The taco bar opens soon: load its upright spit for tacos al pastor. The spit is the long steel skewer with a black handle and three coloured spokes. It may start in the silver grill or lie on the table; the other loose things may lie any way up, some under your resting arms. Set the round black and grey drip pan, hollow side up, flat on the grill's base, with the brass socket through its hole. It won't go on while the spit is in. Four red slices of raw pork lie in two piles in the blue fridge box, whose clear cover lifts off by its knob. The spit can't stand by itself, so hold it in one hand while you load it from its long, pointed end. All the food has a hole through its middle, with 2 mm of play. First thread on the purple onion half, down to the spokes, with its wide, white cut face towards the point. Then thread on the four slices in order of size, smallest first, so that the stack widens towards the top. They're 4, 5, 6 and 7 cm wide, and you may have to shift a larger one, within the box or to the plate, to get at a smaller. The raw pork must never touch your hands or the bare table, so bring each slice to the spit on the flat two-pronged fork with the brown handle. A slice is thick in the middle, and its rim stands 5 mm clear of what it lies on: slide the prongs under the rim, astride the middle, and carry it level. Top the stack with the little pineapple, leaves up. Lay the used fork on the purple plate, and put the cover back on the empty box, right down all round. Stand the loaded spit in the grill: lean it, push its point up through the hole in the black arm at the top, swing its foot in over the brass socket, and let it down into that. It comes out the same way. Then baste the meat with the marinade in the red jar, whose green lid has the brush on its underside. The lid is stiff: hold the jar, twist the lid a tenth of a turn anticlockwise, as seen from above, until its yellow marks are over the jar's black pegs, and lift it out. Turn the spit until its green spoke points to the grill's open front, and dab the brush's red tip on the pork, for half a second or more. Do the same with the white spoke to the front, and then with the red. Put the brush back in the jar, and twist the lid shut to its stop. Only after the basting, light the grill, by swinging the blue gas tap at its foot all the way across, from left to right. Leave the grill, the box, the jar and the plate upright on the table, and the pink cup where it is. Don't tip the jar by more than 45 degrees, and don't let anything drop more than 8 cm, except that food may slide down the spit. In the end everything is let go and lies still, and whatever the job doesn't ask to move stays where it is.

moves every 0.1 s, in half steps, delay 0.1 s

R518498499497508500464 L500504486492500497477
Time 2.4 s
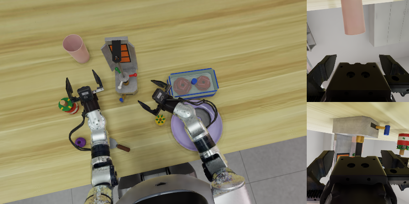C576 R492672306422532554447513416084e549655240 L436660318463489592408489462085e463653231

R534496497494516500464 L499508470483502494477
R559488497492530500477 L502508451473502487487
R575482499492538500495 L503504441468504484500
R555482499494528503500 L503498458477502489500
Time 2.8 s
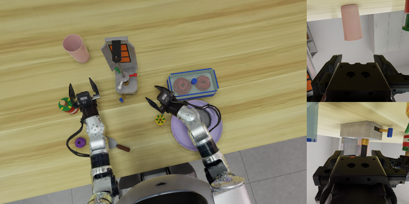C576 R501672305431536563435509424049e551655235 L436664309463506593408489464063e463656223

R557480500494528503500 L504500456476504487500
R566484499493532501500 L500514443469504486500
R554488497493526501500 L500512452473502487500
R557486497493528501500 L497512449473502487500
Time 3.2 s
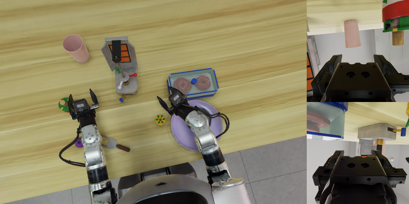C576 R512670305443538573423506436049e552656229 L436665301466524591406489467063e463657215

R568486495490534501500 L496520436468502484500
R555488493491528503500 L495518443473502487500
R554488497493528501500 L496518442473500487500
R561492502490532501500 L493526433469500486500
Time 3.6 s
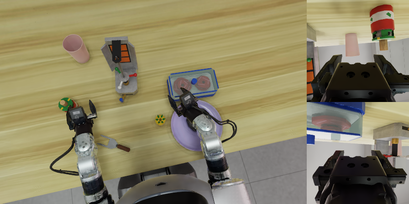C576 R521668305456541580413503450049e552656226 L436668292469540586405491470063e461656211

R552494499490526501500 L492522441472500489500
R551498506490528501500 L492524438472502489500
R552500513489530500500 L492530429469502486500
R544500513492528500500 L492528435472500489500
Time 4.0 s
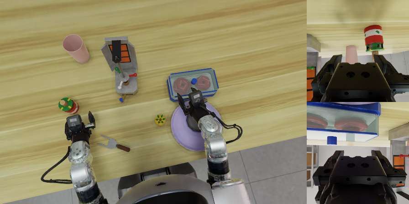C576 R531668306471546584406501467049e550656226 L435673281474558577404493473063e458655207

R541504516490526499500 L492528435470500487500
R538506519490526499500 L490530431469500486500
R534506520492524497500 L489528432470500487500
R527510513492518497500 L492524441475500489500
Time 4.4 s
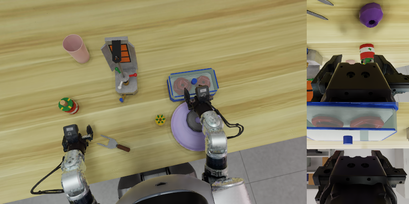C576 R536667309483550585402499481049e547656230 L434677270479572566403495475063e455654204

R520510509494512497500 L493522448479500490500
R514506509496510499500 L493518453482498493500
R511506506496508499500 L492516460486498494500
R508504506496506499500 L493512467487498496500
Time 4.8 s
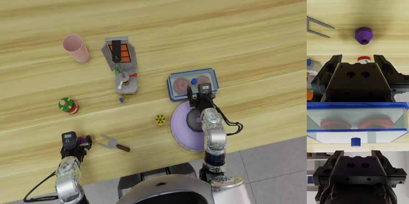C576 R539668311489552585401499487049e546657232 L434680263483579558403497476063e453652202

R506504503 L493508476492498497500
R504502501 L493508479492498497500e486488486
L492508477492498497500e485486484
L493510476492498494500
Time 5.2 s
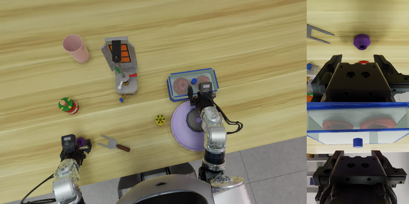C576 R540668311490553584401499489049e545656233 L433682260485582555403497477063e452651200

L494510477492498494500
L490508479492496497500
L492506483493496499500
L493504487
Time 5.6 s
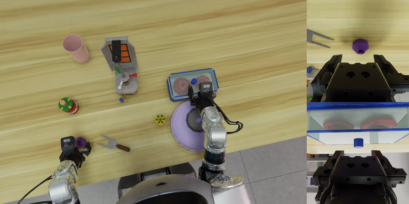C576 R540668311490553584401500489049e545656234 L433683258486584552403499477063e450650199

L493502490
L492502491
L493500493
L496502493
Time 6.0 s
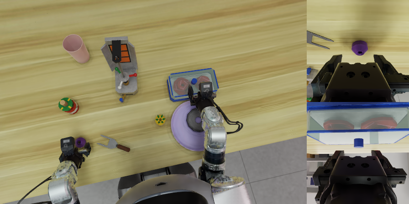C576 R540668311490553584401500489049e545656234 L433683257486585551403499476063e450650199

L497500494
L499502496
hold
hold
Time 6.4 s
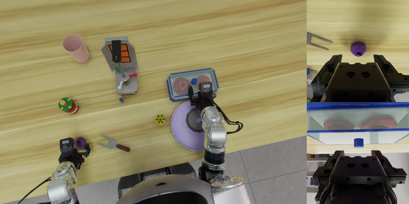C576 R540668311490553584401500489049e545656234 L433683257486585550403499475063e450650199

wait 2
R500508511 L497512508
R500516523 L496522513
R501514521 L496522513
R501512518 L493518513
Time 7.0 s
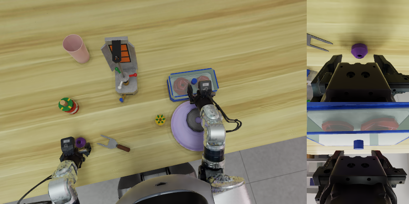C576 R539671314490554584401500489049e545656235 L433686258487585551403500476063e450650199

R501510516 L493516513
R501510516 L494516511503502503500
R503508514 L494512511e492494497
R501508516 L494512511
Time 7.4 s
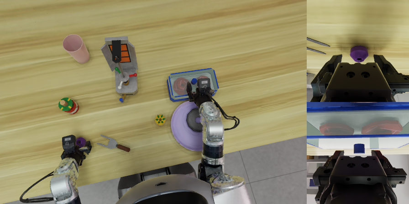C576 R540673316490554584401500489049e545656236 L431688259486585551403499476063e450650199

R500508514 L500514511
R500508514 L501514510
R501504510 L500506508
R500500506 L500502506
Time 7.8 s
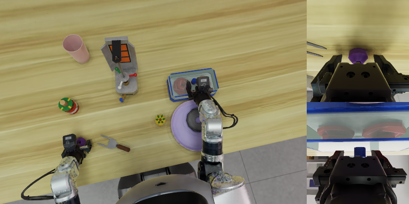C576 R539674318490554584401500489049e545656238 L431691261487585551403500476063e449649199

R501496501 L500498503
R500496503 L499498504
R500496503 L499498504
R500496503 L499498504
hold
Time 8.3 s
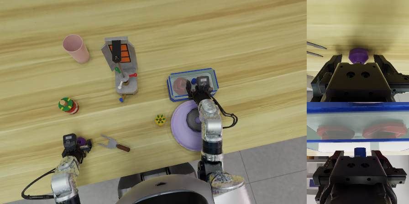C576 R540674319491554584401500489049e545656238 L432691261487585552403500476063e449649199

hold
hold
hold
R500500500500500500460 L500500500500500500462
R500500500500500500460 L500500500500500500462
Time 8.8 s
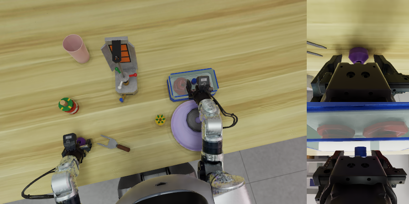C576 R540674319491553584401500489035e545656238 L431690261487585552403499476049e449649200

R500500500500500500466 L500500500500500500475
R504500499500502497482 L500500500500498500486
R504500499500502497482 L500500500500500500486
R503500500500502497482 L500500500500500500486
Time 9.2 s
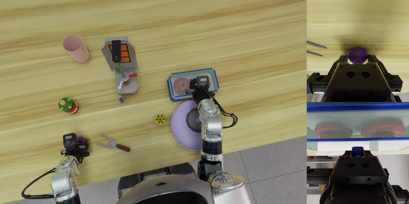C576 R539674319490553584401499488020e545656238 L431690261487584552403499476038e449649200

hold
hold
hold
hold
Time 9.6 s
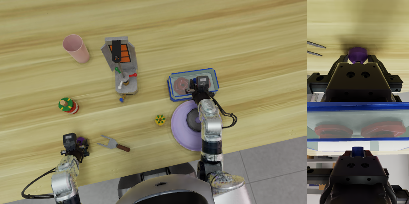C576 R539674319490553584401500489020e545656238 L431690261486584552403499476038e449649200

R504482501 L503476500
R503464503 L504454501501500499490
R501436504 L520436511517508497490
R496414507 L535438516530516496490
R481428532504496504490 L544448521535520496490
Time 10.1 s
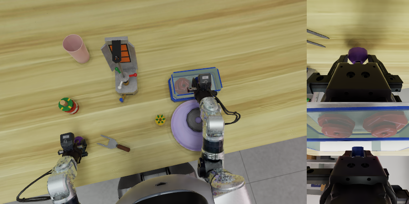C576 R541666319494555583400502491020e544654243 L433683261488582557402500479038e449649199

R469456556503496506490 L545450529541522496490
R473482552500496506490 L534464526531516497490e502486467
R474496556 L534468523530516496490e502486470
R471496568 L538466524531518495490
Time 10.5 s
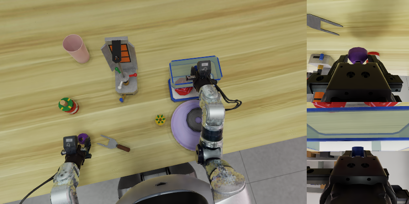C576 R538662327493556583400501491020e543650252 L439677265495570572401504490038e450647192

R470492569506494503490 L537470520528516494490
R470498572506496503490 L535466521531516497490
R468500576503496503490 L535466521533516499490
R469496568504496504490 L531470517528516497490
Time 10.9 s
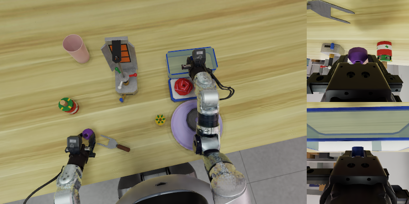C576 R534663339493556583400501491020e540646259 L445672268505556583400508500039e452646189

R477526545504496504490 L534468520531516497490
R484552530506496503490 L538466519534518497490
R486534523506496503490 L530474513525514497490
R483532517508494503490 L530472513527516499490
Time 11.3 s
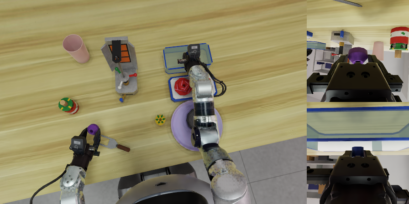C576 R533672344494558581400502491020e539642263 L450667272514540590401509512039e455646187

R484534515510496504490 L535468516531518497490
R484530515510496504490 L544462519538520496490
R484522513507496504490 L545462520541522496490
R486504511506496503490 L548460520541522496490
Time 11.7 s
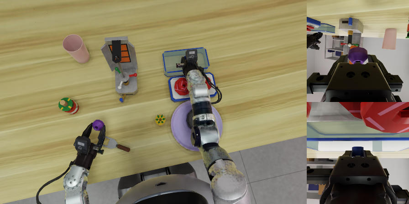C576 R533679345493555583400501491020e539642263 L457661275525521594403507524039e457648188

R489500506 L547460519541522496490
R490498501 L548460517541522496490
R492500500 L547460519541522496490
R492498500 L548460517541522496490
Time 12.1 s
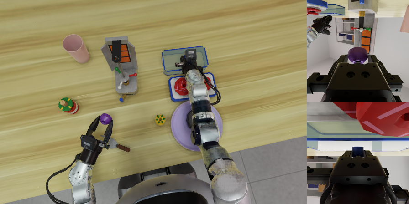C576 R532679346493554584400501491020e539641264 L464654279537497593407502537038e460651193

R492498500 L547460516541522496490
R492498500 L548462514541522496490
R492498500 L548462514541522496490
R494500500 L547464513538522496490
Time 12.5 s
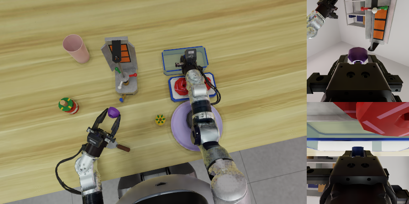C576 R532679346493554584400501491020e539641264 L472647283549474584413492548038e462655200

R494500500 L540468512534520497490
R494500500 L532476507525516497490
R494500500 L525478506521512496490
R494500500 L521478504518510493490
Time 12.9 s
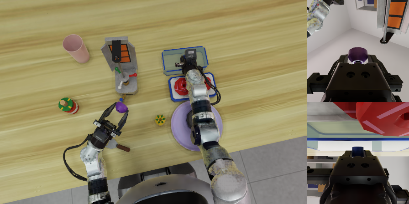C576 R532679346493554584400501491020e539641264 L478643285557462573418483555038e463657208

L520480506518510493490
L518482504517510494490
L514484503513508496490
L514484503513508496490
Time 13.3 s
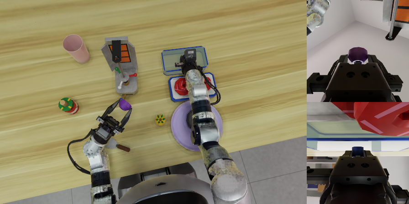C576 R532679346493554584400501490020e538641264 L480641286560455567421479557038e464657213

L516482501514508494490
L514482503511506494490
L508488500507504496490
L506490500504504496490
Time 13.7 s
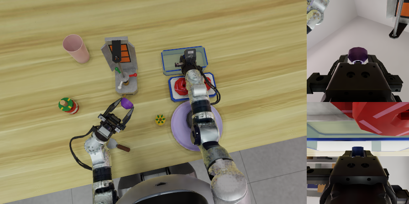C576 R532679346492554584400501490020e538641264 L482639287561452563422477558038e464657215

L506490500504502496490
L506490500504502496490
L506490500504502496490
L506492500
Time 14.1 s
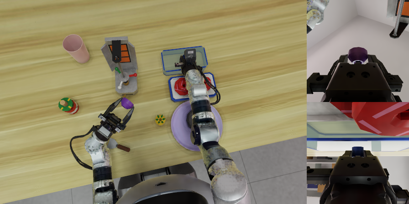C576 R532679346492554584400501490020e538641264 L482639287561451562422477558038e464657216

L503492500
L501496499
hold
hold
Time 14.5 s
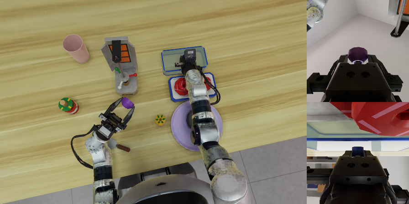C576 R532679346492554584400501490020e538641264 L482638287561449561422477558038e464657216

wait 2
R500500500501500501540
R501500501500500500540
R504498501500500500531
R507498501500502500512
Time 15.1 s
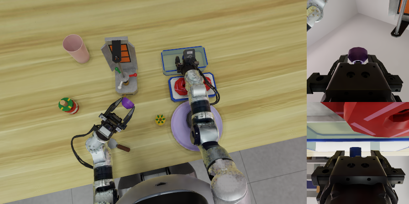C576 R531679346491554584401500489057e538641264 L482638287561449561422477558038e464657216

R506496503
R506496503
R503498500
hold
hold
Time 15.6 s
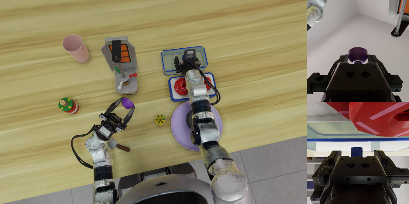C576 R531678346491553584401500490058e538641264 L482638287561449561422477558038e464657216

R501504499
R501496490
R502488479
R503474477501498501500
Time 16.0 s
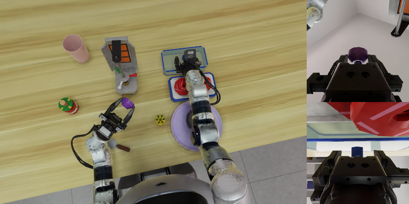C576 R532679344492554584400500491058e539642262 L482638287561449561422477558038e464657216

R499468479
R487464467499492513500
R478462455493488524500
R469464455491484531500
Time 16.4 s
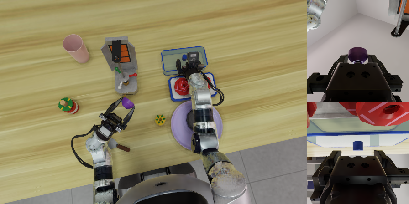C576 R531674339486555583401494487058e540647257 L482638287561449561422477558038e464657216

R466470460491484534500
R468478462490484535500
R468480462490482538500
R466482460490482538500
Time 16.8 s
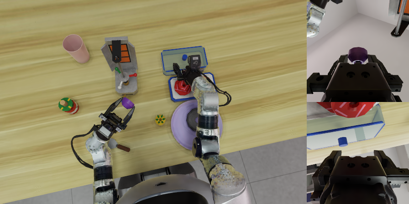C576 R525669332467554577406473478058e541649255 L482638287561449561422477558038e464657216

R469482460490484535500
R471480462490484535500
R468480462488482537500
R469482460488482537500
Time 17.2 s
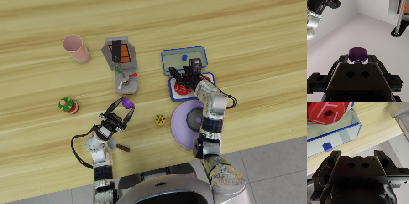C576 R520665326448549570416453472058e542650253 L482638287561449561422477558038e464657216

R469482460488482537500
R471482459488484537500
R469480460488484537500
R469480460490484535500
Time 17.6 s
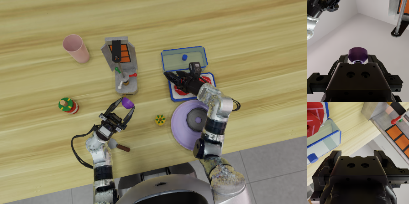C576 R515662319433541561431435468058e542650252 L482638287561449561422477558038e464657216

R469480460491482537500
R469480457490482538500
R468480459488482537500
R468482459487482538500
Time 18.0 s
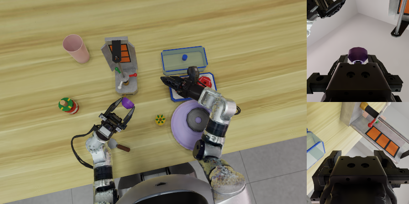C576 R510658313420529552450421466058e542651251 L482638287561449561422477558038e464657216

R471482459488482537500
R471482459487482538500
R471480459487482538500
R471480459487482538500e507508484
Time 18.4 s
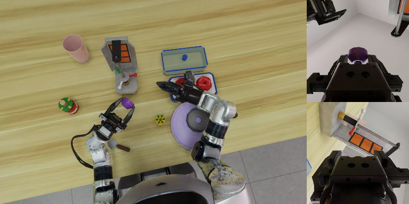C576 R504655307410514542471410467058e542652250 L482638287561449561422477558038e464657216

R471480459488482537500e509508480
R469478460490482538500
R466476460490482538500
R469478460488482540500
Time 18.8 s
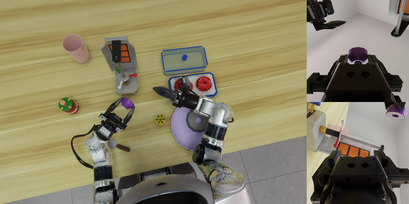C576 R500651300406496533493404471058e542653247 L482638287561449561422477558038e464657216

R471478459487482538500
R472480457487482538500
R472478457488482537500e503508480
R473480459488482537500e507506482
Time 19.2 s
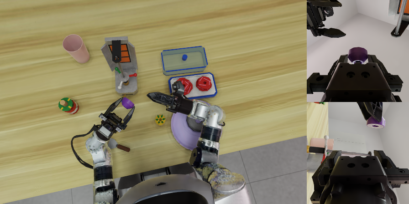C576 R495648294405478524516404478058e540654245 L482638287561449561422477558038e464657216

R472476460488484540500
R468474464488484540500
R468474467490486535500
R479484479491490523500
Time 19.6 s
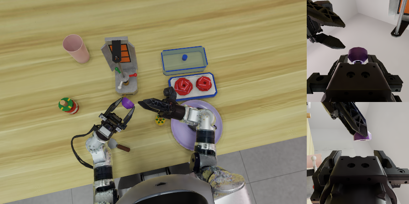C576 R489643288410460517538409485058e539654243 L482638287561449561422477558038e464657216

R479486490496496513500
R486492497496498507500e506500500 Le500500500
R483490500e504500501
R482488501
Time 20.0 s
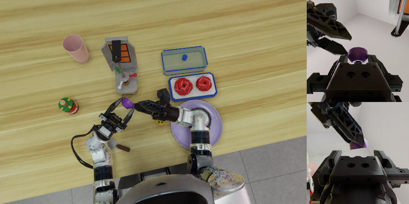C576 R486642287411457515541410487058e538654243 L482638287561449561422477558038e464657216

R484490499496498504500e496500499 Le500500500
R487492501
R489492500
R484492501
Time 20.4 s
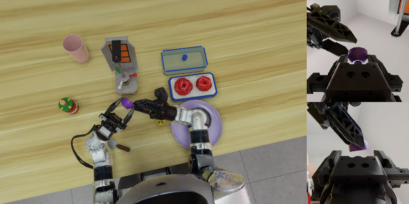C576 R484640287411457515542410488058e538654243 L482638287561449561422477558038e464657216

R492494500e501500499 Le500500500
R490492501
R487492501
R484492501
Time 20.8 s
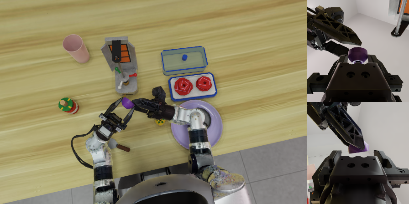C576 R482639287411457515542410488058e537654244 L482638287561449561422477558038e464657216

R490494501
R497496500
hold
hold
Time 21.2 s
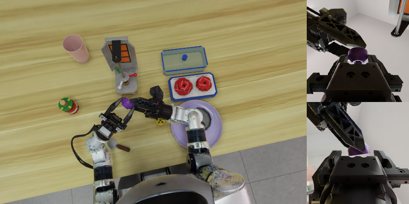C576 R481639288411457515542410488058e537654244 L482638287561449561422477558038e465657216

R499498499499500504466
R499498499499500504466
R500498500499500504479
R499502499499500501487
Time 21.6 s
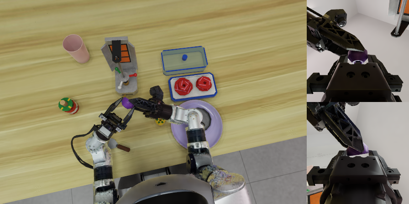C576 R481638288412455515543411488039e536654244 L482638287561449561422477558038e464657216

R499502499499500501487
R499500499500500500487
hold
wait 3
L500498500500500500518
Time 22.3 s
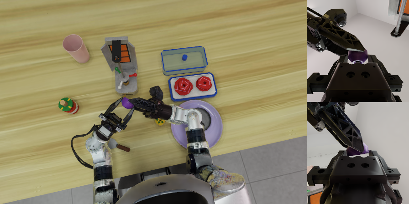C576 R481638288412455515544411488039e536654244 L482638287561449561422477558038e464657216

L500498500500500500518
L500500500500500500514
hold
hold
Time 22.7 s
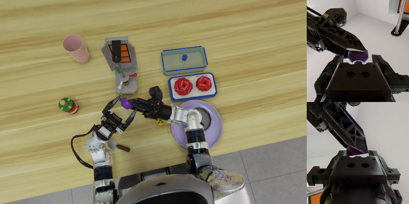C576 R480638287412455515544411488039e536654244 L482638286561449561422477558056e464657216

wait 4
L486510486
L472520469
L459532464492494500500
L452538471486486500500
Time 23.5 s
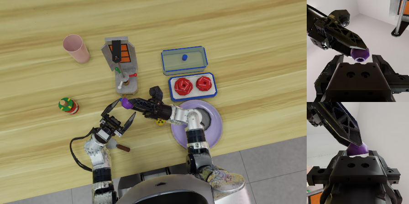C576 R480638287412455515544411488039e536654244 L479642283561451562423478559056e464657213

L466536494477480503500
L480528517473476504500
R506492511504500496490 L493530530467474507500
R510486521509500494490 L496534533466474505500
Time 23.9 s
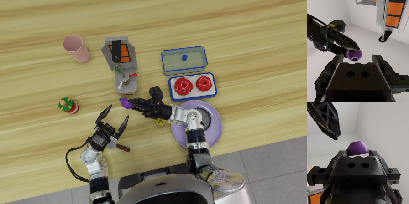C576 R480638287412455515543411488039e537654245 L475648284552462577415487551056e464657207

R503482520520500486490 L496538535465474507500
R493484513527500482490 L497542540465474507500
R483486506535500476490 L497550545465474507500
R479490504538500473490 L497556548463474505500
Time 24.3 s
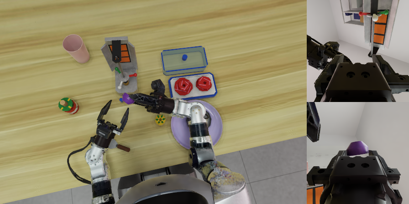C576 R481635290408462508535410475039e538652249 L473655291539481590408494538056e466657206

R480490503538500473490 L495562552463474505500
R482488504537500475490 L495562555465476507500
R486492503526500483490 L497546540475484506500
R486494506526502483490 L498548541476486504500
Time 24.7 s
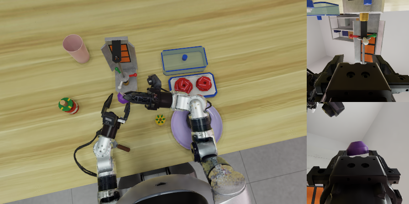C576 R477633290403474500523413457039e539649254 L473664300526500597403499526056e469658211

R486492506528502480490 L498550549476484504500
R489490508527502482490 L501544544479486504500
R487490507528502480490 L505536545484492504500
R486490508533502479490 L508526554491496503500
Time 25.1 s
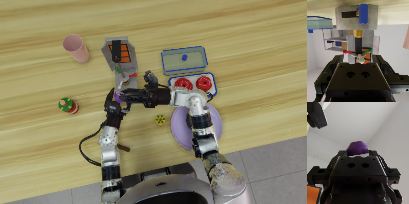C576 R475632290401484497515418445039e540647257 L472670308518511598402500518056e470657219

R483488508540502475490 L511518562
R483488511540502475490 L510518555
R483488511540502475490 L505514542
R484488513540502475490 L504510533
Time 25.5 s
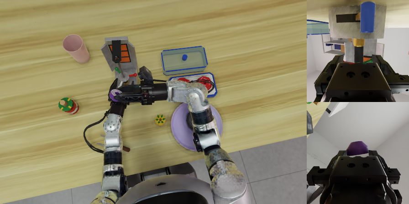C576 R473630291400499493506432427039e540643262 L475673319518513598402500518056e470655228

R484486513541504473490 L501506518
R484486513541504473490 L500500508
R484486513540504475490 L500496503
R486486514540504475490 L501492504
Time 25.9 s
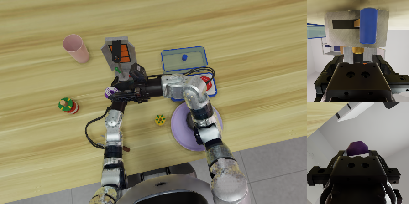C576 R469627291401516494498450413039e540637267 L475674320517514597402500518056e470654232

R487486515540504475490 L501492504
R489484517540504475490 L501492504
R489486517538504476490 L501494501
R490486518535506479490 L501496501
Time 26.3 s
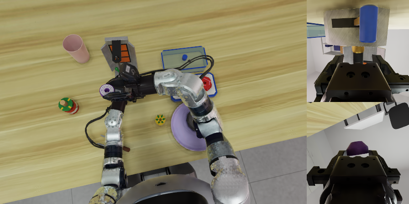C576 R467625291405531498493472404039e538631271 L475674321517513598402499518056e470654232

R493488518528506483490 L501496501
R494486520527506485490
R494484520530506485490
R494484520524506487490
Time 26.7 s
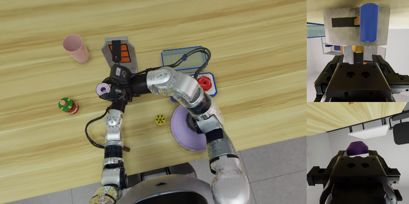C576 R465624292409541503492488401039e537626273 L475674321517513598402499518056e470654232

R497486520520506492490
R500486520517508494490
R501488521513508496490
R501486518508506500490e506484506
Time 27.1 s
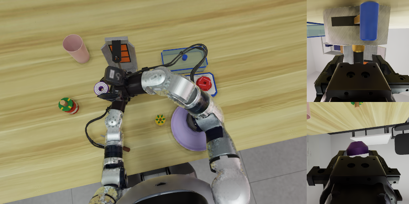C576 R464624292411546506492497400039e536623274 L475673321517513598402499518056e470654232

R503484517506506503490
R501484513503506503490
R499482510503504506490
R501486510
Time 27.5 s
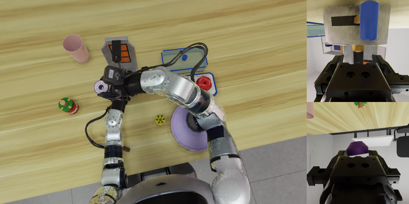C576 R464623293412546509490499400039e537622274 L475673321517513598402499518056e470654232

R501492510
R501496507
R501498504
hold
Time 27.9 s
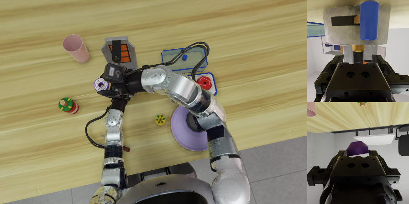C576 R464622294411545510489500401039e537621274 L475673321517513598402499518056e470654232

hold
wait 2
L497500497500498500460
L496498496500498500460
L496498496500500500460
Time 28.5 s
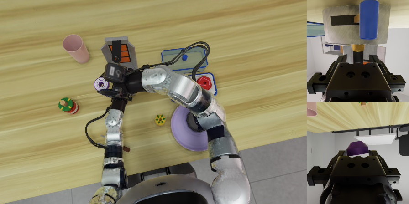C576 R464622295411545510488500401039e537621274 L475673321517512598401499517024e470654232

L497504497499500499476
L499506496499500499483
L497506497499500499483
L497506497499500499483
L499506499
L499506499
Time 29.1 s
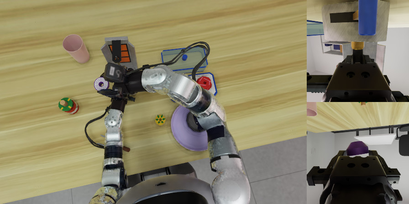C576 R464622295411545510488500401039e537621274 L474672321517512598401499517018e470654232

L500504497
L499504499
L499504499
L499504499
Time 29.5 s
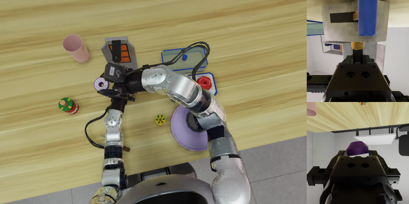C576 R464622294411545510489500401039e537621274 L474672321517512598401499517018e470654232

hold
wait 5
R500500500496502501490 L500492500
R499500501491504503490 L500482500
R499500501487506507490 L501472499
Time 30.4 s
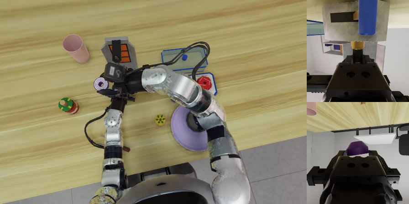C576 R464621294411543510488499401039e537622274 L474672320517514598401500517018e470655231

R501504501484508507490 L501464501
R503506503483508508490 L500466497501500504490
R501504501483508508490 L499474490497500506490
R500502500486506506490 L494480483491502508490
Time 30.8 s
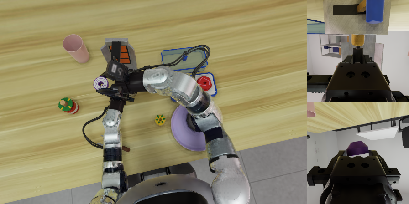C576 R464622295409540511484489402039e535624273 L473670319516518597401501516018e470655229

R500502500489504506490 L493488479487502510490
R500504500491502503490 L490492476483500511490
R500506500 L490490476484500510490
R499506499e511496503 L489486477486500511490
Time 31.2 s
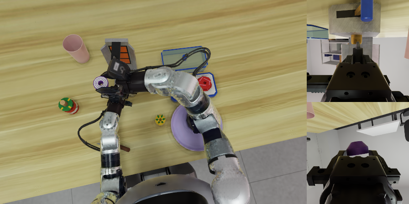C576 R464621295408537511482484403039e535626273 L472671314515531594401499517018e469656226

R500508497e511494503 L489488477486500511490
R497506494 L487490476486500511490
R494502494 L487494476486500511490
L489496474487500510490
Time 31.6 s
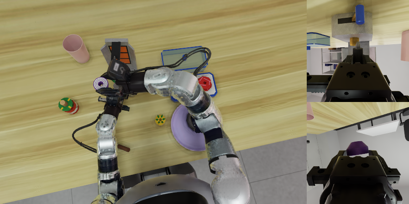C576 R464622295408538510482483403039e536625273 L469672308514543589402496517018e467656224

L486498474489500511490
L486504474490500510490
L489506477494502508490
L494502489
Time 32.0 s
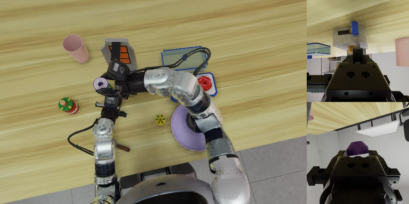C576 R464622295408538510482483403039e536625273 L467675302511553584402494517018e466657221

L497500494510500501490
L497500497517498500490
L497500497520498500490
Re508494503 L497492503528496497490
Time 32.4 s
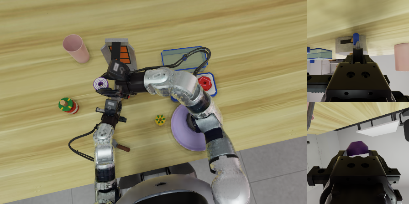C576 R464622295408538510482483403039e536625273 L467679299511551585402493517018e466657216

Re510492504 L499486504535492493490
L501484504541492490490
L500480506544492490490
L499480504544492490490
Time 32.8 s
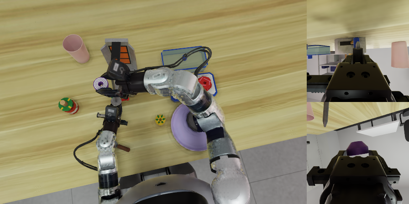C576 R464622295408538510482483403039e537624273 L466680298509535593401495511018e469658211

L499482501541490490490
L500484500534492492490
L500484500530494493490
L499484501520496497490
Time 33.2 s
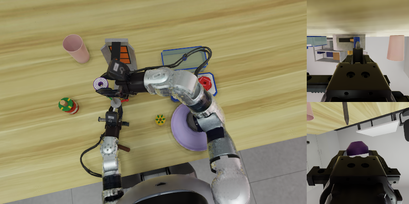C576 R464622295408538510482483403039e537624273 L466680298506518598400499506018e471658210

L500484503513498499490
L501482504508498500490
L501484504508500500490
L501484504508500500490
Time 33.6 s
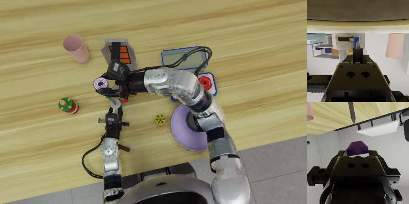C576 R464622295408538510482483403039e537624273 L466680298505516599400500505018e472658210

L501484504508500500490
L501486504
L501492504
L500494503
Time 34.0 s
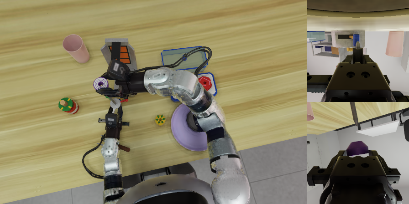C576 R464622295408538510482483403039e537624273 L466679298505513599400499505018e472658210

hold
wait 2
R503504497504500499490
R503510494507500499490
R503512492507500499490
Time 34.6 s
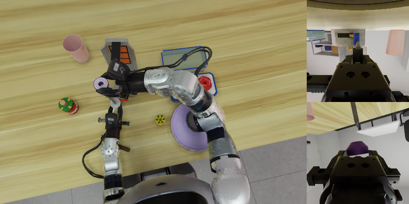C576 R464622294408538511482485403039e538625273 L466678298505512599400499505018e472658210

R503516492507500499490
R501516493509500497490
R501516493509500497490
R503512500507502499490
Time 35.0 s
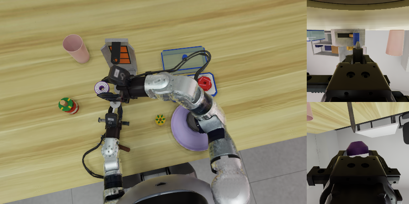C576 R464625292408538511484488402039e539626273 L466678298505512599400499505018e472658210

R503508503
R501510504
R501514504
R503518503
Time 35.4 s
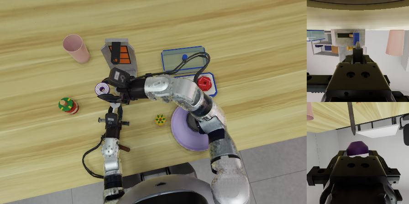C576 R464626292408538512483490402039e539627272 L466678298505512599400499505018e472658210

R503518503
R501518501
R500516503
R500518503
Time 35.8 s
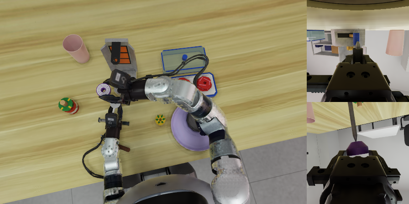C576 R464628293408538512483490402039e540629272 L466678298505512599400499505018e472658210

R501520504
R503522503
R503516503
R503516503
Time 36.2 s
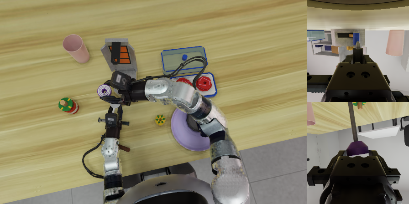C576 R465631293409538512482490402039e541630271 L466678298505512599400499505018e472658210

R500516503
R500520503
R500522503
R503516503
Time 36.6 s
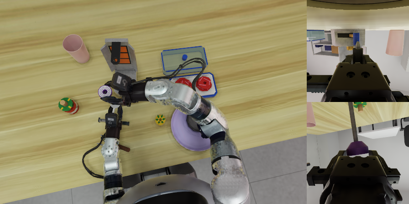C576 R464634293408538512483490402039e541632270 L466678298505512599400499505018e472658210

R503516503
R503518503
R501522504
R501518504
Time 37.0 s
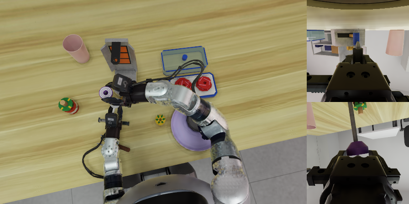C576 R464636293408538512483490402039e542633270 L466678298505512599400499505018e472658210

R501512504
R503508503
R503508503
R501506501
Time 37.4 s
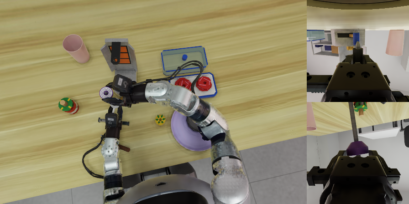C576 R464637293408538512483490402039e542633269 L466678298505512599400499505018e472658210

R501506501
R501504501
hold
hold
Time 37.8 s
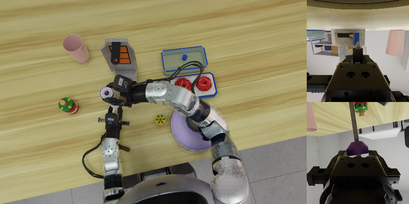C576 R465637293409538513482490402039e542633269 L466678298505512599400499505018e472658210

hold
R500500500500500500517
R500500500500500500517
R500500500500500500512
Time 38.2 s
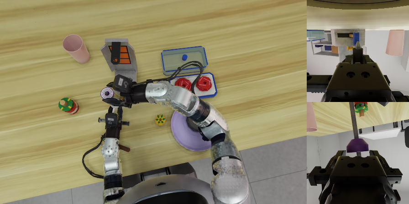C576 R465638293409538513482490402052e542633269 L466678298505512599400499505018e472658210

hold
hold
hold
hold
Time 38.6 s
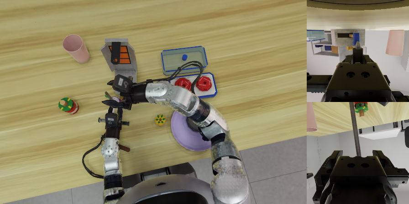C576 R465638293409538513482490402054e543634269 L466678298505512599400499505018e472658210

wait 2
R521488496
R541478493
R562486486499508499500
R571500481497516497500
R564506482497516497500
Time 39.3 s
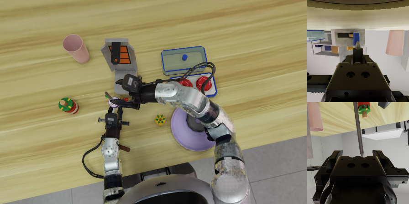C576 R474637293410540519476490404054e549635267 L466678298505512599400499505018e472658210

R561514482499520496500
R564528485497524494500
R565536483497526494500
R540518489499516496500e524518470 Le493500499
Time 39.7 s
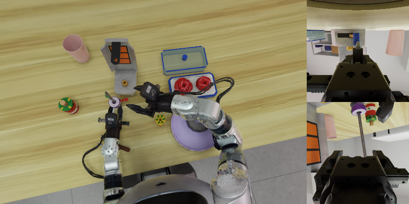C576 R486642291416544531461489409054e555641260 L466678298505512599400499505018e472658210

R540518489499516496500 L489498491497494500490
R552530488497522494500 L477494483499490499490
R565540483496526493500 L473494479496486499490
R565536483499526493500 L466492474497484500490
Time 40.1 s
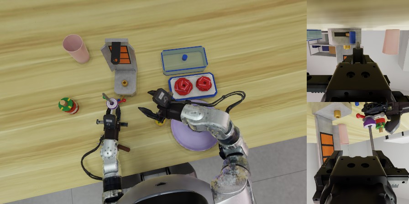C576 R496647290422547542448489415054e561644252 L464678296501513599400499501018e471657207

R541520487500516497500e536502459 L473496481497488500490e499498482
R542522489500518497500e536498454 L469494480497486500490
R548526489499520496500 L466494477496484499490
R560538481496526496500 L459494470496482499490
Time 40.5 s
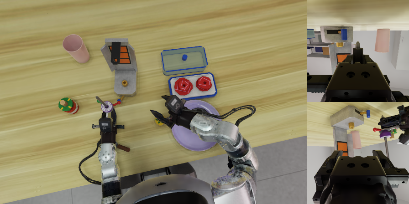C576 R505653287430550550437490423054e567645242 L459676292492515599400499492018e472657204

R567536490500530494500 L455492469496480499490
R544520496501520496500e523492449 L469494477497486500490e496496482
R541516496503516494500 L470494479497486500490
R550526490500520494500 L475498480497488500490
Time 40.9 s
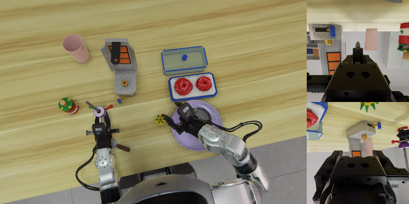C576 R514658286439552560426491433054e572645229 L452674288482515597402499482018e473656200

R567540485499528493500 L475498477496488499490
R565536489500528494500 L475498480496488499490
R567534490501528493500 L480500486497490500490
R567536490499528493500e509472441 L489502491
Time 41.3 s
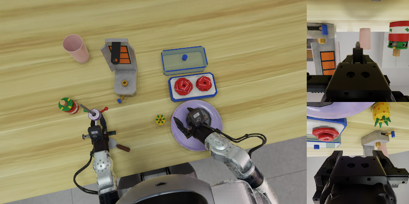C576 R526665284453556569415493448054e574642218 L449673285477516596403499477018e473655198

R568540489499528493500e507472448 L494504494
R568540486499528493500 L494504494
R569544485496530493500 L496504496
R568544483496528493500 L496506496
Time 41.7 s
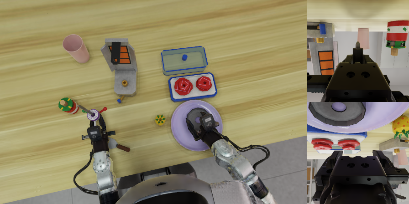C576 R539672282469558575407497464054e574638210 L449673285476516596403499476018e473655198

R544528488497518494500 L496504496
R538526487497516494500 L497504497
R537526486496514496500
R543530483494516497500
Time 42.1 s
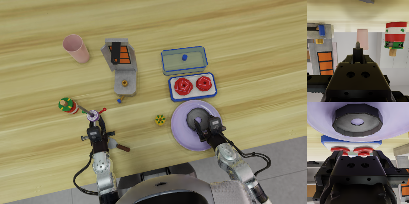C576 R547676281480559578403499476054e572638205 L449674285475517595403499475018e473655198

R537526486496514496500
R528522486496512496500
R520516486496508496500
R517516486496506499500
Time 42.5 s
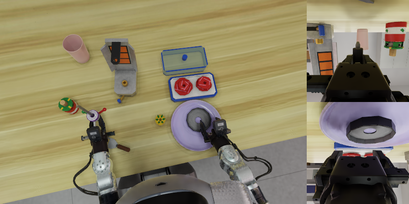C576 R552679281487560579401500483054e571638203 L448674285475517595403499475018e473655198

R516514487496506499500
R517516486496506499500
R516516485494506497500
R517516486494506497500
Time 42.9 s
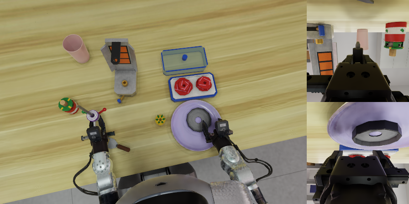C576 R554680280490560579401501487054e570638203 L448674285475517595403499475018e473655198

R513514487496504499500
R507512487
R504508487
R501508487
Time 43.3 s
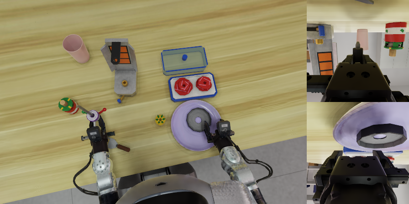C576 R556681280492560580401502489054e570638202 L448674285475517595403499475018e473655198

R500508486
R500508489
R500506492
R497504494
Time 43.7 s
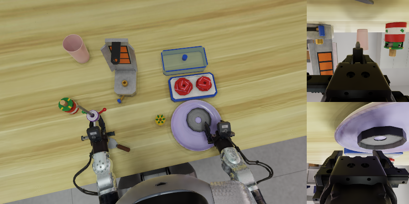C576 R556682279492561579401502489054e570637202 L448674285475517595403499475018e473655198

R499502496
hold
hold
hold
R500500500500500500472
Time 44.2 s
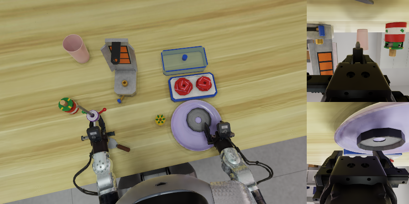C576 R556682279492561579401502489054e570637202 L448674285475517595403499475018e473655198

R499500499500500500472
R499500499500500500483
hold
hold
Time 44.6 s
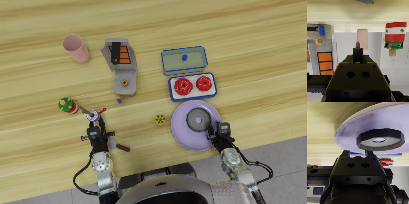C576 R556682279492562578401501489026e570638202 L448674285475517595403499475018e473655198

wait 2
R497508511
R496514518
R499516516
R501518510
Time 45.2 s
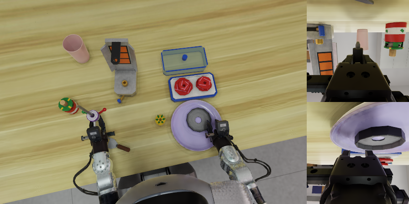C576 R555683281491561579401501488026e570639204 L448674285475517595403499475018e473655198

R503514511
R501514513
R501512510
R501512510
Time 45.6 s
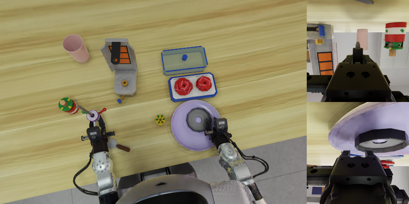C576 R555685283491561579401501488026e570641206 L448674285475517595403499475018e473655198

R501512510
R503512511
R501510507
R501506504
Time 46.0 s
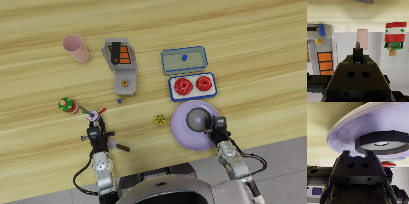C576 R555686285492561579401502489026e569642207 L448674285475517595403499475018e473655198

hold
hold
hold
R501504501500500500474
R500506500500500500474
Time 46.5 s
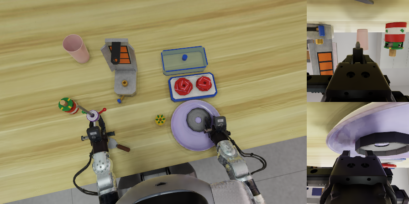C576 R555687285492562578401502489013e569642208 L448674285475517595403499475018e473655198

R500504500500500500488
hold
hold
hold
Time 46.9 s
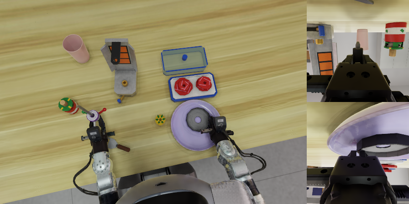C576 R555687285492561579401502489004e569642208 L448674285475517595403499475018e473655198

R499482499
R499462499
R480436511503500503498
R462426521504500504498
R439444529506498506498
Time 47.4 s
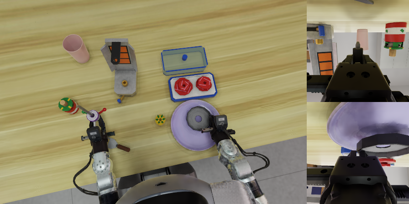C576 R553679286492561579401502488004e570643209 L448674285475517595403499475018e473655198

R429462531507496504498
R428480529506496503498
R425486526504496504498
R423486528504496504498
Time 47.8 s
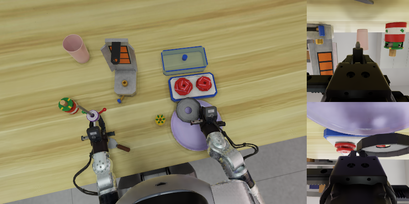C576 R541673293490557582401501487004e566648217 L448674285475517595403499475018e473655198

R428488526504496504498
R428490526504496501498
R429492528504496501498
R428492529506496500498
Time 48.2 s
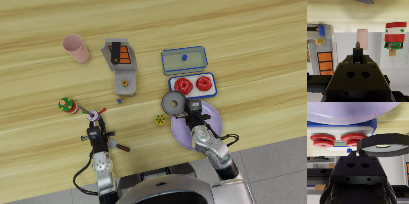C576 R527670299486553583401498484004e559653226 L448674285475517595403499475018e473655198

R429494528504496499498
R425494529506496500498
R426492531506496500498
R426492531506496500498
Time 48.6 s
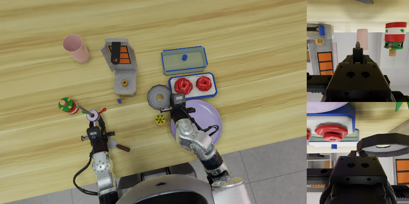C576 R514670304484551585402498482004e550655234 L448674285475517595403499475018e473655198

R423490531507496501498
R423492531507496501498
R425494532507498501498
R426494534506498500498
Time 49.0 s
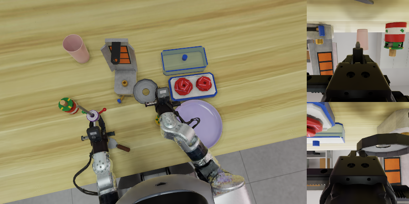C576 R502669310482548586402498480004e541655240 L448674285475517595403499475018e473655198

R433496529506498500498
R457494520
R465498515
R463494517506498503498
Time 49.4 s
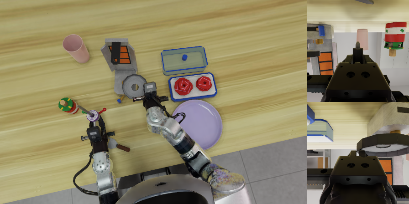C576 R494670313483548586402499481004e535653245 L448674285475517595403499475018e473655198

R469490514506498503498e486490517 Le500500500
R473490513506496503498
R469490511506496503498
R470492510
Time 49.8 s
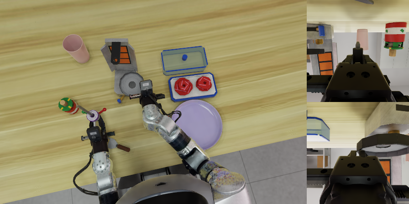C576 R491671316483547587402500481004e533652247 L448674285475517595403499475018e473655198

R472492508
R477488506e491492511 Le500500500
R477486508
R474486508504496504498
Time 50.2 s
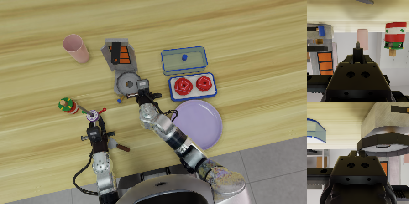C576 R489672317483546587402500480004e531651248 L448674285475517595403499475018e473655198

R473490510
R472490508
R476488507
R482486504
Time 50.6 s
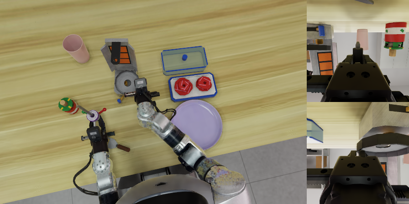C576 R487673318482547587402500480004e530650249 L448674285475517595403499475018e473655198

R486484503
R486482503
R486482503
R486482503
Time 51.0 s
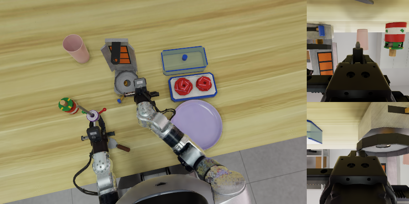C576 R486672318482547587402500480004e529650250 L448674285475517595403499475018e473655198

R487484501
R492490500
R494492500
R496496499
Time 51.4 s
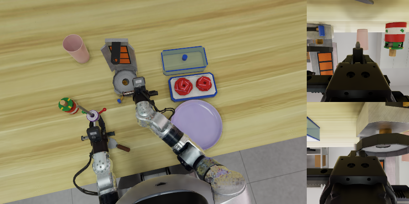C576 R485671319481545587402499479004e529650250 L448674285475517595403499475018e473655198

hold
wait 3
R500506500497500500498
R499512499494500500498
R500518500494502500498
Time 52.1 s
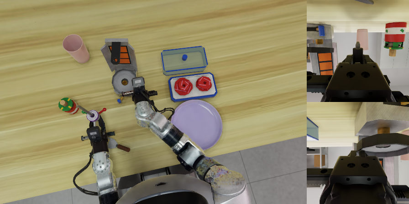C576 R484671318480545587402498479004e529650250 L448674285475517595403499475018e473655198

R503518500494502500498
R503518500
R501512501e503498503 Le500500500
R501516501
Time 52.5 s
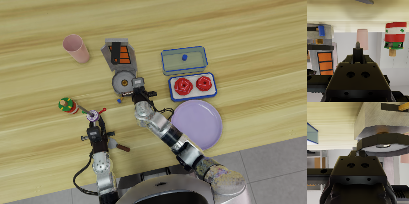C576 R484673318481547586402497480004e528649250 L448674285475517595403499475018e473655198

R501514504496500499498
R501512507
R500508508
R501510507494500497498
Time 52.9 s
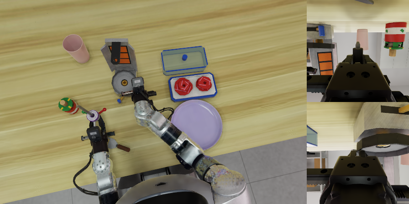C576 R484674319481548585402498479004e528649251 L448674285475517595403499475018e473655198

R501508504494500497498
R503508503492502497498
R503506503493502499498
R503506503492502497498
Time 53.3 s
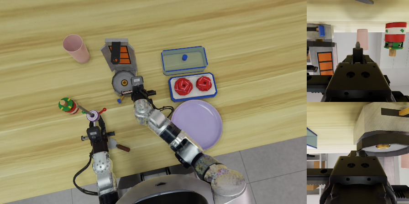C576 R484675319481552584402498479004e527648252 L448674285475517595403499475018e473655198

R503504503494500497498
R503504503493500496498
R503504503494502497498
R504506501492502497498
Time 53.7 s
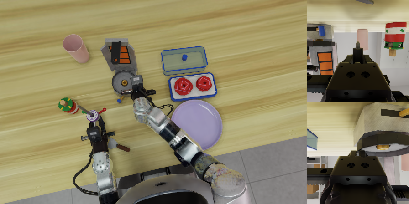C576 R484676320482555582402499479004e526647253 L448674285475517595403499475018e473655198

R504506501492502497498
R503506503492500497498
R503506503492500497498
R504508501490502496498
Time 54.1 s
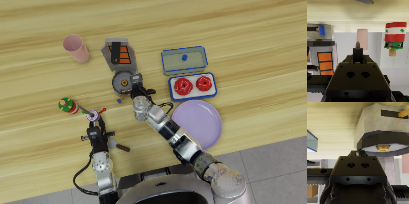C576 R484676320483559579402499479004e526646254 L448674285475517595403499475018e473655198

R504508501490502496498
R504508501490502496498
R504508501492500497498
R503506500492502497498
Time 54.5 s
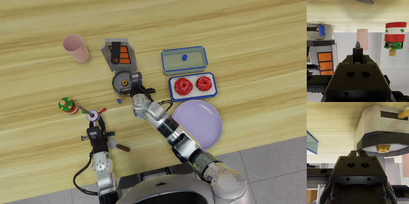C576 R484677320484563576402500480004e525645256 L448674285475517595403499475018e473655198

R503506500494502497498
R504506501
R504504501
R504502501
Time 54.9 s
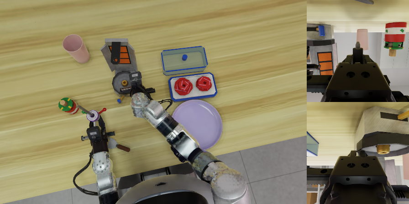C576 R484677320485565575402500480004e524644256 L448674285475517595403499475018e473655198

hold
hold
R501502501500500500536
R501504501500500500536
R501504501500500500525
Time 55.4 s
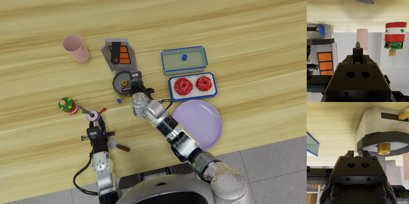C576 R484678320485565575402500480031e524644256 L448674285475517595403499475018e473655198

R500502500500500500507
R503480489
R506460475
R503450458501484501500
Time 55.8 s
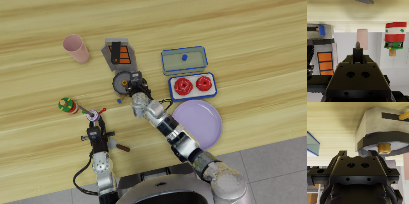C576 R484675318485565575402500481038e526645255 L448674285475517595403499475018e473655198

R502452448503472503500
R496464448506460503500
R486474446506454503500
R485484448504450504500
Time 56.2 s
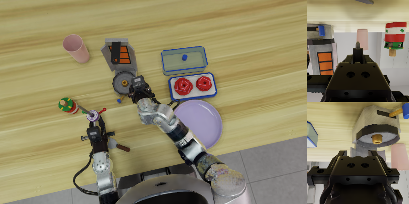C576 R485668311471563573407501463038e532648253 L448674285475517595403499475018e473655198

R485486445503450506500
R486488446503450506500
R485488445503450506500
R488490445501452504500
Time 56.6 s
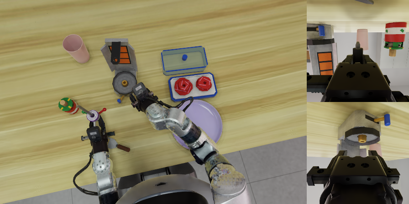C576 R484666303450559563422500437038e541649254 L448674285475517595403499475018e473655198

R490490445501452504500
R492490446501452504500
R490490448503452506500
R485490442503454509500
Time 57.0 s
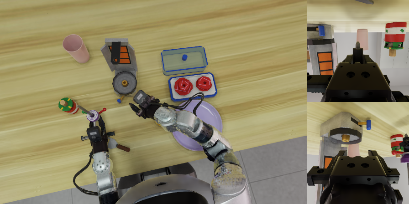C576 R483664294433558546444501417038e550646256 L448674285475517595403499475018e473655198

R485492439504454510500
R482502433507460513500
R482514428508466514500
R483516435508474514500
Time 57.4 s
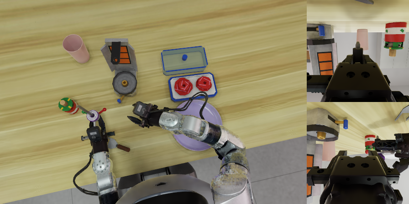C576 R479665282420553527467499406038e557645255 L448674285475517595403499475018e473655198

R483520441508482514500
R481526438508486517500
R478532432508488517500
R486522455507494513500
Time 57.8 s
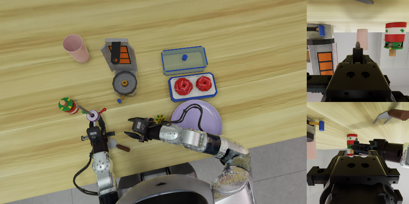C576 R476670270413545520478500403038e559647249 L448674285475517595403499475018e473655198

R487522462506496511500
R489524463504498510500
R489528460503500509500
R492524466503500509500
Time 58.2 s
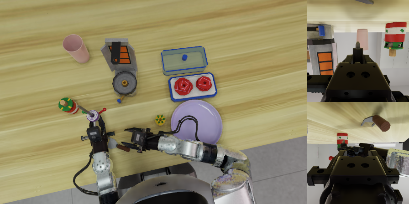C576 R473674263410538518480501402038e559650244 L448674285475517595403499475018e473655198

R494520475503500506500
R497514483
R499512484501502504500
R499512484
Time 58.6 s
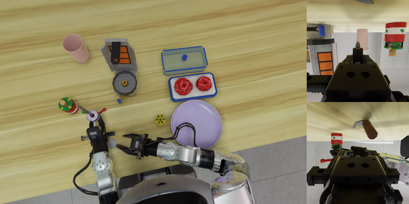C576 R472676260408535518481501402038e558651241 L448674285475517595403499475018e473655198

R499514484
R499512484500502503500
R500514483
R499512484500500503500
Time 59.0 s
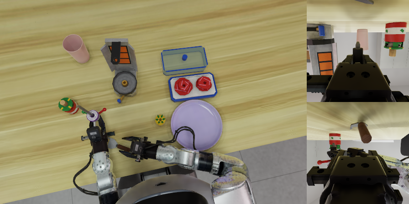C576 R471677257408533519480501402038e558652240 L448674285475517595403499475018e473655198

R500508489
R501506493
R501506493
R503506494
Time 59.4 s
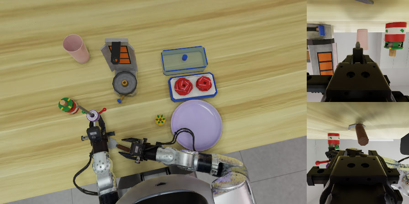C576 R471678257407533519481502402038e557652239 L448674285475517595403499475018e473655198

R503504494
R503504494
R501502496
hold
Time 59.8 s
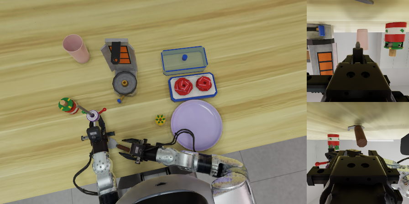C576 R471678256407533519481501402038e558652238 L448674285475517595403499475018e473655198

hold
hold
hold
R500508500500504503500
R500518500501508504500
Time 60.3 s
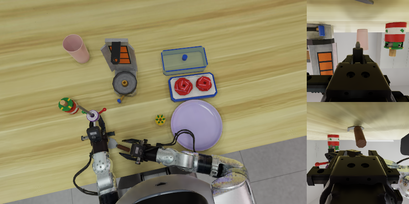C576 R471678256407532519480501402038e557653238 L448674285475517595403499475018e473655198

R501520501501508501500
R503520500501506501500
R503518500501506501500
R501522499501506501500
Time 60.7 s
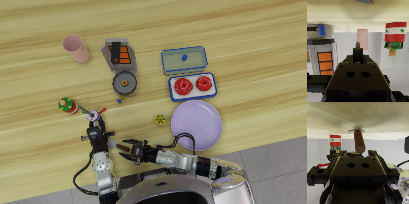C576 R471681256408530524476501403038e557653236 L448674285475517595403499475018e473655198

R500518500
R501518499500504500500
R501520499
R501520499500504500500
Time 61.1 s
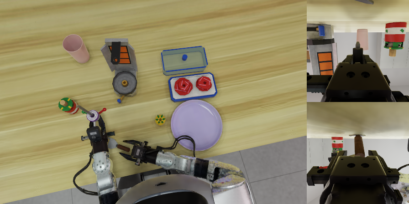C576 R471684256408529526473501404038e555654234 L448674285475517595403499475018e473655198

R501514499
R501508499
R501506499
R501506499
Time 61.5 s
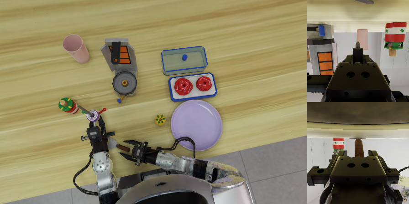C576 R471685256408529527472502404038e555654234 L448674285475517595403499475018e473655198

R501504499
R500504497
hold
hold
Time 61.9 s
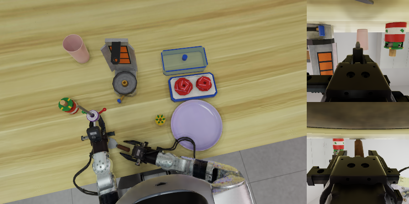C576 R471685256408529527472502404038e555654234 L448674285475517595403499475018e473655198

hold
hold
hold
R500500500500500500463
R500500500500500500462
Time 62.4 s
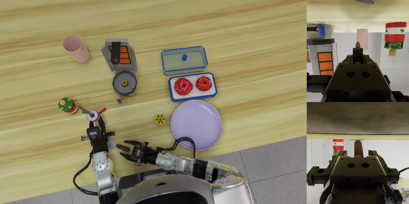C576 R471686256408529527472502404024e555654234 L448674285475517595403499475018e473655198

R500500500500500500477
R500500500500500500487
R500500500500500500487
R500500500500500500487
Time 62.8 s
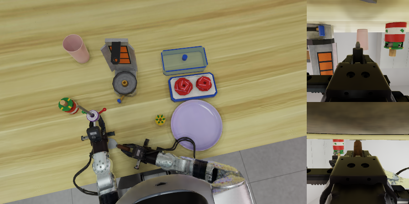C576 R471686256408529527472502404015e556654234 L448674285475517595403499475018e473655198

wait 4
R510484507500504500490
R520466517500508500490
R539456531500520503490
R552454538500528506490
R538468527500520506490
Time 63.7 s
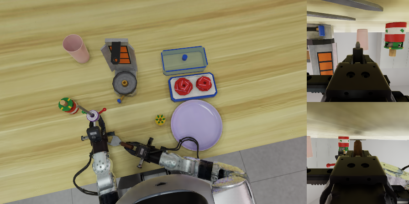C576 R478681259411530536464503407015e560652232 L448674285475517595403499475018e473655198

R539468531501520504490
R551466537501526504490
R542474529500522503490
R542470529500522506490
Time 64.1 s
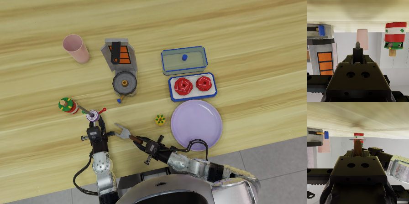C576 R486677264417529547452504412015e566649229 L448674285475517595403499475018e473655198

R552470533499526504490
R568466537500532503490 L516504510500508500490
R569462539501532504490 L534508520500516500490
R571466534503532506490 L551512529499524499490
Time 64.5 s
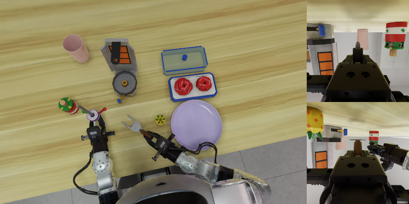C576 R496673269425529560438504421015e571645226 L450674286478517596402499478018e472656199

R572468533501532507490 L561516533499528499490
R572472530500532506490 L563516536500530500490
R573474526501532504490e521470468 L566520536500530500490
R575478522500534503490e519470465 L556516529499526501490
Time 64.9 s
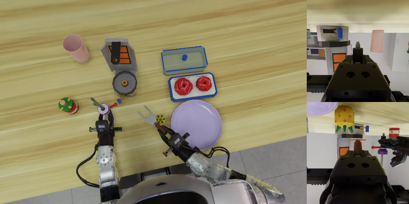C576 R509670273438528573425502434015e576640221 L460676293495517598400500495018e471657203

R578482519501534501490 L548516523499522501490
R579484520501532501490 L530510513499514501490
R579486517501532501490 L516506504500508500490
R578488516501532501490 L506502500
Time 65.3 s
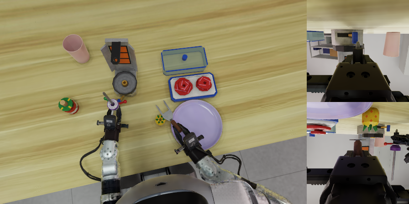C576 R523668275453529583413502450015e579635216 L465678295504517598400500504018e470657206

R573490515501530501490 L504500501
R555492513500522500490
R547498513500518500490
R541502513500516500490
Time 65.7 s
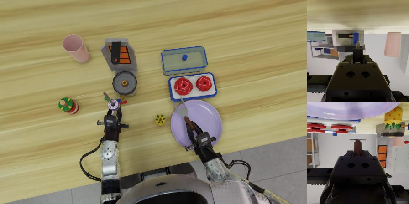C576 R532667277465529589407502463015e580631214 L466678295504517598400500504018e470657206

R538506510500516500490
R534506509499514499490
R524504507499510499490
R516508507
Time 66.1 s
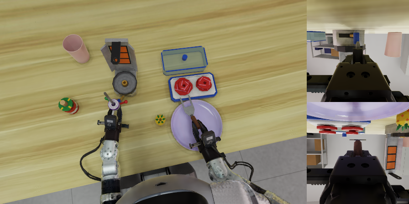C576 R537668278472529592405502470015e580631213 L466678295505517598400500505018e470657206

R508512509
R507514510
R504516510
R504516507
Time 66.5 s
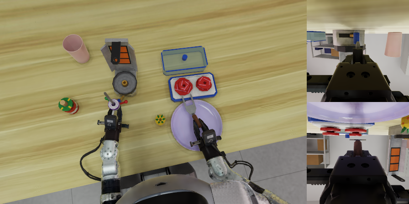C576 R538670280473529592404503472015e580632213 L466678296505517598400500505018e470657207

R504510504
R504504501
hold
hold
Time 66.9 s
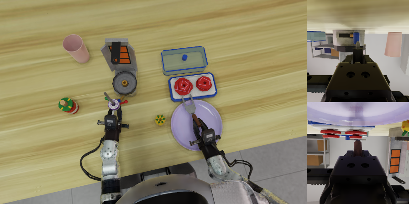C576 R538671280473529592404503472015e579633214 L466678296505517598400500505018e470657207

hold
hold
R501504507
R501508516
R501508513
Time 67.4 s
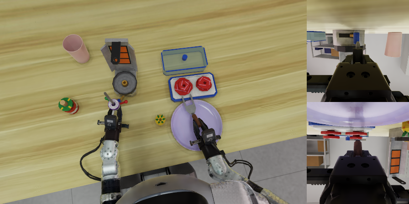C576 R538672281473529592404502472015e579634214 L466678296505517598400500505018e470657207

R500508511
R499508513
R499506510
R500508508
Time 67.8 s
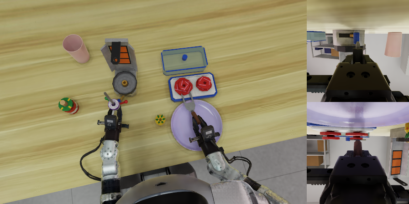C576 R538673283474529592404502472015e579635216 L466678296505517598400500505018e470657207

R499508507
R499512507
R499514504
R501512501
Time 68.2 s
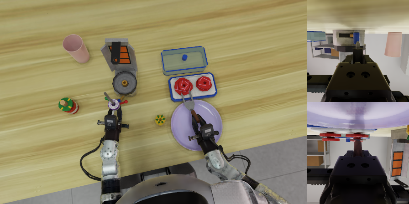C576 R538675284474530592404502472015e578636216 L466678296505517598400500505018e470657207

R500504500
hold
hold
hold
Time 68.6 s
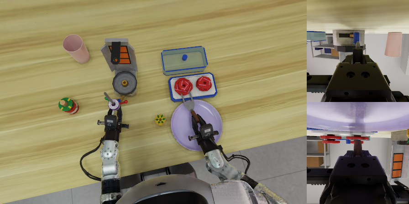C576 R538675284474530592404503472015e578636216 L466678296505517598400500505018e470657207

hold
R499498501
R500498503497500500490
R500496503494500500490
R500496503493500501490
R503496506
R501496507496500499490
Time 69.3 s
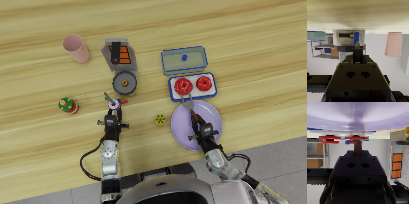C576 R538675284473532591404501471015e578636217 L466678296505517598400500505018e470657207

R501498510
R500498511
R500500511
R500500511
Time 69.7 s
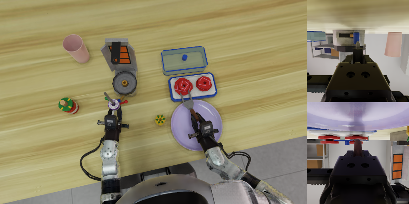C576 R537674286473533590404501471015e579636218 L466678296505517598400500505018e470657207

R500500511
R500500514
R500500514
R500500514
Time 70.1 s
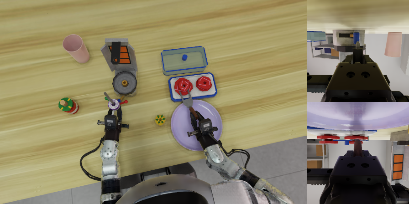C576 R536674288472534590404501470015e579636220 L466678296505517598400500505018e470657207

R503500514
R501500516
R501500516
R501500516
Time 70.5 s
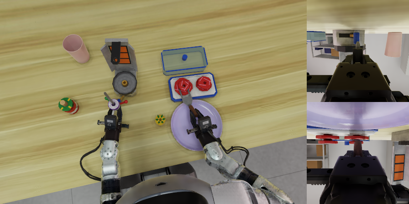C576 R536674290473534590404501471015e578637221 L466678296505517598400500505018e470657207

R501500516
R501500516
R501500516
R501500516500502500490
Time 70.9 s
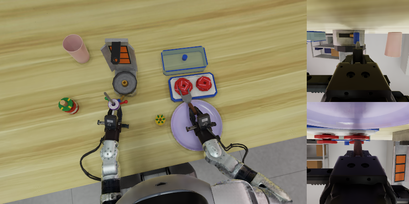C576 R536674292473534590404501471015e578638222 L466678296505517598400500505018e470657207

R501500516
R501500516
R501500516
R501500516
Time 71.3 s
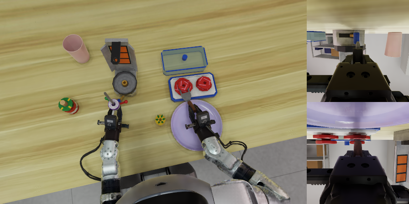C576 R535674294473534590404501471015e577639224 L466678296505517598400500505018e470657207

R501500516
R501500516
R503498511
R504498507
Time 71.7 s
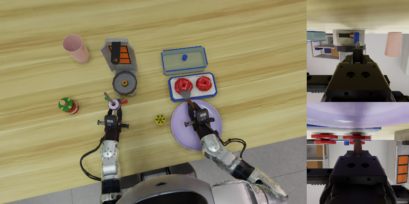C576 R535674296473534590404501471015e577639225 L466678296505517598400500505018e470657207

R503498506
R503498506
R503498506
R504498504
R503498503
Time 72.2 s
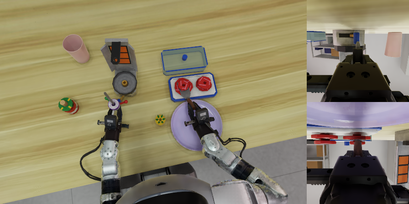C576 R535674296473534590404501471015e577640225 L466678296505517598400500505018e470657207

hold
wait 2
R500488500
R500474500503500500490
R493448496506496503490
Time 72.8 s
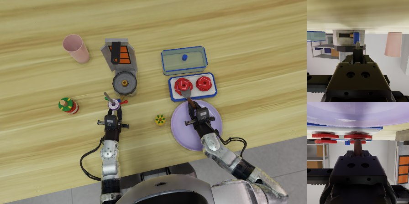C576 R535673296474534590404502471015e578638226 L466678296505517598400500505018e470657207

R487430493510492504490
R467432498507480504490
R450440507503472503490
R441450511501464501490
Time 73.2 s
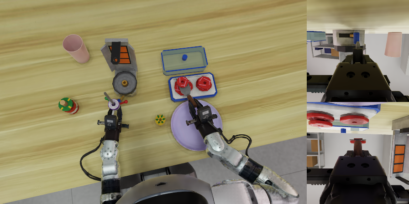C576 R531662297465530589407503462015e581633228 L466678296505517598400500505018e470657207

R439452510499462501490
R441454511499462501490
R441454511497462500490
R442456510499464499490
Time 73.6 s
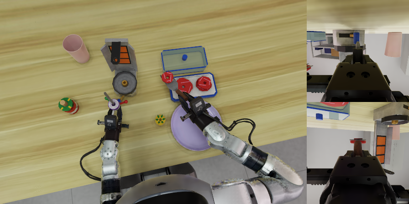C576 R520653299445530578419503441015e581630237 L466678296505517598400500505018e470657207

R445456510499464499490
R445456510499464499490
R446458514499464499490
R450458512497464500490
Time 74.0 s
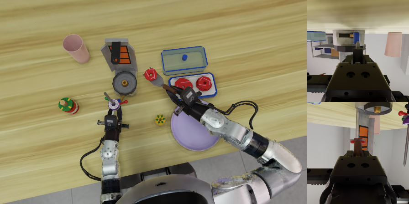C576 R509644301428530563435504424015e580627246 L466678296505517598400500505018e470657207

R453460507496464499490
R458454497496466499490
R459448490497464500490
R465442479497464500490
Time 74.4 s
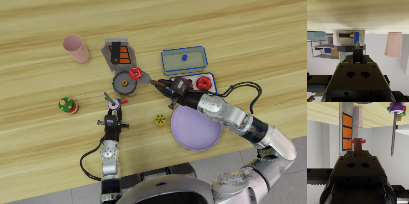C576 R501636301416531544454503411015e576623254 L466678296505517598400500505018e470657207

R468436473497464500490
R472430463496464501490
R475424460497466503490
R472442469497472503490
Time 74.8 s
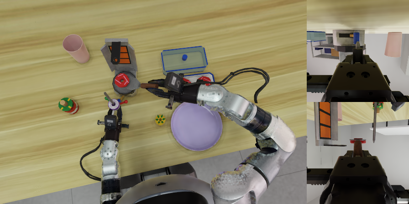C576 R495625294408532523476502403015e574618259 L466678296505517598400500505018e470657207

R470462479499480501490
R473480490499488501490
R477486494499492501490
R484486499
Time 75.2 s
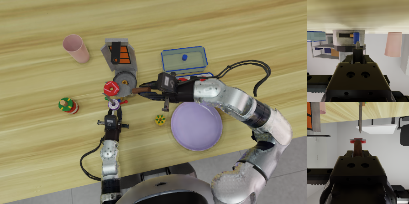C576 R490621290406532512487501401015e571616263 L466678296505517598400500505018e470657207

R489490503
R489496506
R484496507
R484496510
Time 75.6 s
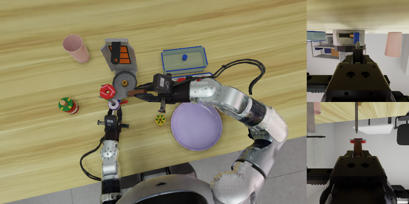C576 R487622289406532510489499401015e569617265 L466678296505517598400500505018e470657207

R486496511504500504490
R490496513
R493490513506502503490
R497488508
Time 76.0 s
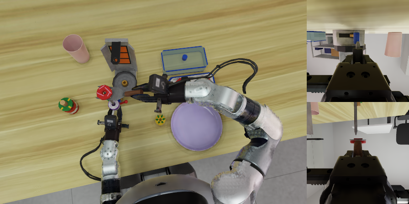C576 R485623289406532509490499401015e568618265 L466678296505517598400500505018e470657207

R499488510
R499488510
R499488510
R499490507
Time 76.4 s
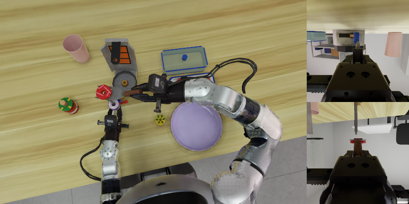C576 R485622289406532510490499401015e567618266 L466678296505517598400500505018e470657207

R500492506
R500494503
R500494503
R500496500
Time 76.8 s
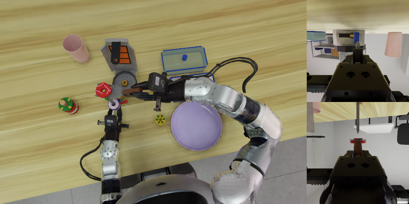C576 R485622290406531511489500401015e567618266 L466678296505517598400500505018e470657207

hold
hold
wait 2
R499510501501500499490
R494516503
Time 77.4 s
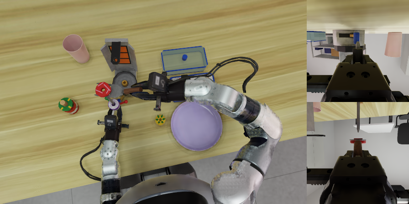C576 R485621290406531511489501401015e567618266 L466678296505517598400500505018e470657207

R494518503503498497490
R497514500
R500510500
R500510497
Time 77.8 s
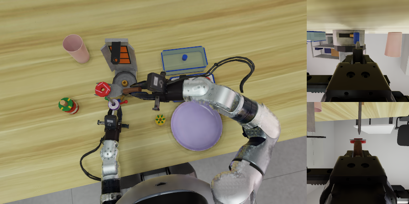C576 R485623291406531511489503401015e567618266 L466678296505517598400500505018e470657207

R501514499
R500518497
R500520497
R499518499
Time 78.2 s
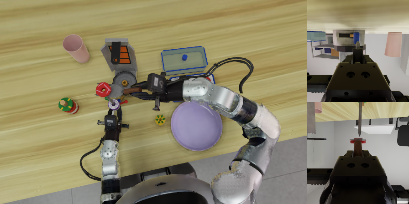C576 R485625291406531511489503401015e567619266 L466678296505517598400500505018e470657207

R500518497
R500514497
R500510497
R500508497
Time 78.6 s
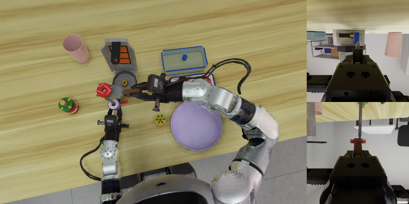C576 R485626291406531511489503401015e567620265 L466678296505517598400500505018e470657207

R500508497
R500508497
R500508497
R500506497
hold
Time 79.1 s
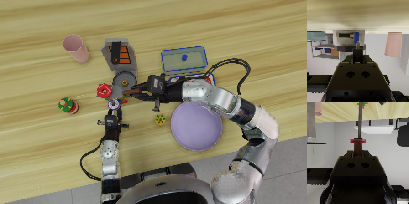C576 R485627291406532511489502401015e567620265 L466678296505517598400500505018e470657207

hold
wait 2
R500510500
R500522500
R499532501
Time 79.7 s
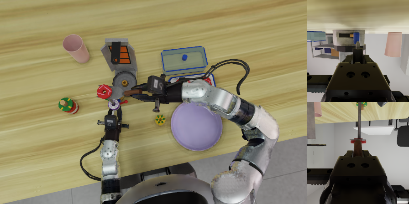C576 R485629291406532511489502401015e567621265 L466678296505517598400500505018e470657207

R499534501
R499532504
R500530503
R510518501
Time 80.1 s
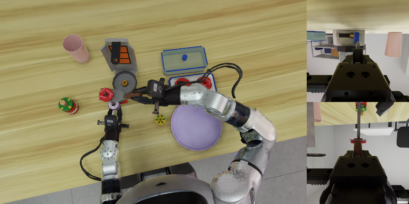C576 R485635291406532511489502401015e568624263 L466678296505517598400500505018e470657207

R523508500
R540500497
R548494495
R552492493
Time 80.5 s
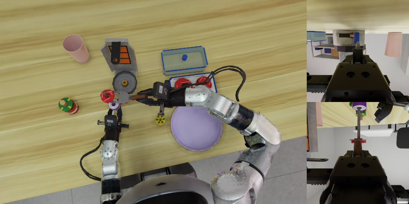C576 R491638290406533511489501401015e571624260 L466678296505517598400500505018e470657207

R552490490
R562492492
R571496492503500503490
R551494495
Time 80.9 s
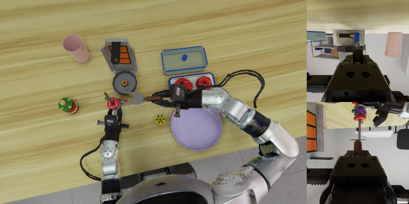C576 R503639289407534511488502401015e578621253 L466678296505517598400500505018e470657207

R538512510504510504490
R534534523504520504490
R531538523503520500490
R532540527506524500490
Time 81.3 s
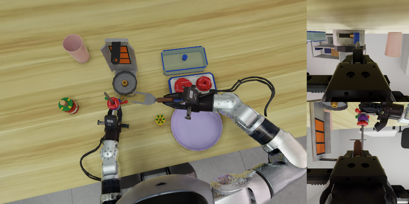C576 R509644290407532519480502402015e581621247 L466678296505517598400500505018e470657207

R535550527504526501490
R530540519501520501490
R530534516503522500490
R535536513503526500490
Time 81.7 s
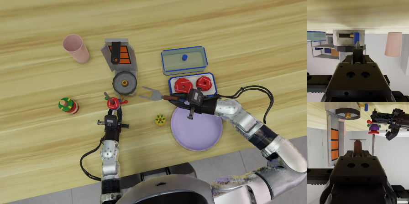C576 R514650294410531531468503405015e582624243 L466678296505517598400500505018e470657207

R544538507503532500490
R542528503503532500490
R540520497504532499490
R537512495506532500490e507502459
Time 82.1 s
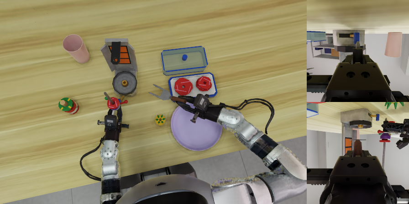C576 R522658294419532548450503414015e583625237 L466678296505517598400500505018e470657207

R537512492504532501490e507502459
R537510492504532501490
R538508490504530501490
R538510487503530500490
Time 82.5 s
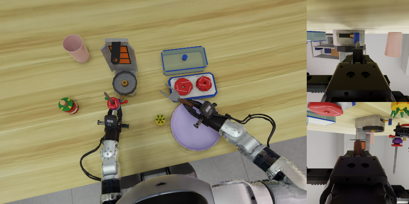C576 R529661292430531564433504426015e584625230 L466678296505517598400500505018e470657207

R538510485501530501490
R537508483501530501490
R538508482500532503490
R538508482499532501490
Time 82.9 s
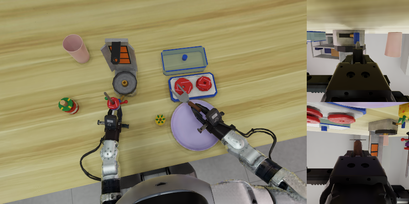C576 R536664290444531577420504440015e585624224 L466678296505517598400500505018e470657207

R538508479499532501490
R540508478499530501490
R540506475497530503490
R541508473496530501490
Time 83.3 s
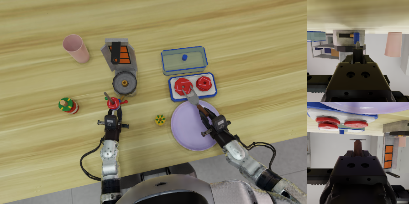C576 R544665286460531586410503457015e584624218 L466678296505517598400500505018e470657207

R543508472494532503490
R540508472497530503490
R526504480497520503490
R518510485497516500490
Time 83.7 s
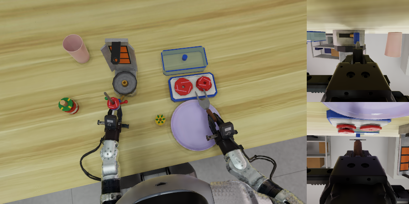C576 R551666283476532592404501474015e584623213 L466678296505517598400500505018e470657207

R520516486496516501490
R520520483496516501490
R514520483493510501490
R506520489493504499490
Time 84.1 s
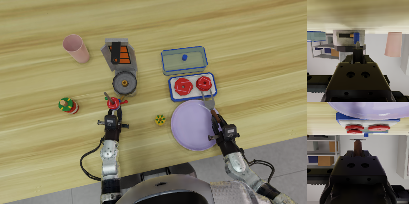C576 R554667283483531594402501482015e583625212 L466678296505517598400500505018e470657207

R503522492493502499490
R500526494494502500490
R500528494494500500490
R499528493493500499490
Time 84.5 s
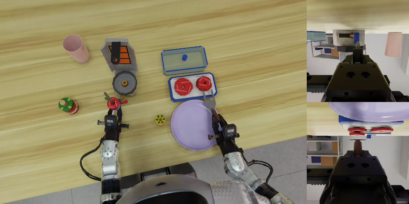C576 R555669284485531594401500484015e582626212 L466678296505517598400500505018e470657207

R499522490493498499490
R497516489493498499490
R497512489494498500490
R494510489
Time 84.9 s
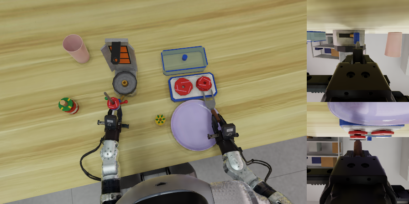C576 R555670284485532594401501484015e581628212 L466678296505517598400500505018e470657207

R496510490
R497510489
R499508490
R499506493
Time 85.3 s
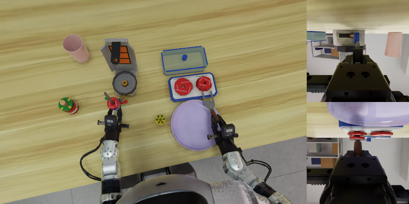C576 R555671283485533593401501484015e581628212 L466678296505517598400500505018e470657207

R499502496
hold
hold
hold
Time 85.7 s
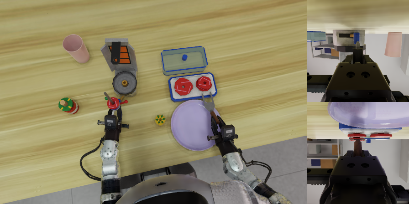C576 R555672283485534593401501483015e581628212 L466678296505517598400500505018e470657207

hold
R499504507
R499508513503500500490
R500510517
R501508516
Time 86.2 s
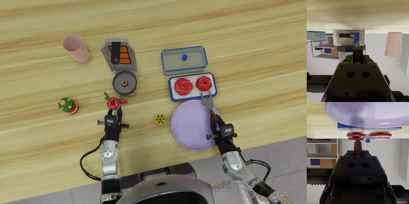C576 R554672284484532593401500483015e581629212 L466678296505517598400500505018e470657207

R501504513
R501504513
R503512511
R504518510
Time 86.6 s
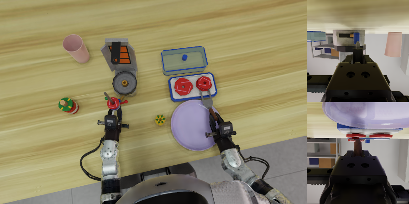C576 R554673286483532593402502482015e581630213 L466678296505517598400500505018e470657207

R504516504
R504508501
R503502506
R501500510
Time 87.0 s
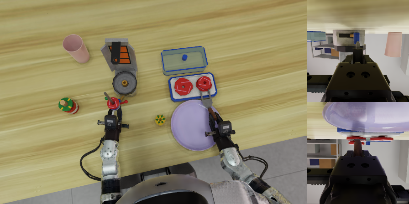C576 R554675286484533593402501482015e580632214 L466678296505517598400500505018e470657207

R501500513
R501500513
R503500514
R501500516501504501490
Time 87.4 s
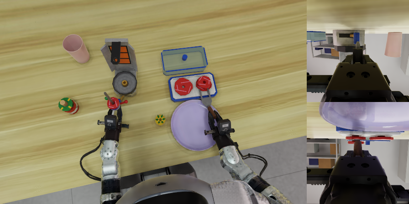C576 R553674288483532593402501482015e580633215 L466678296505517598400500505018e470657207

R503500517
R503500517
R504502516
R504502516
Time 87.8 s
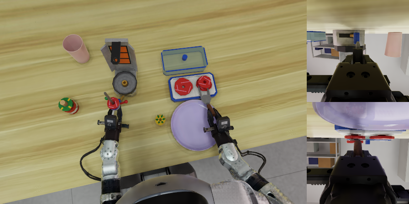C576 R553674291483531593402502482015e580634216 L466678296505517598400500505018e470657207

R504502516
R504500516
R503500517
R503500517
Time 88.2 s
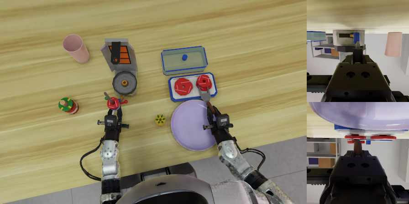C576 R553674293484532593402502482015e580634218 L466678296505517598400500505018e470657207

R503500517
R503500517
R503500517
R503500517
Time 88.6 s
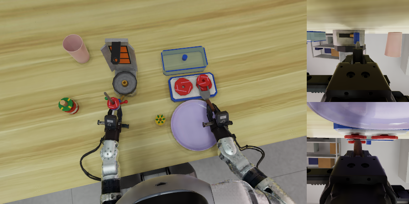C576 R552674295484532593402502482015e579635219 L466678296505517598400500505018e470657207

R503500517
R503500517
R503500517
R503500517
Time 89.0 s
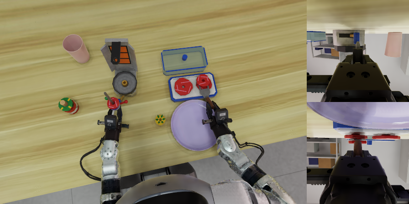C576 R552674297484532593402502483015e579636221 L466678296505517598400500505018e470657207

R503500511
R503500509
R503498506
R503498506
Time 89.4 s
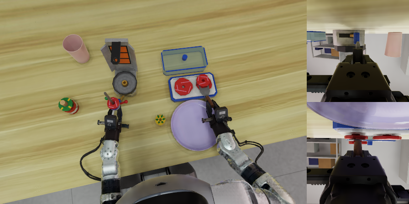C576 R552675298484532593402502483015e579636222 L466678296505517598400500505018e470657207

R503498506
R503498506
R503498506
R501498504
hold
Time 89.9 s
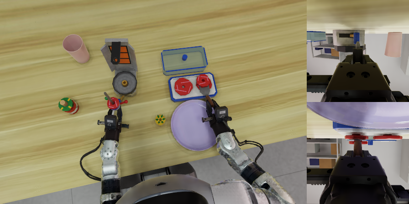C576 R552675298485532593401501483015e579636222 L466678296505517598400500505018e470657207

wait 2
R500486500
R501472499
R489448494504496501490
R476432493508492503490
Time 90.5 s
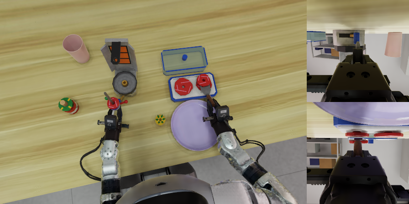C576 R553671298484532593401502483015e580634222 L466678296505517598400500505018e470657207

R451438498510482501490
R431450504507474499490
R436468504503476497490
R434474501500474497490
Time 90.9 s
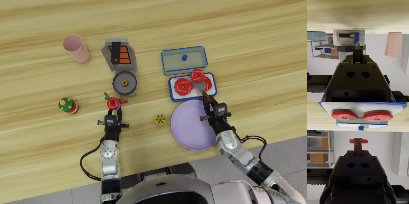C576 R543661299473527592404503471015e582630224 L466678296505517598400500505018e470657207

R429474500500472497490
R438476500500476497490
R436476498499474496490
R431474501499470496490
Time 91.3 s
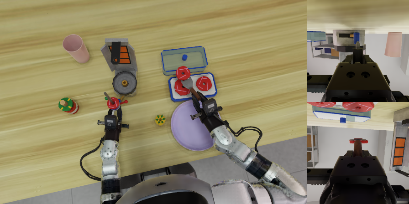C576 R533657300461528588409505458015e582630230 L466678296505517598400500505018e470657207

R443478500500474497490
R443480497497472497490
R438476497499468496490
R428466498500462497490
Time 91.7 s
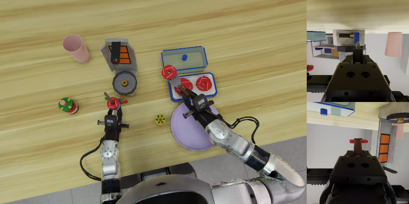C576 R522651301446528580418507443015e582629236 L466678296505517598400500505018e470657207

R431470495499462496490
R436468495497462497490
R441466494497462497490
R448464493496464496490
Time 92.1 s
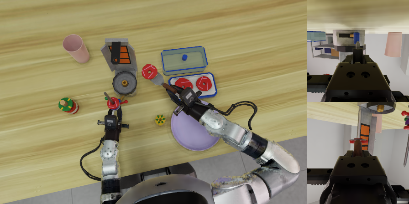C576 R509644301429528565435508425015e580628245 L466678296505517598400500505018e470657207

R452460488496464496490
R459454484494462497490
R462450481496462499490
R468442479496464499490
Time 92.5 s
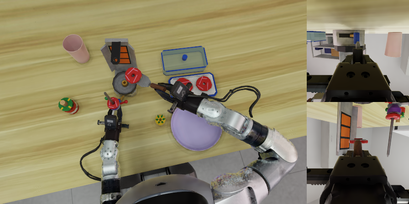C576 R501636298416531545455507411015e577624252 L466678296505517598400500505018e470657207

R472434474496464501490
R476430473494464500490
R479426473494464500490
R475444480496472501490
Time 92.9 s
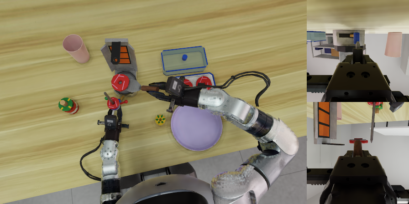C576 R495625292408532523477505403015e575618258 L466678296505517598400500505018e470657207

R473466490496480501490
R472482494496486501490
R477488497497490500490
R483494503
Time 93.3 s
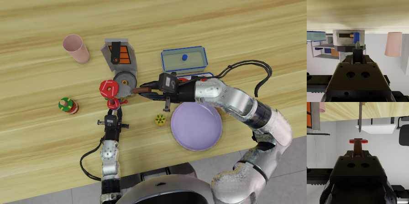C576 R490621290406532512489502401015e571616263 L466678296505517598400500505018e470657207

R486498506
R486500508
R486500508
R486500511504502501490
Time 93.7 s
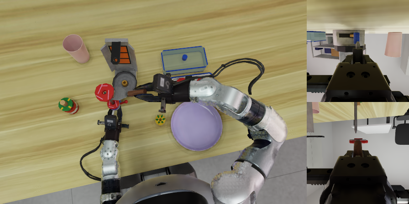C576 R487622289406532509491500400015e569617264 L466678296505517598400500505018e470657207

R490498513504502501490
R494492511507504501490
R499488510507504501490
R500488508506502503490
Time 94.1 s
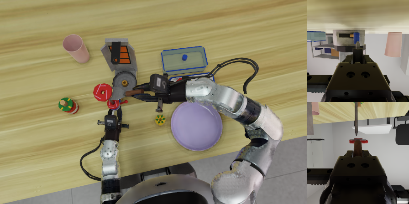C576 R486623290406532510490500401015e568618265 L466678296505517598400500505018e470657207

R499488507506500503490
R499488507506502503490
R500490506
R500492503
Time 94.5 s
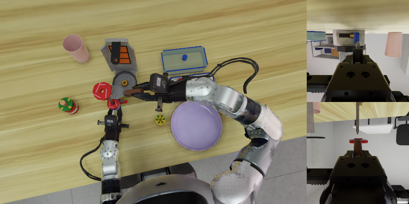C576 R486623290406532510489501401015e568618265 L466678296505517598400500505018e470657207

R500494503
R500496503
hold
hold
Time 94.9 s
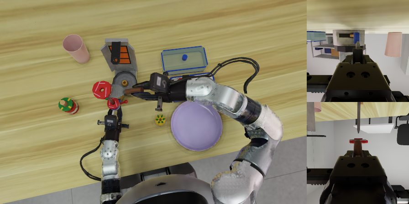C576 R486622290406531511489502401015e568618265 L466678296505517598400500505018e470657207

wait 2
R501506501499500499490
R504514501
R504514501
R503516500
R501518499
R501520499
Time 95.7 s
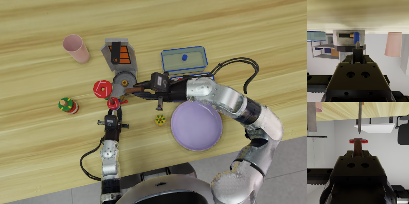C576 R487623291406531512488502401015e568618265 L466678296505517598400500505018e470657207

R501520499
R500520497
R500520497
R500516497
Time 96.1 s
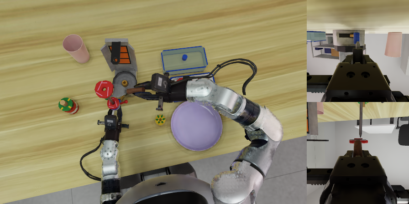C576 R487625291406531512488502401015e568619264 L466678296505517598400500505018e470657207

R500510497
R500510497
R500510497
R500510497
R500510497
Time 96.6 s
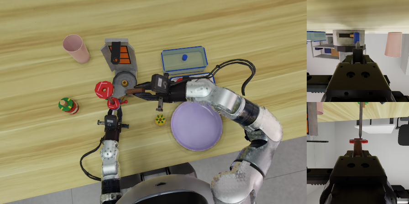C576 R487626291406531512488502401015e568620264 L466678296505517598400500505018e470657207

R500506497
R499504499
hold
hold
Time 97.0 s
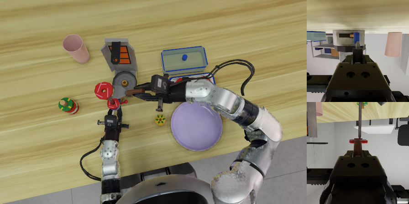C576 R487627291406531511489502401015e568620264 L466678296505517598400500505018e470657207

hold
hold
R501512501499500499490
R501524501
R501534501
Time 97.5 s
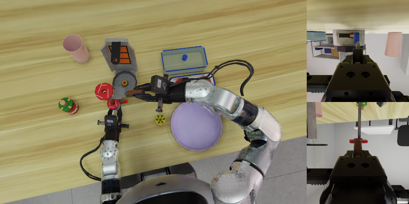C576 R487629290406532510489501401014e568621264 L466678296505517598400500505018e470657207

R500536503
R500532503
R500530503503500500490
R517516500
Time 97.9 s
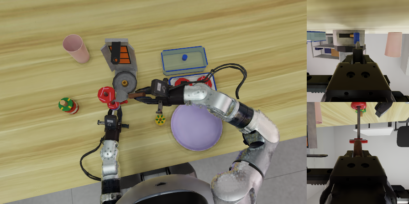C576 R487635291406533510489500401014e569624262 L466678296505517598400500505018e470657207

R535506499
R550498496503498500490
R552490493
R558488490504496501490
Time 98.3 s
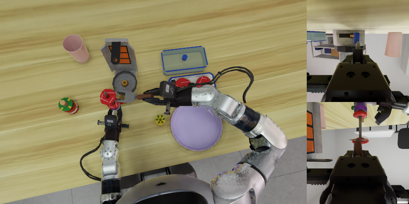C576 R495638291407534511488500401014e574623257 L466678296505517598400500505018e470657207

R562486486
R562504495503504503490
R559522500503510503490
R538516504503510503490
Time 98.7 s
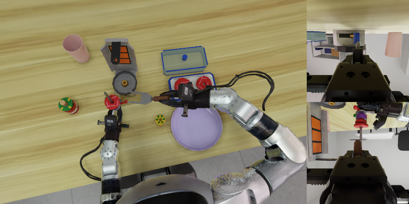C576 R507641289407535514485499401014e580620250 L466678296505517598400500505018e470657207

R532528516506516500490
R528544523503522500490
R525542520501520499490
R527542519503522497490
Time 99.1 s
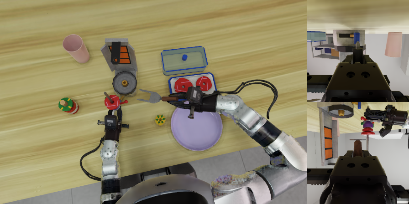C576 R513648292410535524474500403014e582621245 L466678296505517598400500505018e470657207

R532548516503526497490
R540552512501532499490
R541542507503532500490
R541530499503532500490
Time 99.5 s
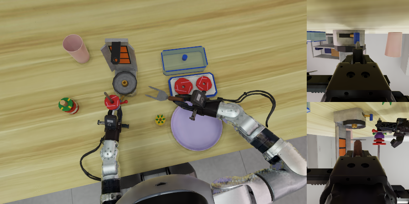C576 R519657294416537539457500409015e583623241 L466678296505517598400500505018e470657207

R542518495506532500490
R540510489506532500490
R537506489507532501490e507498456
R535506487507530501490e506500458
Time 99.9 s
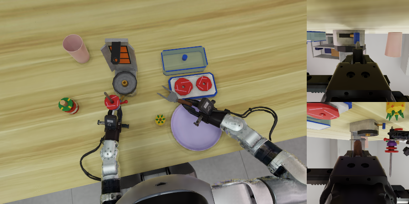C576 R528662292427538557439501421015e585622234 L466678296505517598400500505018e470657207

R538506487507530501490
R538506485506530500490
R538506482503532503490
R537506480503532503490
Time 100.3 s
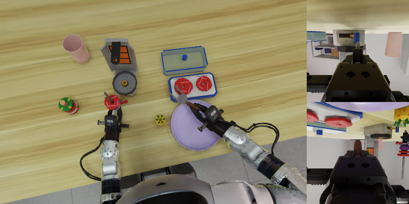C576 R536665290440537571425503434015e585622226 L466678296505517598400500505018e470657207

R535508479503532503490
R535508476501532504490
R537510475501532504490
R538508473501532504490
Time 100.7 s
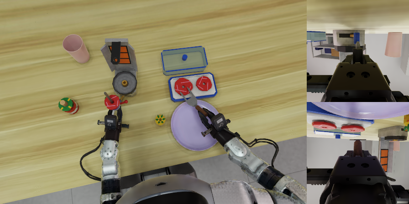C576 R543667286456536582412503452015e585623220 L466678296505517598400500505018e470657207

R538510471500530503490
R540512469497530503490
R538512471499530504490
R524508479499520501490
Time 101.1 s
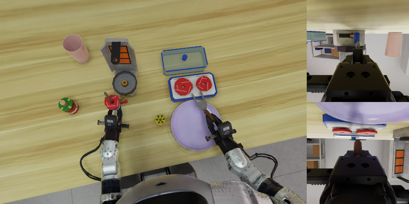C576 R551669282472535589405501470015e584623214 L466678296505517598400500505018e470657207

R520514483499518501490
R518518485497516500490
R520522480496516501490
R511518483496510501490
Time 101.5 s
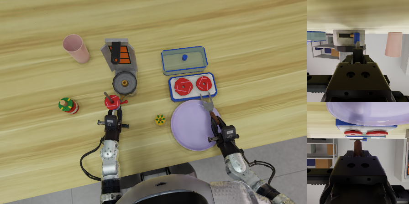C576 R555670281482534592402501480015e582625211 L466678296505517598400500505018e470657207

R504518487496506501490
R500520492
R497522494
R494522494
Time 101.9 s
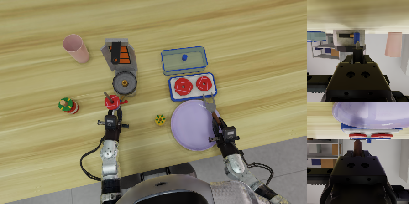C576 R556672282486533593401501484015e581627211 L466678296505517598400500505018e470657207

R494522494
R494518491
R494514489
R493510487
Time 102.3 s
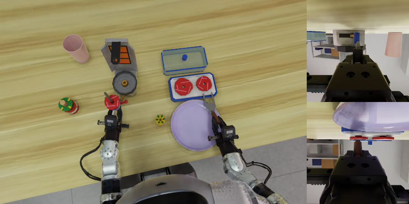C576 R556674282486533593401501484015e580629211 L466678296505517598400500505018e470657207

R493508487
R492508489
R493508490
R494506491
R496504493
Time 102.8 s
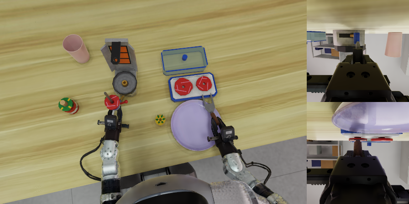C576 R556675282485535593401501484015e580629211 L466678296505517598400500505018e470657207

R497502494
hold
hold
hold
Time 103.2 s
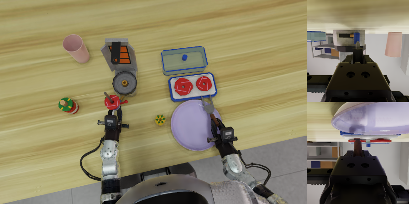C576 R555675281485535592401500483015e580630211 L466678296505517598400500505018e470657207

hold
R499502504
R497504508504500501490
R499508513
R501510513
R501512510
R501512507
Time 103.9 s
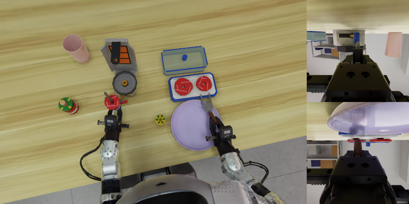C576 R555676283484533593401500483015e579632211 L466678296505517598400500505018e470657207

R503510509
R501506510
R501504513
R501502513
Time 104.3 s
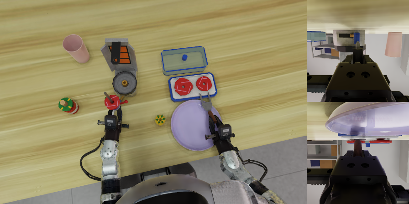C576 R554677284484533593402500483015e579633212 L466678296505517598400500505018e470657207

R503502514
R503502514
R504502516
R504502516
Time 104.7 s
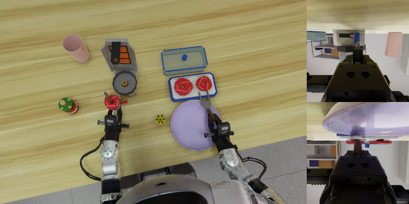C576 R553677286483533593402500482015e579634213 L466678296505517598400500505018e470657207

R504502516
R506502517
R506502517
R506502517
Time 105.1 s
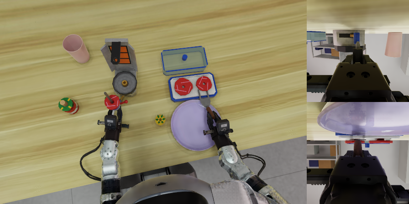C576 R553677288483533593402500482015e579634215 L466678296505517598400500505018e470657207

R506500517
R506500517
R506500517
R507500518
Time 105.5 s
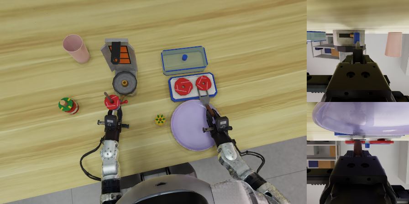C576 R552677290483534593402500482015e579635216 L466678296505517598400500505018e470657207

R507500518
R507500518500504500490
R507500518
R506500520
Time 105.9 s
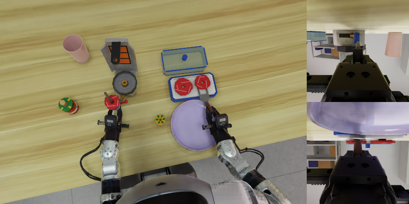C576 R552677293483533593402500482015e579636218 L466678296505517598400500505018e470657207

R506500520
R504500518
R506500517
R506500517
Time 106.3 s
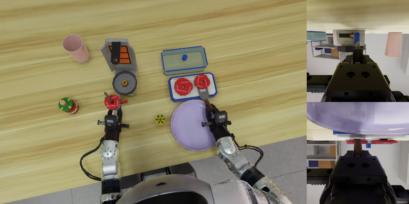C576 R552677295483533593402500482015e578637220 L466678296505517598400500505018e470657207

R506500520
R506500520
R506500514
R506500509
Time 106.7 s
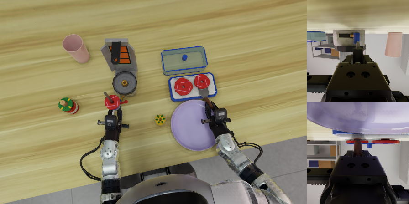C576 R552677297484534593402501482015e578637221 L466678296505517598400500505018e470657207

R506498506
R504498507
R504498507
R504498504
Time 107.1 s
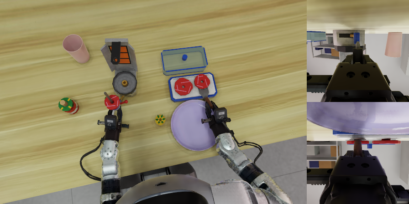C576 R552677298484534593401500483015e578637221 L466678296505517598400500505018e470657207

hold
hold
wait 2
R500486500
R499474499503500500490
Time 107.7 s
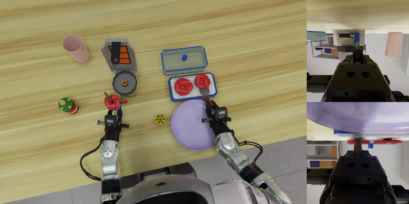C576 R553677298485534593401500483015e579636221 L466678296505517598400500505018e470657207

R490450496507496501490
R484432496511490503490
R467436504508478503490
R452450514507468504490
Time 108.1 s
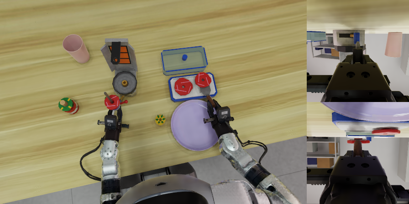C576 R551668298480530593402501478015e581632222 L466678296505517598400500505018e470657207

R445462518506462503490
R446466517506462503490
R448466515504462501490
R449466517504462501490
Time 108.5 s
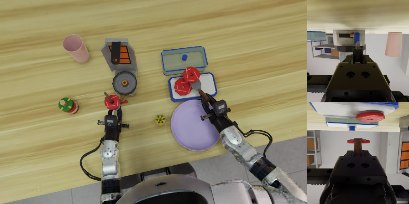C576 R541661301458527587410501456015e583629227 L466678296505517598400500505018e470657207

R449468517504462501490
R452468517504462501490
R446468511503462500490
R442468507501462501490
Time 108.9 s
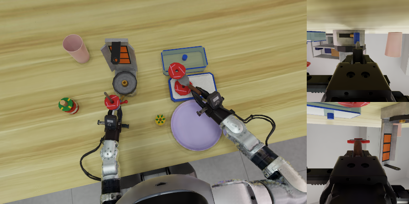C576 R532655304438524575423502436015e583628233 L466678296505517598400500505018e470657207

R434464501500462503490
R429460497500464503490
R422454490500462503490
R417448481499462504490
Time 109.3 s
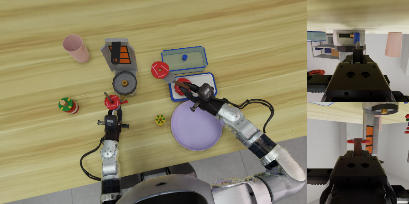C576 R519648304422522559440502420015e581627241 L466678296505517598400500505018e470657207

R420442476499462501490
R422438470497462500490
R432432466499462496490
R441426463496462493490
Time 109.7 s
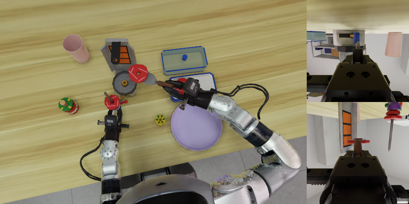C576 R505636300411521539460502408015e579624249 L466678296505517598400500505018e470657207

R451422459496462490490
R455418457497464489490
R459442467496472490490
R462466479496480493490
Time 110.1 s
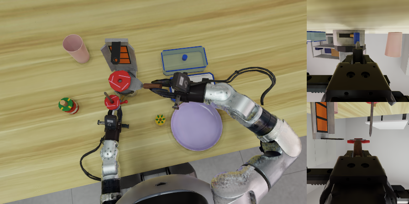C576 R496622293406527519482504402015e576618257 L466678296505517598400500505018e470657207

R469486489496488496490
R476486496499492496490
R482486498
R484492504
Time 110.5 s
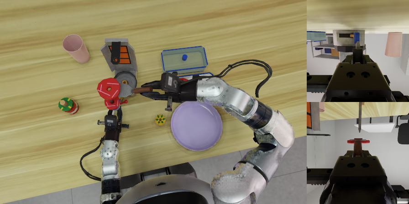C576 R491621290405531511489502401015e572616262 L466678296505517598400500505018e470657207

R486498506
R486498508
R486496508
R484496510
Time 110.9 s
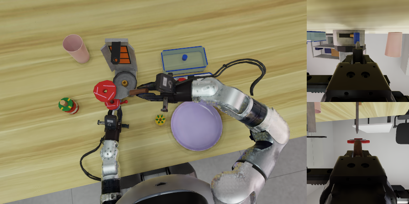C576 R489622289405531509490500400015e570617263 L466678296505517598400500505018e470657207

R489496511507502501490
R494494511506502500490
R497490511506502503490
R497488508
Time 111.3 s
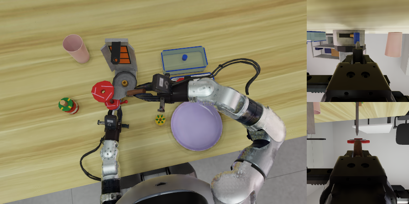C576 R487623290406531509490500400015e569618264 L466678296505517598400500505018e470657207

R497486508506500503490
R499488507
R500490506
R500494503
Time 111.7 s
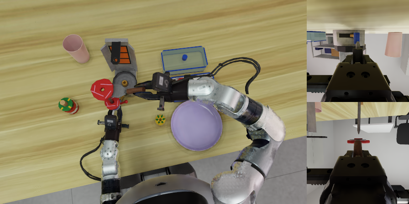C576 R487623291405531510490502401015e569618265 L466678296505517598400500505018e470657207

R499494501
R499494501
hold
hold
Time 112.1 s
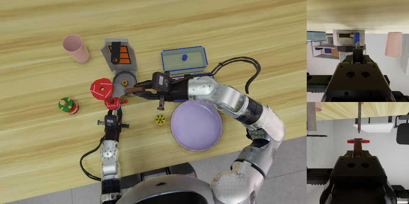C576 R487622291405530510490502401015e569618265 L466678296505517598400500505018e470657207

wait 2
R501506499497502497490
R503512497496502496490
R503516497496502496490
R503518497
R501522496
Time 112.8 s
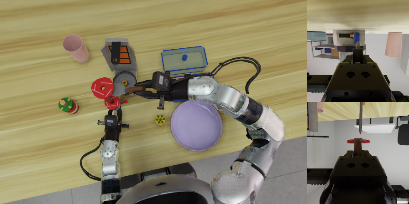C576 R487623291406531511489502401015e569618265 L466678296505517598400500505018e470657207

R500522497
R500520497
R500520497
R500514497
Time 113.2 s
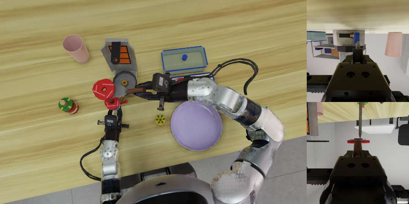C576 R488625291406531512488501401015e569619264 L466678296505517598400500505018e470657207

R500510497
R501510496
R501508496
R500508497
R500508497
R500508497
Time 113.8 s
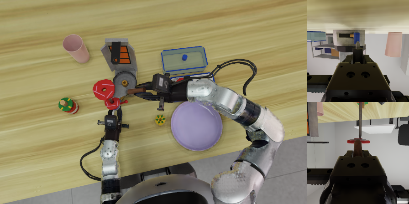C576 R487626291406531511488501401015e569619264 L466678296505517598400500505018e470657207

R501506499
hold
hold
hold
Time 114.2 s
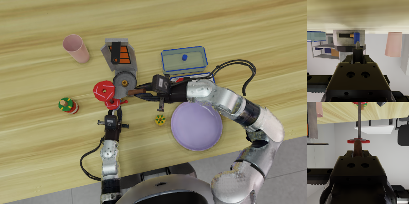C576 R488627291406532511489501401015e569620264 L466678296505517598400500505018e470657207

R500512500
R500524500
R500532500
R501534501
R500530503
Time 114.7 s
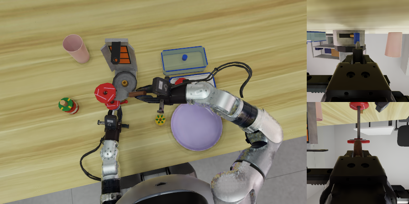C576 R488632291406532511489500401015e569622263 L466678295505517598400500505018e470657207

R500528503
R518516502
R537506497
R551498495503498500490
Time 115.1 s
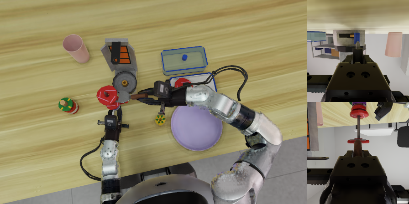C576 R491637291406534511488499401015e572623260 L466678296505517598400500505018e470657207

R552490493
R558488490
R561488490
R561506493503504503490
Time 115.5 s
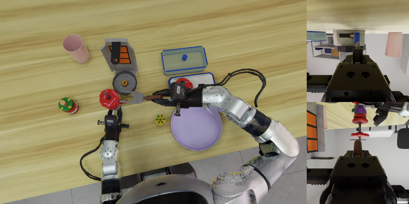C576 R503638290407534511488500401015e578620253 L466678296505517598400500505018e470657207

R561522499503512503490
R540518503503510503490
R528528511504516501490
R524546516504524501490
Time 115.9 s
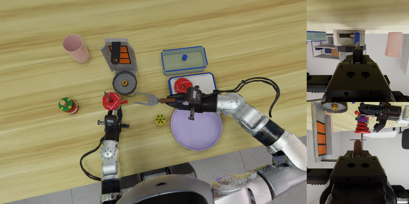C576 R511642289407533517482500402015e582619246 L466678296505517598400500505018e470657207

R521544513503520500490
R521540510503522500490
R525544509503526500490
R531550500500532500490
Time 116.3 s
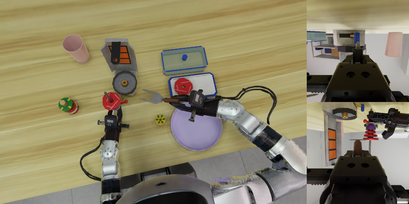C576 R515651291411534531467501406015e583621242 L466678296505517598400500505018e470657207

R530540496503532500490
R530530487501532499490
R527522485503532500490
R527518482503530500490e506504458
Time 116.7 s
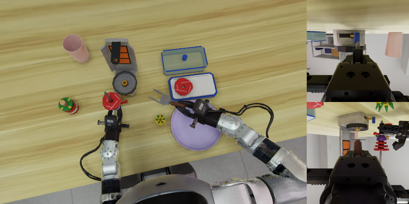C576 R521659289420536549448501415015e584623235 L466678296505517598400500505018e470657207

R526516483504530501490e504508456
R524514482504532501490
R524512482504532501490
R526514478503532503490
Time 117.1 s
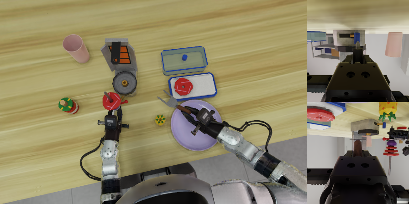C576 R527663286432535564432502427015e585624228 L466678296505517598400500505018e470657207

R526514478501530501490
R524514473500530503490
R523516472500530503490
R524518470499532504490
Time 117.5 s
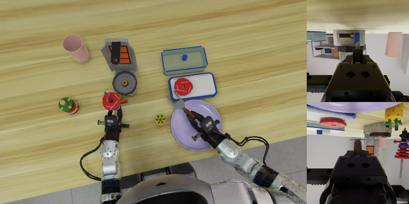C576 R532665283446533577419503442015e584625221 L466678296505517598400500505018e470657207

R523518469497532503490
R524520468497532503490
R524518468497530503490
R520522472497528503490
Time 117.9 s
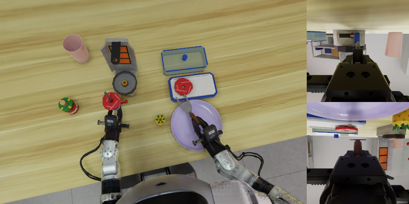C576 R537668279462532587408501460015e582628215 L466678296505517598400500505018e470657207

R519526476496522501490
R511526480496518501490
R507520482494510500490
R500520486494504500490
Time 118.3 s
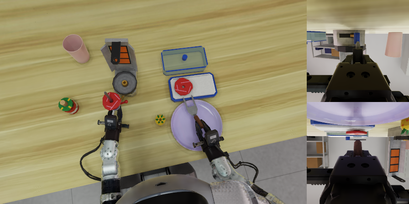C576 R540671278473531591404501472015e580631211 L466678296505517598400500505018e470657207

R496520490
R493524493
R493524493
R492524491494498503490
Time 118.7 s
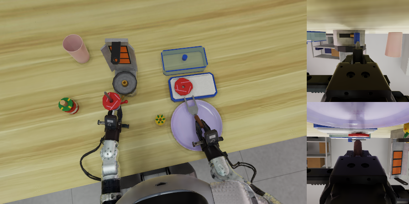C576 R540673279475532591404502473015e579633211 L466678296505517598400500505018e470657207

R493518490494498503490
R493512487
R493508487
R493508487
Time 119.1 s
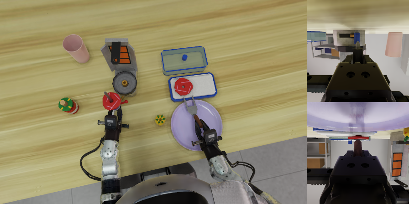C576 R540674279474532591404502472015e578634211 L466678296505517598400500505018e470657207

R493508487
R493508487
R496506490
R497504491
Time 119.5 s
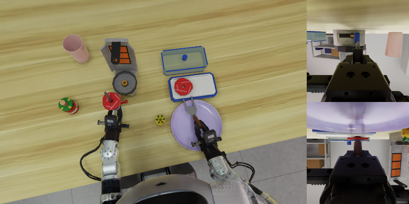C576 R540675278474533591404501472015e578634211 L466678296505517598400500505018e470657207

R499502496
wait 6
R499504504
R499508507501500499490
R499512510
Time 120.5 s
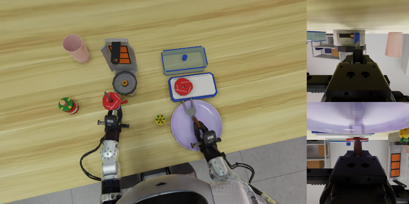C576 R539675278473533591404500472015e578634211 L466678296505517598400500505018e470657207

R500516508
R501516507
R501516507
R501510504
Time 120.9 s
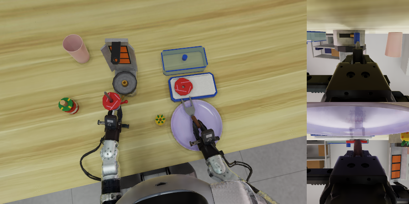C576 R539678280473533591404500472015e577636212 L466678296505517598400500505018e470657207

R501506504
R501504504
R500504508
R499502510
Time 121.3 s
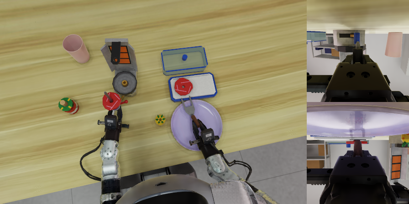C576 R539678280473532591404500472015e576637212 L466678296505517598400500505018e470657207

R499502513
R497502514
R499502516
R500504514
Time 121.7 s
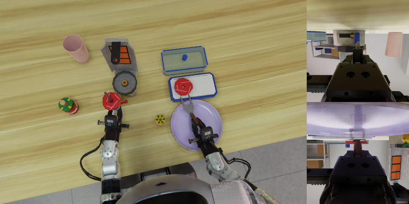C576 R538678282473532591404501471015e576637213 L466678296505517598400500505018e470657207

R499502516
R500502517
R500502517
R501502516
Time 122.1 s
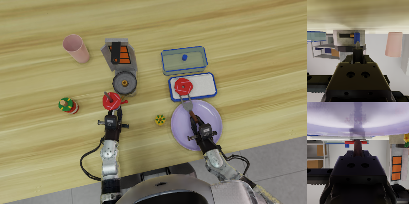C576 R537678284473533591404500471015e576638215 L466678296505517598400500505018e470657207

R501502516
R500502517500502497490
R500502517
R501502518
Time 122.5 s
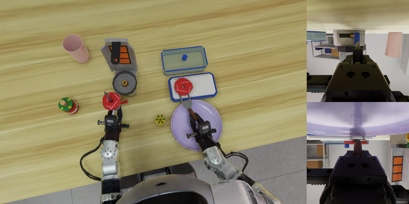C576 R536678287472533590404501471015e576639216 L466678296505517598400500505018e470657207

R503502517
R503502517
R504502518
R503502520
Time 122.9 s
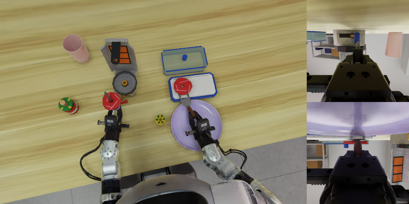C576 R536678289472533590404501471015e575640218 L466678296505517598400500505018e470657207

R503502520
R503502517
R504500518
R503500520
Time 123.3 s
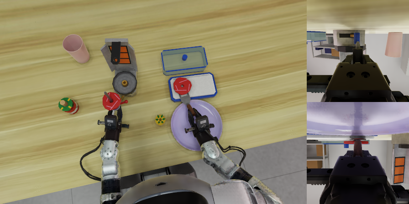C576 R535678291473533591404501471015e575641220 L466678296505517598400500505018e470657207

R503502520
R501502518
R501500518
R501500518
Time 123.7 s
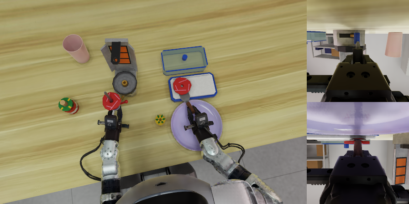C576 R535678293473533591404501471015e574642221 L466678296505517598400500505018e470657207

R503500520
R504502516
R506502511
R506500506
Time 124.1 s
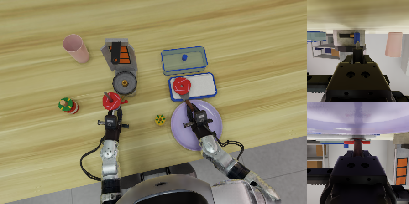C576 R534678295473533591404501471015e574643223 L466678296505517598400500505018e470657207

R506500506
R506500506
R506500506
R504500504
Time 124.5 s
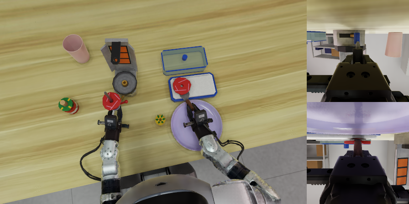C576 R534678295473533591404501471015e574643223 L466678296505517598400500505018e470657207

hold
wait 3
R501488499501502501490
R500476497
R493446496504498501490
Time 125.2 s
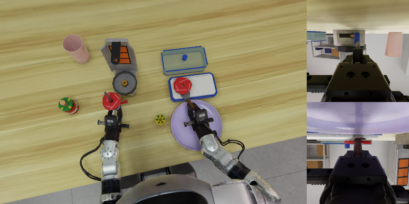C576 R535677295475534591404502472015e575641223 L466678296505517598400500505018e470657207

R487424496508492503490
R469418503507480504490
R455424511506470506490
R443430517503462506490
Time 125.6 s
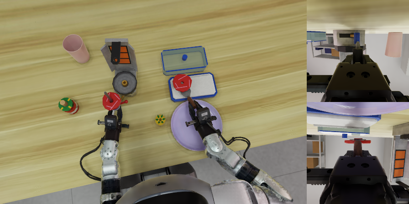C576 R532665296466531589407504463015e579636226 L466678296505517598400500505018e470657207

R443432517501460504490
R445434515501462504490
R446434514501462504490
R446434508501462504490
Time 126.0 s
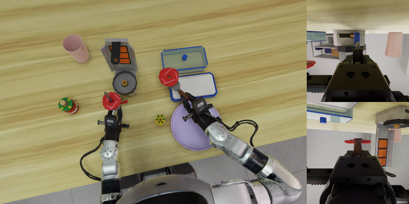C576 R523655299446531578418503442015e582630234 L466678296505517598400500505018e470657207

R449434505500462503490
R449436500500462503490
R452436497500462503490
R453436493500462503490
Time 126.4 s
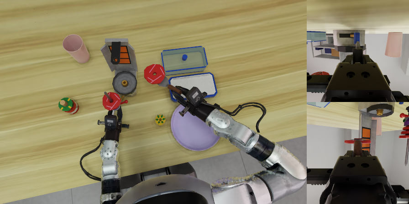C576 R514644300429531563435503424015e582625242 L466678296505517598400500505018e470657207

R455436491501462501490
R456436487501464501490
R458436483501464501490
R459440479500464503490
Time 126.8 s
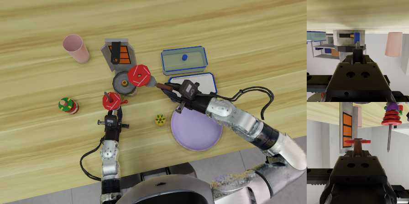C576 R505633297416531544454503411015e580621249 L466678296505517598400500505018e470657207

R458440477500464503490
R459440476499464501490
R458438474499462501490
R458458483499470501490
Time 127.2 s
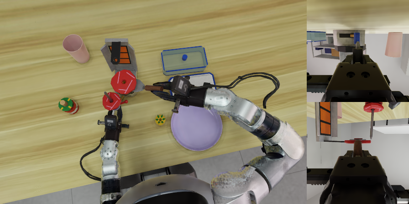C576 R497623292408531523477504403015e576618256 L466678296505517598400500505018e470657207

R460476491499480501490
R466488497500488503490
R473488501503492503490
R483486506504496501490
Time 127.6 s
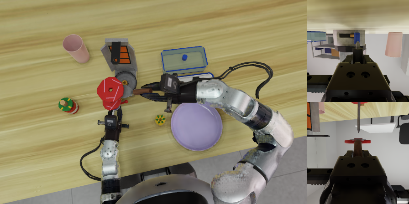C576 R491621289406531511488500401015e572617262 L466678296505517598400500505018e470657207

R486490508
R486492508
R484494510506500503490
R486492511507502504490
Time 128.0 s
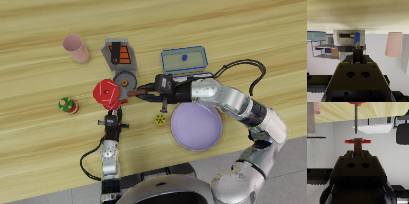C576 R488622289406532509490500401015e570618264 L466678296505517598400500505018e470657207

R486494511507502504490
R487490510507502504490
R490486510507502504490
R494484508507502504490
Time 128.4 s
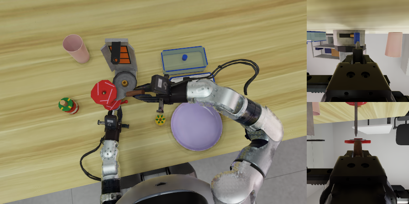C576 R487624289406532510490500401015e568619265 L466678296505517598400500505018e470657207

R497482508507500504490
R497482508507500504490
R497482508506500506490
R496480507506500506490
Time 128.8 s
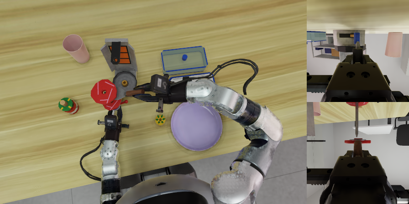C576 R487624290406532510490500401015e568619265 L466678296505517598400500505018e470657207

R497484506504502504490
R499488504
R499494501
R499496501
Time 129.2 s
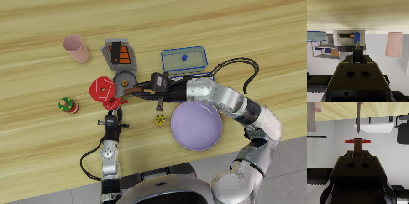C576 R486622290405530511489502401015e568619265 L466678296505517598400500505018e470657207

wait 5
R501508499499500499490
R503514500497500494490
R503518500497500494490
R503522500
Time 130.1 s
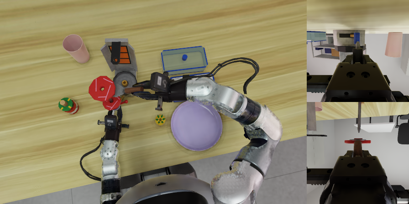C576 R486623291406531511489502401015e568619265 L466678296505517598400500505018e470657207

R501520499
R501522499
R501520499
R501520499
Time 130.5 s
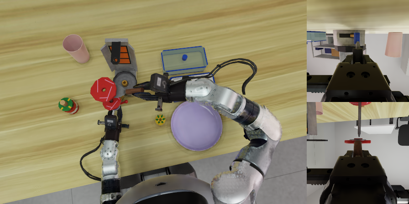C576 R487625291406532512488501401015e568620265 L466678296505517598400500505018e470657207

R501516499
R501510499
R500508497
R501508499
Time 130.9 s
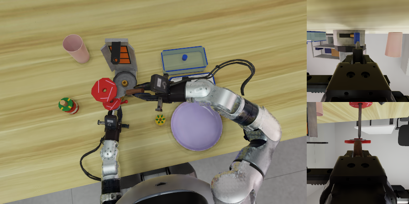C576 R486626291406532511488501401015e568620264 L466678296505517598400500505018e470657207

R501508499
R501508499
R501506499
hold
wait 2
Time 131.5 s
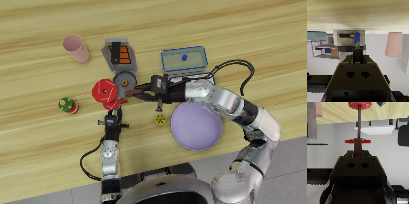C576 R487627291406532511489501401015e568621264 L466678296505517598400500505018e470657207

hold
R500512500
R500524500
R500534500
R499534501
R497532500
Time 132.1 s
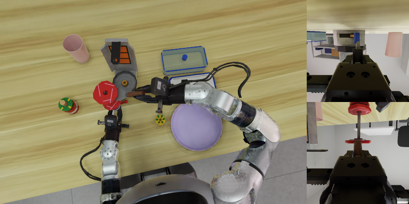C576 R487632291406533511488500401015e569623263 L466678296505517598400500505018e470657207

R497530500
R513518499
R528508497
R544500496
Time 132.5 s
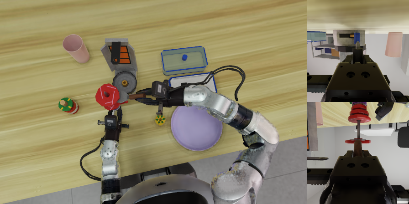C576 R489637290406533511488500401015e570624260 L466678296505517598400500505018e470657207

R550492493
R551490489
R550488488501496501490
R559490486
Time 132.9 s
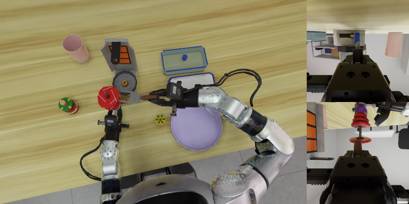C576 R499638290407534512487501401015e577621254 L466678296505517598400500505018e470657207

R569492488
R547490490
R531510500501508507490
R530538504501518507490
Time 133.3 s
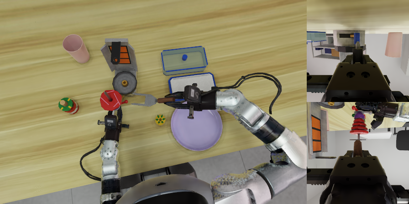C576 R509638288406533511488501401015e582618247 L466678295505517598400500505018e470657207

R537556506500524503490
R538554507506526500490
R540556503506530500490
R533548499504526501490
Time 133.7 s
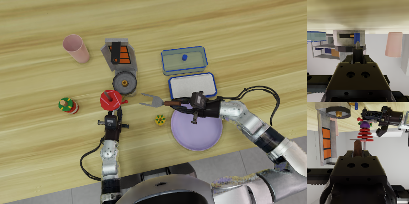C576 R516650288409533526472499404015e584620240 L466678295505517598400500505018e470657207

R538538487506528503490e509512452
R545536478506532503490
R535524479504526501490
R533516479507524501490
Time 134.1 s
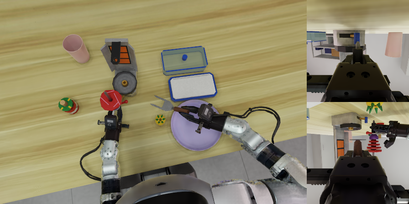C576 R524658284416533543455500411015e585622231 L466678295505517598400500505018e470657207

R541524471506530503490
R536524473503524503490
R537522478504524501490
R547532473500530500490
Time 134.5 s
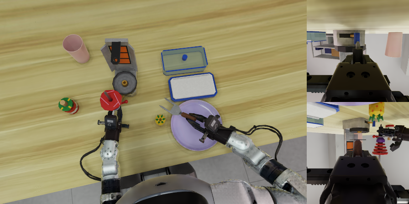C576 R530661281423530556442502419015e585622223 L466678295505517598400500505018e470657207

R540532472497526500490
R540532475499526499490
R547540471496530499490
R540540469493526499490
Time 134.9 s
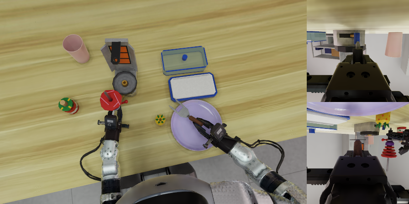C576 R538667277434530569428502431015e584623217 L466678295505517598400500505018e470657207

R537540469493524499490
R536542470493524499490
R538546468493526499490
R524544473493516499490
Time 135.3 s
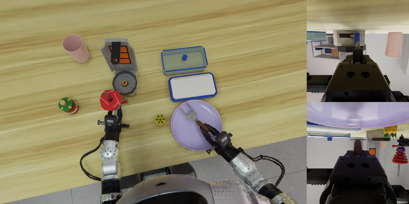C576 R545673274446531578418502442015e582626211 L466678295505517598400500505018e470657207

R511544480493508499490
R503542483494502500490
R500536483494500500490
R502532482492500500490
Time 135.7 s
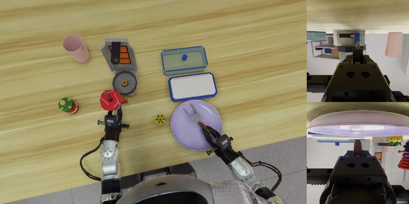C576 R547678273449531580416502446015e579630210 L466678295505517598400500505018e470657207

R500526483492500500490
R497524483493500501490
R497524486
R496526484
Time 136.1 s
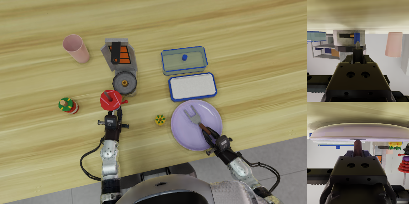C576 R547681273449532580416502446015e578633210 L466678295505517598400500505018e470657207

R497522483
R497516483494500500490
R496512484
R494510486
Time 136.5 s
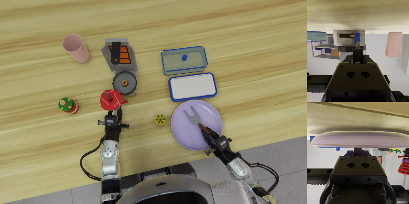C576 R547683273449532580416502446015e577634210 L466678295505517598400500505018e470657207

R497510486493500501490
R497510486493500501490
R497508489
R497506491
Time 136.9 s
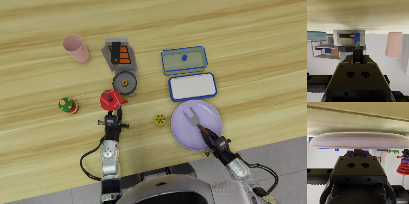C576 R547683272449532580416502446015e577634210 L466678295505517598400500505018e470657207

R499506493
R501504496
R501504496
R501504496
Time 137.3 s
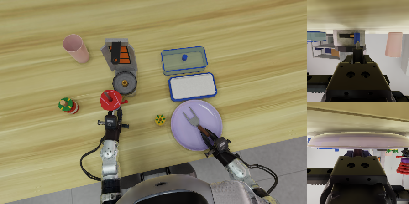C576 R547683271449533580416501446015e577634210 L466678295505517598400500505018e470657207

R501504499
R501504499
R501504499
hold
R501502499500500500540
R501502499500500500540
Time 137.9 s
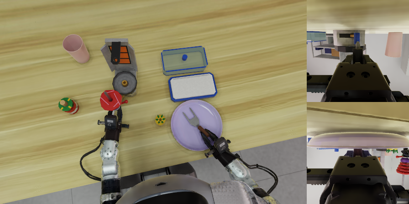C576 R547685270449535579416500446022e577634209 L466678295505517598400500505018e470657207

R500492503504500501536
R499490507506500503516
R500492506
R500494506
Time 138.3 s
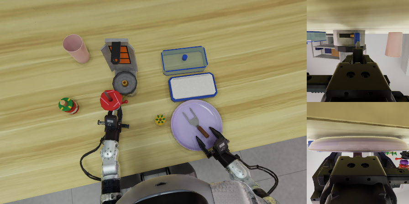C576 R547685270449534579416500445058e577634209 L466678295505517598400500505018e470657207

R501496504
hold
hold
hold
R501480496
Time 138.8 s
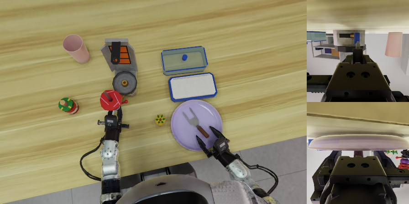C576 R547684271449533579416500446058e578633209 L466678295505517598400500505018e470657207

R503462492
R477458497499488496500
R455464508496476493500
R433482518493466490500
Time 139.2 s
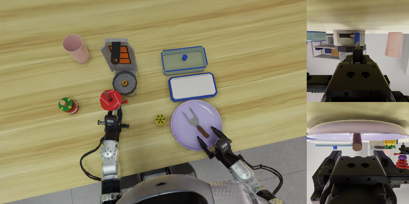C576 R545678271445535576419501441058e581629211 L466678295505517598400500505018e470657207

R425498521490462487500
R424510519490462487500
R426514514489460486500
R431516510489460483500
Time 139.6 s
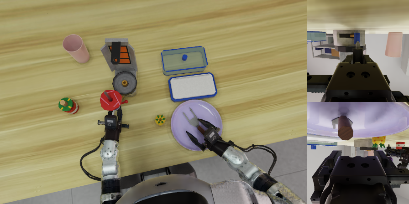C576 R532677276432542561435503425058e583628220 L466678295505517598400500505018e470657207

R438516508489460483500
R460514500490474487500
R469514500492476489500
R467512501493476490500
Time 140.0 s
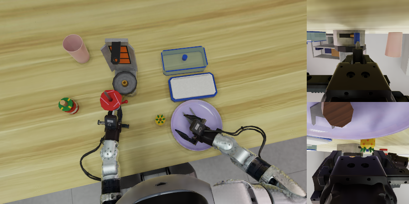C576 R524679277426550545450503413058e582631228 L466678295505517598400500505018e470657207

R467508507494474491500
R475512503493480490500
R482510504494482491500
R483508503497484491500
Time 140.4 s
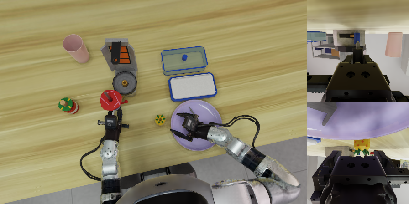C576 R518680279423554533463502407058e581633233 L466678295505517598400500505018e470657207

R487508504499486493500
R490506504499490493500
R489504506499490493500
R487502507500488494500
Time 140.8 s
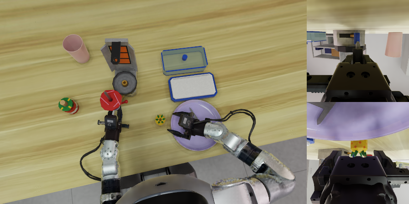C576 R516681279422557526469501405058e579634237 L466678295505517598400500505018e470657207

R490502507501490496500
R497502506501496496500
R500500506
R500498506
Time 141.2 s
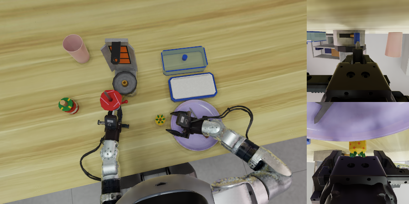C576 R515682279422559522472499404058e579634239 L466678295505517598400500505018e470657207

R497494506
R497494506
R497496506
R499498504
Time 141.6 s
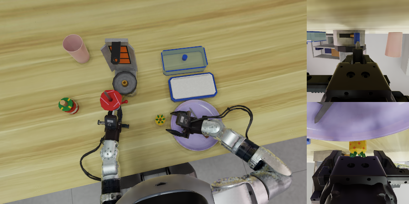C576 R514682279422559523472500404058e578634239 L466678295505517598400500505018e470657207

hold
hold
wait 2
R487508504
R477516508
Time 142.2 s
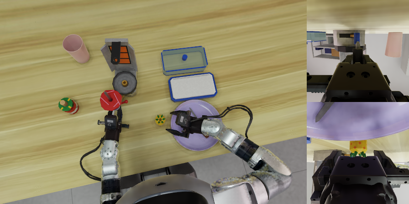C576 R513681280422558523473501404058e578635239 L466678295505517598400500505018e470657207

R483520506
R490522504
R490520504
R487518504
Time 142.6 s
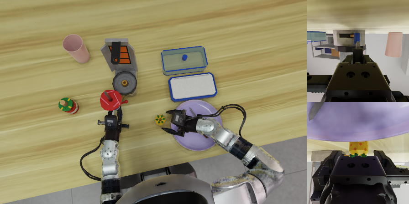C576 R509684281422558523473501404058e575638241 L466678295505517598400500505018e470657207

R493516501
R493514501
R491514503
R489514503
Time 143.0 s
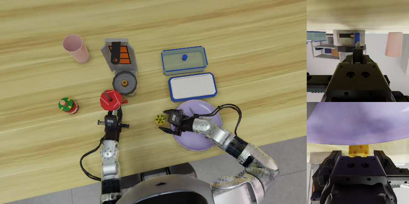C576 R507686282422558523473501404058e573640242 L466678295505517598400500505018e470657207

R491514503
R497510500
R501508499
R501504499
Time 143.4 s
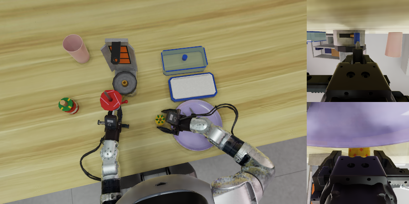C576 R506687282422558523473501404058e572641242 L466678295505517598400500505018e470657207

R501504499
hold
hold
hold
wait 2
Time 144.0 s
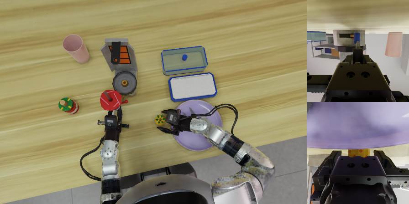C576 R506687282422559523473501404058e572641242 L466678295505517598400500505018e470657207

hold
R500500500500500500467
R500500500500500500467
R500500500500500500479
R500500500500500500487
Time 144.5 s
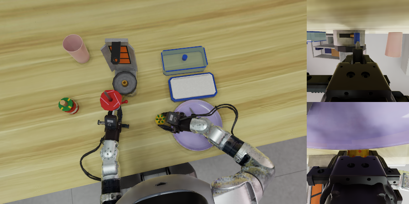C576 R506687282422559523473501404038e572641242 L466678295505517598400500505018e470657207

R500500500500500500487
R500500500500500500487
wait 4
R499476501
R496452501
R477416506500498503490
R460394508500496506490
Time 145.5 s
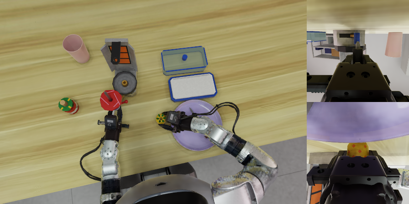C576 R506681283423560523473503404038e573638245 L466678295505517598400500505018e470657207

R448386510497494506490
R445388507494494503490
R443390508496494501490
R446392505494494500490
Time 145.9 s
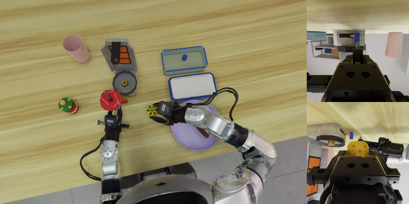C576 R496660286421558521477504403038e569634255 L466678295505517598400500505018e470657207

R448394507494496500490
R448396507492496500490
R450398510492494500490
R452398514493496499490
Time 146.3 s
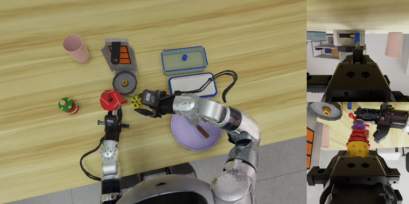C576 R485640288420557517482504402038e558627267 L466678295505517598400500505018e470657207

R450396515494496500490
R449396514493494501490
R450432515492496500490
R455468511492498500490
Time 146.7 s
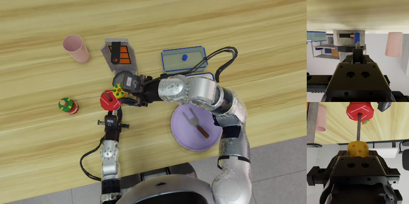C576 R475622291419557514485504401038e546616275 L466678295505517598400500505018e470657207

R463492511
R469490514e486474503
R473488510e490474501
R477494503
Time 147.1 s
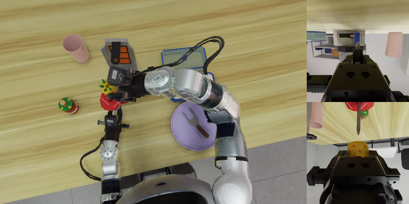C576 R470622293420558514485502401038e541611276 L466678295505517598400500505018e470657207

R480500500
R482498501
R483498503
R483498506
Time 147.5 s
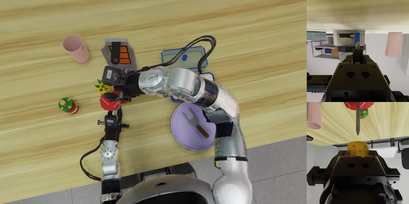C576 R467624292420559512485500401038e540610276 L466678295505517598400500505018e470657207

R487494504
R493492504
R496488501
R496488501
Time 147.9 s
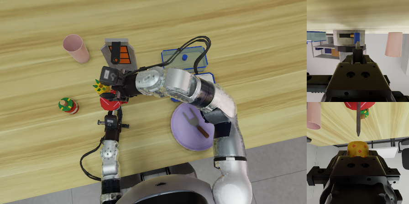C576 R466625293420559512485500401038e539611276 L466678295505517598400500505018e470657207

R496488501
R496488501
R496490501
R497494500
R499494501
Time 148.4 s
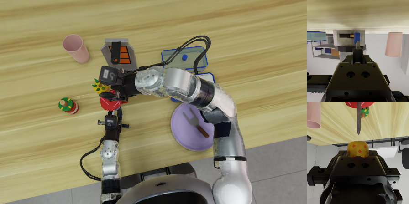C576 R465624293419558512485501401038e539610276 L466678295505517598400500505018e470657207

hold
hold
hold
hold
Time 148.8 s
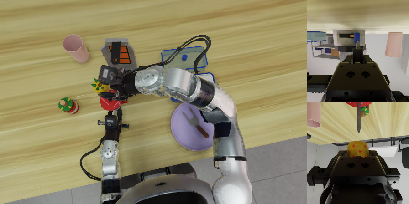C576 R465623293419558513485501401038e539610276 L466678295505517598400500505018e470657207

R501506499
R501512499
R501516499497500500490
R503518500
R503520500496502499490
R503520500
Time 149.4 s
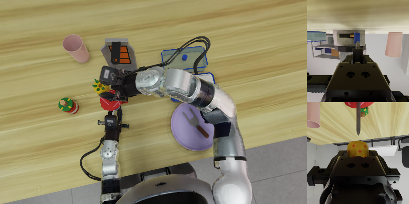C576 R465625293419557512485499401038e539612276 L466678295505517598400500505018e470657207

R503520500
R501520499
R501518499
R501518499
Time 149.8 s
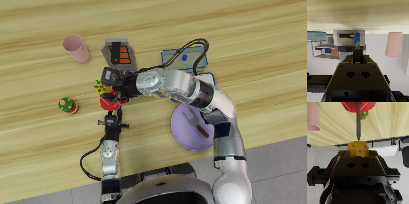C576 R465628293419557512484498401038e540613276 L466678295505517598400500505018e470657207

R501520499
R501516499
R501518499
R503520497
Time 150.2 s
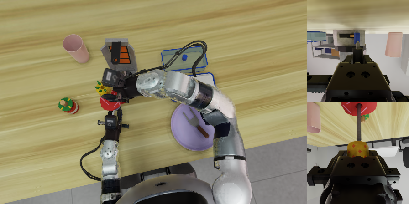C576 R465629293419557512484499401038e540615276 L466678295505517598400500505018e470657207

R503524497
R501520499
R501520499
R503522500
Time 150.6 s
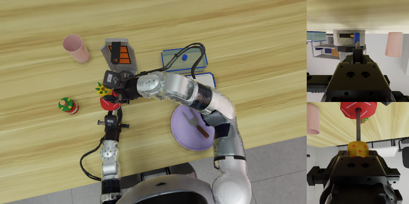C576 R465632293419557511485498401038e540616276 L466678295505517598400500505018e470657207

R503524500
R503526500
R503522500
R503522500
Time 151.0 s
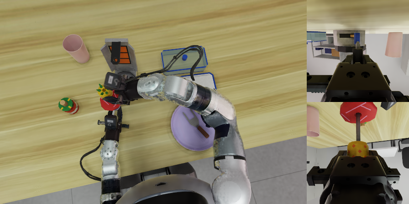C576 R465635293419557511485498401038e541618275 L466678295505517598400500505018e470657207

R503522500
R503524500
R503524500
R504518499
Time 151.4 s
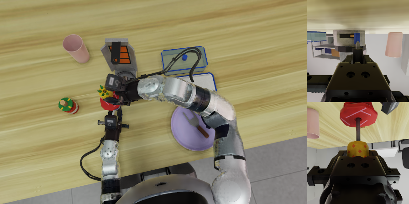C576 R465637293419557512485498401038e541619275 L466678295505517598400500505018e470657207

R504512499
R503510497
R501508499
R503508500
R504508499
R501506499
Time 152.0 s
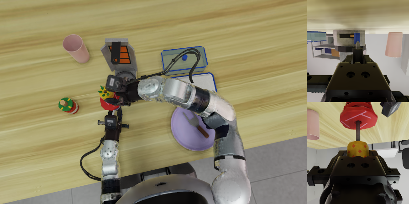C576 R465638293419557511485498401038e541620275 L466678295505517598400500505018e470657207

R501504499
R501504499
hold
R501502499500500497517
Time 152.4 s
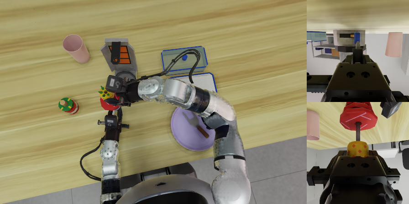C576 R465639293419558512484498401038e542620275 L466678296505517598400500505018e470657207

R500502500500500497517
R500500500500500500512
R497496500
R497496500
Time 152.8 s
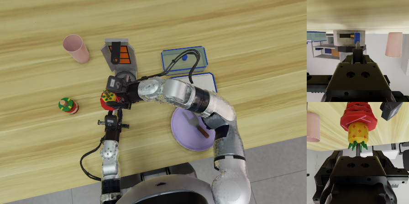C576 R466639293420559512484499401053e542620275 L466678295505517598400500505018e470657207

hold
hold
hold
hold
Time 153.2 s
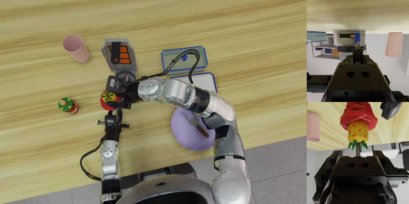C576 R466639293420558512484499401053e543620275 L466678295505517598400500505018e470657207

R517484497
R535470496
R557476503500510500500
R566490513500520500500
R551500512499518501500
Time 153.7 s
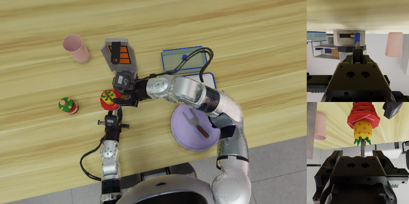C576 R474636296421558519477500403053e548620274 L466678295505517598400500505018e470657207

R547514519499520501500
R548528531500528503500
R548532534501528501500
R545528534501528501500
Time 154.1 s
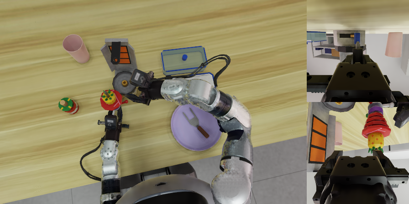C576 R483640300425558531462500407053e554624271 L466678295505517598400500505018e470657207

R551530540501532501500
R548530537501530501500
R548530537504530501500 L500500500494502503490
R552532544506534500500 L500500503489504503490
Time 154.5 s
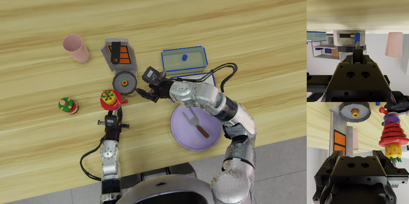C576 R491646306431558543447499415053e559629267 L466678296505518598400500505018e469657207

R549530541504532501500 L500500503487504504490
R551528543504532501500 L501500504484504504490
R558534547503536500500 L501498504483506506490
R554532543503532500500 L501498504483508506490
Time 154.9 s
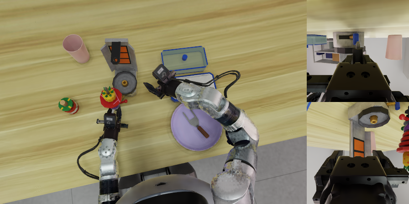C576 R500652313440556557431500428053e561633263 L466678296507526596400499507018e468657207

R555532544503532500500 L501498504483508506490
R558536544503534500500 L501498504483508506490
R554534540503532500500 L501498504484506504490
R555534541503532500500 L501500504483506506490
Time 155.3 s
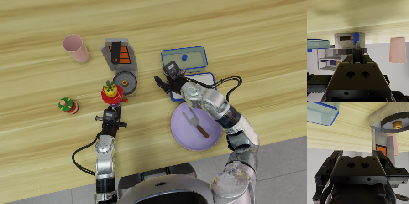C576 R509658321452556568418500442053e562636260 L466678297510536593401497512018e466657209

R559536543504536499500 L500500506482506507490
R555536538501532499500 L499498504483506506490
R555536538501532499500 L499498504483506506490
R559538540501534499500 L497498506482506507490
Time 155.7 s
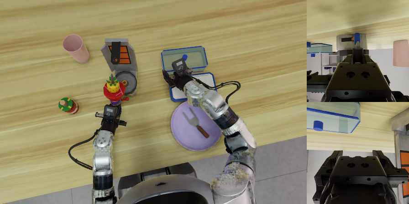C576 R517663328465554576409500459053e561638259 L467678297513545588402496517018e463657213

R556538537501532499500 L497498508483506506490
R552532533501528499500 L497498506487504504490
R545528526501524499500 L496500504489502503490
R538524521503520497500 L496498504491500503490
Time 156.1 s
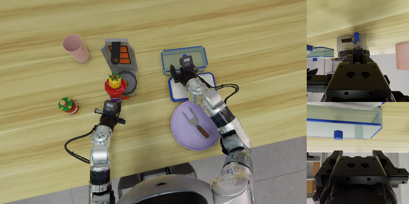C576 R525669334479554582403500475053e559640259 L467677299515552584402495520018e461656217

R530518519503516497500 L497496506494500503490
R524514516500512497500 L497498503
R516508510500508497500 L496496504497500503490
R513506507501506499500 L496496504
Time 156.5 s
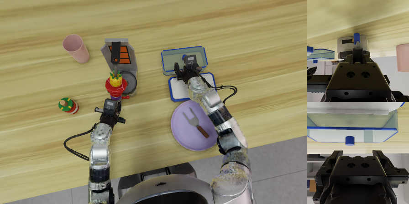C576 R530672336486554583401500484053e557641259 L467678299515555582402495521018e461656219

R513508507501506499500 L496496504
R514508509501508499500 L496498501
R514508509501508499500 L496498501
R511506509501506499500 L497496503
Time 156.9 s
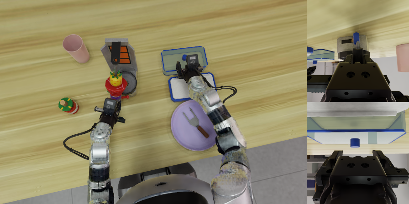C576 R532673338490554584401499488053e556641259 L466677299514556582402494521018e460656219

R508504506
hold
hold
hold
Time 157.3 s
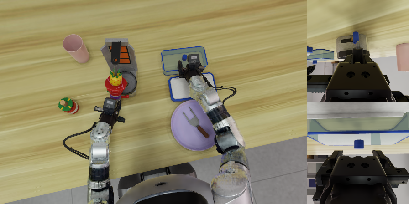C576 R533674338492553584400500491053e556641260 L466677299514556582402494521018e460656219

hold
hold
hold
hold
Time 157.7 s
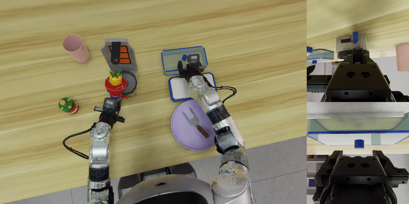C576 R533674339492553584400500490054e556641260 L466677299514556582402494521018e460656219

hold
hold
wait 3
R499502504 L501496501
R499506510 L503492503501500499490
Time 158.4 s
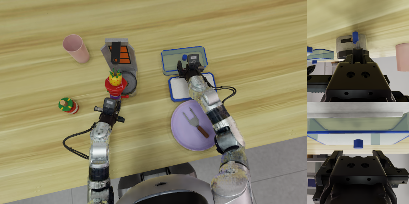C576 R532674339491553584401500489054e555641260 L466677299514556582402494521018e460656220

R500510514 L504488504
R500516511 L504490504
R500514508 L506490506503500497490
R501512510 L506490506
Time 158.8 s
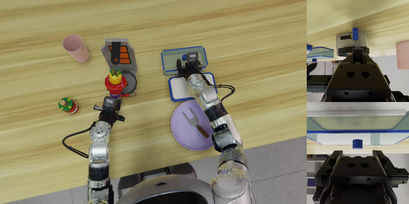C576 R532675341491553585401500490054e553640262 L467675300514555582402494521018e460656221

R500512511 L504488507
R499514513 L506486509
R500512508 L506492506
R501510507 L506494506503502497490
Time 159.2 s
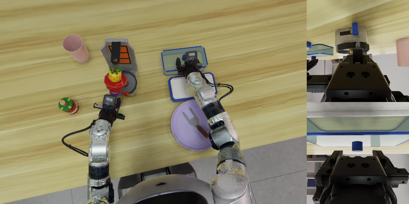C576 R532676343492553585401500490054e551639263 L467673302514554583402494521018e460655222

R501510507 L507492510
R499510507 L510488513507502496490
R499510507 L508490514506500494490
R499508504 L506494509
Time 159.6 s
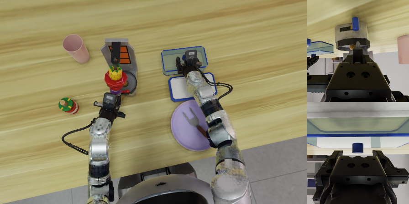C576 R532677344492553585401500490054e549639264 L468671303515551584402494521018e461655223

R500504503 L506496511506500497490
R500504500 L507496513507500496490
L508496517510500496490
L508496517510500493490
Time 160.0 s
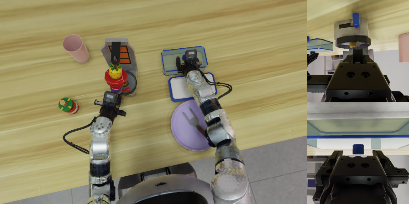C576 R532678345492553585400500490054e548638265 L468670305516548586402495521018e462656224

L510496518511500494490
L510496518511500494490
L510496518511500494490
L508496514509502494490
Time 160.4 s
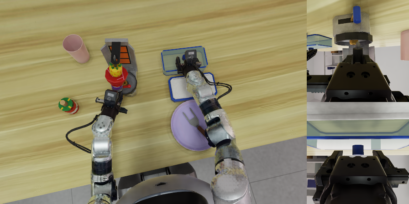C576 R532678345492553584400501490054e548638265 L469670308516543589402495520018e463656224

L510496516510502493490
L511496517510502493490
L511496517513500493490
L510498513510500493490
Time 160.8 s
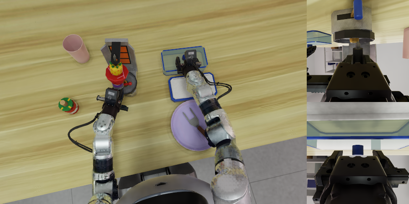C576 R532678345492553584400501490054e548638265 L470669311518537591402496520018e464656224

L510498513510500493490
L511498514510502493490
L511498517513500493490
L510498513510500493490
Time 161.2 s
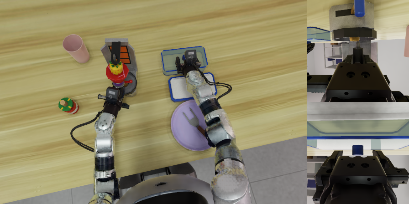C576 R532678345492553584400501490054e548638265 L471669313518531593402497520018e465656225

L510498513510500493490
L511496514510502493490
L510496516510502493490
L510496516511502492490
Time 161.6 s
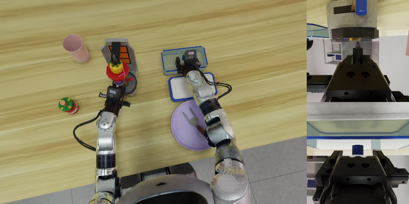C576 R532678345492553584400501490054e548638265 L471669315519526595402498520018e466656226

L511496517511500492490
L510496513511500492490
L508498514513500493490
L510496516513500493490
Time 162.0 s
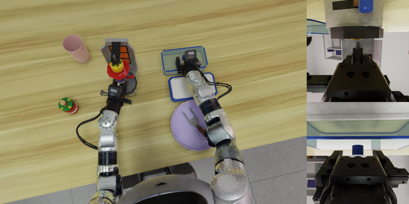C576 R532678345492553584400501490054e548638265 L472669318519520596402499520018e466655228

L508496511509500494490
L507498504504500496490
L507498501
L507498501
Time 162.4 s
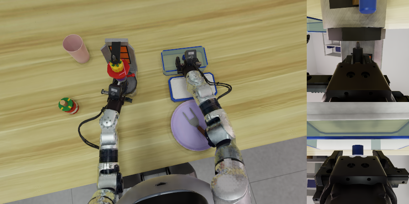C576 R532678345492553584400501490054e548638265 L473669319519516597402499520018e467655229

L507498501
L507498501
L507498501
L504498501
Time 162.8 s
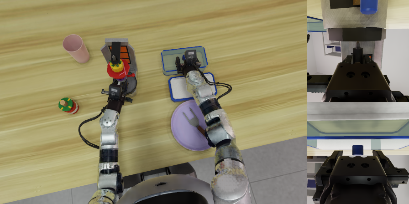C576 R532678345492553584400501490054e548638265 L473669319519516597402500520018e467655229

hold
hold
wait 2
L500504500
L500510500
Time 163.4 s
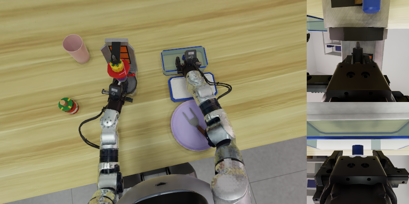C576 R532678345492553584400501490054e548638265 L473669319520515597402500520018e467655229

L500516500
L500520500
L501518499
L500518497
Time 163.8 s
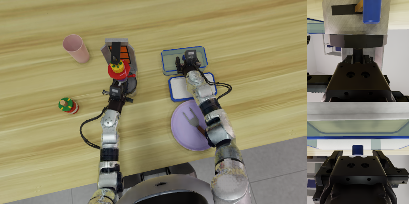C576 R532678345492553584400501490054e548638265 L473671319520515597402500520018e467655230

L499512499
L499510499
L499506499
L499504499
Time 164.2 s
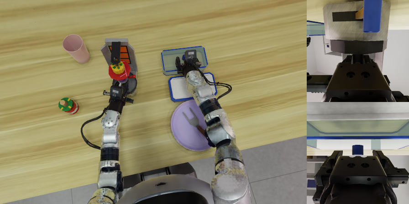C576 R532678345492553584400501490054e548638265 L474672319520515597402500520018e467655230

L499504499
L499504499
L499504499
L499504499
L499504499
L499504499
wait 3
R500500500500500500460 L500502500499500499540
R500500500500500500460 L500502500499500499540
R500500500500500500460 L501504499499500499540
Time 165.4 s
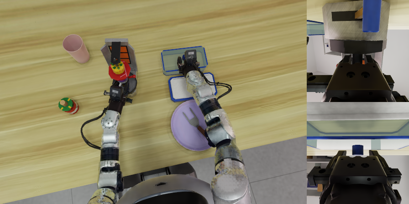C576 R532678345492553584400501490021e548638265 L473672319519514597402501520044e467655230

R500500500500500500479 L501504499500500500528
R500500500500500500482 L501504499500500500513
R500500500500500500482 L501502499500500500505
R500500500500500500482
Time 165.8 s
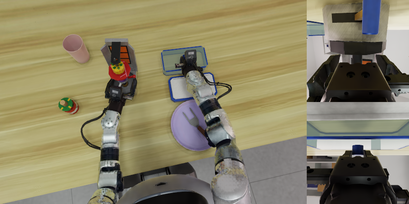C576 R532678345492553584400501490020e548638265 L473673319519514597402501520071e467655229

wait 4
L494496480
L492494460
L485488439
L481482432501498501500
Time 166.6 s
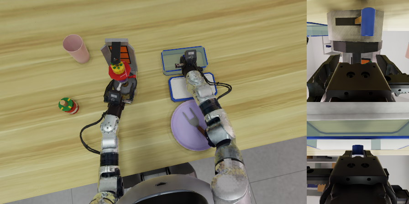C576 R532678345492553584400501490020e548638265 L471673313519516597402501519071e467656224

L485482453
R500480500 L473486462501492499500
R501460499 L454498459499486499500
R499452499 L447504454497484497500
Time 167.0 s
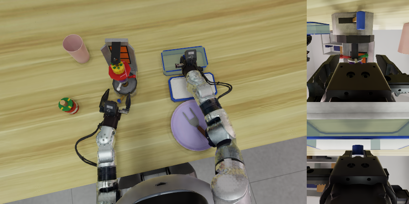C576 R532677344492555583401503489020e550638264 L467672303515516598401501515071e467657214

R501438490 L437504456497480497500
R506432477 L431508456496476499500
R509428472501500504490 L430510457496476499500
R506444455499498507490 L429510463496476499500
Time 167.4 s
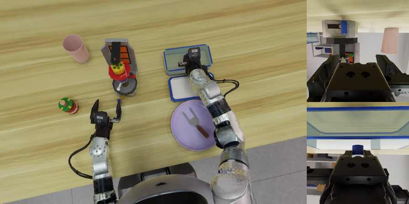C576 R534668341493555583401503489020e557638262 L457674296503519598400501503071e466657207

R514460438499498507490 L427510466496476499500
R522474425497500506490 L424510466494476500500
R513470451501500507490 L444508474496484501500
R510472453501500507490 L439512476494484500500
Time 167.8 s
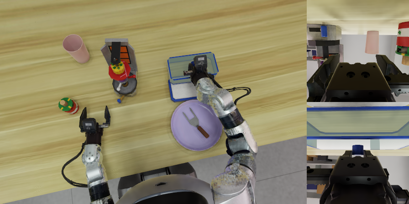C576 R537665329491558581401502488020e565640255 L446675291491521597400501491071e465656204

R520480446500500506490 L428516473492480497500
R524488436 L420522470489478497500
R514492460503500506490 L427522474489480497500
R506496486504500507490 L436518481490484499500
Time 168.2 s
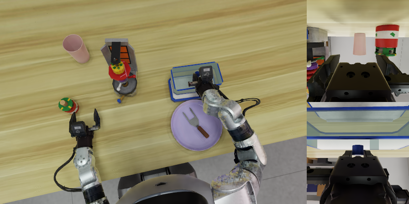C576 R540665319490560579401500487020e569641248 L435677287482525595402501481071e463656203

R506502500504502504490 L446514486493486499500
R507504501 L455512486493488499500
R511508503 L462512487493490499500
R510506501 L470508490496492499500
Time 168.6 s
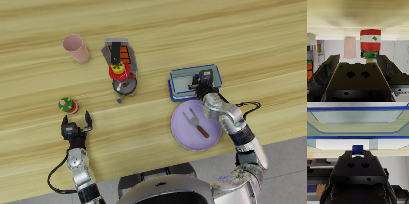C576 R540666318488559580401499486020e570641246 L428678286477528593403500476071e461656204

R510500501 L475508491496494499500
R508496503 L475508491496494499500
R508496503 L473508490496494499500
R508496503 L473508490496492499500
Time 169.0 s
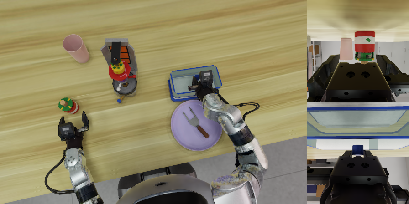C576 R540667318488560580401499487020e570641246 L426679286475529592404500473071e460655205

R508494503 L473506490497492500500
R508494503 L479504493497494500500
R506494503 L484504493
R504496501 L487502493
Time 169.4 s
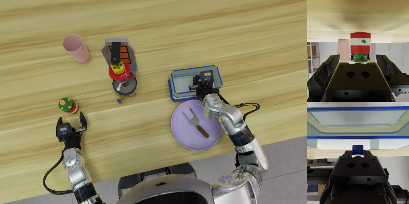C576 R540667319489559580401498488020e570642246 L424679285473530591404500472071e460655205

L487502493
L489502494
L489502494
L492504494
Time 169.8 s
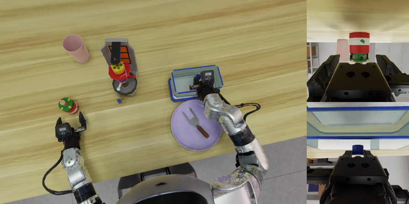C576 R541667319489559580401498488020e570641246 L423679285472531591404500471071e459655205

L496502496
L497502497
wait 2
R499512499 L496506513
R497524500500500503490 L491514525
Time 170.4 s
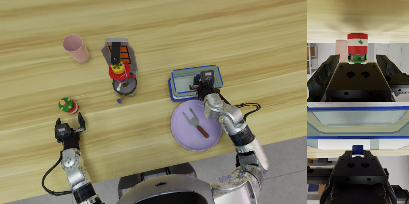C576 R541667319490558581401498488020e570642245 L422680285472531591405500470071e459655206

R497530500 L490518535
R499532499 L491522534
R499520499 L491522531
R497512500 L496520530
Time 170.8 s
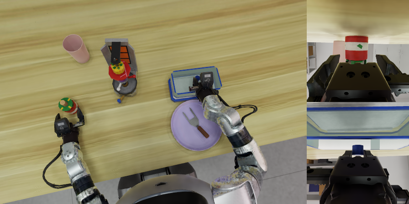C576 R541671319489558581401497489020e569643244 L420683291471531591405502469071e457655212

R496506499 L498514518
R494506494 L500512517
R492506491 L500508520
R490504490 L501506521
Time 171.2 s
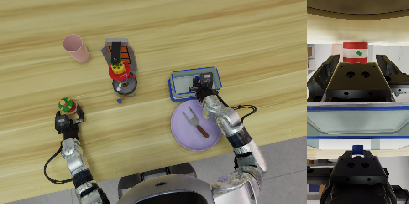C576 R541671318489558581401497488020e569643244 L419685294471531590405502469071e456655216

R489504489 L503504511
R489504489 L504500507
R490506490503498500490 L504496507
R492508491 L504496507
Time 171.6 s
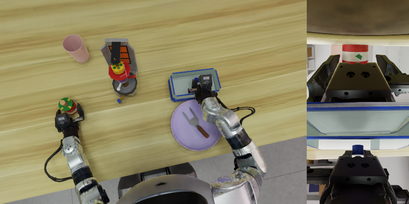C576 R540671317489558581401497489020e569644243 L418686294471531590405502469071e456655217

R493508493504498499490 L504496507
R492510494504498499490 L506498506
R492510494506498497490 L504498504
R493510496
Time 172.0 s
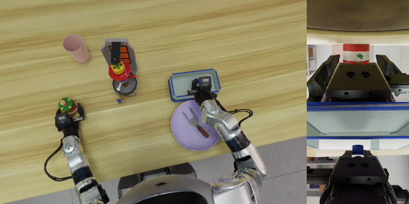C576 R540672317490554583401499489020e569644241 L419686295471531591405500470071e456655218

R494510494504498499490
R494510494504498499490
R494510494
R494508494
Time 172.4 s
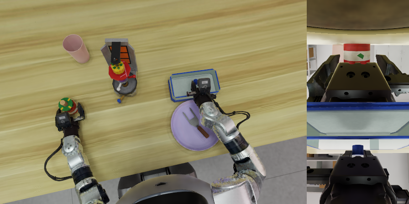C576 R540672316490552585401501488020e569645240 L419686295472531591405500470071e456655218

R496508496
R496508496
R496508496
R496508496
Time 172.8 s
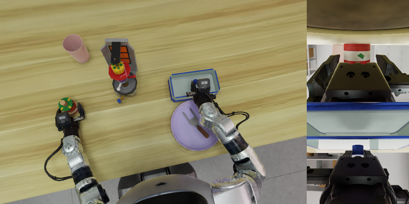C576 R540672316490551585401501488020e569645240 L419686295472531591405500470071e456655218

R497508497
R497506497
R497506497
R497504497
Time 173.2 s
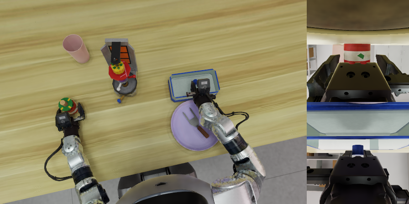C576 R540673316490551585401501488020e569645240 L419686295472531591405500470071e456655218

R497504497
R497504497
R497504497
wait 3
R499502499500500500532 L500500500500500500460
R499502499500500500532 L500500500500500500460
R501500501500502500525 L500500500500500500472
R508496503501504499506 L499500499500500500480
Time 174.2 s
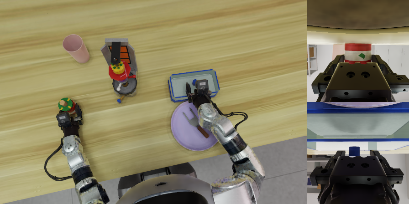C576 R538674315489552584401500487049e569645240 L419686295472531591405500470051e456655218

R508496503 L499500499500500500480
R506496503 L500500500500500500480
R504496501
R501498501
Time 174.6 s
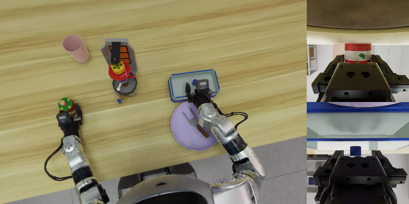C576 R539673316490552585401500488050e569645240 L419686295472531591405500470051e456655218

hold
R500482486500498500500
R499468470
R475464452500484500500 L509480497500504500490
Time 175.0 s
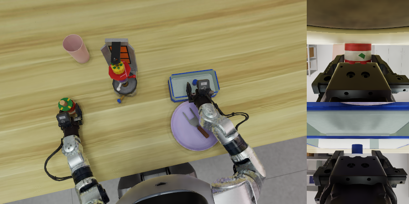C576 R540671314491552585401502488050e570645239 L419686295472531591405500470051e456655217

R449468446500470500500 L517462494500508500490
R458480463500476500500 L516464499501508501490
R452492466499472501500 L540474497503520500490
R444500463496468501500 L564490490503530497490
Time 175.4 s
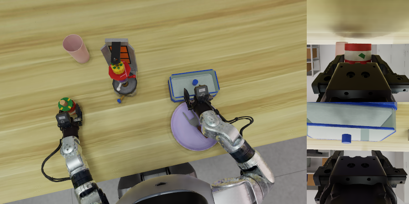C576 R533666307479551584403502475050e573642236 L422682294477532592403499476051e456655214

R451502467497472500500 L558492490503528497490
R448502467497470500500 L562490492504530499490
R442500464499466499500 L571492489503534500490
R453500470500470497500 L561494488503530500490
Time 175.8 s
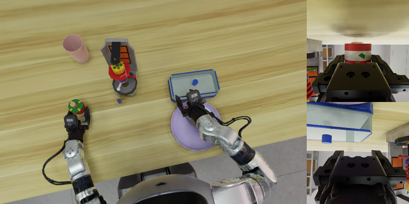C576 R524666301464552577410501457050e574642237 L434682292495533594400500495051e456655209

R449500469500470497500 L564490490506532500490
R445500464499466499500 L571492486504534499490
R452498469499470499500 L561494488503530500490
R452500466499470499500 L564494488503530500490
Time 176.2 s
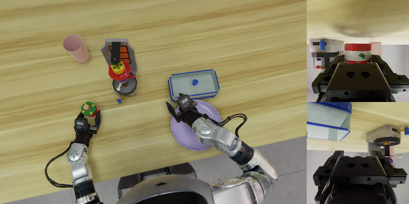C576 R515665296450552569419501441050e574641239 L445682290514532594401501514051e456654206

R445500464500466497500 L572494488503534500490
R453500470500472497500 L562496486503530500490
R454502467500470497500 L565496489503532500490
R445502462499466499500 L574498489503534500490
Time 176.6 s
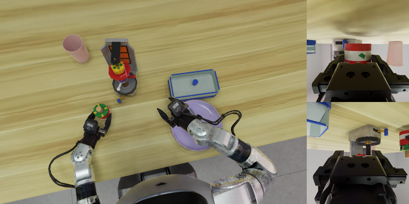C576 R507665291440553560430502428050e573640242 L456681288531531590405501532051e456654205

R454500467499472499500 L561498490503530500490
R456502467499474499500 L564496493503530500490
R455502466499472499500 L572496496503534500490
R462502473499476499500 L562498495500530500490
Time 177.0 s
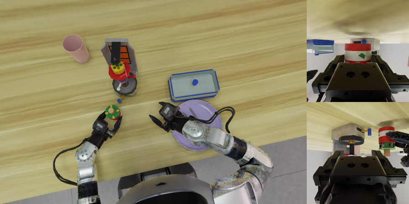C576 R499664286430553549444502417050e571641245 L468681287548531582413501550051e456654206

R473504479499482499500 L565500495500532500490
R480506483497486497500 L566502496500532500490
R483504489500488497500 L561502496500528500490
R490504493500494497500 L552506496500524500490
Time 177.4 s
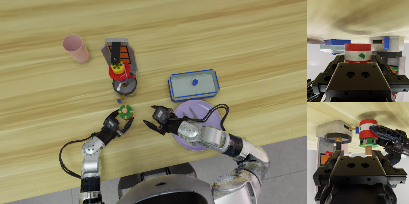C576 R495663283426553541452501412050e569641248 L479680287562531572424500565051e455654209

R496506496 L547506496500522497490
R497504500 L541508499500518497490
L534506497500514497490
L525504497500510500490
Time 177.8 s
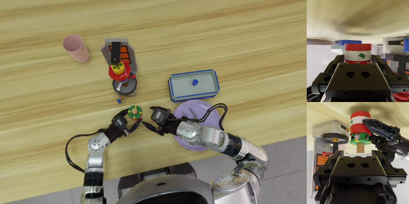C576 R494664282426553540453501412050e569641248 L486682286570531564432501574051e456655212

L516508499501506499490
L508512500
L506514500
L506514500501502499490
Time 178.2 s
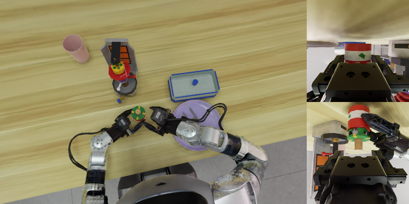C576 R494664282426554540453502412050e569641248 L488684286572531562434501575051e457655214

L504514501
L504510501
L503504500
hold
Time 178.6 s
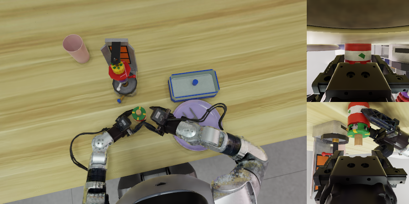C576 R494664282426554540453502412050e569641248 L488686286572531562435500576051e457655215

hold
hold
R490508504
R480516508
R474524514
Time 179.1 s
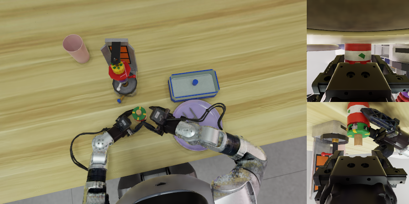C576 R492665283426554540453502412050e567642249 L489686286572530562435500576051e457655215

R477524514
R484518510
R487514507
R489512506
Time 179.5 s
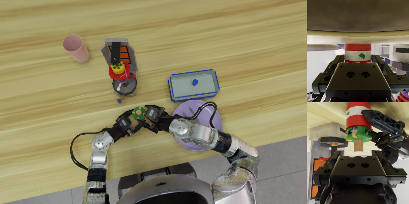C576 R489669285427554541452502412050e564644250 L489686286572530562435500576051e457655215

R486510506
R490506504
R490506504
R490508504
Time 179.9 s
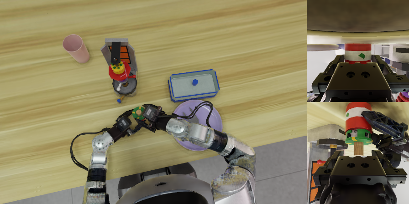C576 R488671286427555541452502412050e562645251 L489686286572530562435500576051e457655215

R487508504
R490504504
R494500503
hold
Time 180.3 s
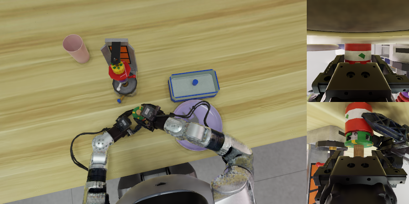C576 R486672287427555541452502412050e561645251 L489686286572530562435500576051e457655215

R497496497
R497496497
R497496497
R499496499
R499498499
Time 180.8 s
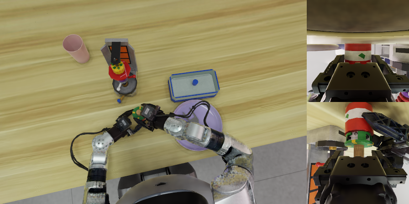C576 R486672287427554541453502412050e561645251 L489686286572530562435500576051e457655215

hold
hold
hold
R500500500499500501460
R500500500499500501460
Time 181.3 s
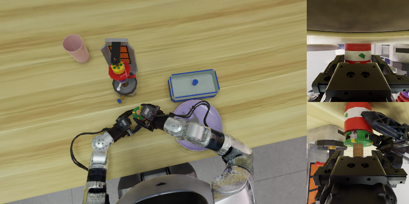C576 R486672287426554541453502412036e561645251 L489686286572530562435500576051e457655215

R500500500499500501464
R501502501499500499483
R501502501499500499484
R501502501499500499484
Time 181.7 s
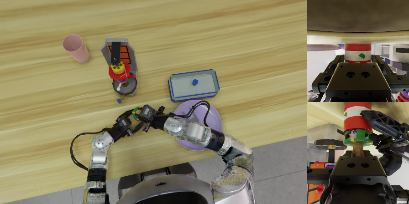C576 R486671287426554540453502412017e561645251 L489686286572530562435500576051e457655215

hold
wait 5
R500502500500494500490
R501500499500486500490
R501500499500474500490
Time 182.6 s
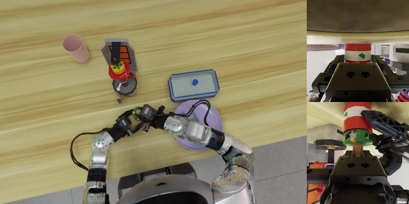C576 R486671287424554537457501410017e561644253 L489686286572530562435500576051e457655215

R500502497500468500490
R500502497503464500490
R499502496503464500490
R500502497503464500490
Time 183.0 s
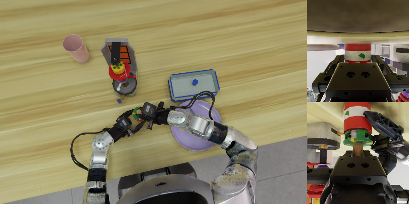C576 R486671286418554521476500403017e562640256 L489686286572530562435500576051e457655215

R500502497501464499490
R500502497501462499490
R500502497501462499490
R500502497501464501490
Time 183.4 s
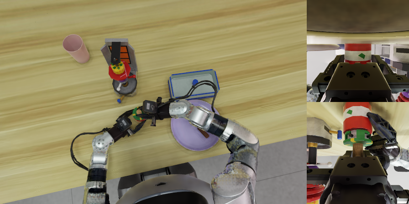C576 R486671286416554502498499400017e561637260 L489686286572530562435500576051e457655215

R501502499501466501490
R501502499503472500490
R501502499503478500490
R500494500503488500490
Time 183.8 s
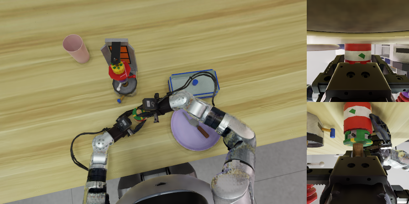C576 R486671285416553487515499401017e559636263 L489686286572530562435500576051e457655215

R500486500
R500480500
R499474501
R497478503
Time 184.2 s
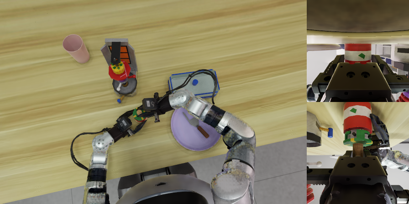C576 R486670285417554485517500401017e559635263 L489686286573530561436501577051e457655215

R497484503
R499490504
R499490504
R499490504
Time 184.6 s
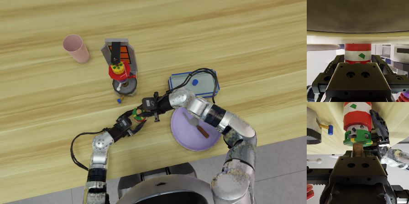C576 R486669285417555485517500401018e559634264 L489686286573530561435500576051e457655215

R499490504
R499492501
R499494501
hold
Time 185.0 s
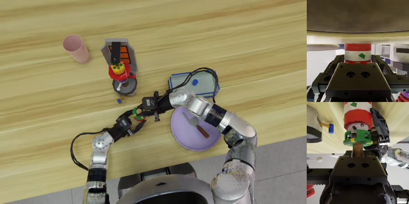C576 R486668285417554486517500401018e559634264 L489686286573530562435500576051e457655215

hold
hold
hold
R499476499 L500500500500502500518
R499452499 L500500500500502500518
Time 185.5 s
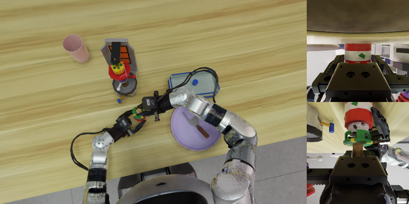C576 R486667286417554486517501401018e560633264 L489686286572530562435500576054e457655215

R500428497500502500490 L500500500500500500514
R500422497499504501490 L503496500
R499430496 L501496501
R499446504501516513490
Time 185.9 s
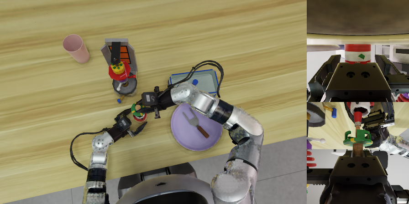C576 R486654286416554488516502401018e562629265 L489686286573531562435500576068e457655215

R499460513506528520490
R500464517507536524490 L486494486
R498462521508536526490 L470488473
R500462520510534524490 L451474467500498497500
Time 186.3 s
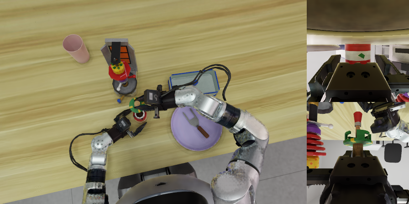C576 R485648289410543506496506400018e565629263 L486686284572532561435500576068e456655213

R500464520508532523490 L439466470501494496500
R500472514507524518490 L448468479503492497500
R500476514506524517490 L445464495503484497500
R500476514507524518490 L436458510504478496500
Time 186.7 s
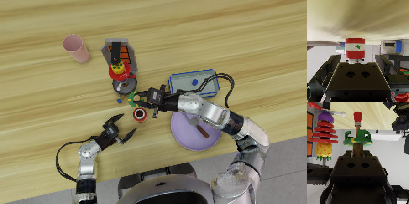C576 R485643292408532524478509403018e567633259 L477681279570531565432500573068e452653207

R500476511506524517490 L432460514504476496500
R501476513507526518490 L446458534504472496500
R500474514507526518490 L460454554503468497500
R501478513506524517490 L473456558501470496500
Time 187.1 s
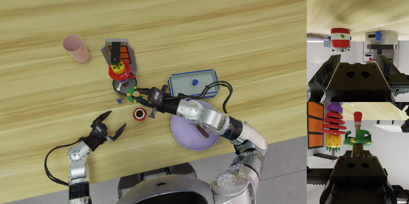C576 R485638294410521539463509408018e566636257 L467674285559529576421500562068e450652206

R503476514508526517490 L478458558501472496500
R503478514507526516490e483532483 L481464555501474496500
R503480514508524514490 L484468549500478497500
R506488511506516509490 L489478531500484497500
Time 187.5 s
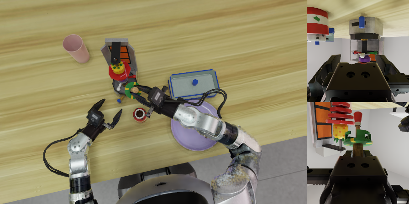C576 R485634296415509552449507414018e564640255 L465668295547527584413500549068e451653211

R506486514508522511490 L490482527501486499500
R504476516510530518490 L490478530501486499500
R503476514510530518490 L493482524501490499500
R504484510507524513490 L494490511
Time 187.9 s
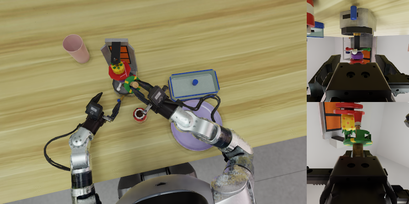C576 R485630300423499564436505424018e560644253 L463665299541527587409501542068e452653214

R501488507504518510490 L497496503
R501490504504516510490 L497494503
R500492503504514507490 L497494503
R500494503504514507490 L497494503
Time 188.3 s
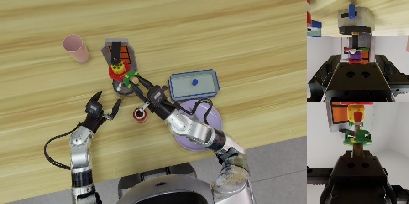C576 R486627301431493572428502431018e557646252 L463665299540527588409501541068e452653214

R500498500504508504490 L499496501
hold
R500506497
R499508496
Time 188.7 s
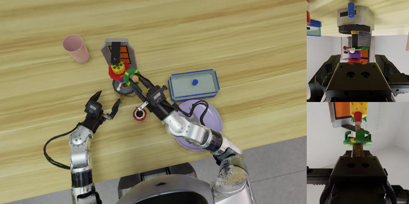C576 R486625302434489574425501433018e555647252 L463665300540526588409501541068e452653214

R499510496
R499506499
hold
hold
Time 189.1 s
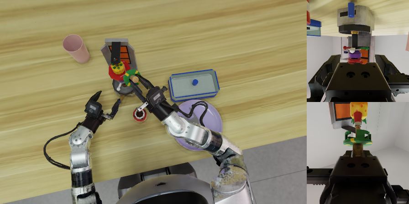C576 R486626302434490574425502434018e555648252 L463664300540526588409501541068e452653214

hold
hold
L500500500500500500460
L500498500500500500460
L500500500500500500460
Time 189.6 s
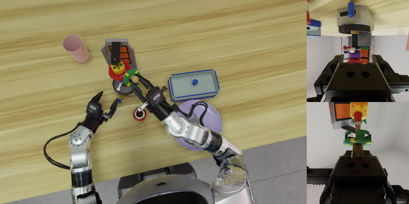C576 R486626302434490574425502434018e555648251 L463664300540526588409501541036e452653214

L500500500500500500464
L500500500500500500477
L500500500500500500494
hold
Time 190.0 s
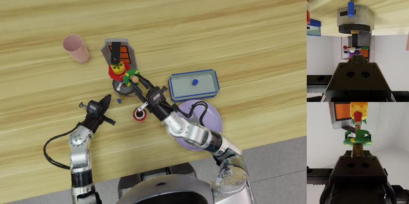C576 R486626302434490574425502434018e555648251 L463664300540526588409501541000e452653215

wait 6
L503504514
L506508528
L510516541
L512524544
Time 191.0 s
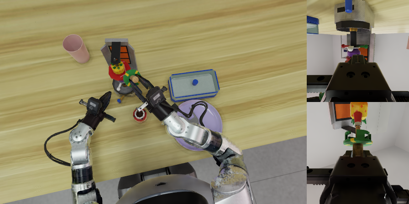C576 R486626302434490574425502434018e555648251 L464664304540524588409502541000e452653218

L510524538
L508522531
L521516510497498503500
L535510493499496504500
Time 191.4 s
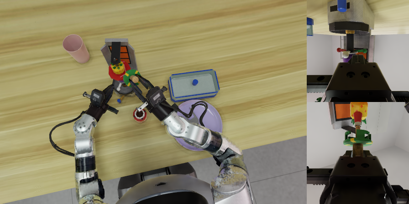C576 R486626302434490574425502434018e555648251 L465666310539525588408502540000e454653223

L547504488499496504500
L554500492499496504500
L551500497
L545502500497496503500
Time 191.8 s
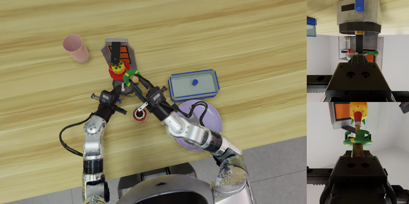C576 R486626302434490574425502434018e555648251 L473666309536525590407501537000e458655222

L528504500
L518504499
L493502482
L480500466500504503500
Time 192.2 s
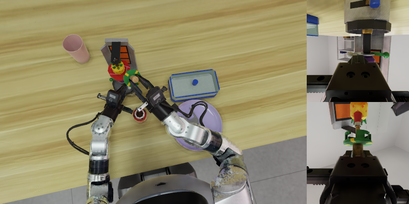C576 R486626302434490574425502434018e555648251 L475666309534526590406501535000e459655221

L458492457501506501500
L445486462501508499500
L438484491503514497500
L435490519503518497500
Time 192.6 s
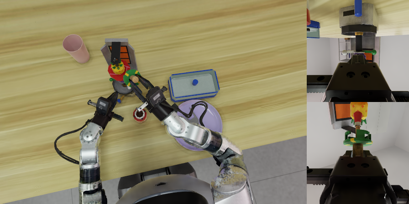C576 R486626302434490574425502434018e555648251 L466664302538527588408499540000e454653218

L443502528500514497500
L452510539497512497500
L459512552497514497500
L470512541497510497500
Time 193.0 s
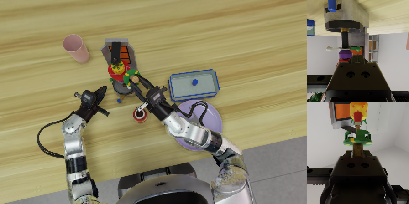C576 R486626302434490574425502434018e555648251 L457663311547525585413499549000e449649227

L490526538496504499500
L511528545496504501500
L521524550
L522528534
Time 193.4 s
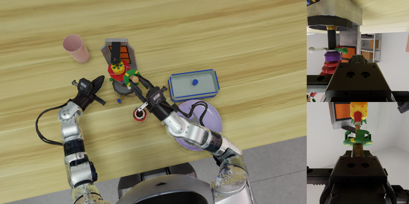C576 R486626302434490574425502434018e555648251 L457664320549524584414501551000e449645236

L523524506
L523512489497500503500
L524502473500496503500
L527494468500494503500
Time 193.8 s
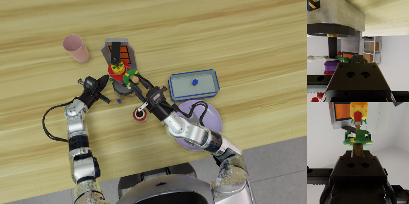C576 R486626302434490574425502434018e555648251 L460668318548526584413502549000e451646236

L528490463501492501500
L533488462501492501500
L541488465503492500500
L543488469503490500500
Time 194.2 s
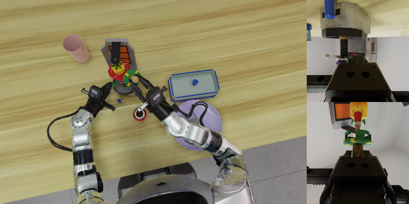C576 R486626302434490574425502434018e555648251 L464668311542527587410501543000e453652227

L540490480500492500500
L537492486501492501500
L524498493
L514504494
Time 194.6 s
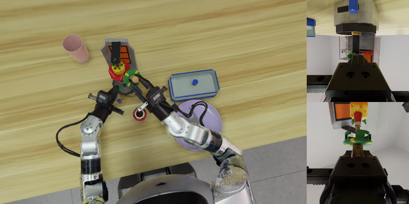C576 R486626302434490574425502434018e555648251 L470666308537525589407502538000e456654222

L496500487
L486498480
L482496476
L486496483
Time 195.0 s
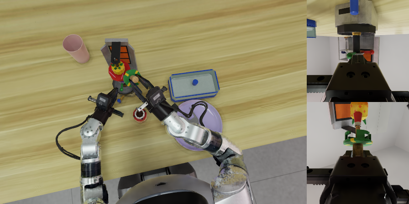C576 R486626302434490574425502434018e555648251 L467666306536526590407499537000e456654220

L494496483
L497496483
L499498482
L499498482
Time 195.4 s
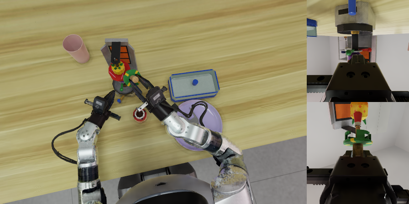C576 R486626302434490574425502434018e555648251 L466665303536526590407500538000e455654217

L499498482
L500498483
L501500490
L503502494
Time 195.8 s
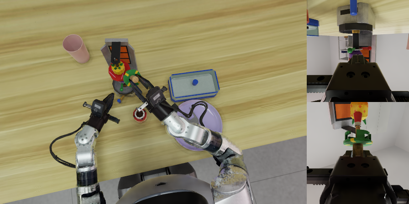C576 R486626302434490574425502434018e555648251 L465664301536525590407500538000e454654215

L501504496
L501504496
L501504496
L503504497
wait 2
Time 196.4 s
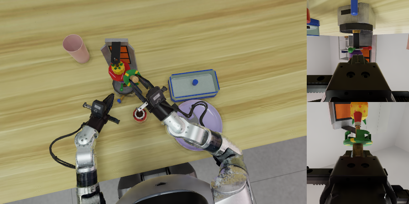C576 R486626302434490574425502434018e555648251 L465664301536526590407500538000e454654214

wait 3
R496508504
R493514507497500500490
R493518510
R494518506
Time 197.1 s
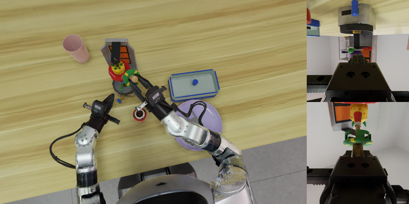C576 R485628303434491574425500434018e555648251 L466665300537526589407500538000e454654214

R496516504
R499514501
R500514500
R499516499
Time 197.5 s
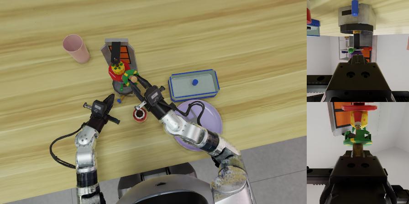C576 R485631303434491575425500434018e554649251 L466665300537526589407500538000e454654214

R499512499
R499506499
R500506500
R500506500
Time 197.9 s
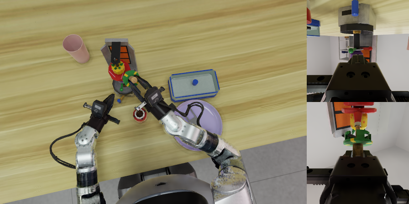C576 R484631303434490574425500434018e554649250 L466665300537526589407500538000e454654214

R500506500
R500506500
R500504500
hold
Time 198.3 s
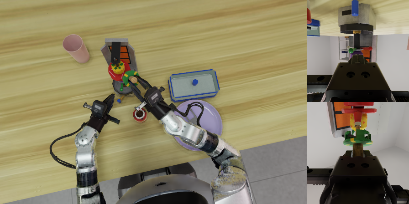C576 R484632303434491574425501434018e554649250 L466665300537526589407500538000e454654214

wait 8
R500502500
R500504500
L516500496
L531502492
L550502490
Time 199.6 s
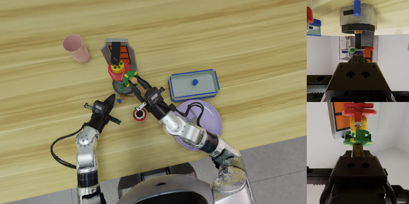C576 R484632303434491574425501434018e554649250 L469665300537525589408502538000e456655214

L557504492
R503484497 L548506512
R504468496 L535512530
R509458489 L521514538
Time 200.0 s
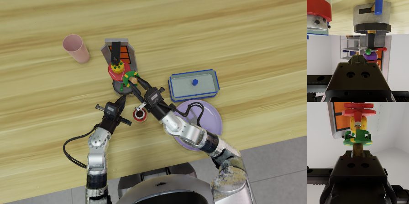C576 R485631303434492575425502434018e555649250 L477665301538525589408502538000e459656214

R513454485 L514518534
R510466487 L490512524499504504500
R504476493 L470506518499506504500
R500486497 L453500518499508501500
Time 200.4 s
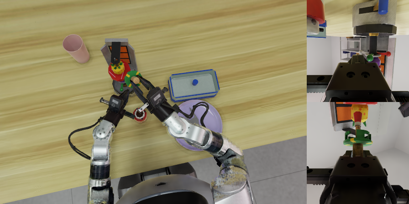C576 R486627301434492575425502434018e556648251 L476667306538527588408499540000e459655220

R499488499 L449496520501510499500
R500488500 L450496527501514499500
R500490500 L453496532501514499500
R500492500 L464496535501512499500
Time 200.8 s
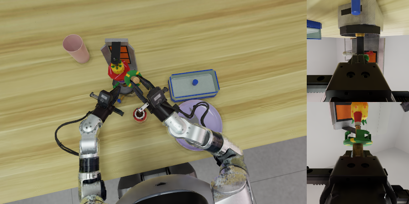C576 R486626301434491574425502434018e556647251 L469667310546527585412499548000e454652225

R500496500 L473498532500510497500
L481498521501506499500
L487498510
L489492483501498499500
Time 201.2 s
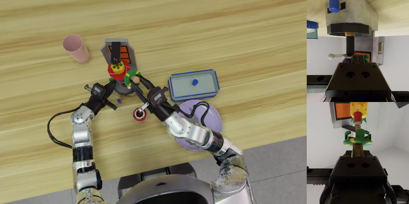C576 R486625301434491574425501434018e556647252 L466668313550527582415501552000e451650229

L486484463503494500500
L497478443503490500500
L510472436504488501500
L538472454506486500500
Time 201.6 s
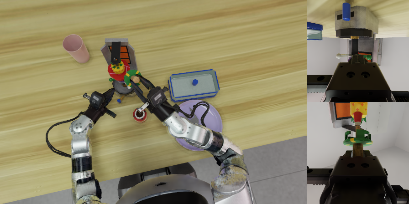C576 R486625301434491574425501434018e556647252 L466668303546528584412502548000e452652221

L560476472506484500500
L562484486504486501500
L562496498501488504500
L568502512500488506500
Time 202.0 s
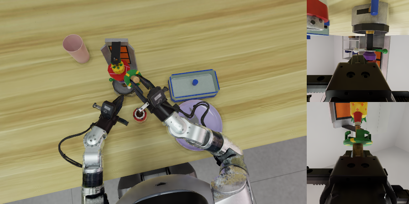C576 R486625301434491574425501434018e556647252 L476664299539525588408502540000e458656214

L554504512499492504500
L541508530500496506500
L535512547
L529518552
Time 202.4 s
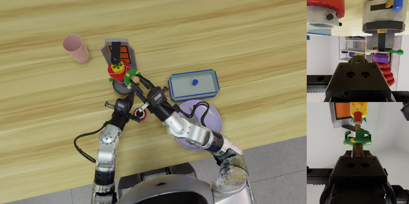C576 R486625301434491574425501434018e556647252 L485665305535525590407502536000e463657218

L518520544
L497514525
L483506511
L472500497
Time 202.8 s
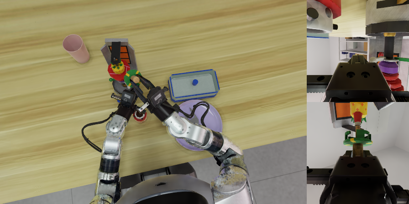C576 R486625301434491574425501434018e556647252 L486668310535527590407501536000e465656223

L468496493
L468492487
L466490486503502500500
L468490487
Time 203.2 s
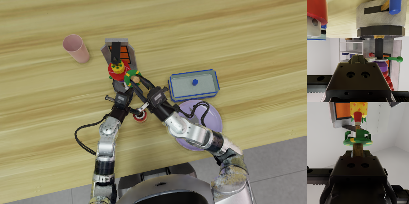C576 R486625301434491574425501434018e556647252 L480668307536528589407500537000e462656221

L473490490
L486492497
L493492501
L499492487
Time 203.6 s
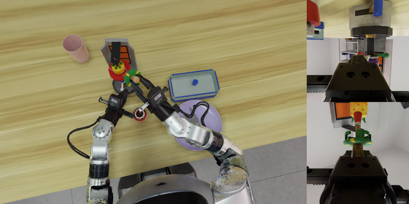C576 R486625301434491574425501434018e556647252 L477667306536527589407500537000e460656219

L502490476
L503488472
L503488480
L501490484
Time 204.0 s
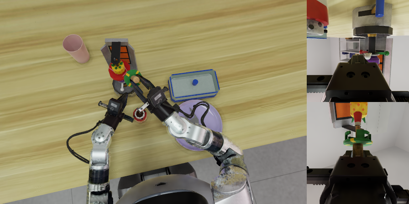C576 R486625301434491574425501434018e556647252 L477666301536527589407500537000e460656215

L499492484
L497492483
L496492484
L494492486
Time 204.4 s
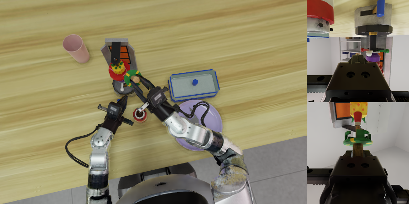C576 R486625301434491574425501434018e556647252 L477665298536527589407500538000e459656213

L497494489
L499496493
hold
hold
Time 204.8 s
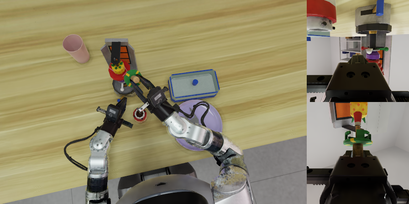C576 R486625301434491574425501434018e555648252 L477665297536526589407500537000e459656211

hold
R493510507
R484522515
R486528514
R493526510
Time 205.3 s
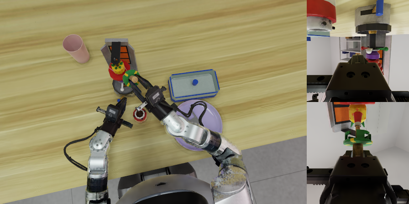C576 R485629303434492574425500433018e555648251 L476665297536526589407500537000e459656211

R497522503
R499520501
R499512501
R499508501
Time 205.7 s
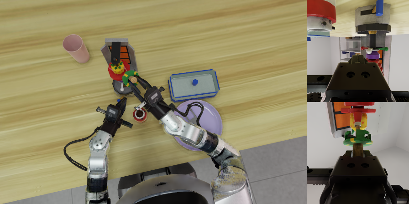C576 R484632303434490575425500434018e554649250 L476665297536526589407500537000e459656211

R499506499
R499506499
R499504499
hold
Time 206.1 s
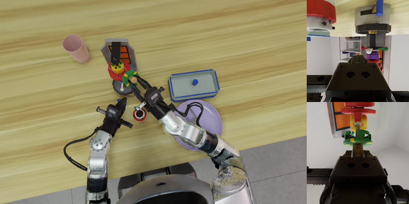C576 R484632303434490575425500434018e554649250 L476665297536526589407500537000e459656212

L507506518
L513510538
R503486497 L517516548
R504470496 L518520544
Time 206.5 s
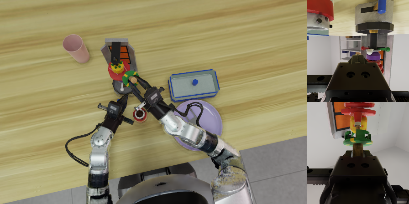C576 R484632303434491574425501433017e554649250 L478665302537525589407501538000e459656215

R510458490 L493516530499504501500
R514452486 L470510521500506503500
R511466489 L452502517501510501500
R506478494 L449496520501512499500
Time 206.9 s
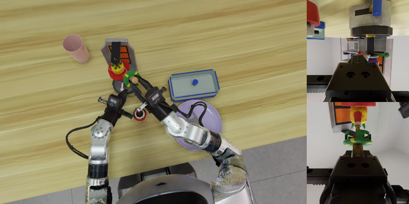C576 R486627301434492574425502433018e555648251 L475668306540527588409500541000e457655221

R503486500 L449494528501514499500
R503488503 L455494534501514499500
R503488503 L464496535501512499500
R501490501 L472498534500512497500
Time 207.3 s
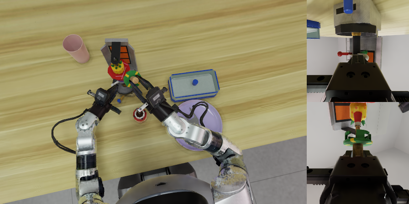C576 R486626301434492574425502434018e555648252 L467667311547527584413500549000e453651227

R500492500 L483500523500506497500
R500496500 L489500511
L492494483500498500500
L490486462503496500500
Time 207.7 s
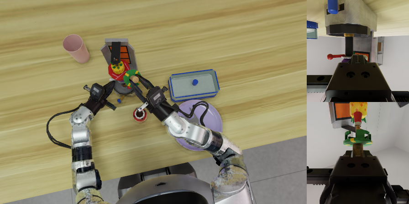C576 R486625301434491574425501434018e555647252 L465668312550527582414501552000e451650228

L502478442503490500500
L513472439506488500500
L541472454504486501500
L562476472504484501500
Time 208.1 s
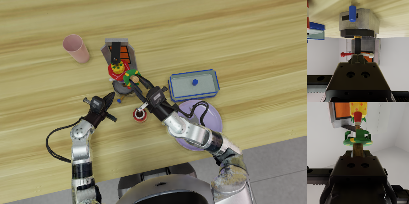C576 R486625301434491574425501434018e555647252 L467666301544527585411502546000e453653218

L564484485504486501500
L564496499501488504500
L569502513501488504500
L555504513500492506500
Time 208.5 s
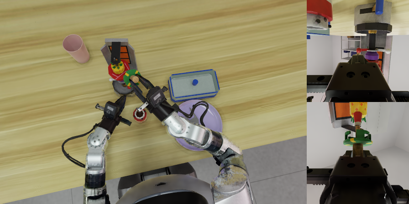C576 R486625301434491574425501434017e555647252 L479665300537526589408503538000e459656215

L544508530500496506500
L537510548
L531516554
L521520544
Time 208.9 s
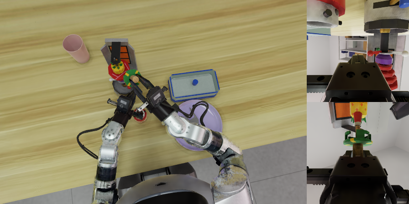C576 R486625301434491574425501434017e555647252 L486666307536526590407502536000e464657220

L500514525
L486506511
L473500498
L469496494503502500500
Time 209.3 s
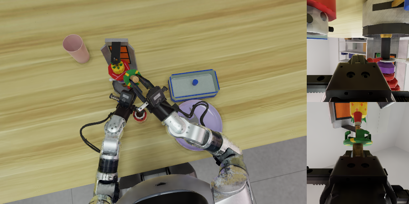C576 R486625301434491574425501434017e555647252 L484668309535528590407500536000e463656223

L469494489
L466490486
L469490489503502500500
L476488490
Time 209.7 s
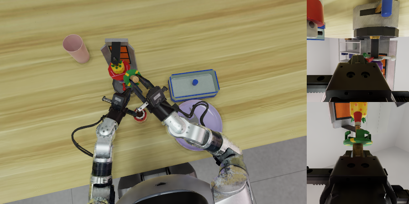C576 R486625301434491574425501434017e555647252 L478668306536528589407501537000e460656220

L487492496
L494492500
L501490487
L503490477
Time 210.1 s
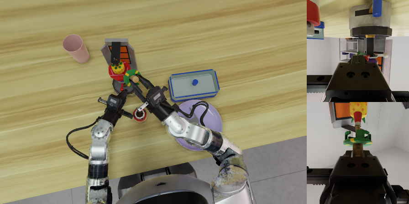C576 R486625301434491574425501434017e555647252 L476667305537527589407501538000e459656218

L504488473
L504488482
L503490483
L500492486
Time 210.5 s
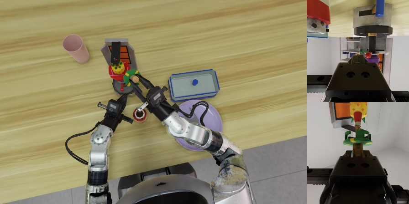C576 R486625301434491574425501434017e555647252 L477666300537527589408501538000e459656214

L499494484
L497494486
L497494486
L497494489
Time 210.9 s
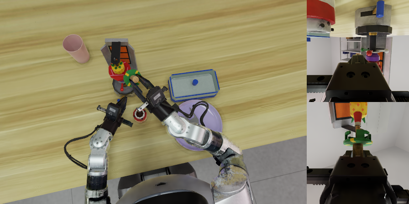C576 R486625301434491574425501434017e555647252 L476665298537527589408501538000e459656212

L497494494
hold
hold
hold
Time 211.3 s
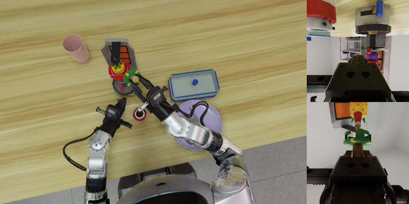C576 R486625301434491574425501434017e555648252 L476665297537526589407501538000e458656211

hold
R493510507 L500500500501500501540
R486522511 L501500501501500501540
R486528511 L493498482500504500540
R493526507 L485498465499508501540
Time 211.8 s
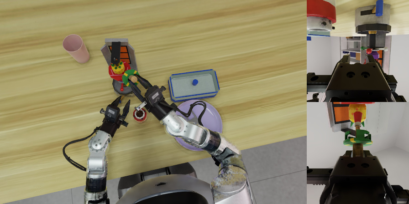C576 R484629303434491574425500434018e554648251 L476665296537527589408500539043e457655210

R497524503 L486504463500518500529
R499520501 L493508476501526501515
R497510500 L493518482500530500500
R497506500 L492524483497530500500
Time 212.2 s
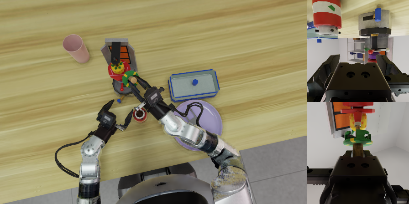C576 R484632303434490575425500434017e554649250 L474667290549529582414500551072e453653207

R499506499 L490524482497530500500
R499506499 L489528480499530501500
R499506499 L485538473499530501500
R499504499 L483546469499530501500
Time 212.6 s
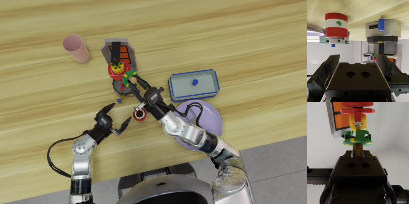C576 R484632303434490575425500434017e554649250 L473672286564530571426500567072e449651209

R500504500 L483544469499524501500
R500504500 L485540470500520500500
R503486497 L490526482500510500500
R507466493 L493514493
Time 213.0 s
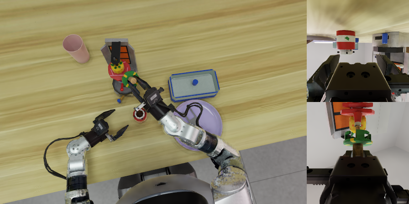C576 R484632303434491574425501433017e555649250 L471679281573531562435501576072e448651210

R513466482499492496490 L496504499
R516472470496484493490 L497502500
R510492470494474486490
R500508472492466483490
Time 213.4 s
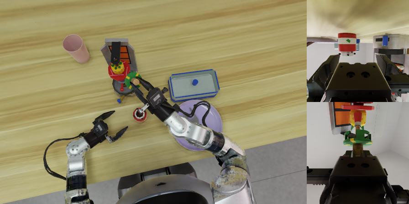C576 R486630299428498569431506428017e559646252 L471679281573530561435501576072e448651210

R496516476490462482490
R494516477490462482490
R496518482492462480490
R497520483490462479490
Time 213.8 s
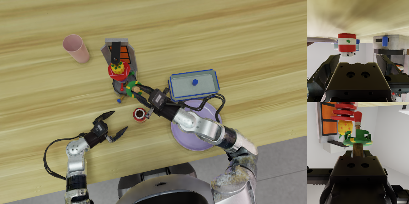C576 R486635295415513551450510414018e564640254 L471679281573531561435501576072e448651210

R497520483490464479490
R497520483489464480490
R499520482490464479490
R500522483489464477490
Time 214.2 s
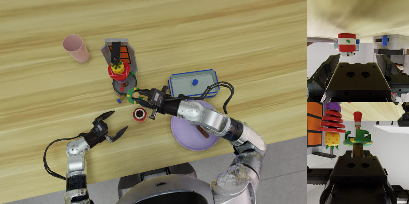C576 R485640292409529529473510404018e566634258 L471679281573531561435501576072e448651210

R500522483490464479490
R500524483489464477490
R501524484492466477490
R503524489493466476490
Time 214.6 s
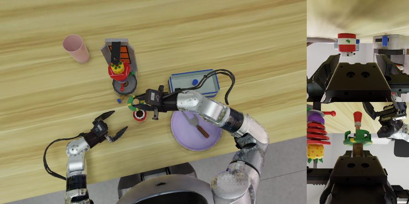C576 R485645287410543505497505400017e565630263 L471679281573531561435501576072e448651210

R503526492494470480490
R501524496496476484490
R500520497497482489490
R499512504500490494490
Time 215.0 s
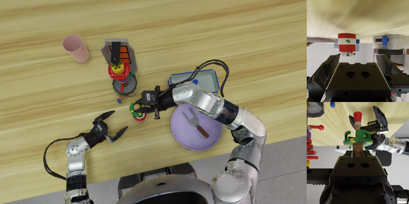C576 R486651284417554487514499401017e562627266 L471679281573531561435501576072e448651210

R499506507
R497502508
R497502508504500504490
R497504508
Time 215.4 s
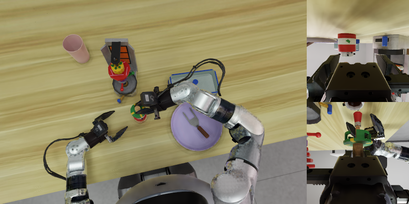C576 R486654284418555485517498401017e561628266 L471679281573531561435501576072e448651210

R497500508
R496494507
R496490507
R497488508
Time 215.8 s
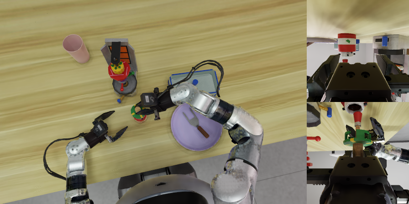C576 R486656284418555485517498401017e561628266 L471679281573531561435501576072e448651210

R497488508
R497488508
R497488508
R497488508
R499490507
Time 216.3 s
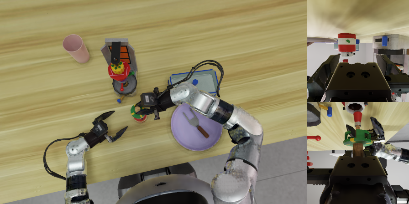C576 R486655285418555485517499401017e561628266 L471679281573531561435501576072e448651210

R499492504
R499494501
hold
hold
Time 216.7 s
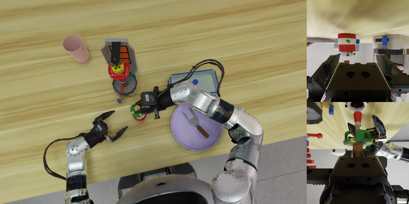C576 R485655285417554486516500401017e561629266 L471679281573531561435501576072e448651210

hold
R499510501
R499520501503502500490
R500538503497502503490
R504552501490502504490
R506554506486500508490
R510552507484500510490
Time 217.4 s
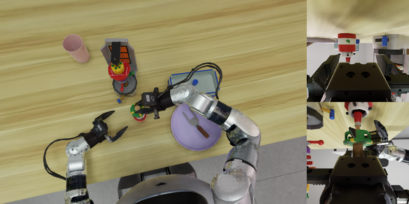C576 R485661286415550485515496401017e560632265 L471679281573531561435501576072e448651210

R508544506489500506490
R507538501491498503490
R503528494
R500526492499498499490
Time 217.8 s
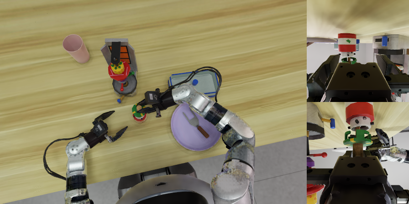C576 R486666288413546483515492401017e558635263 L471679281573531561435501576072e448651210

R499520487 L517502497
R494518486501500496490 L534504492
R496514487503500494490 L554508489
R496514487503498494490 L564512490
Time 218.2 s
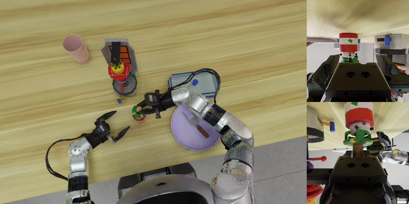C576 R485668287413547484515494401017e558636263 L475679280572530562435500576072e450652209

R500516489503498494490 L559516503
R501516490504498493490 L551520512
R501516490501498493490 L534518509
R503516492501500493490 L525520509
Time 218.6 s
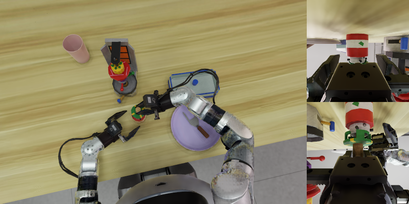C576 R485668287414549485515497401017e558636263 L483682282572530562435500576072e453653210

R503518492501500493490 L524518510
R503518492501500493490 L525516511
R504518493499500493490 L518512504
R506518492499500493490 L517510503
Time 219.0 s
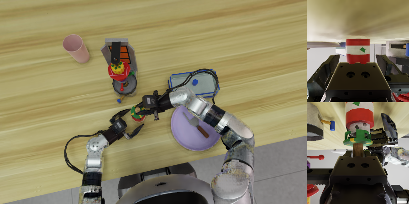C576 R485668286414549486516499401018e558636263 L485684284572531562435500576072e455654212

R506520492500500492490 L518508504
R506520492500500492490 L521508507
R504520493499500493490 L518508504
R504524493500500492490 L513506501
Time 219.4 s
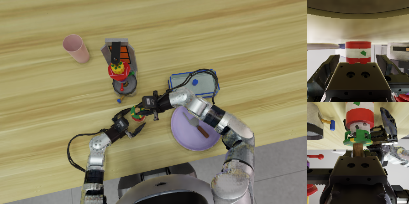C576 R484668286414550487516501401018e558636263 L487685286572531562435500576072e456655214

R504530493501500490490 L510504499
R506530494501502490490 L510502499
R507528496500502492490 L510500499
R510528496497502491490 L510500499
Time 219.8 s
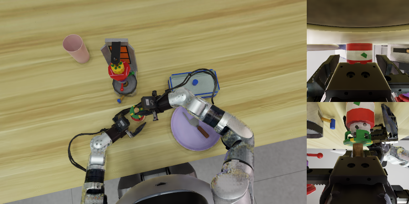C576 R484668286414550487517503401017e558636263 L487685286572531562435501576072e456655214

R510528496497502491490 L507500499
R509526494497502491490 L504500499
R509526494496504490490
R509526494496504490490
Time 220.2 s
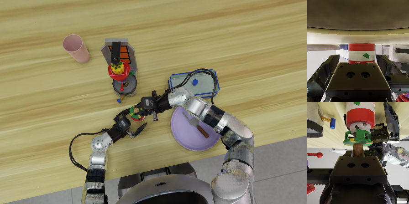C576 R484668286414550487517504402017e558636263 L488686285573531561435501576072e456655214

R510528496496504490490
R511528494494502491490
R511528494494502491490
R511526494494502491490
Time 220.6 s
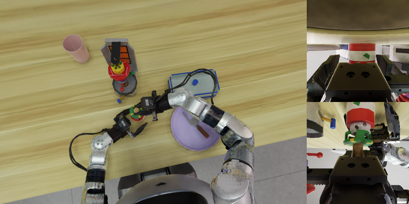C576 R484668286414550487517504402017e558636263 L488686285573531561435501576072e456655214

R509516494496502493490
R507506496497502494490
R506500494497502494490
R503492492
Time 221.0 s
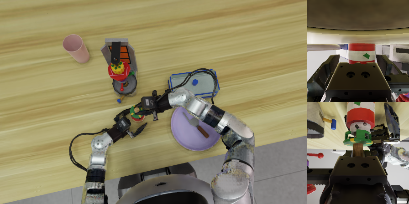C576 R484668286415552488516504401017e558635263 L488686285573531561435501576072e456655214

R503492494
R503496497
R499496496
R497496497
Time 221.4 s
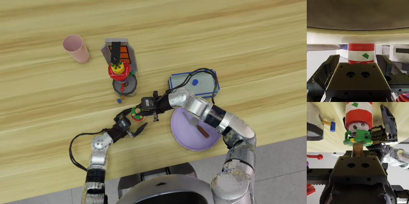C576 R485668286417554488516502401017e559635263 L488686285573531561435501576072e456655214

R499494499
R499494499
R497496497
R499496499
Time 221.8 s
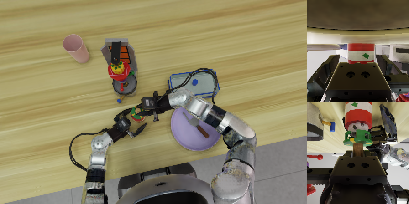C576 R485668286416554488516502401017e559635263 L488686285573531561435501576072e456655214

hold
hold
R499498501497500503490 L496500504500500500460
R500498503494500506490 L491500508500500500460
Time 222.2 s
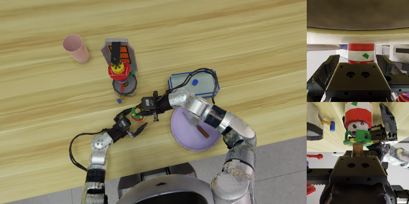C576 R485667286416553488516501401017e559635263 L488685286573531562435500576059e456655215

R501500504490500507490 L493500507500500500471
R501500504490500507490 L493502504499500501480
R503502503489500506490 L493502504499498501480
R503502503489500506490 L493502504497498500480
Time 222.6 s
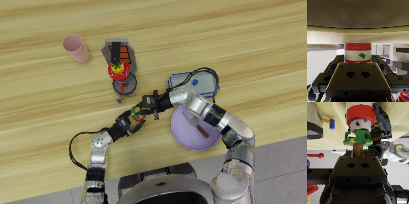C576 R485667286414549485516497401017e558635263 L488685286573531561436500577051e456655215

R503504503489500506490 L494502503
R503504503490502507490 L494502503
R501504501493502504490 L494500503
L494500503
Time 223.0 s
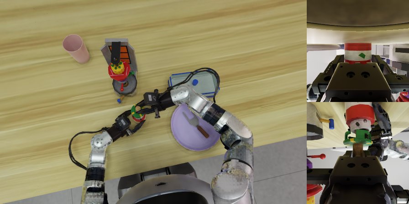C576 R485667287412545483516493401017e557636263 L488685286573531561436500577051e456655215

L496502501
hold
hold
hold
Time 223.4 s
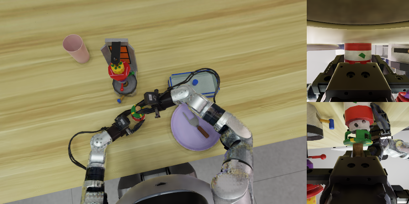C576 R485667287412545483515492401017e557636263 L488685287573531561436501577051e456655216

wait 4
R503504500500498500490
R503506503500496500490
R503510503
R503514503
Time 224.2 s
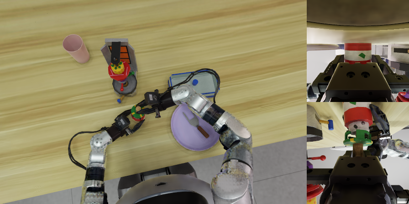C576 R485668287412543481516491402017e557636263 L488685287573531561436501577051e456655216

R500510500
R497508494
R494506491
R492506489
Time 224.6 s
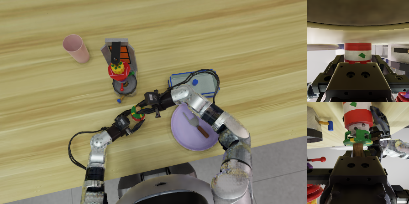C576 R485668287412543481517491402017e556637263 L488685287573531561436501577051e456655216

R493506493506498494490
R496508493507498493490
R496510493509498492490
R497508494510498490490
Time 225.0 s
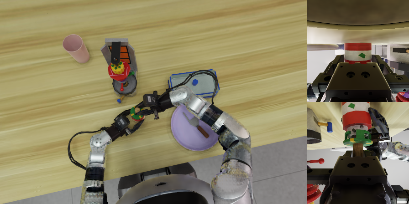C576 R484669286413546483516493402017e556637263 L487685287573531561435501576051e456655216

R497508494511498489490
R497508494511496489490
R499510496510496490490
R499512499509496492490
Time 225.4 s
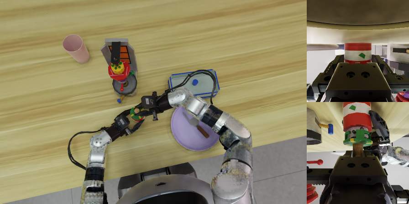C576 R484670286415551485516497401017e557636263 L487685287573531561435501576051e456655216

R500512500507498493490
R500514500507498493490
R501512499506498494490
R501510499504500496490
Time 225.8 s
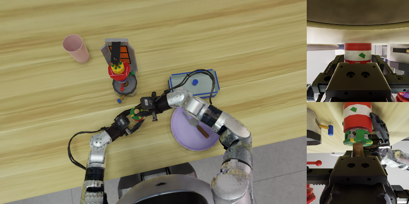C576 R484671286416553485517499401017e556636263 L487685287573531561435501576051e456655216

R503506500
R503506500
R503506500
R503506500
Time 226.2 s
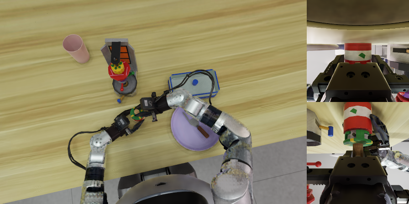C576 R484671285416553485517500402017e556636263 L487685287573531561435501576051e456655216

R501504501
R501504501
R501504501
R501504501
R501504501
R501504501500504497490
R501504501500508497490
R501504501499510499490
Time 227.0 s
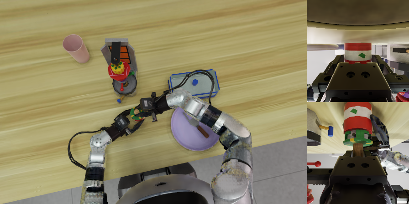C576 R484671285417554487517501401017e557636263 L487685287573531561435501576051e456655216

R501502501499512499490
R500502503497516500490
R501502501497518500490
R500502503497526500490
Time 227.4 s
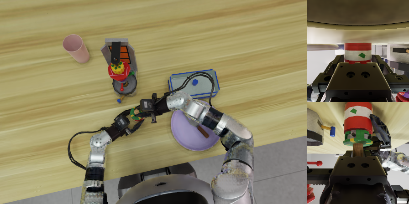C576 R484671286416553493510502401017e558637262 L487685287573531561435501576051e456655216

R500502503497530500490
R500502503497536500490
R500502503497538500490
R500502503497540500490
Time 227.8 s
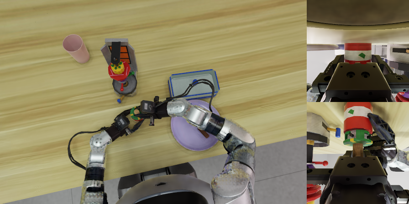C576 R484671286416553509491502400017e560639258 L487685287572531562435501576051e456655216

R501504501497540500490
R501504501497538500490
R501504501499538499490
R503504500497536497490
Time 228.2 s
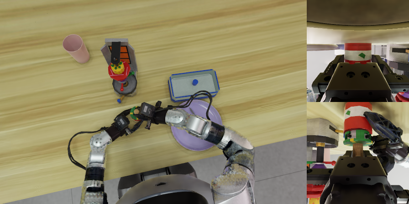C576 R483671287420553528468502405017e560643254 L487685287572531562435500576051e456655216

R504506499496534499490
R504506499496530499490
R504506499496528499490
R503506497496528499490
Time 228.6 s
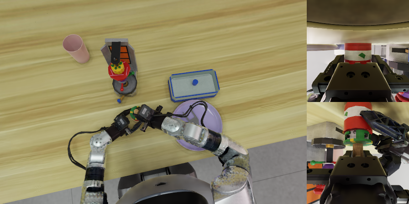C576 R484671287427553543450502413017e558647250 L487685287572531562435500576051e456655216

R503506497496528499490
R503506497497524500490
R501506496497518500490
R501506496497510500490
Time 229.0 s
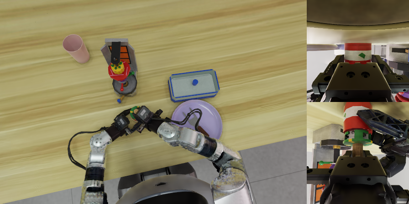C576 R484671287434552554438502422018e555650247 L487685287572531562435500576051e456655216

R501506493
R501506493
R501506493
R500506494
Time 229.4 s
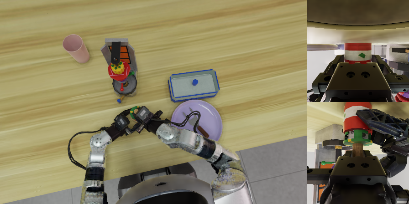C576 R484671287435552555436502423018e554651246 L487685287572531562435501576051e456655216

R500506494
R500506494
R500506494
R500506494499500499520
R500506494499500499520
R499502496497498500515
R494490503
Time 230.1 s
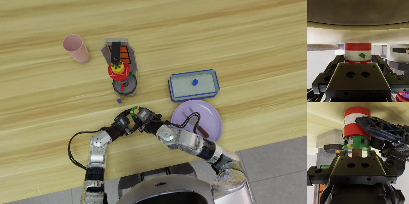C576 R485674286437555554436502423036e554651245 L487685287572531562435501576051e456655216

R494490503
R496492504
R497494503
R507482493
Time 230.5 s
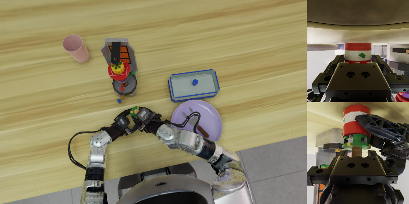C576 R484673287436554554436501423036e555651245 L487685287572531562435501576051e456655216

R518472485
R536460473503502500500
R547456468503504500500
R558458468503510503500
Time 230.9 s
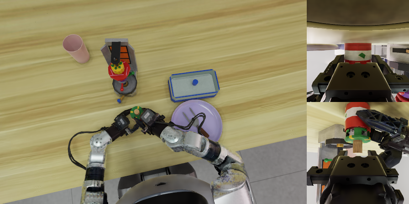C576 R490667283436553555435502424036e558650243 L487685287572531562435501576051e456655216

R565460469504514504500
R545474480504512504500
R545476483507512504500 L492480500501496501490
R554478483506516506500 L483460500501492501490
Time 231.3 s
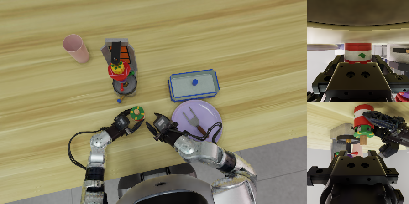C576 R499662279439551561430501429036e566648236 L487685286572532561435501576051e455655214

R555478485507516504500 L455462503503478500490
R538476493508512506500 L429464514507464496490
R518484493504506504500 L439472518509468497490
R501492490499502507500 L433476518510468499490
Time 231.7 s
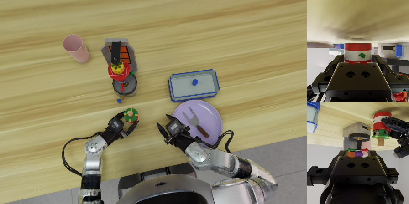C576 R508660278445548568424505435036e574642233 L479684285563534570425503566051e454654209

R496494490497502506500 L425478518508464500490
R499500493 L433480515508468500490
R500502494 L431478518508466500490
R500502494 L422480518508462500490
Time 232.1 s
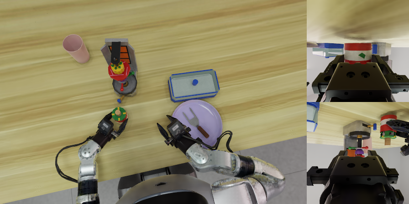C576 R507659277444547568424502436036e576639235 L468683286549534580414502552051e454654206

R501502496 L433482515507468499490
L431480518507468499490
L422482521508462500490
L432484519506468500490
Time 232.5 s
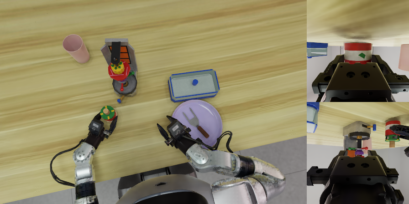C576 R507659277444548568424502436036e576639235 L457683288532534588406501534051e455654205

R499498499 L429486519506466500490
R497498497 L419484524506462500490
R499496499 L432482522507468501490
R497496497e506490509 L429484522507466501490
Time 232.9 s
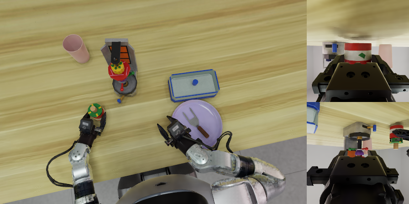C576 R508660277445548568423502436036e577639236 L445683290514534593401501515051e455654207

R496496499e506490511 L421484525507462501490
R494496497 L431484521507468501490
L426484519506466500490
L425484521506466500490
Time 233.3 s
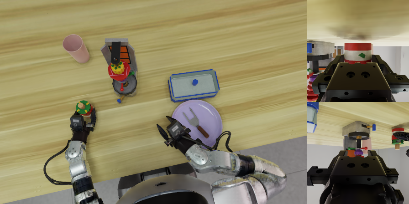C576 R507659277444548568424502436036e577638237 L435683292497534594400500497051e455654210

L431482521507468501490
L441488517506472503490
L449490514506476503490
Re506488509 L453488515506478503490
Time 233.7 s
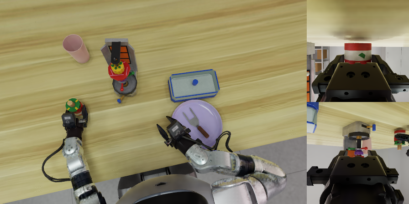C576 R507659277444548568423502436036e577638237 L425684295482535592402501480051e455655214

Re506488509 L459486513506482503490
L467484513507486504490
L477488511507492504490
R504502501 L484490510507494504490
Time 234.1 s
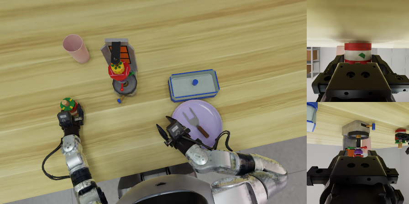C576 R507659276444548568424502435036e577637238 L421685295475535590404501473051e455654217

R503502503 L487494510507496504490
L489500508507496504490
L490504507504498504490
L491504503
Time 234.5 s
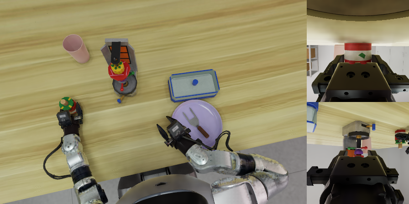C576 R507659277444548568424502435036e577636238 L420685297473531591404501472051e455654218

L494502500
Re504490507 L496502499
Re504490507 L494502500
R503504500 L494502500
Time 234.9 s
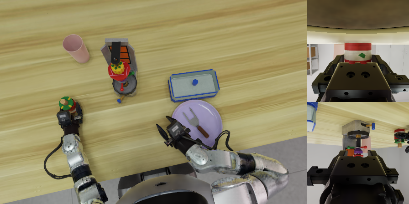C576 R507658277443547568424502435036e577636239 L419685297473530591404500472051e455654219

R504506501 L496502499
R504506501 L496502499
R503504503 L496500499
hold
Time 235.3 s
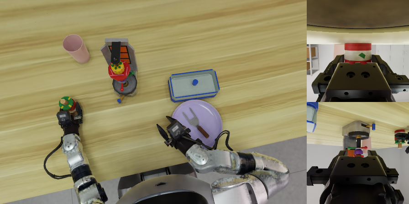C576 R507659277444548568424502435036e578636239 L419685297473531591404500472051e455654219

hold
hold
hold
L496502499500498500518
L497500500500498500518
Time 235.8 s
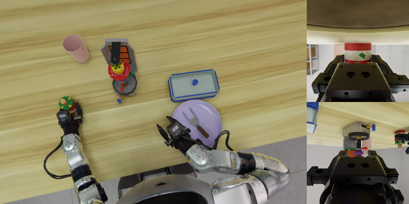C576 R507659277444548567424502435036e578636239 L419686297473532591404500472054e455654219

L497498500500498500513
L499488504
L500488506
L499492504
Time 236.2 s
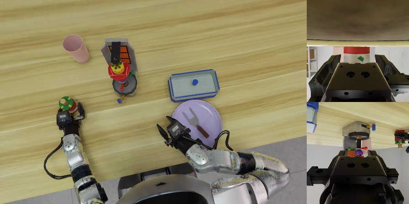C576 R507659277444548568424502435036e578636239 L419687296473533590404500471067e455654219

L500494503
L500494503
L500494503
L506490483
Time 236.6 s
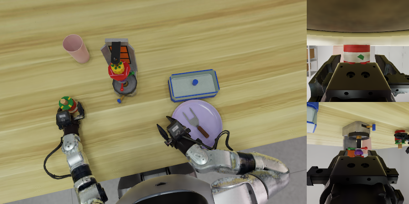C576 R507659277444548568424502435036e578636239 L419686297473532591404500471067e455654217

L511482466
L520470446
L524460442
L519468462
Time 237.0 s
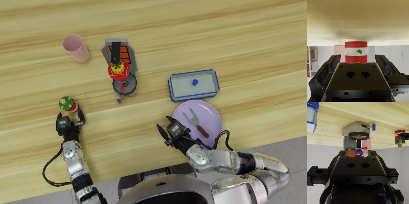C576 R507659277444548568424502435036e578636239 L422683287472533590404499471067e457655210

L538478485499514499500
L559492495493528499500
L581502502487538499500
L586506510486540497500
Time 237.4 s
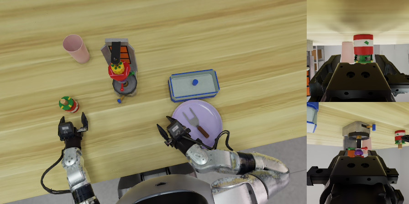C576 R507659277444548568424502435036e578636239 L429680286483535592401497483067e457654204

L586510516486540497500
L585512515484542499500
L579512517486540500500
L569512516486534500500
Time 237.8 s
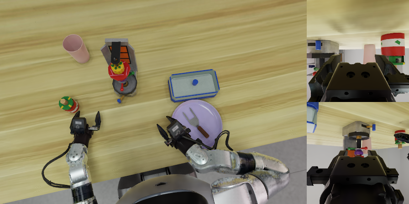C576 R507659277444548568424502435036e578636239 L444680289506542591400498508067e455653205

L557512512487526499500
L545512509489522500500
L537510506490518501500
L530510504493516501500
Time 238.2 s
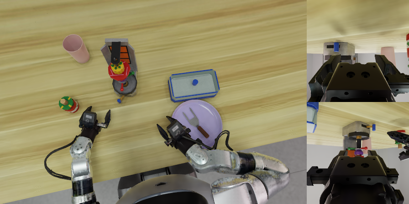C576 R507659277444548568424502435036e578636239 L452681292519546587403499522067e453653208

L524510502492512500500
L520508503494510500500
L511508500494506500500
L510508501496506501500
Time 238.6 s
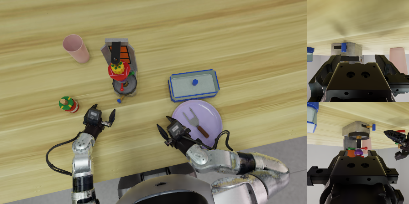C576 R507659277444548568424502435036e578636239 L456681293525548584404500529067e452653210

L510508501494508500500
L514508503494508500500
L511510500494506500500
L507508499
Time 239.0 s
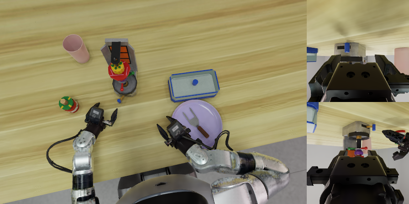C576 R507659277444548568424502435036e578636239 L458681294529549582406500533067e451653212

L501508499
L499506499
L499504499
L499504499
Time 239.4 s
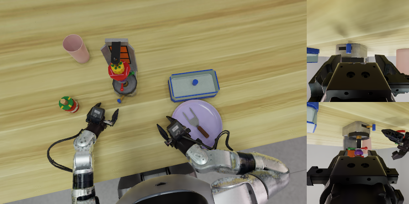C576 R507659277444548568424502435036e578636239 L459682294529550582406501533067e451653212

L499504499
hold
hold
hold
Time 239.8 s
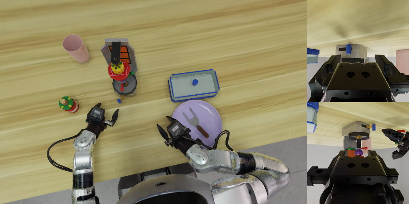C576 R507659277444548568424502435036e578636239 L459682294529550581406501533067e451653212

hold
L500500500500500500460
L500500500500500500460
L500500500500500500460
L500500500500500500465
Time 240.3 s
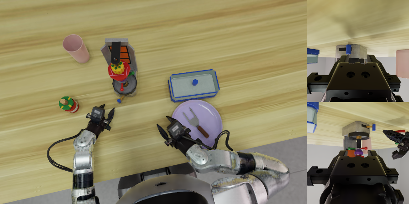C576 R507659277444548568424502435036e578636239 L459682294529550581406501533023e451653212

L500500500500500500477
L500500500500500500495
hold
hold
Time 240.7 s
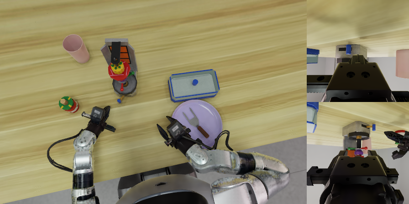C576 R507659277444548568424502435036e578636239 L459682294529550581406501533000e451653213

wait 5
L506508511
L511514523
L515522533
L517526534
L517526531
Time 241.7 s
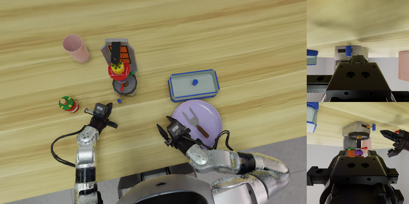C576 R507659277444548568424502435036e578636239 L461685299529550581406501534000e453653217

L513522527
L518514510499496501500
L527506496500494500500
L537500489501490501500
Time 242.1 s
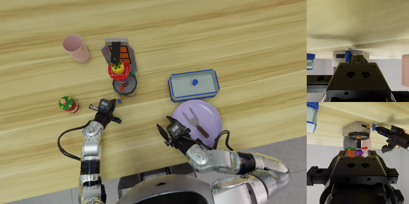C576 R507659277444548568424502435036e578636239 L464688301528551581405501531000e456654220

L541496490501488501500
L545494495501488501500
L542494497501490499500
L528494500503492500500
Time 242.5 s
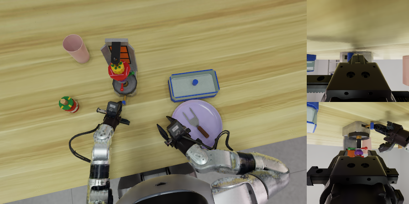C576 R507659277444548568424502435036e578636239 L470688300520551583403500523000e461656218

L525496500501494499500
L525496503500496500500
L525496503500496500500
L521498502
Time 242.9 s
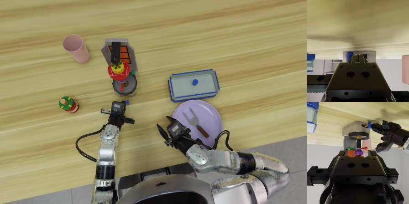C576 R507659277444548568424502435036e578636239 L472688300516552584402500519000e464657217

L521496502501498499500
L524494502501498499500
L527494504501496499500
L523496503
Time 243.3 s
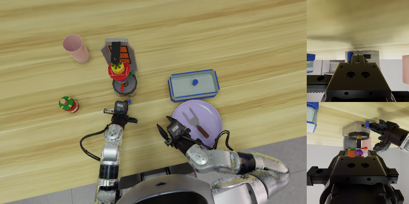C576 R507659277444548568424502435036e578636239 L474688301513552585401499516000e466657218

L517498500
L513498499
L511498500
L511498500
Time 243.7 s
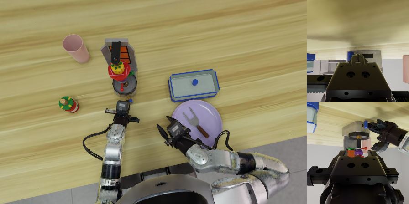C576 R507659277444548568424502435036e578636239 L475688301512552585401499515000e467657218

L511498500
L510498499
L510498499
L508498500
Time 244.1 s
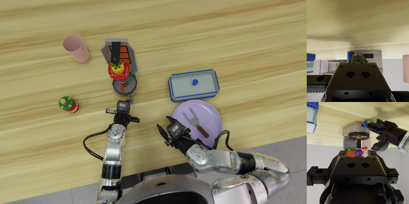C576 R507659277444548568424502435036e578636239 L475688301512552585401499515000e467657218

L508498500
L506498500
L506498500
hold
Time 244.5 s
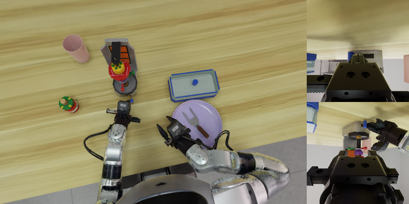C576 R507659277444548568424502435036e578636239 L476688301513551585401499515000e467657218

hold
hold
hold
L485492487
L469484474503502500500
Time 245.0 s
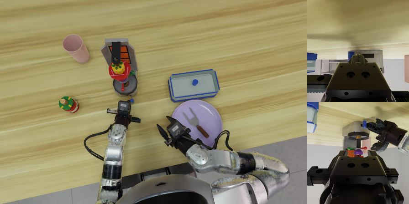C576 R507659277444548568424502435036e578636239 L477688300514551585401500516000e467657216

L465474453504502499500
L466468440507500499500
L472460435508500500500
L479470462507500501500
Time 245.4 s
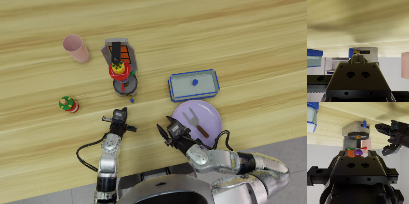C576 R507659277444548568424502435036e578636239 L473684290518549585402501520000e464656207

L480472466506500500500
L480478463504500499500
L478478457
L480478469507498501500
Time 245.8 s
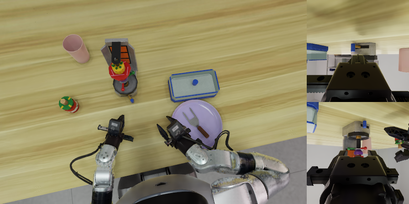C576 R507659277444548568424502435036e578636239 L472679283520546586403501522000e463655199

L480482474506498503500
L482490482
L483492486
L483494486501498501500
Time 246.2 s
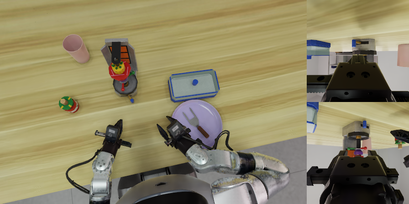C576 R507659277444548568424502435036e578636239 L471677279521544587403500523000e462653194

L482494484
L482494484
L483494483
L483496486
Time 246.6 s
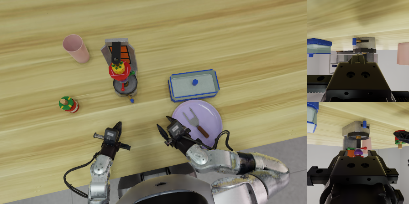C576 R507659277444548568424502435036e578636239 L471675277522543588403501524000e462652192

L484500490
L486502494
L484504496
L484504496
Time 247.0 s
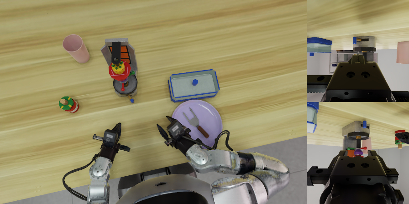C576 R507659277444548568424502435036e578636239 L471674276522542588403501524000e462651191

L484506496
L489504497
L493504499
L496502499
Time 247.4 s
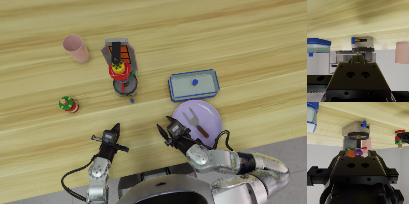C576 R507659277444548568424502435036e578636239 L469675276521543588403500523000e461651191

hold
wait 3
L499496496501500499540
L499488490501500499540
L497482489501500499539
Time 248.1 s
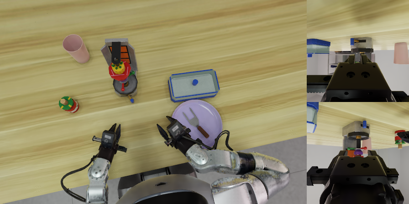C576 R507659277444548568424502435036e578636239 L468675275520544588402500522030e461650190

L499476490503502500520
L500486494500502500507
L503492497
L503496500
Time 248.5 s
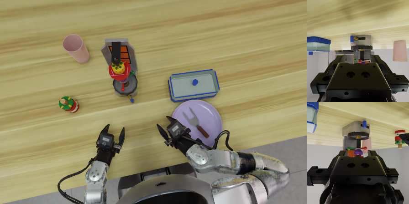C576 R507659277444548568424502435036e578636239 L468672274520543588403500522049e461649189

hold
hold
hold
hold
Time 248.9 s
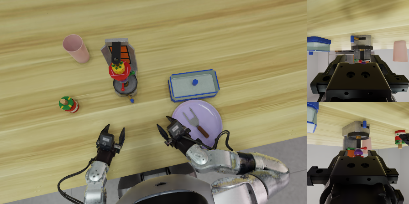C576 R507659277444548568424502435036e578636239 L468672274520543588403500522049e461649189

hold
hold
hold
hold
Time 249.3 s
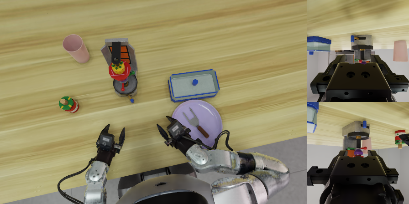C576 R507659277444548568424502435036e578636239 L468672274520543588403500523049e461649189

hold
hold
hold
hold
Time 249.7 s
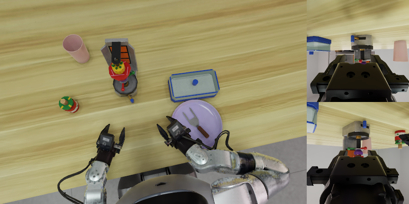C576 R507659277444548568424502435036e578636239 L468672274521543588403500523049e461649189

hold
hold
hold
hold
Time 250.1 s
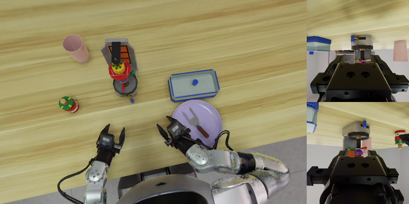C576 R507659277444548568424502435036e578636239 L468672274521543588403500523049e461649189

done
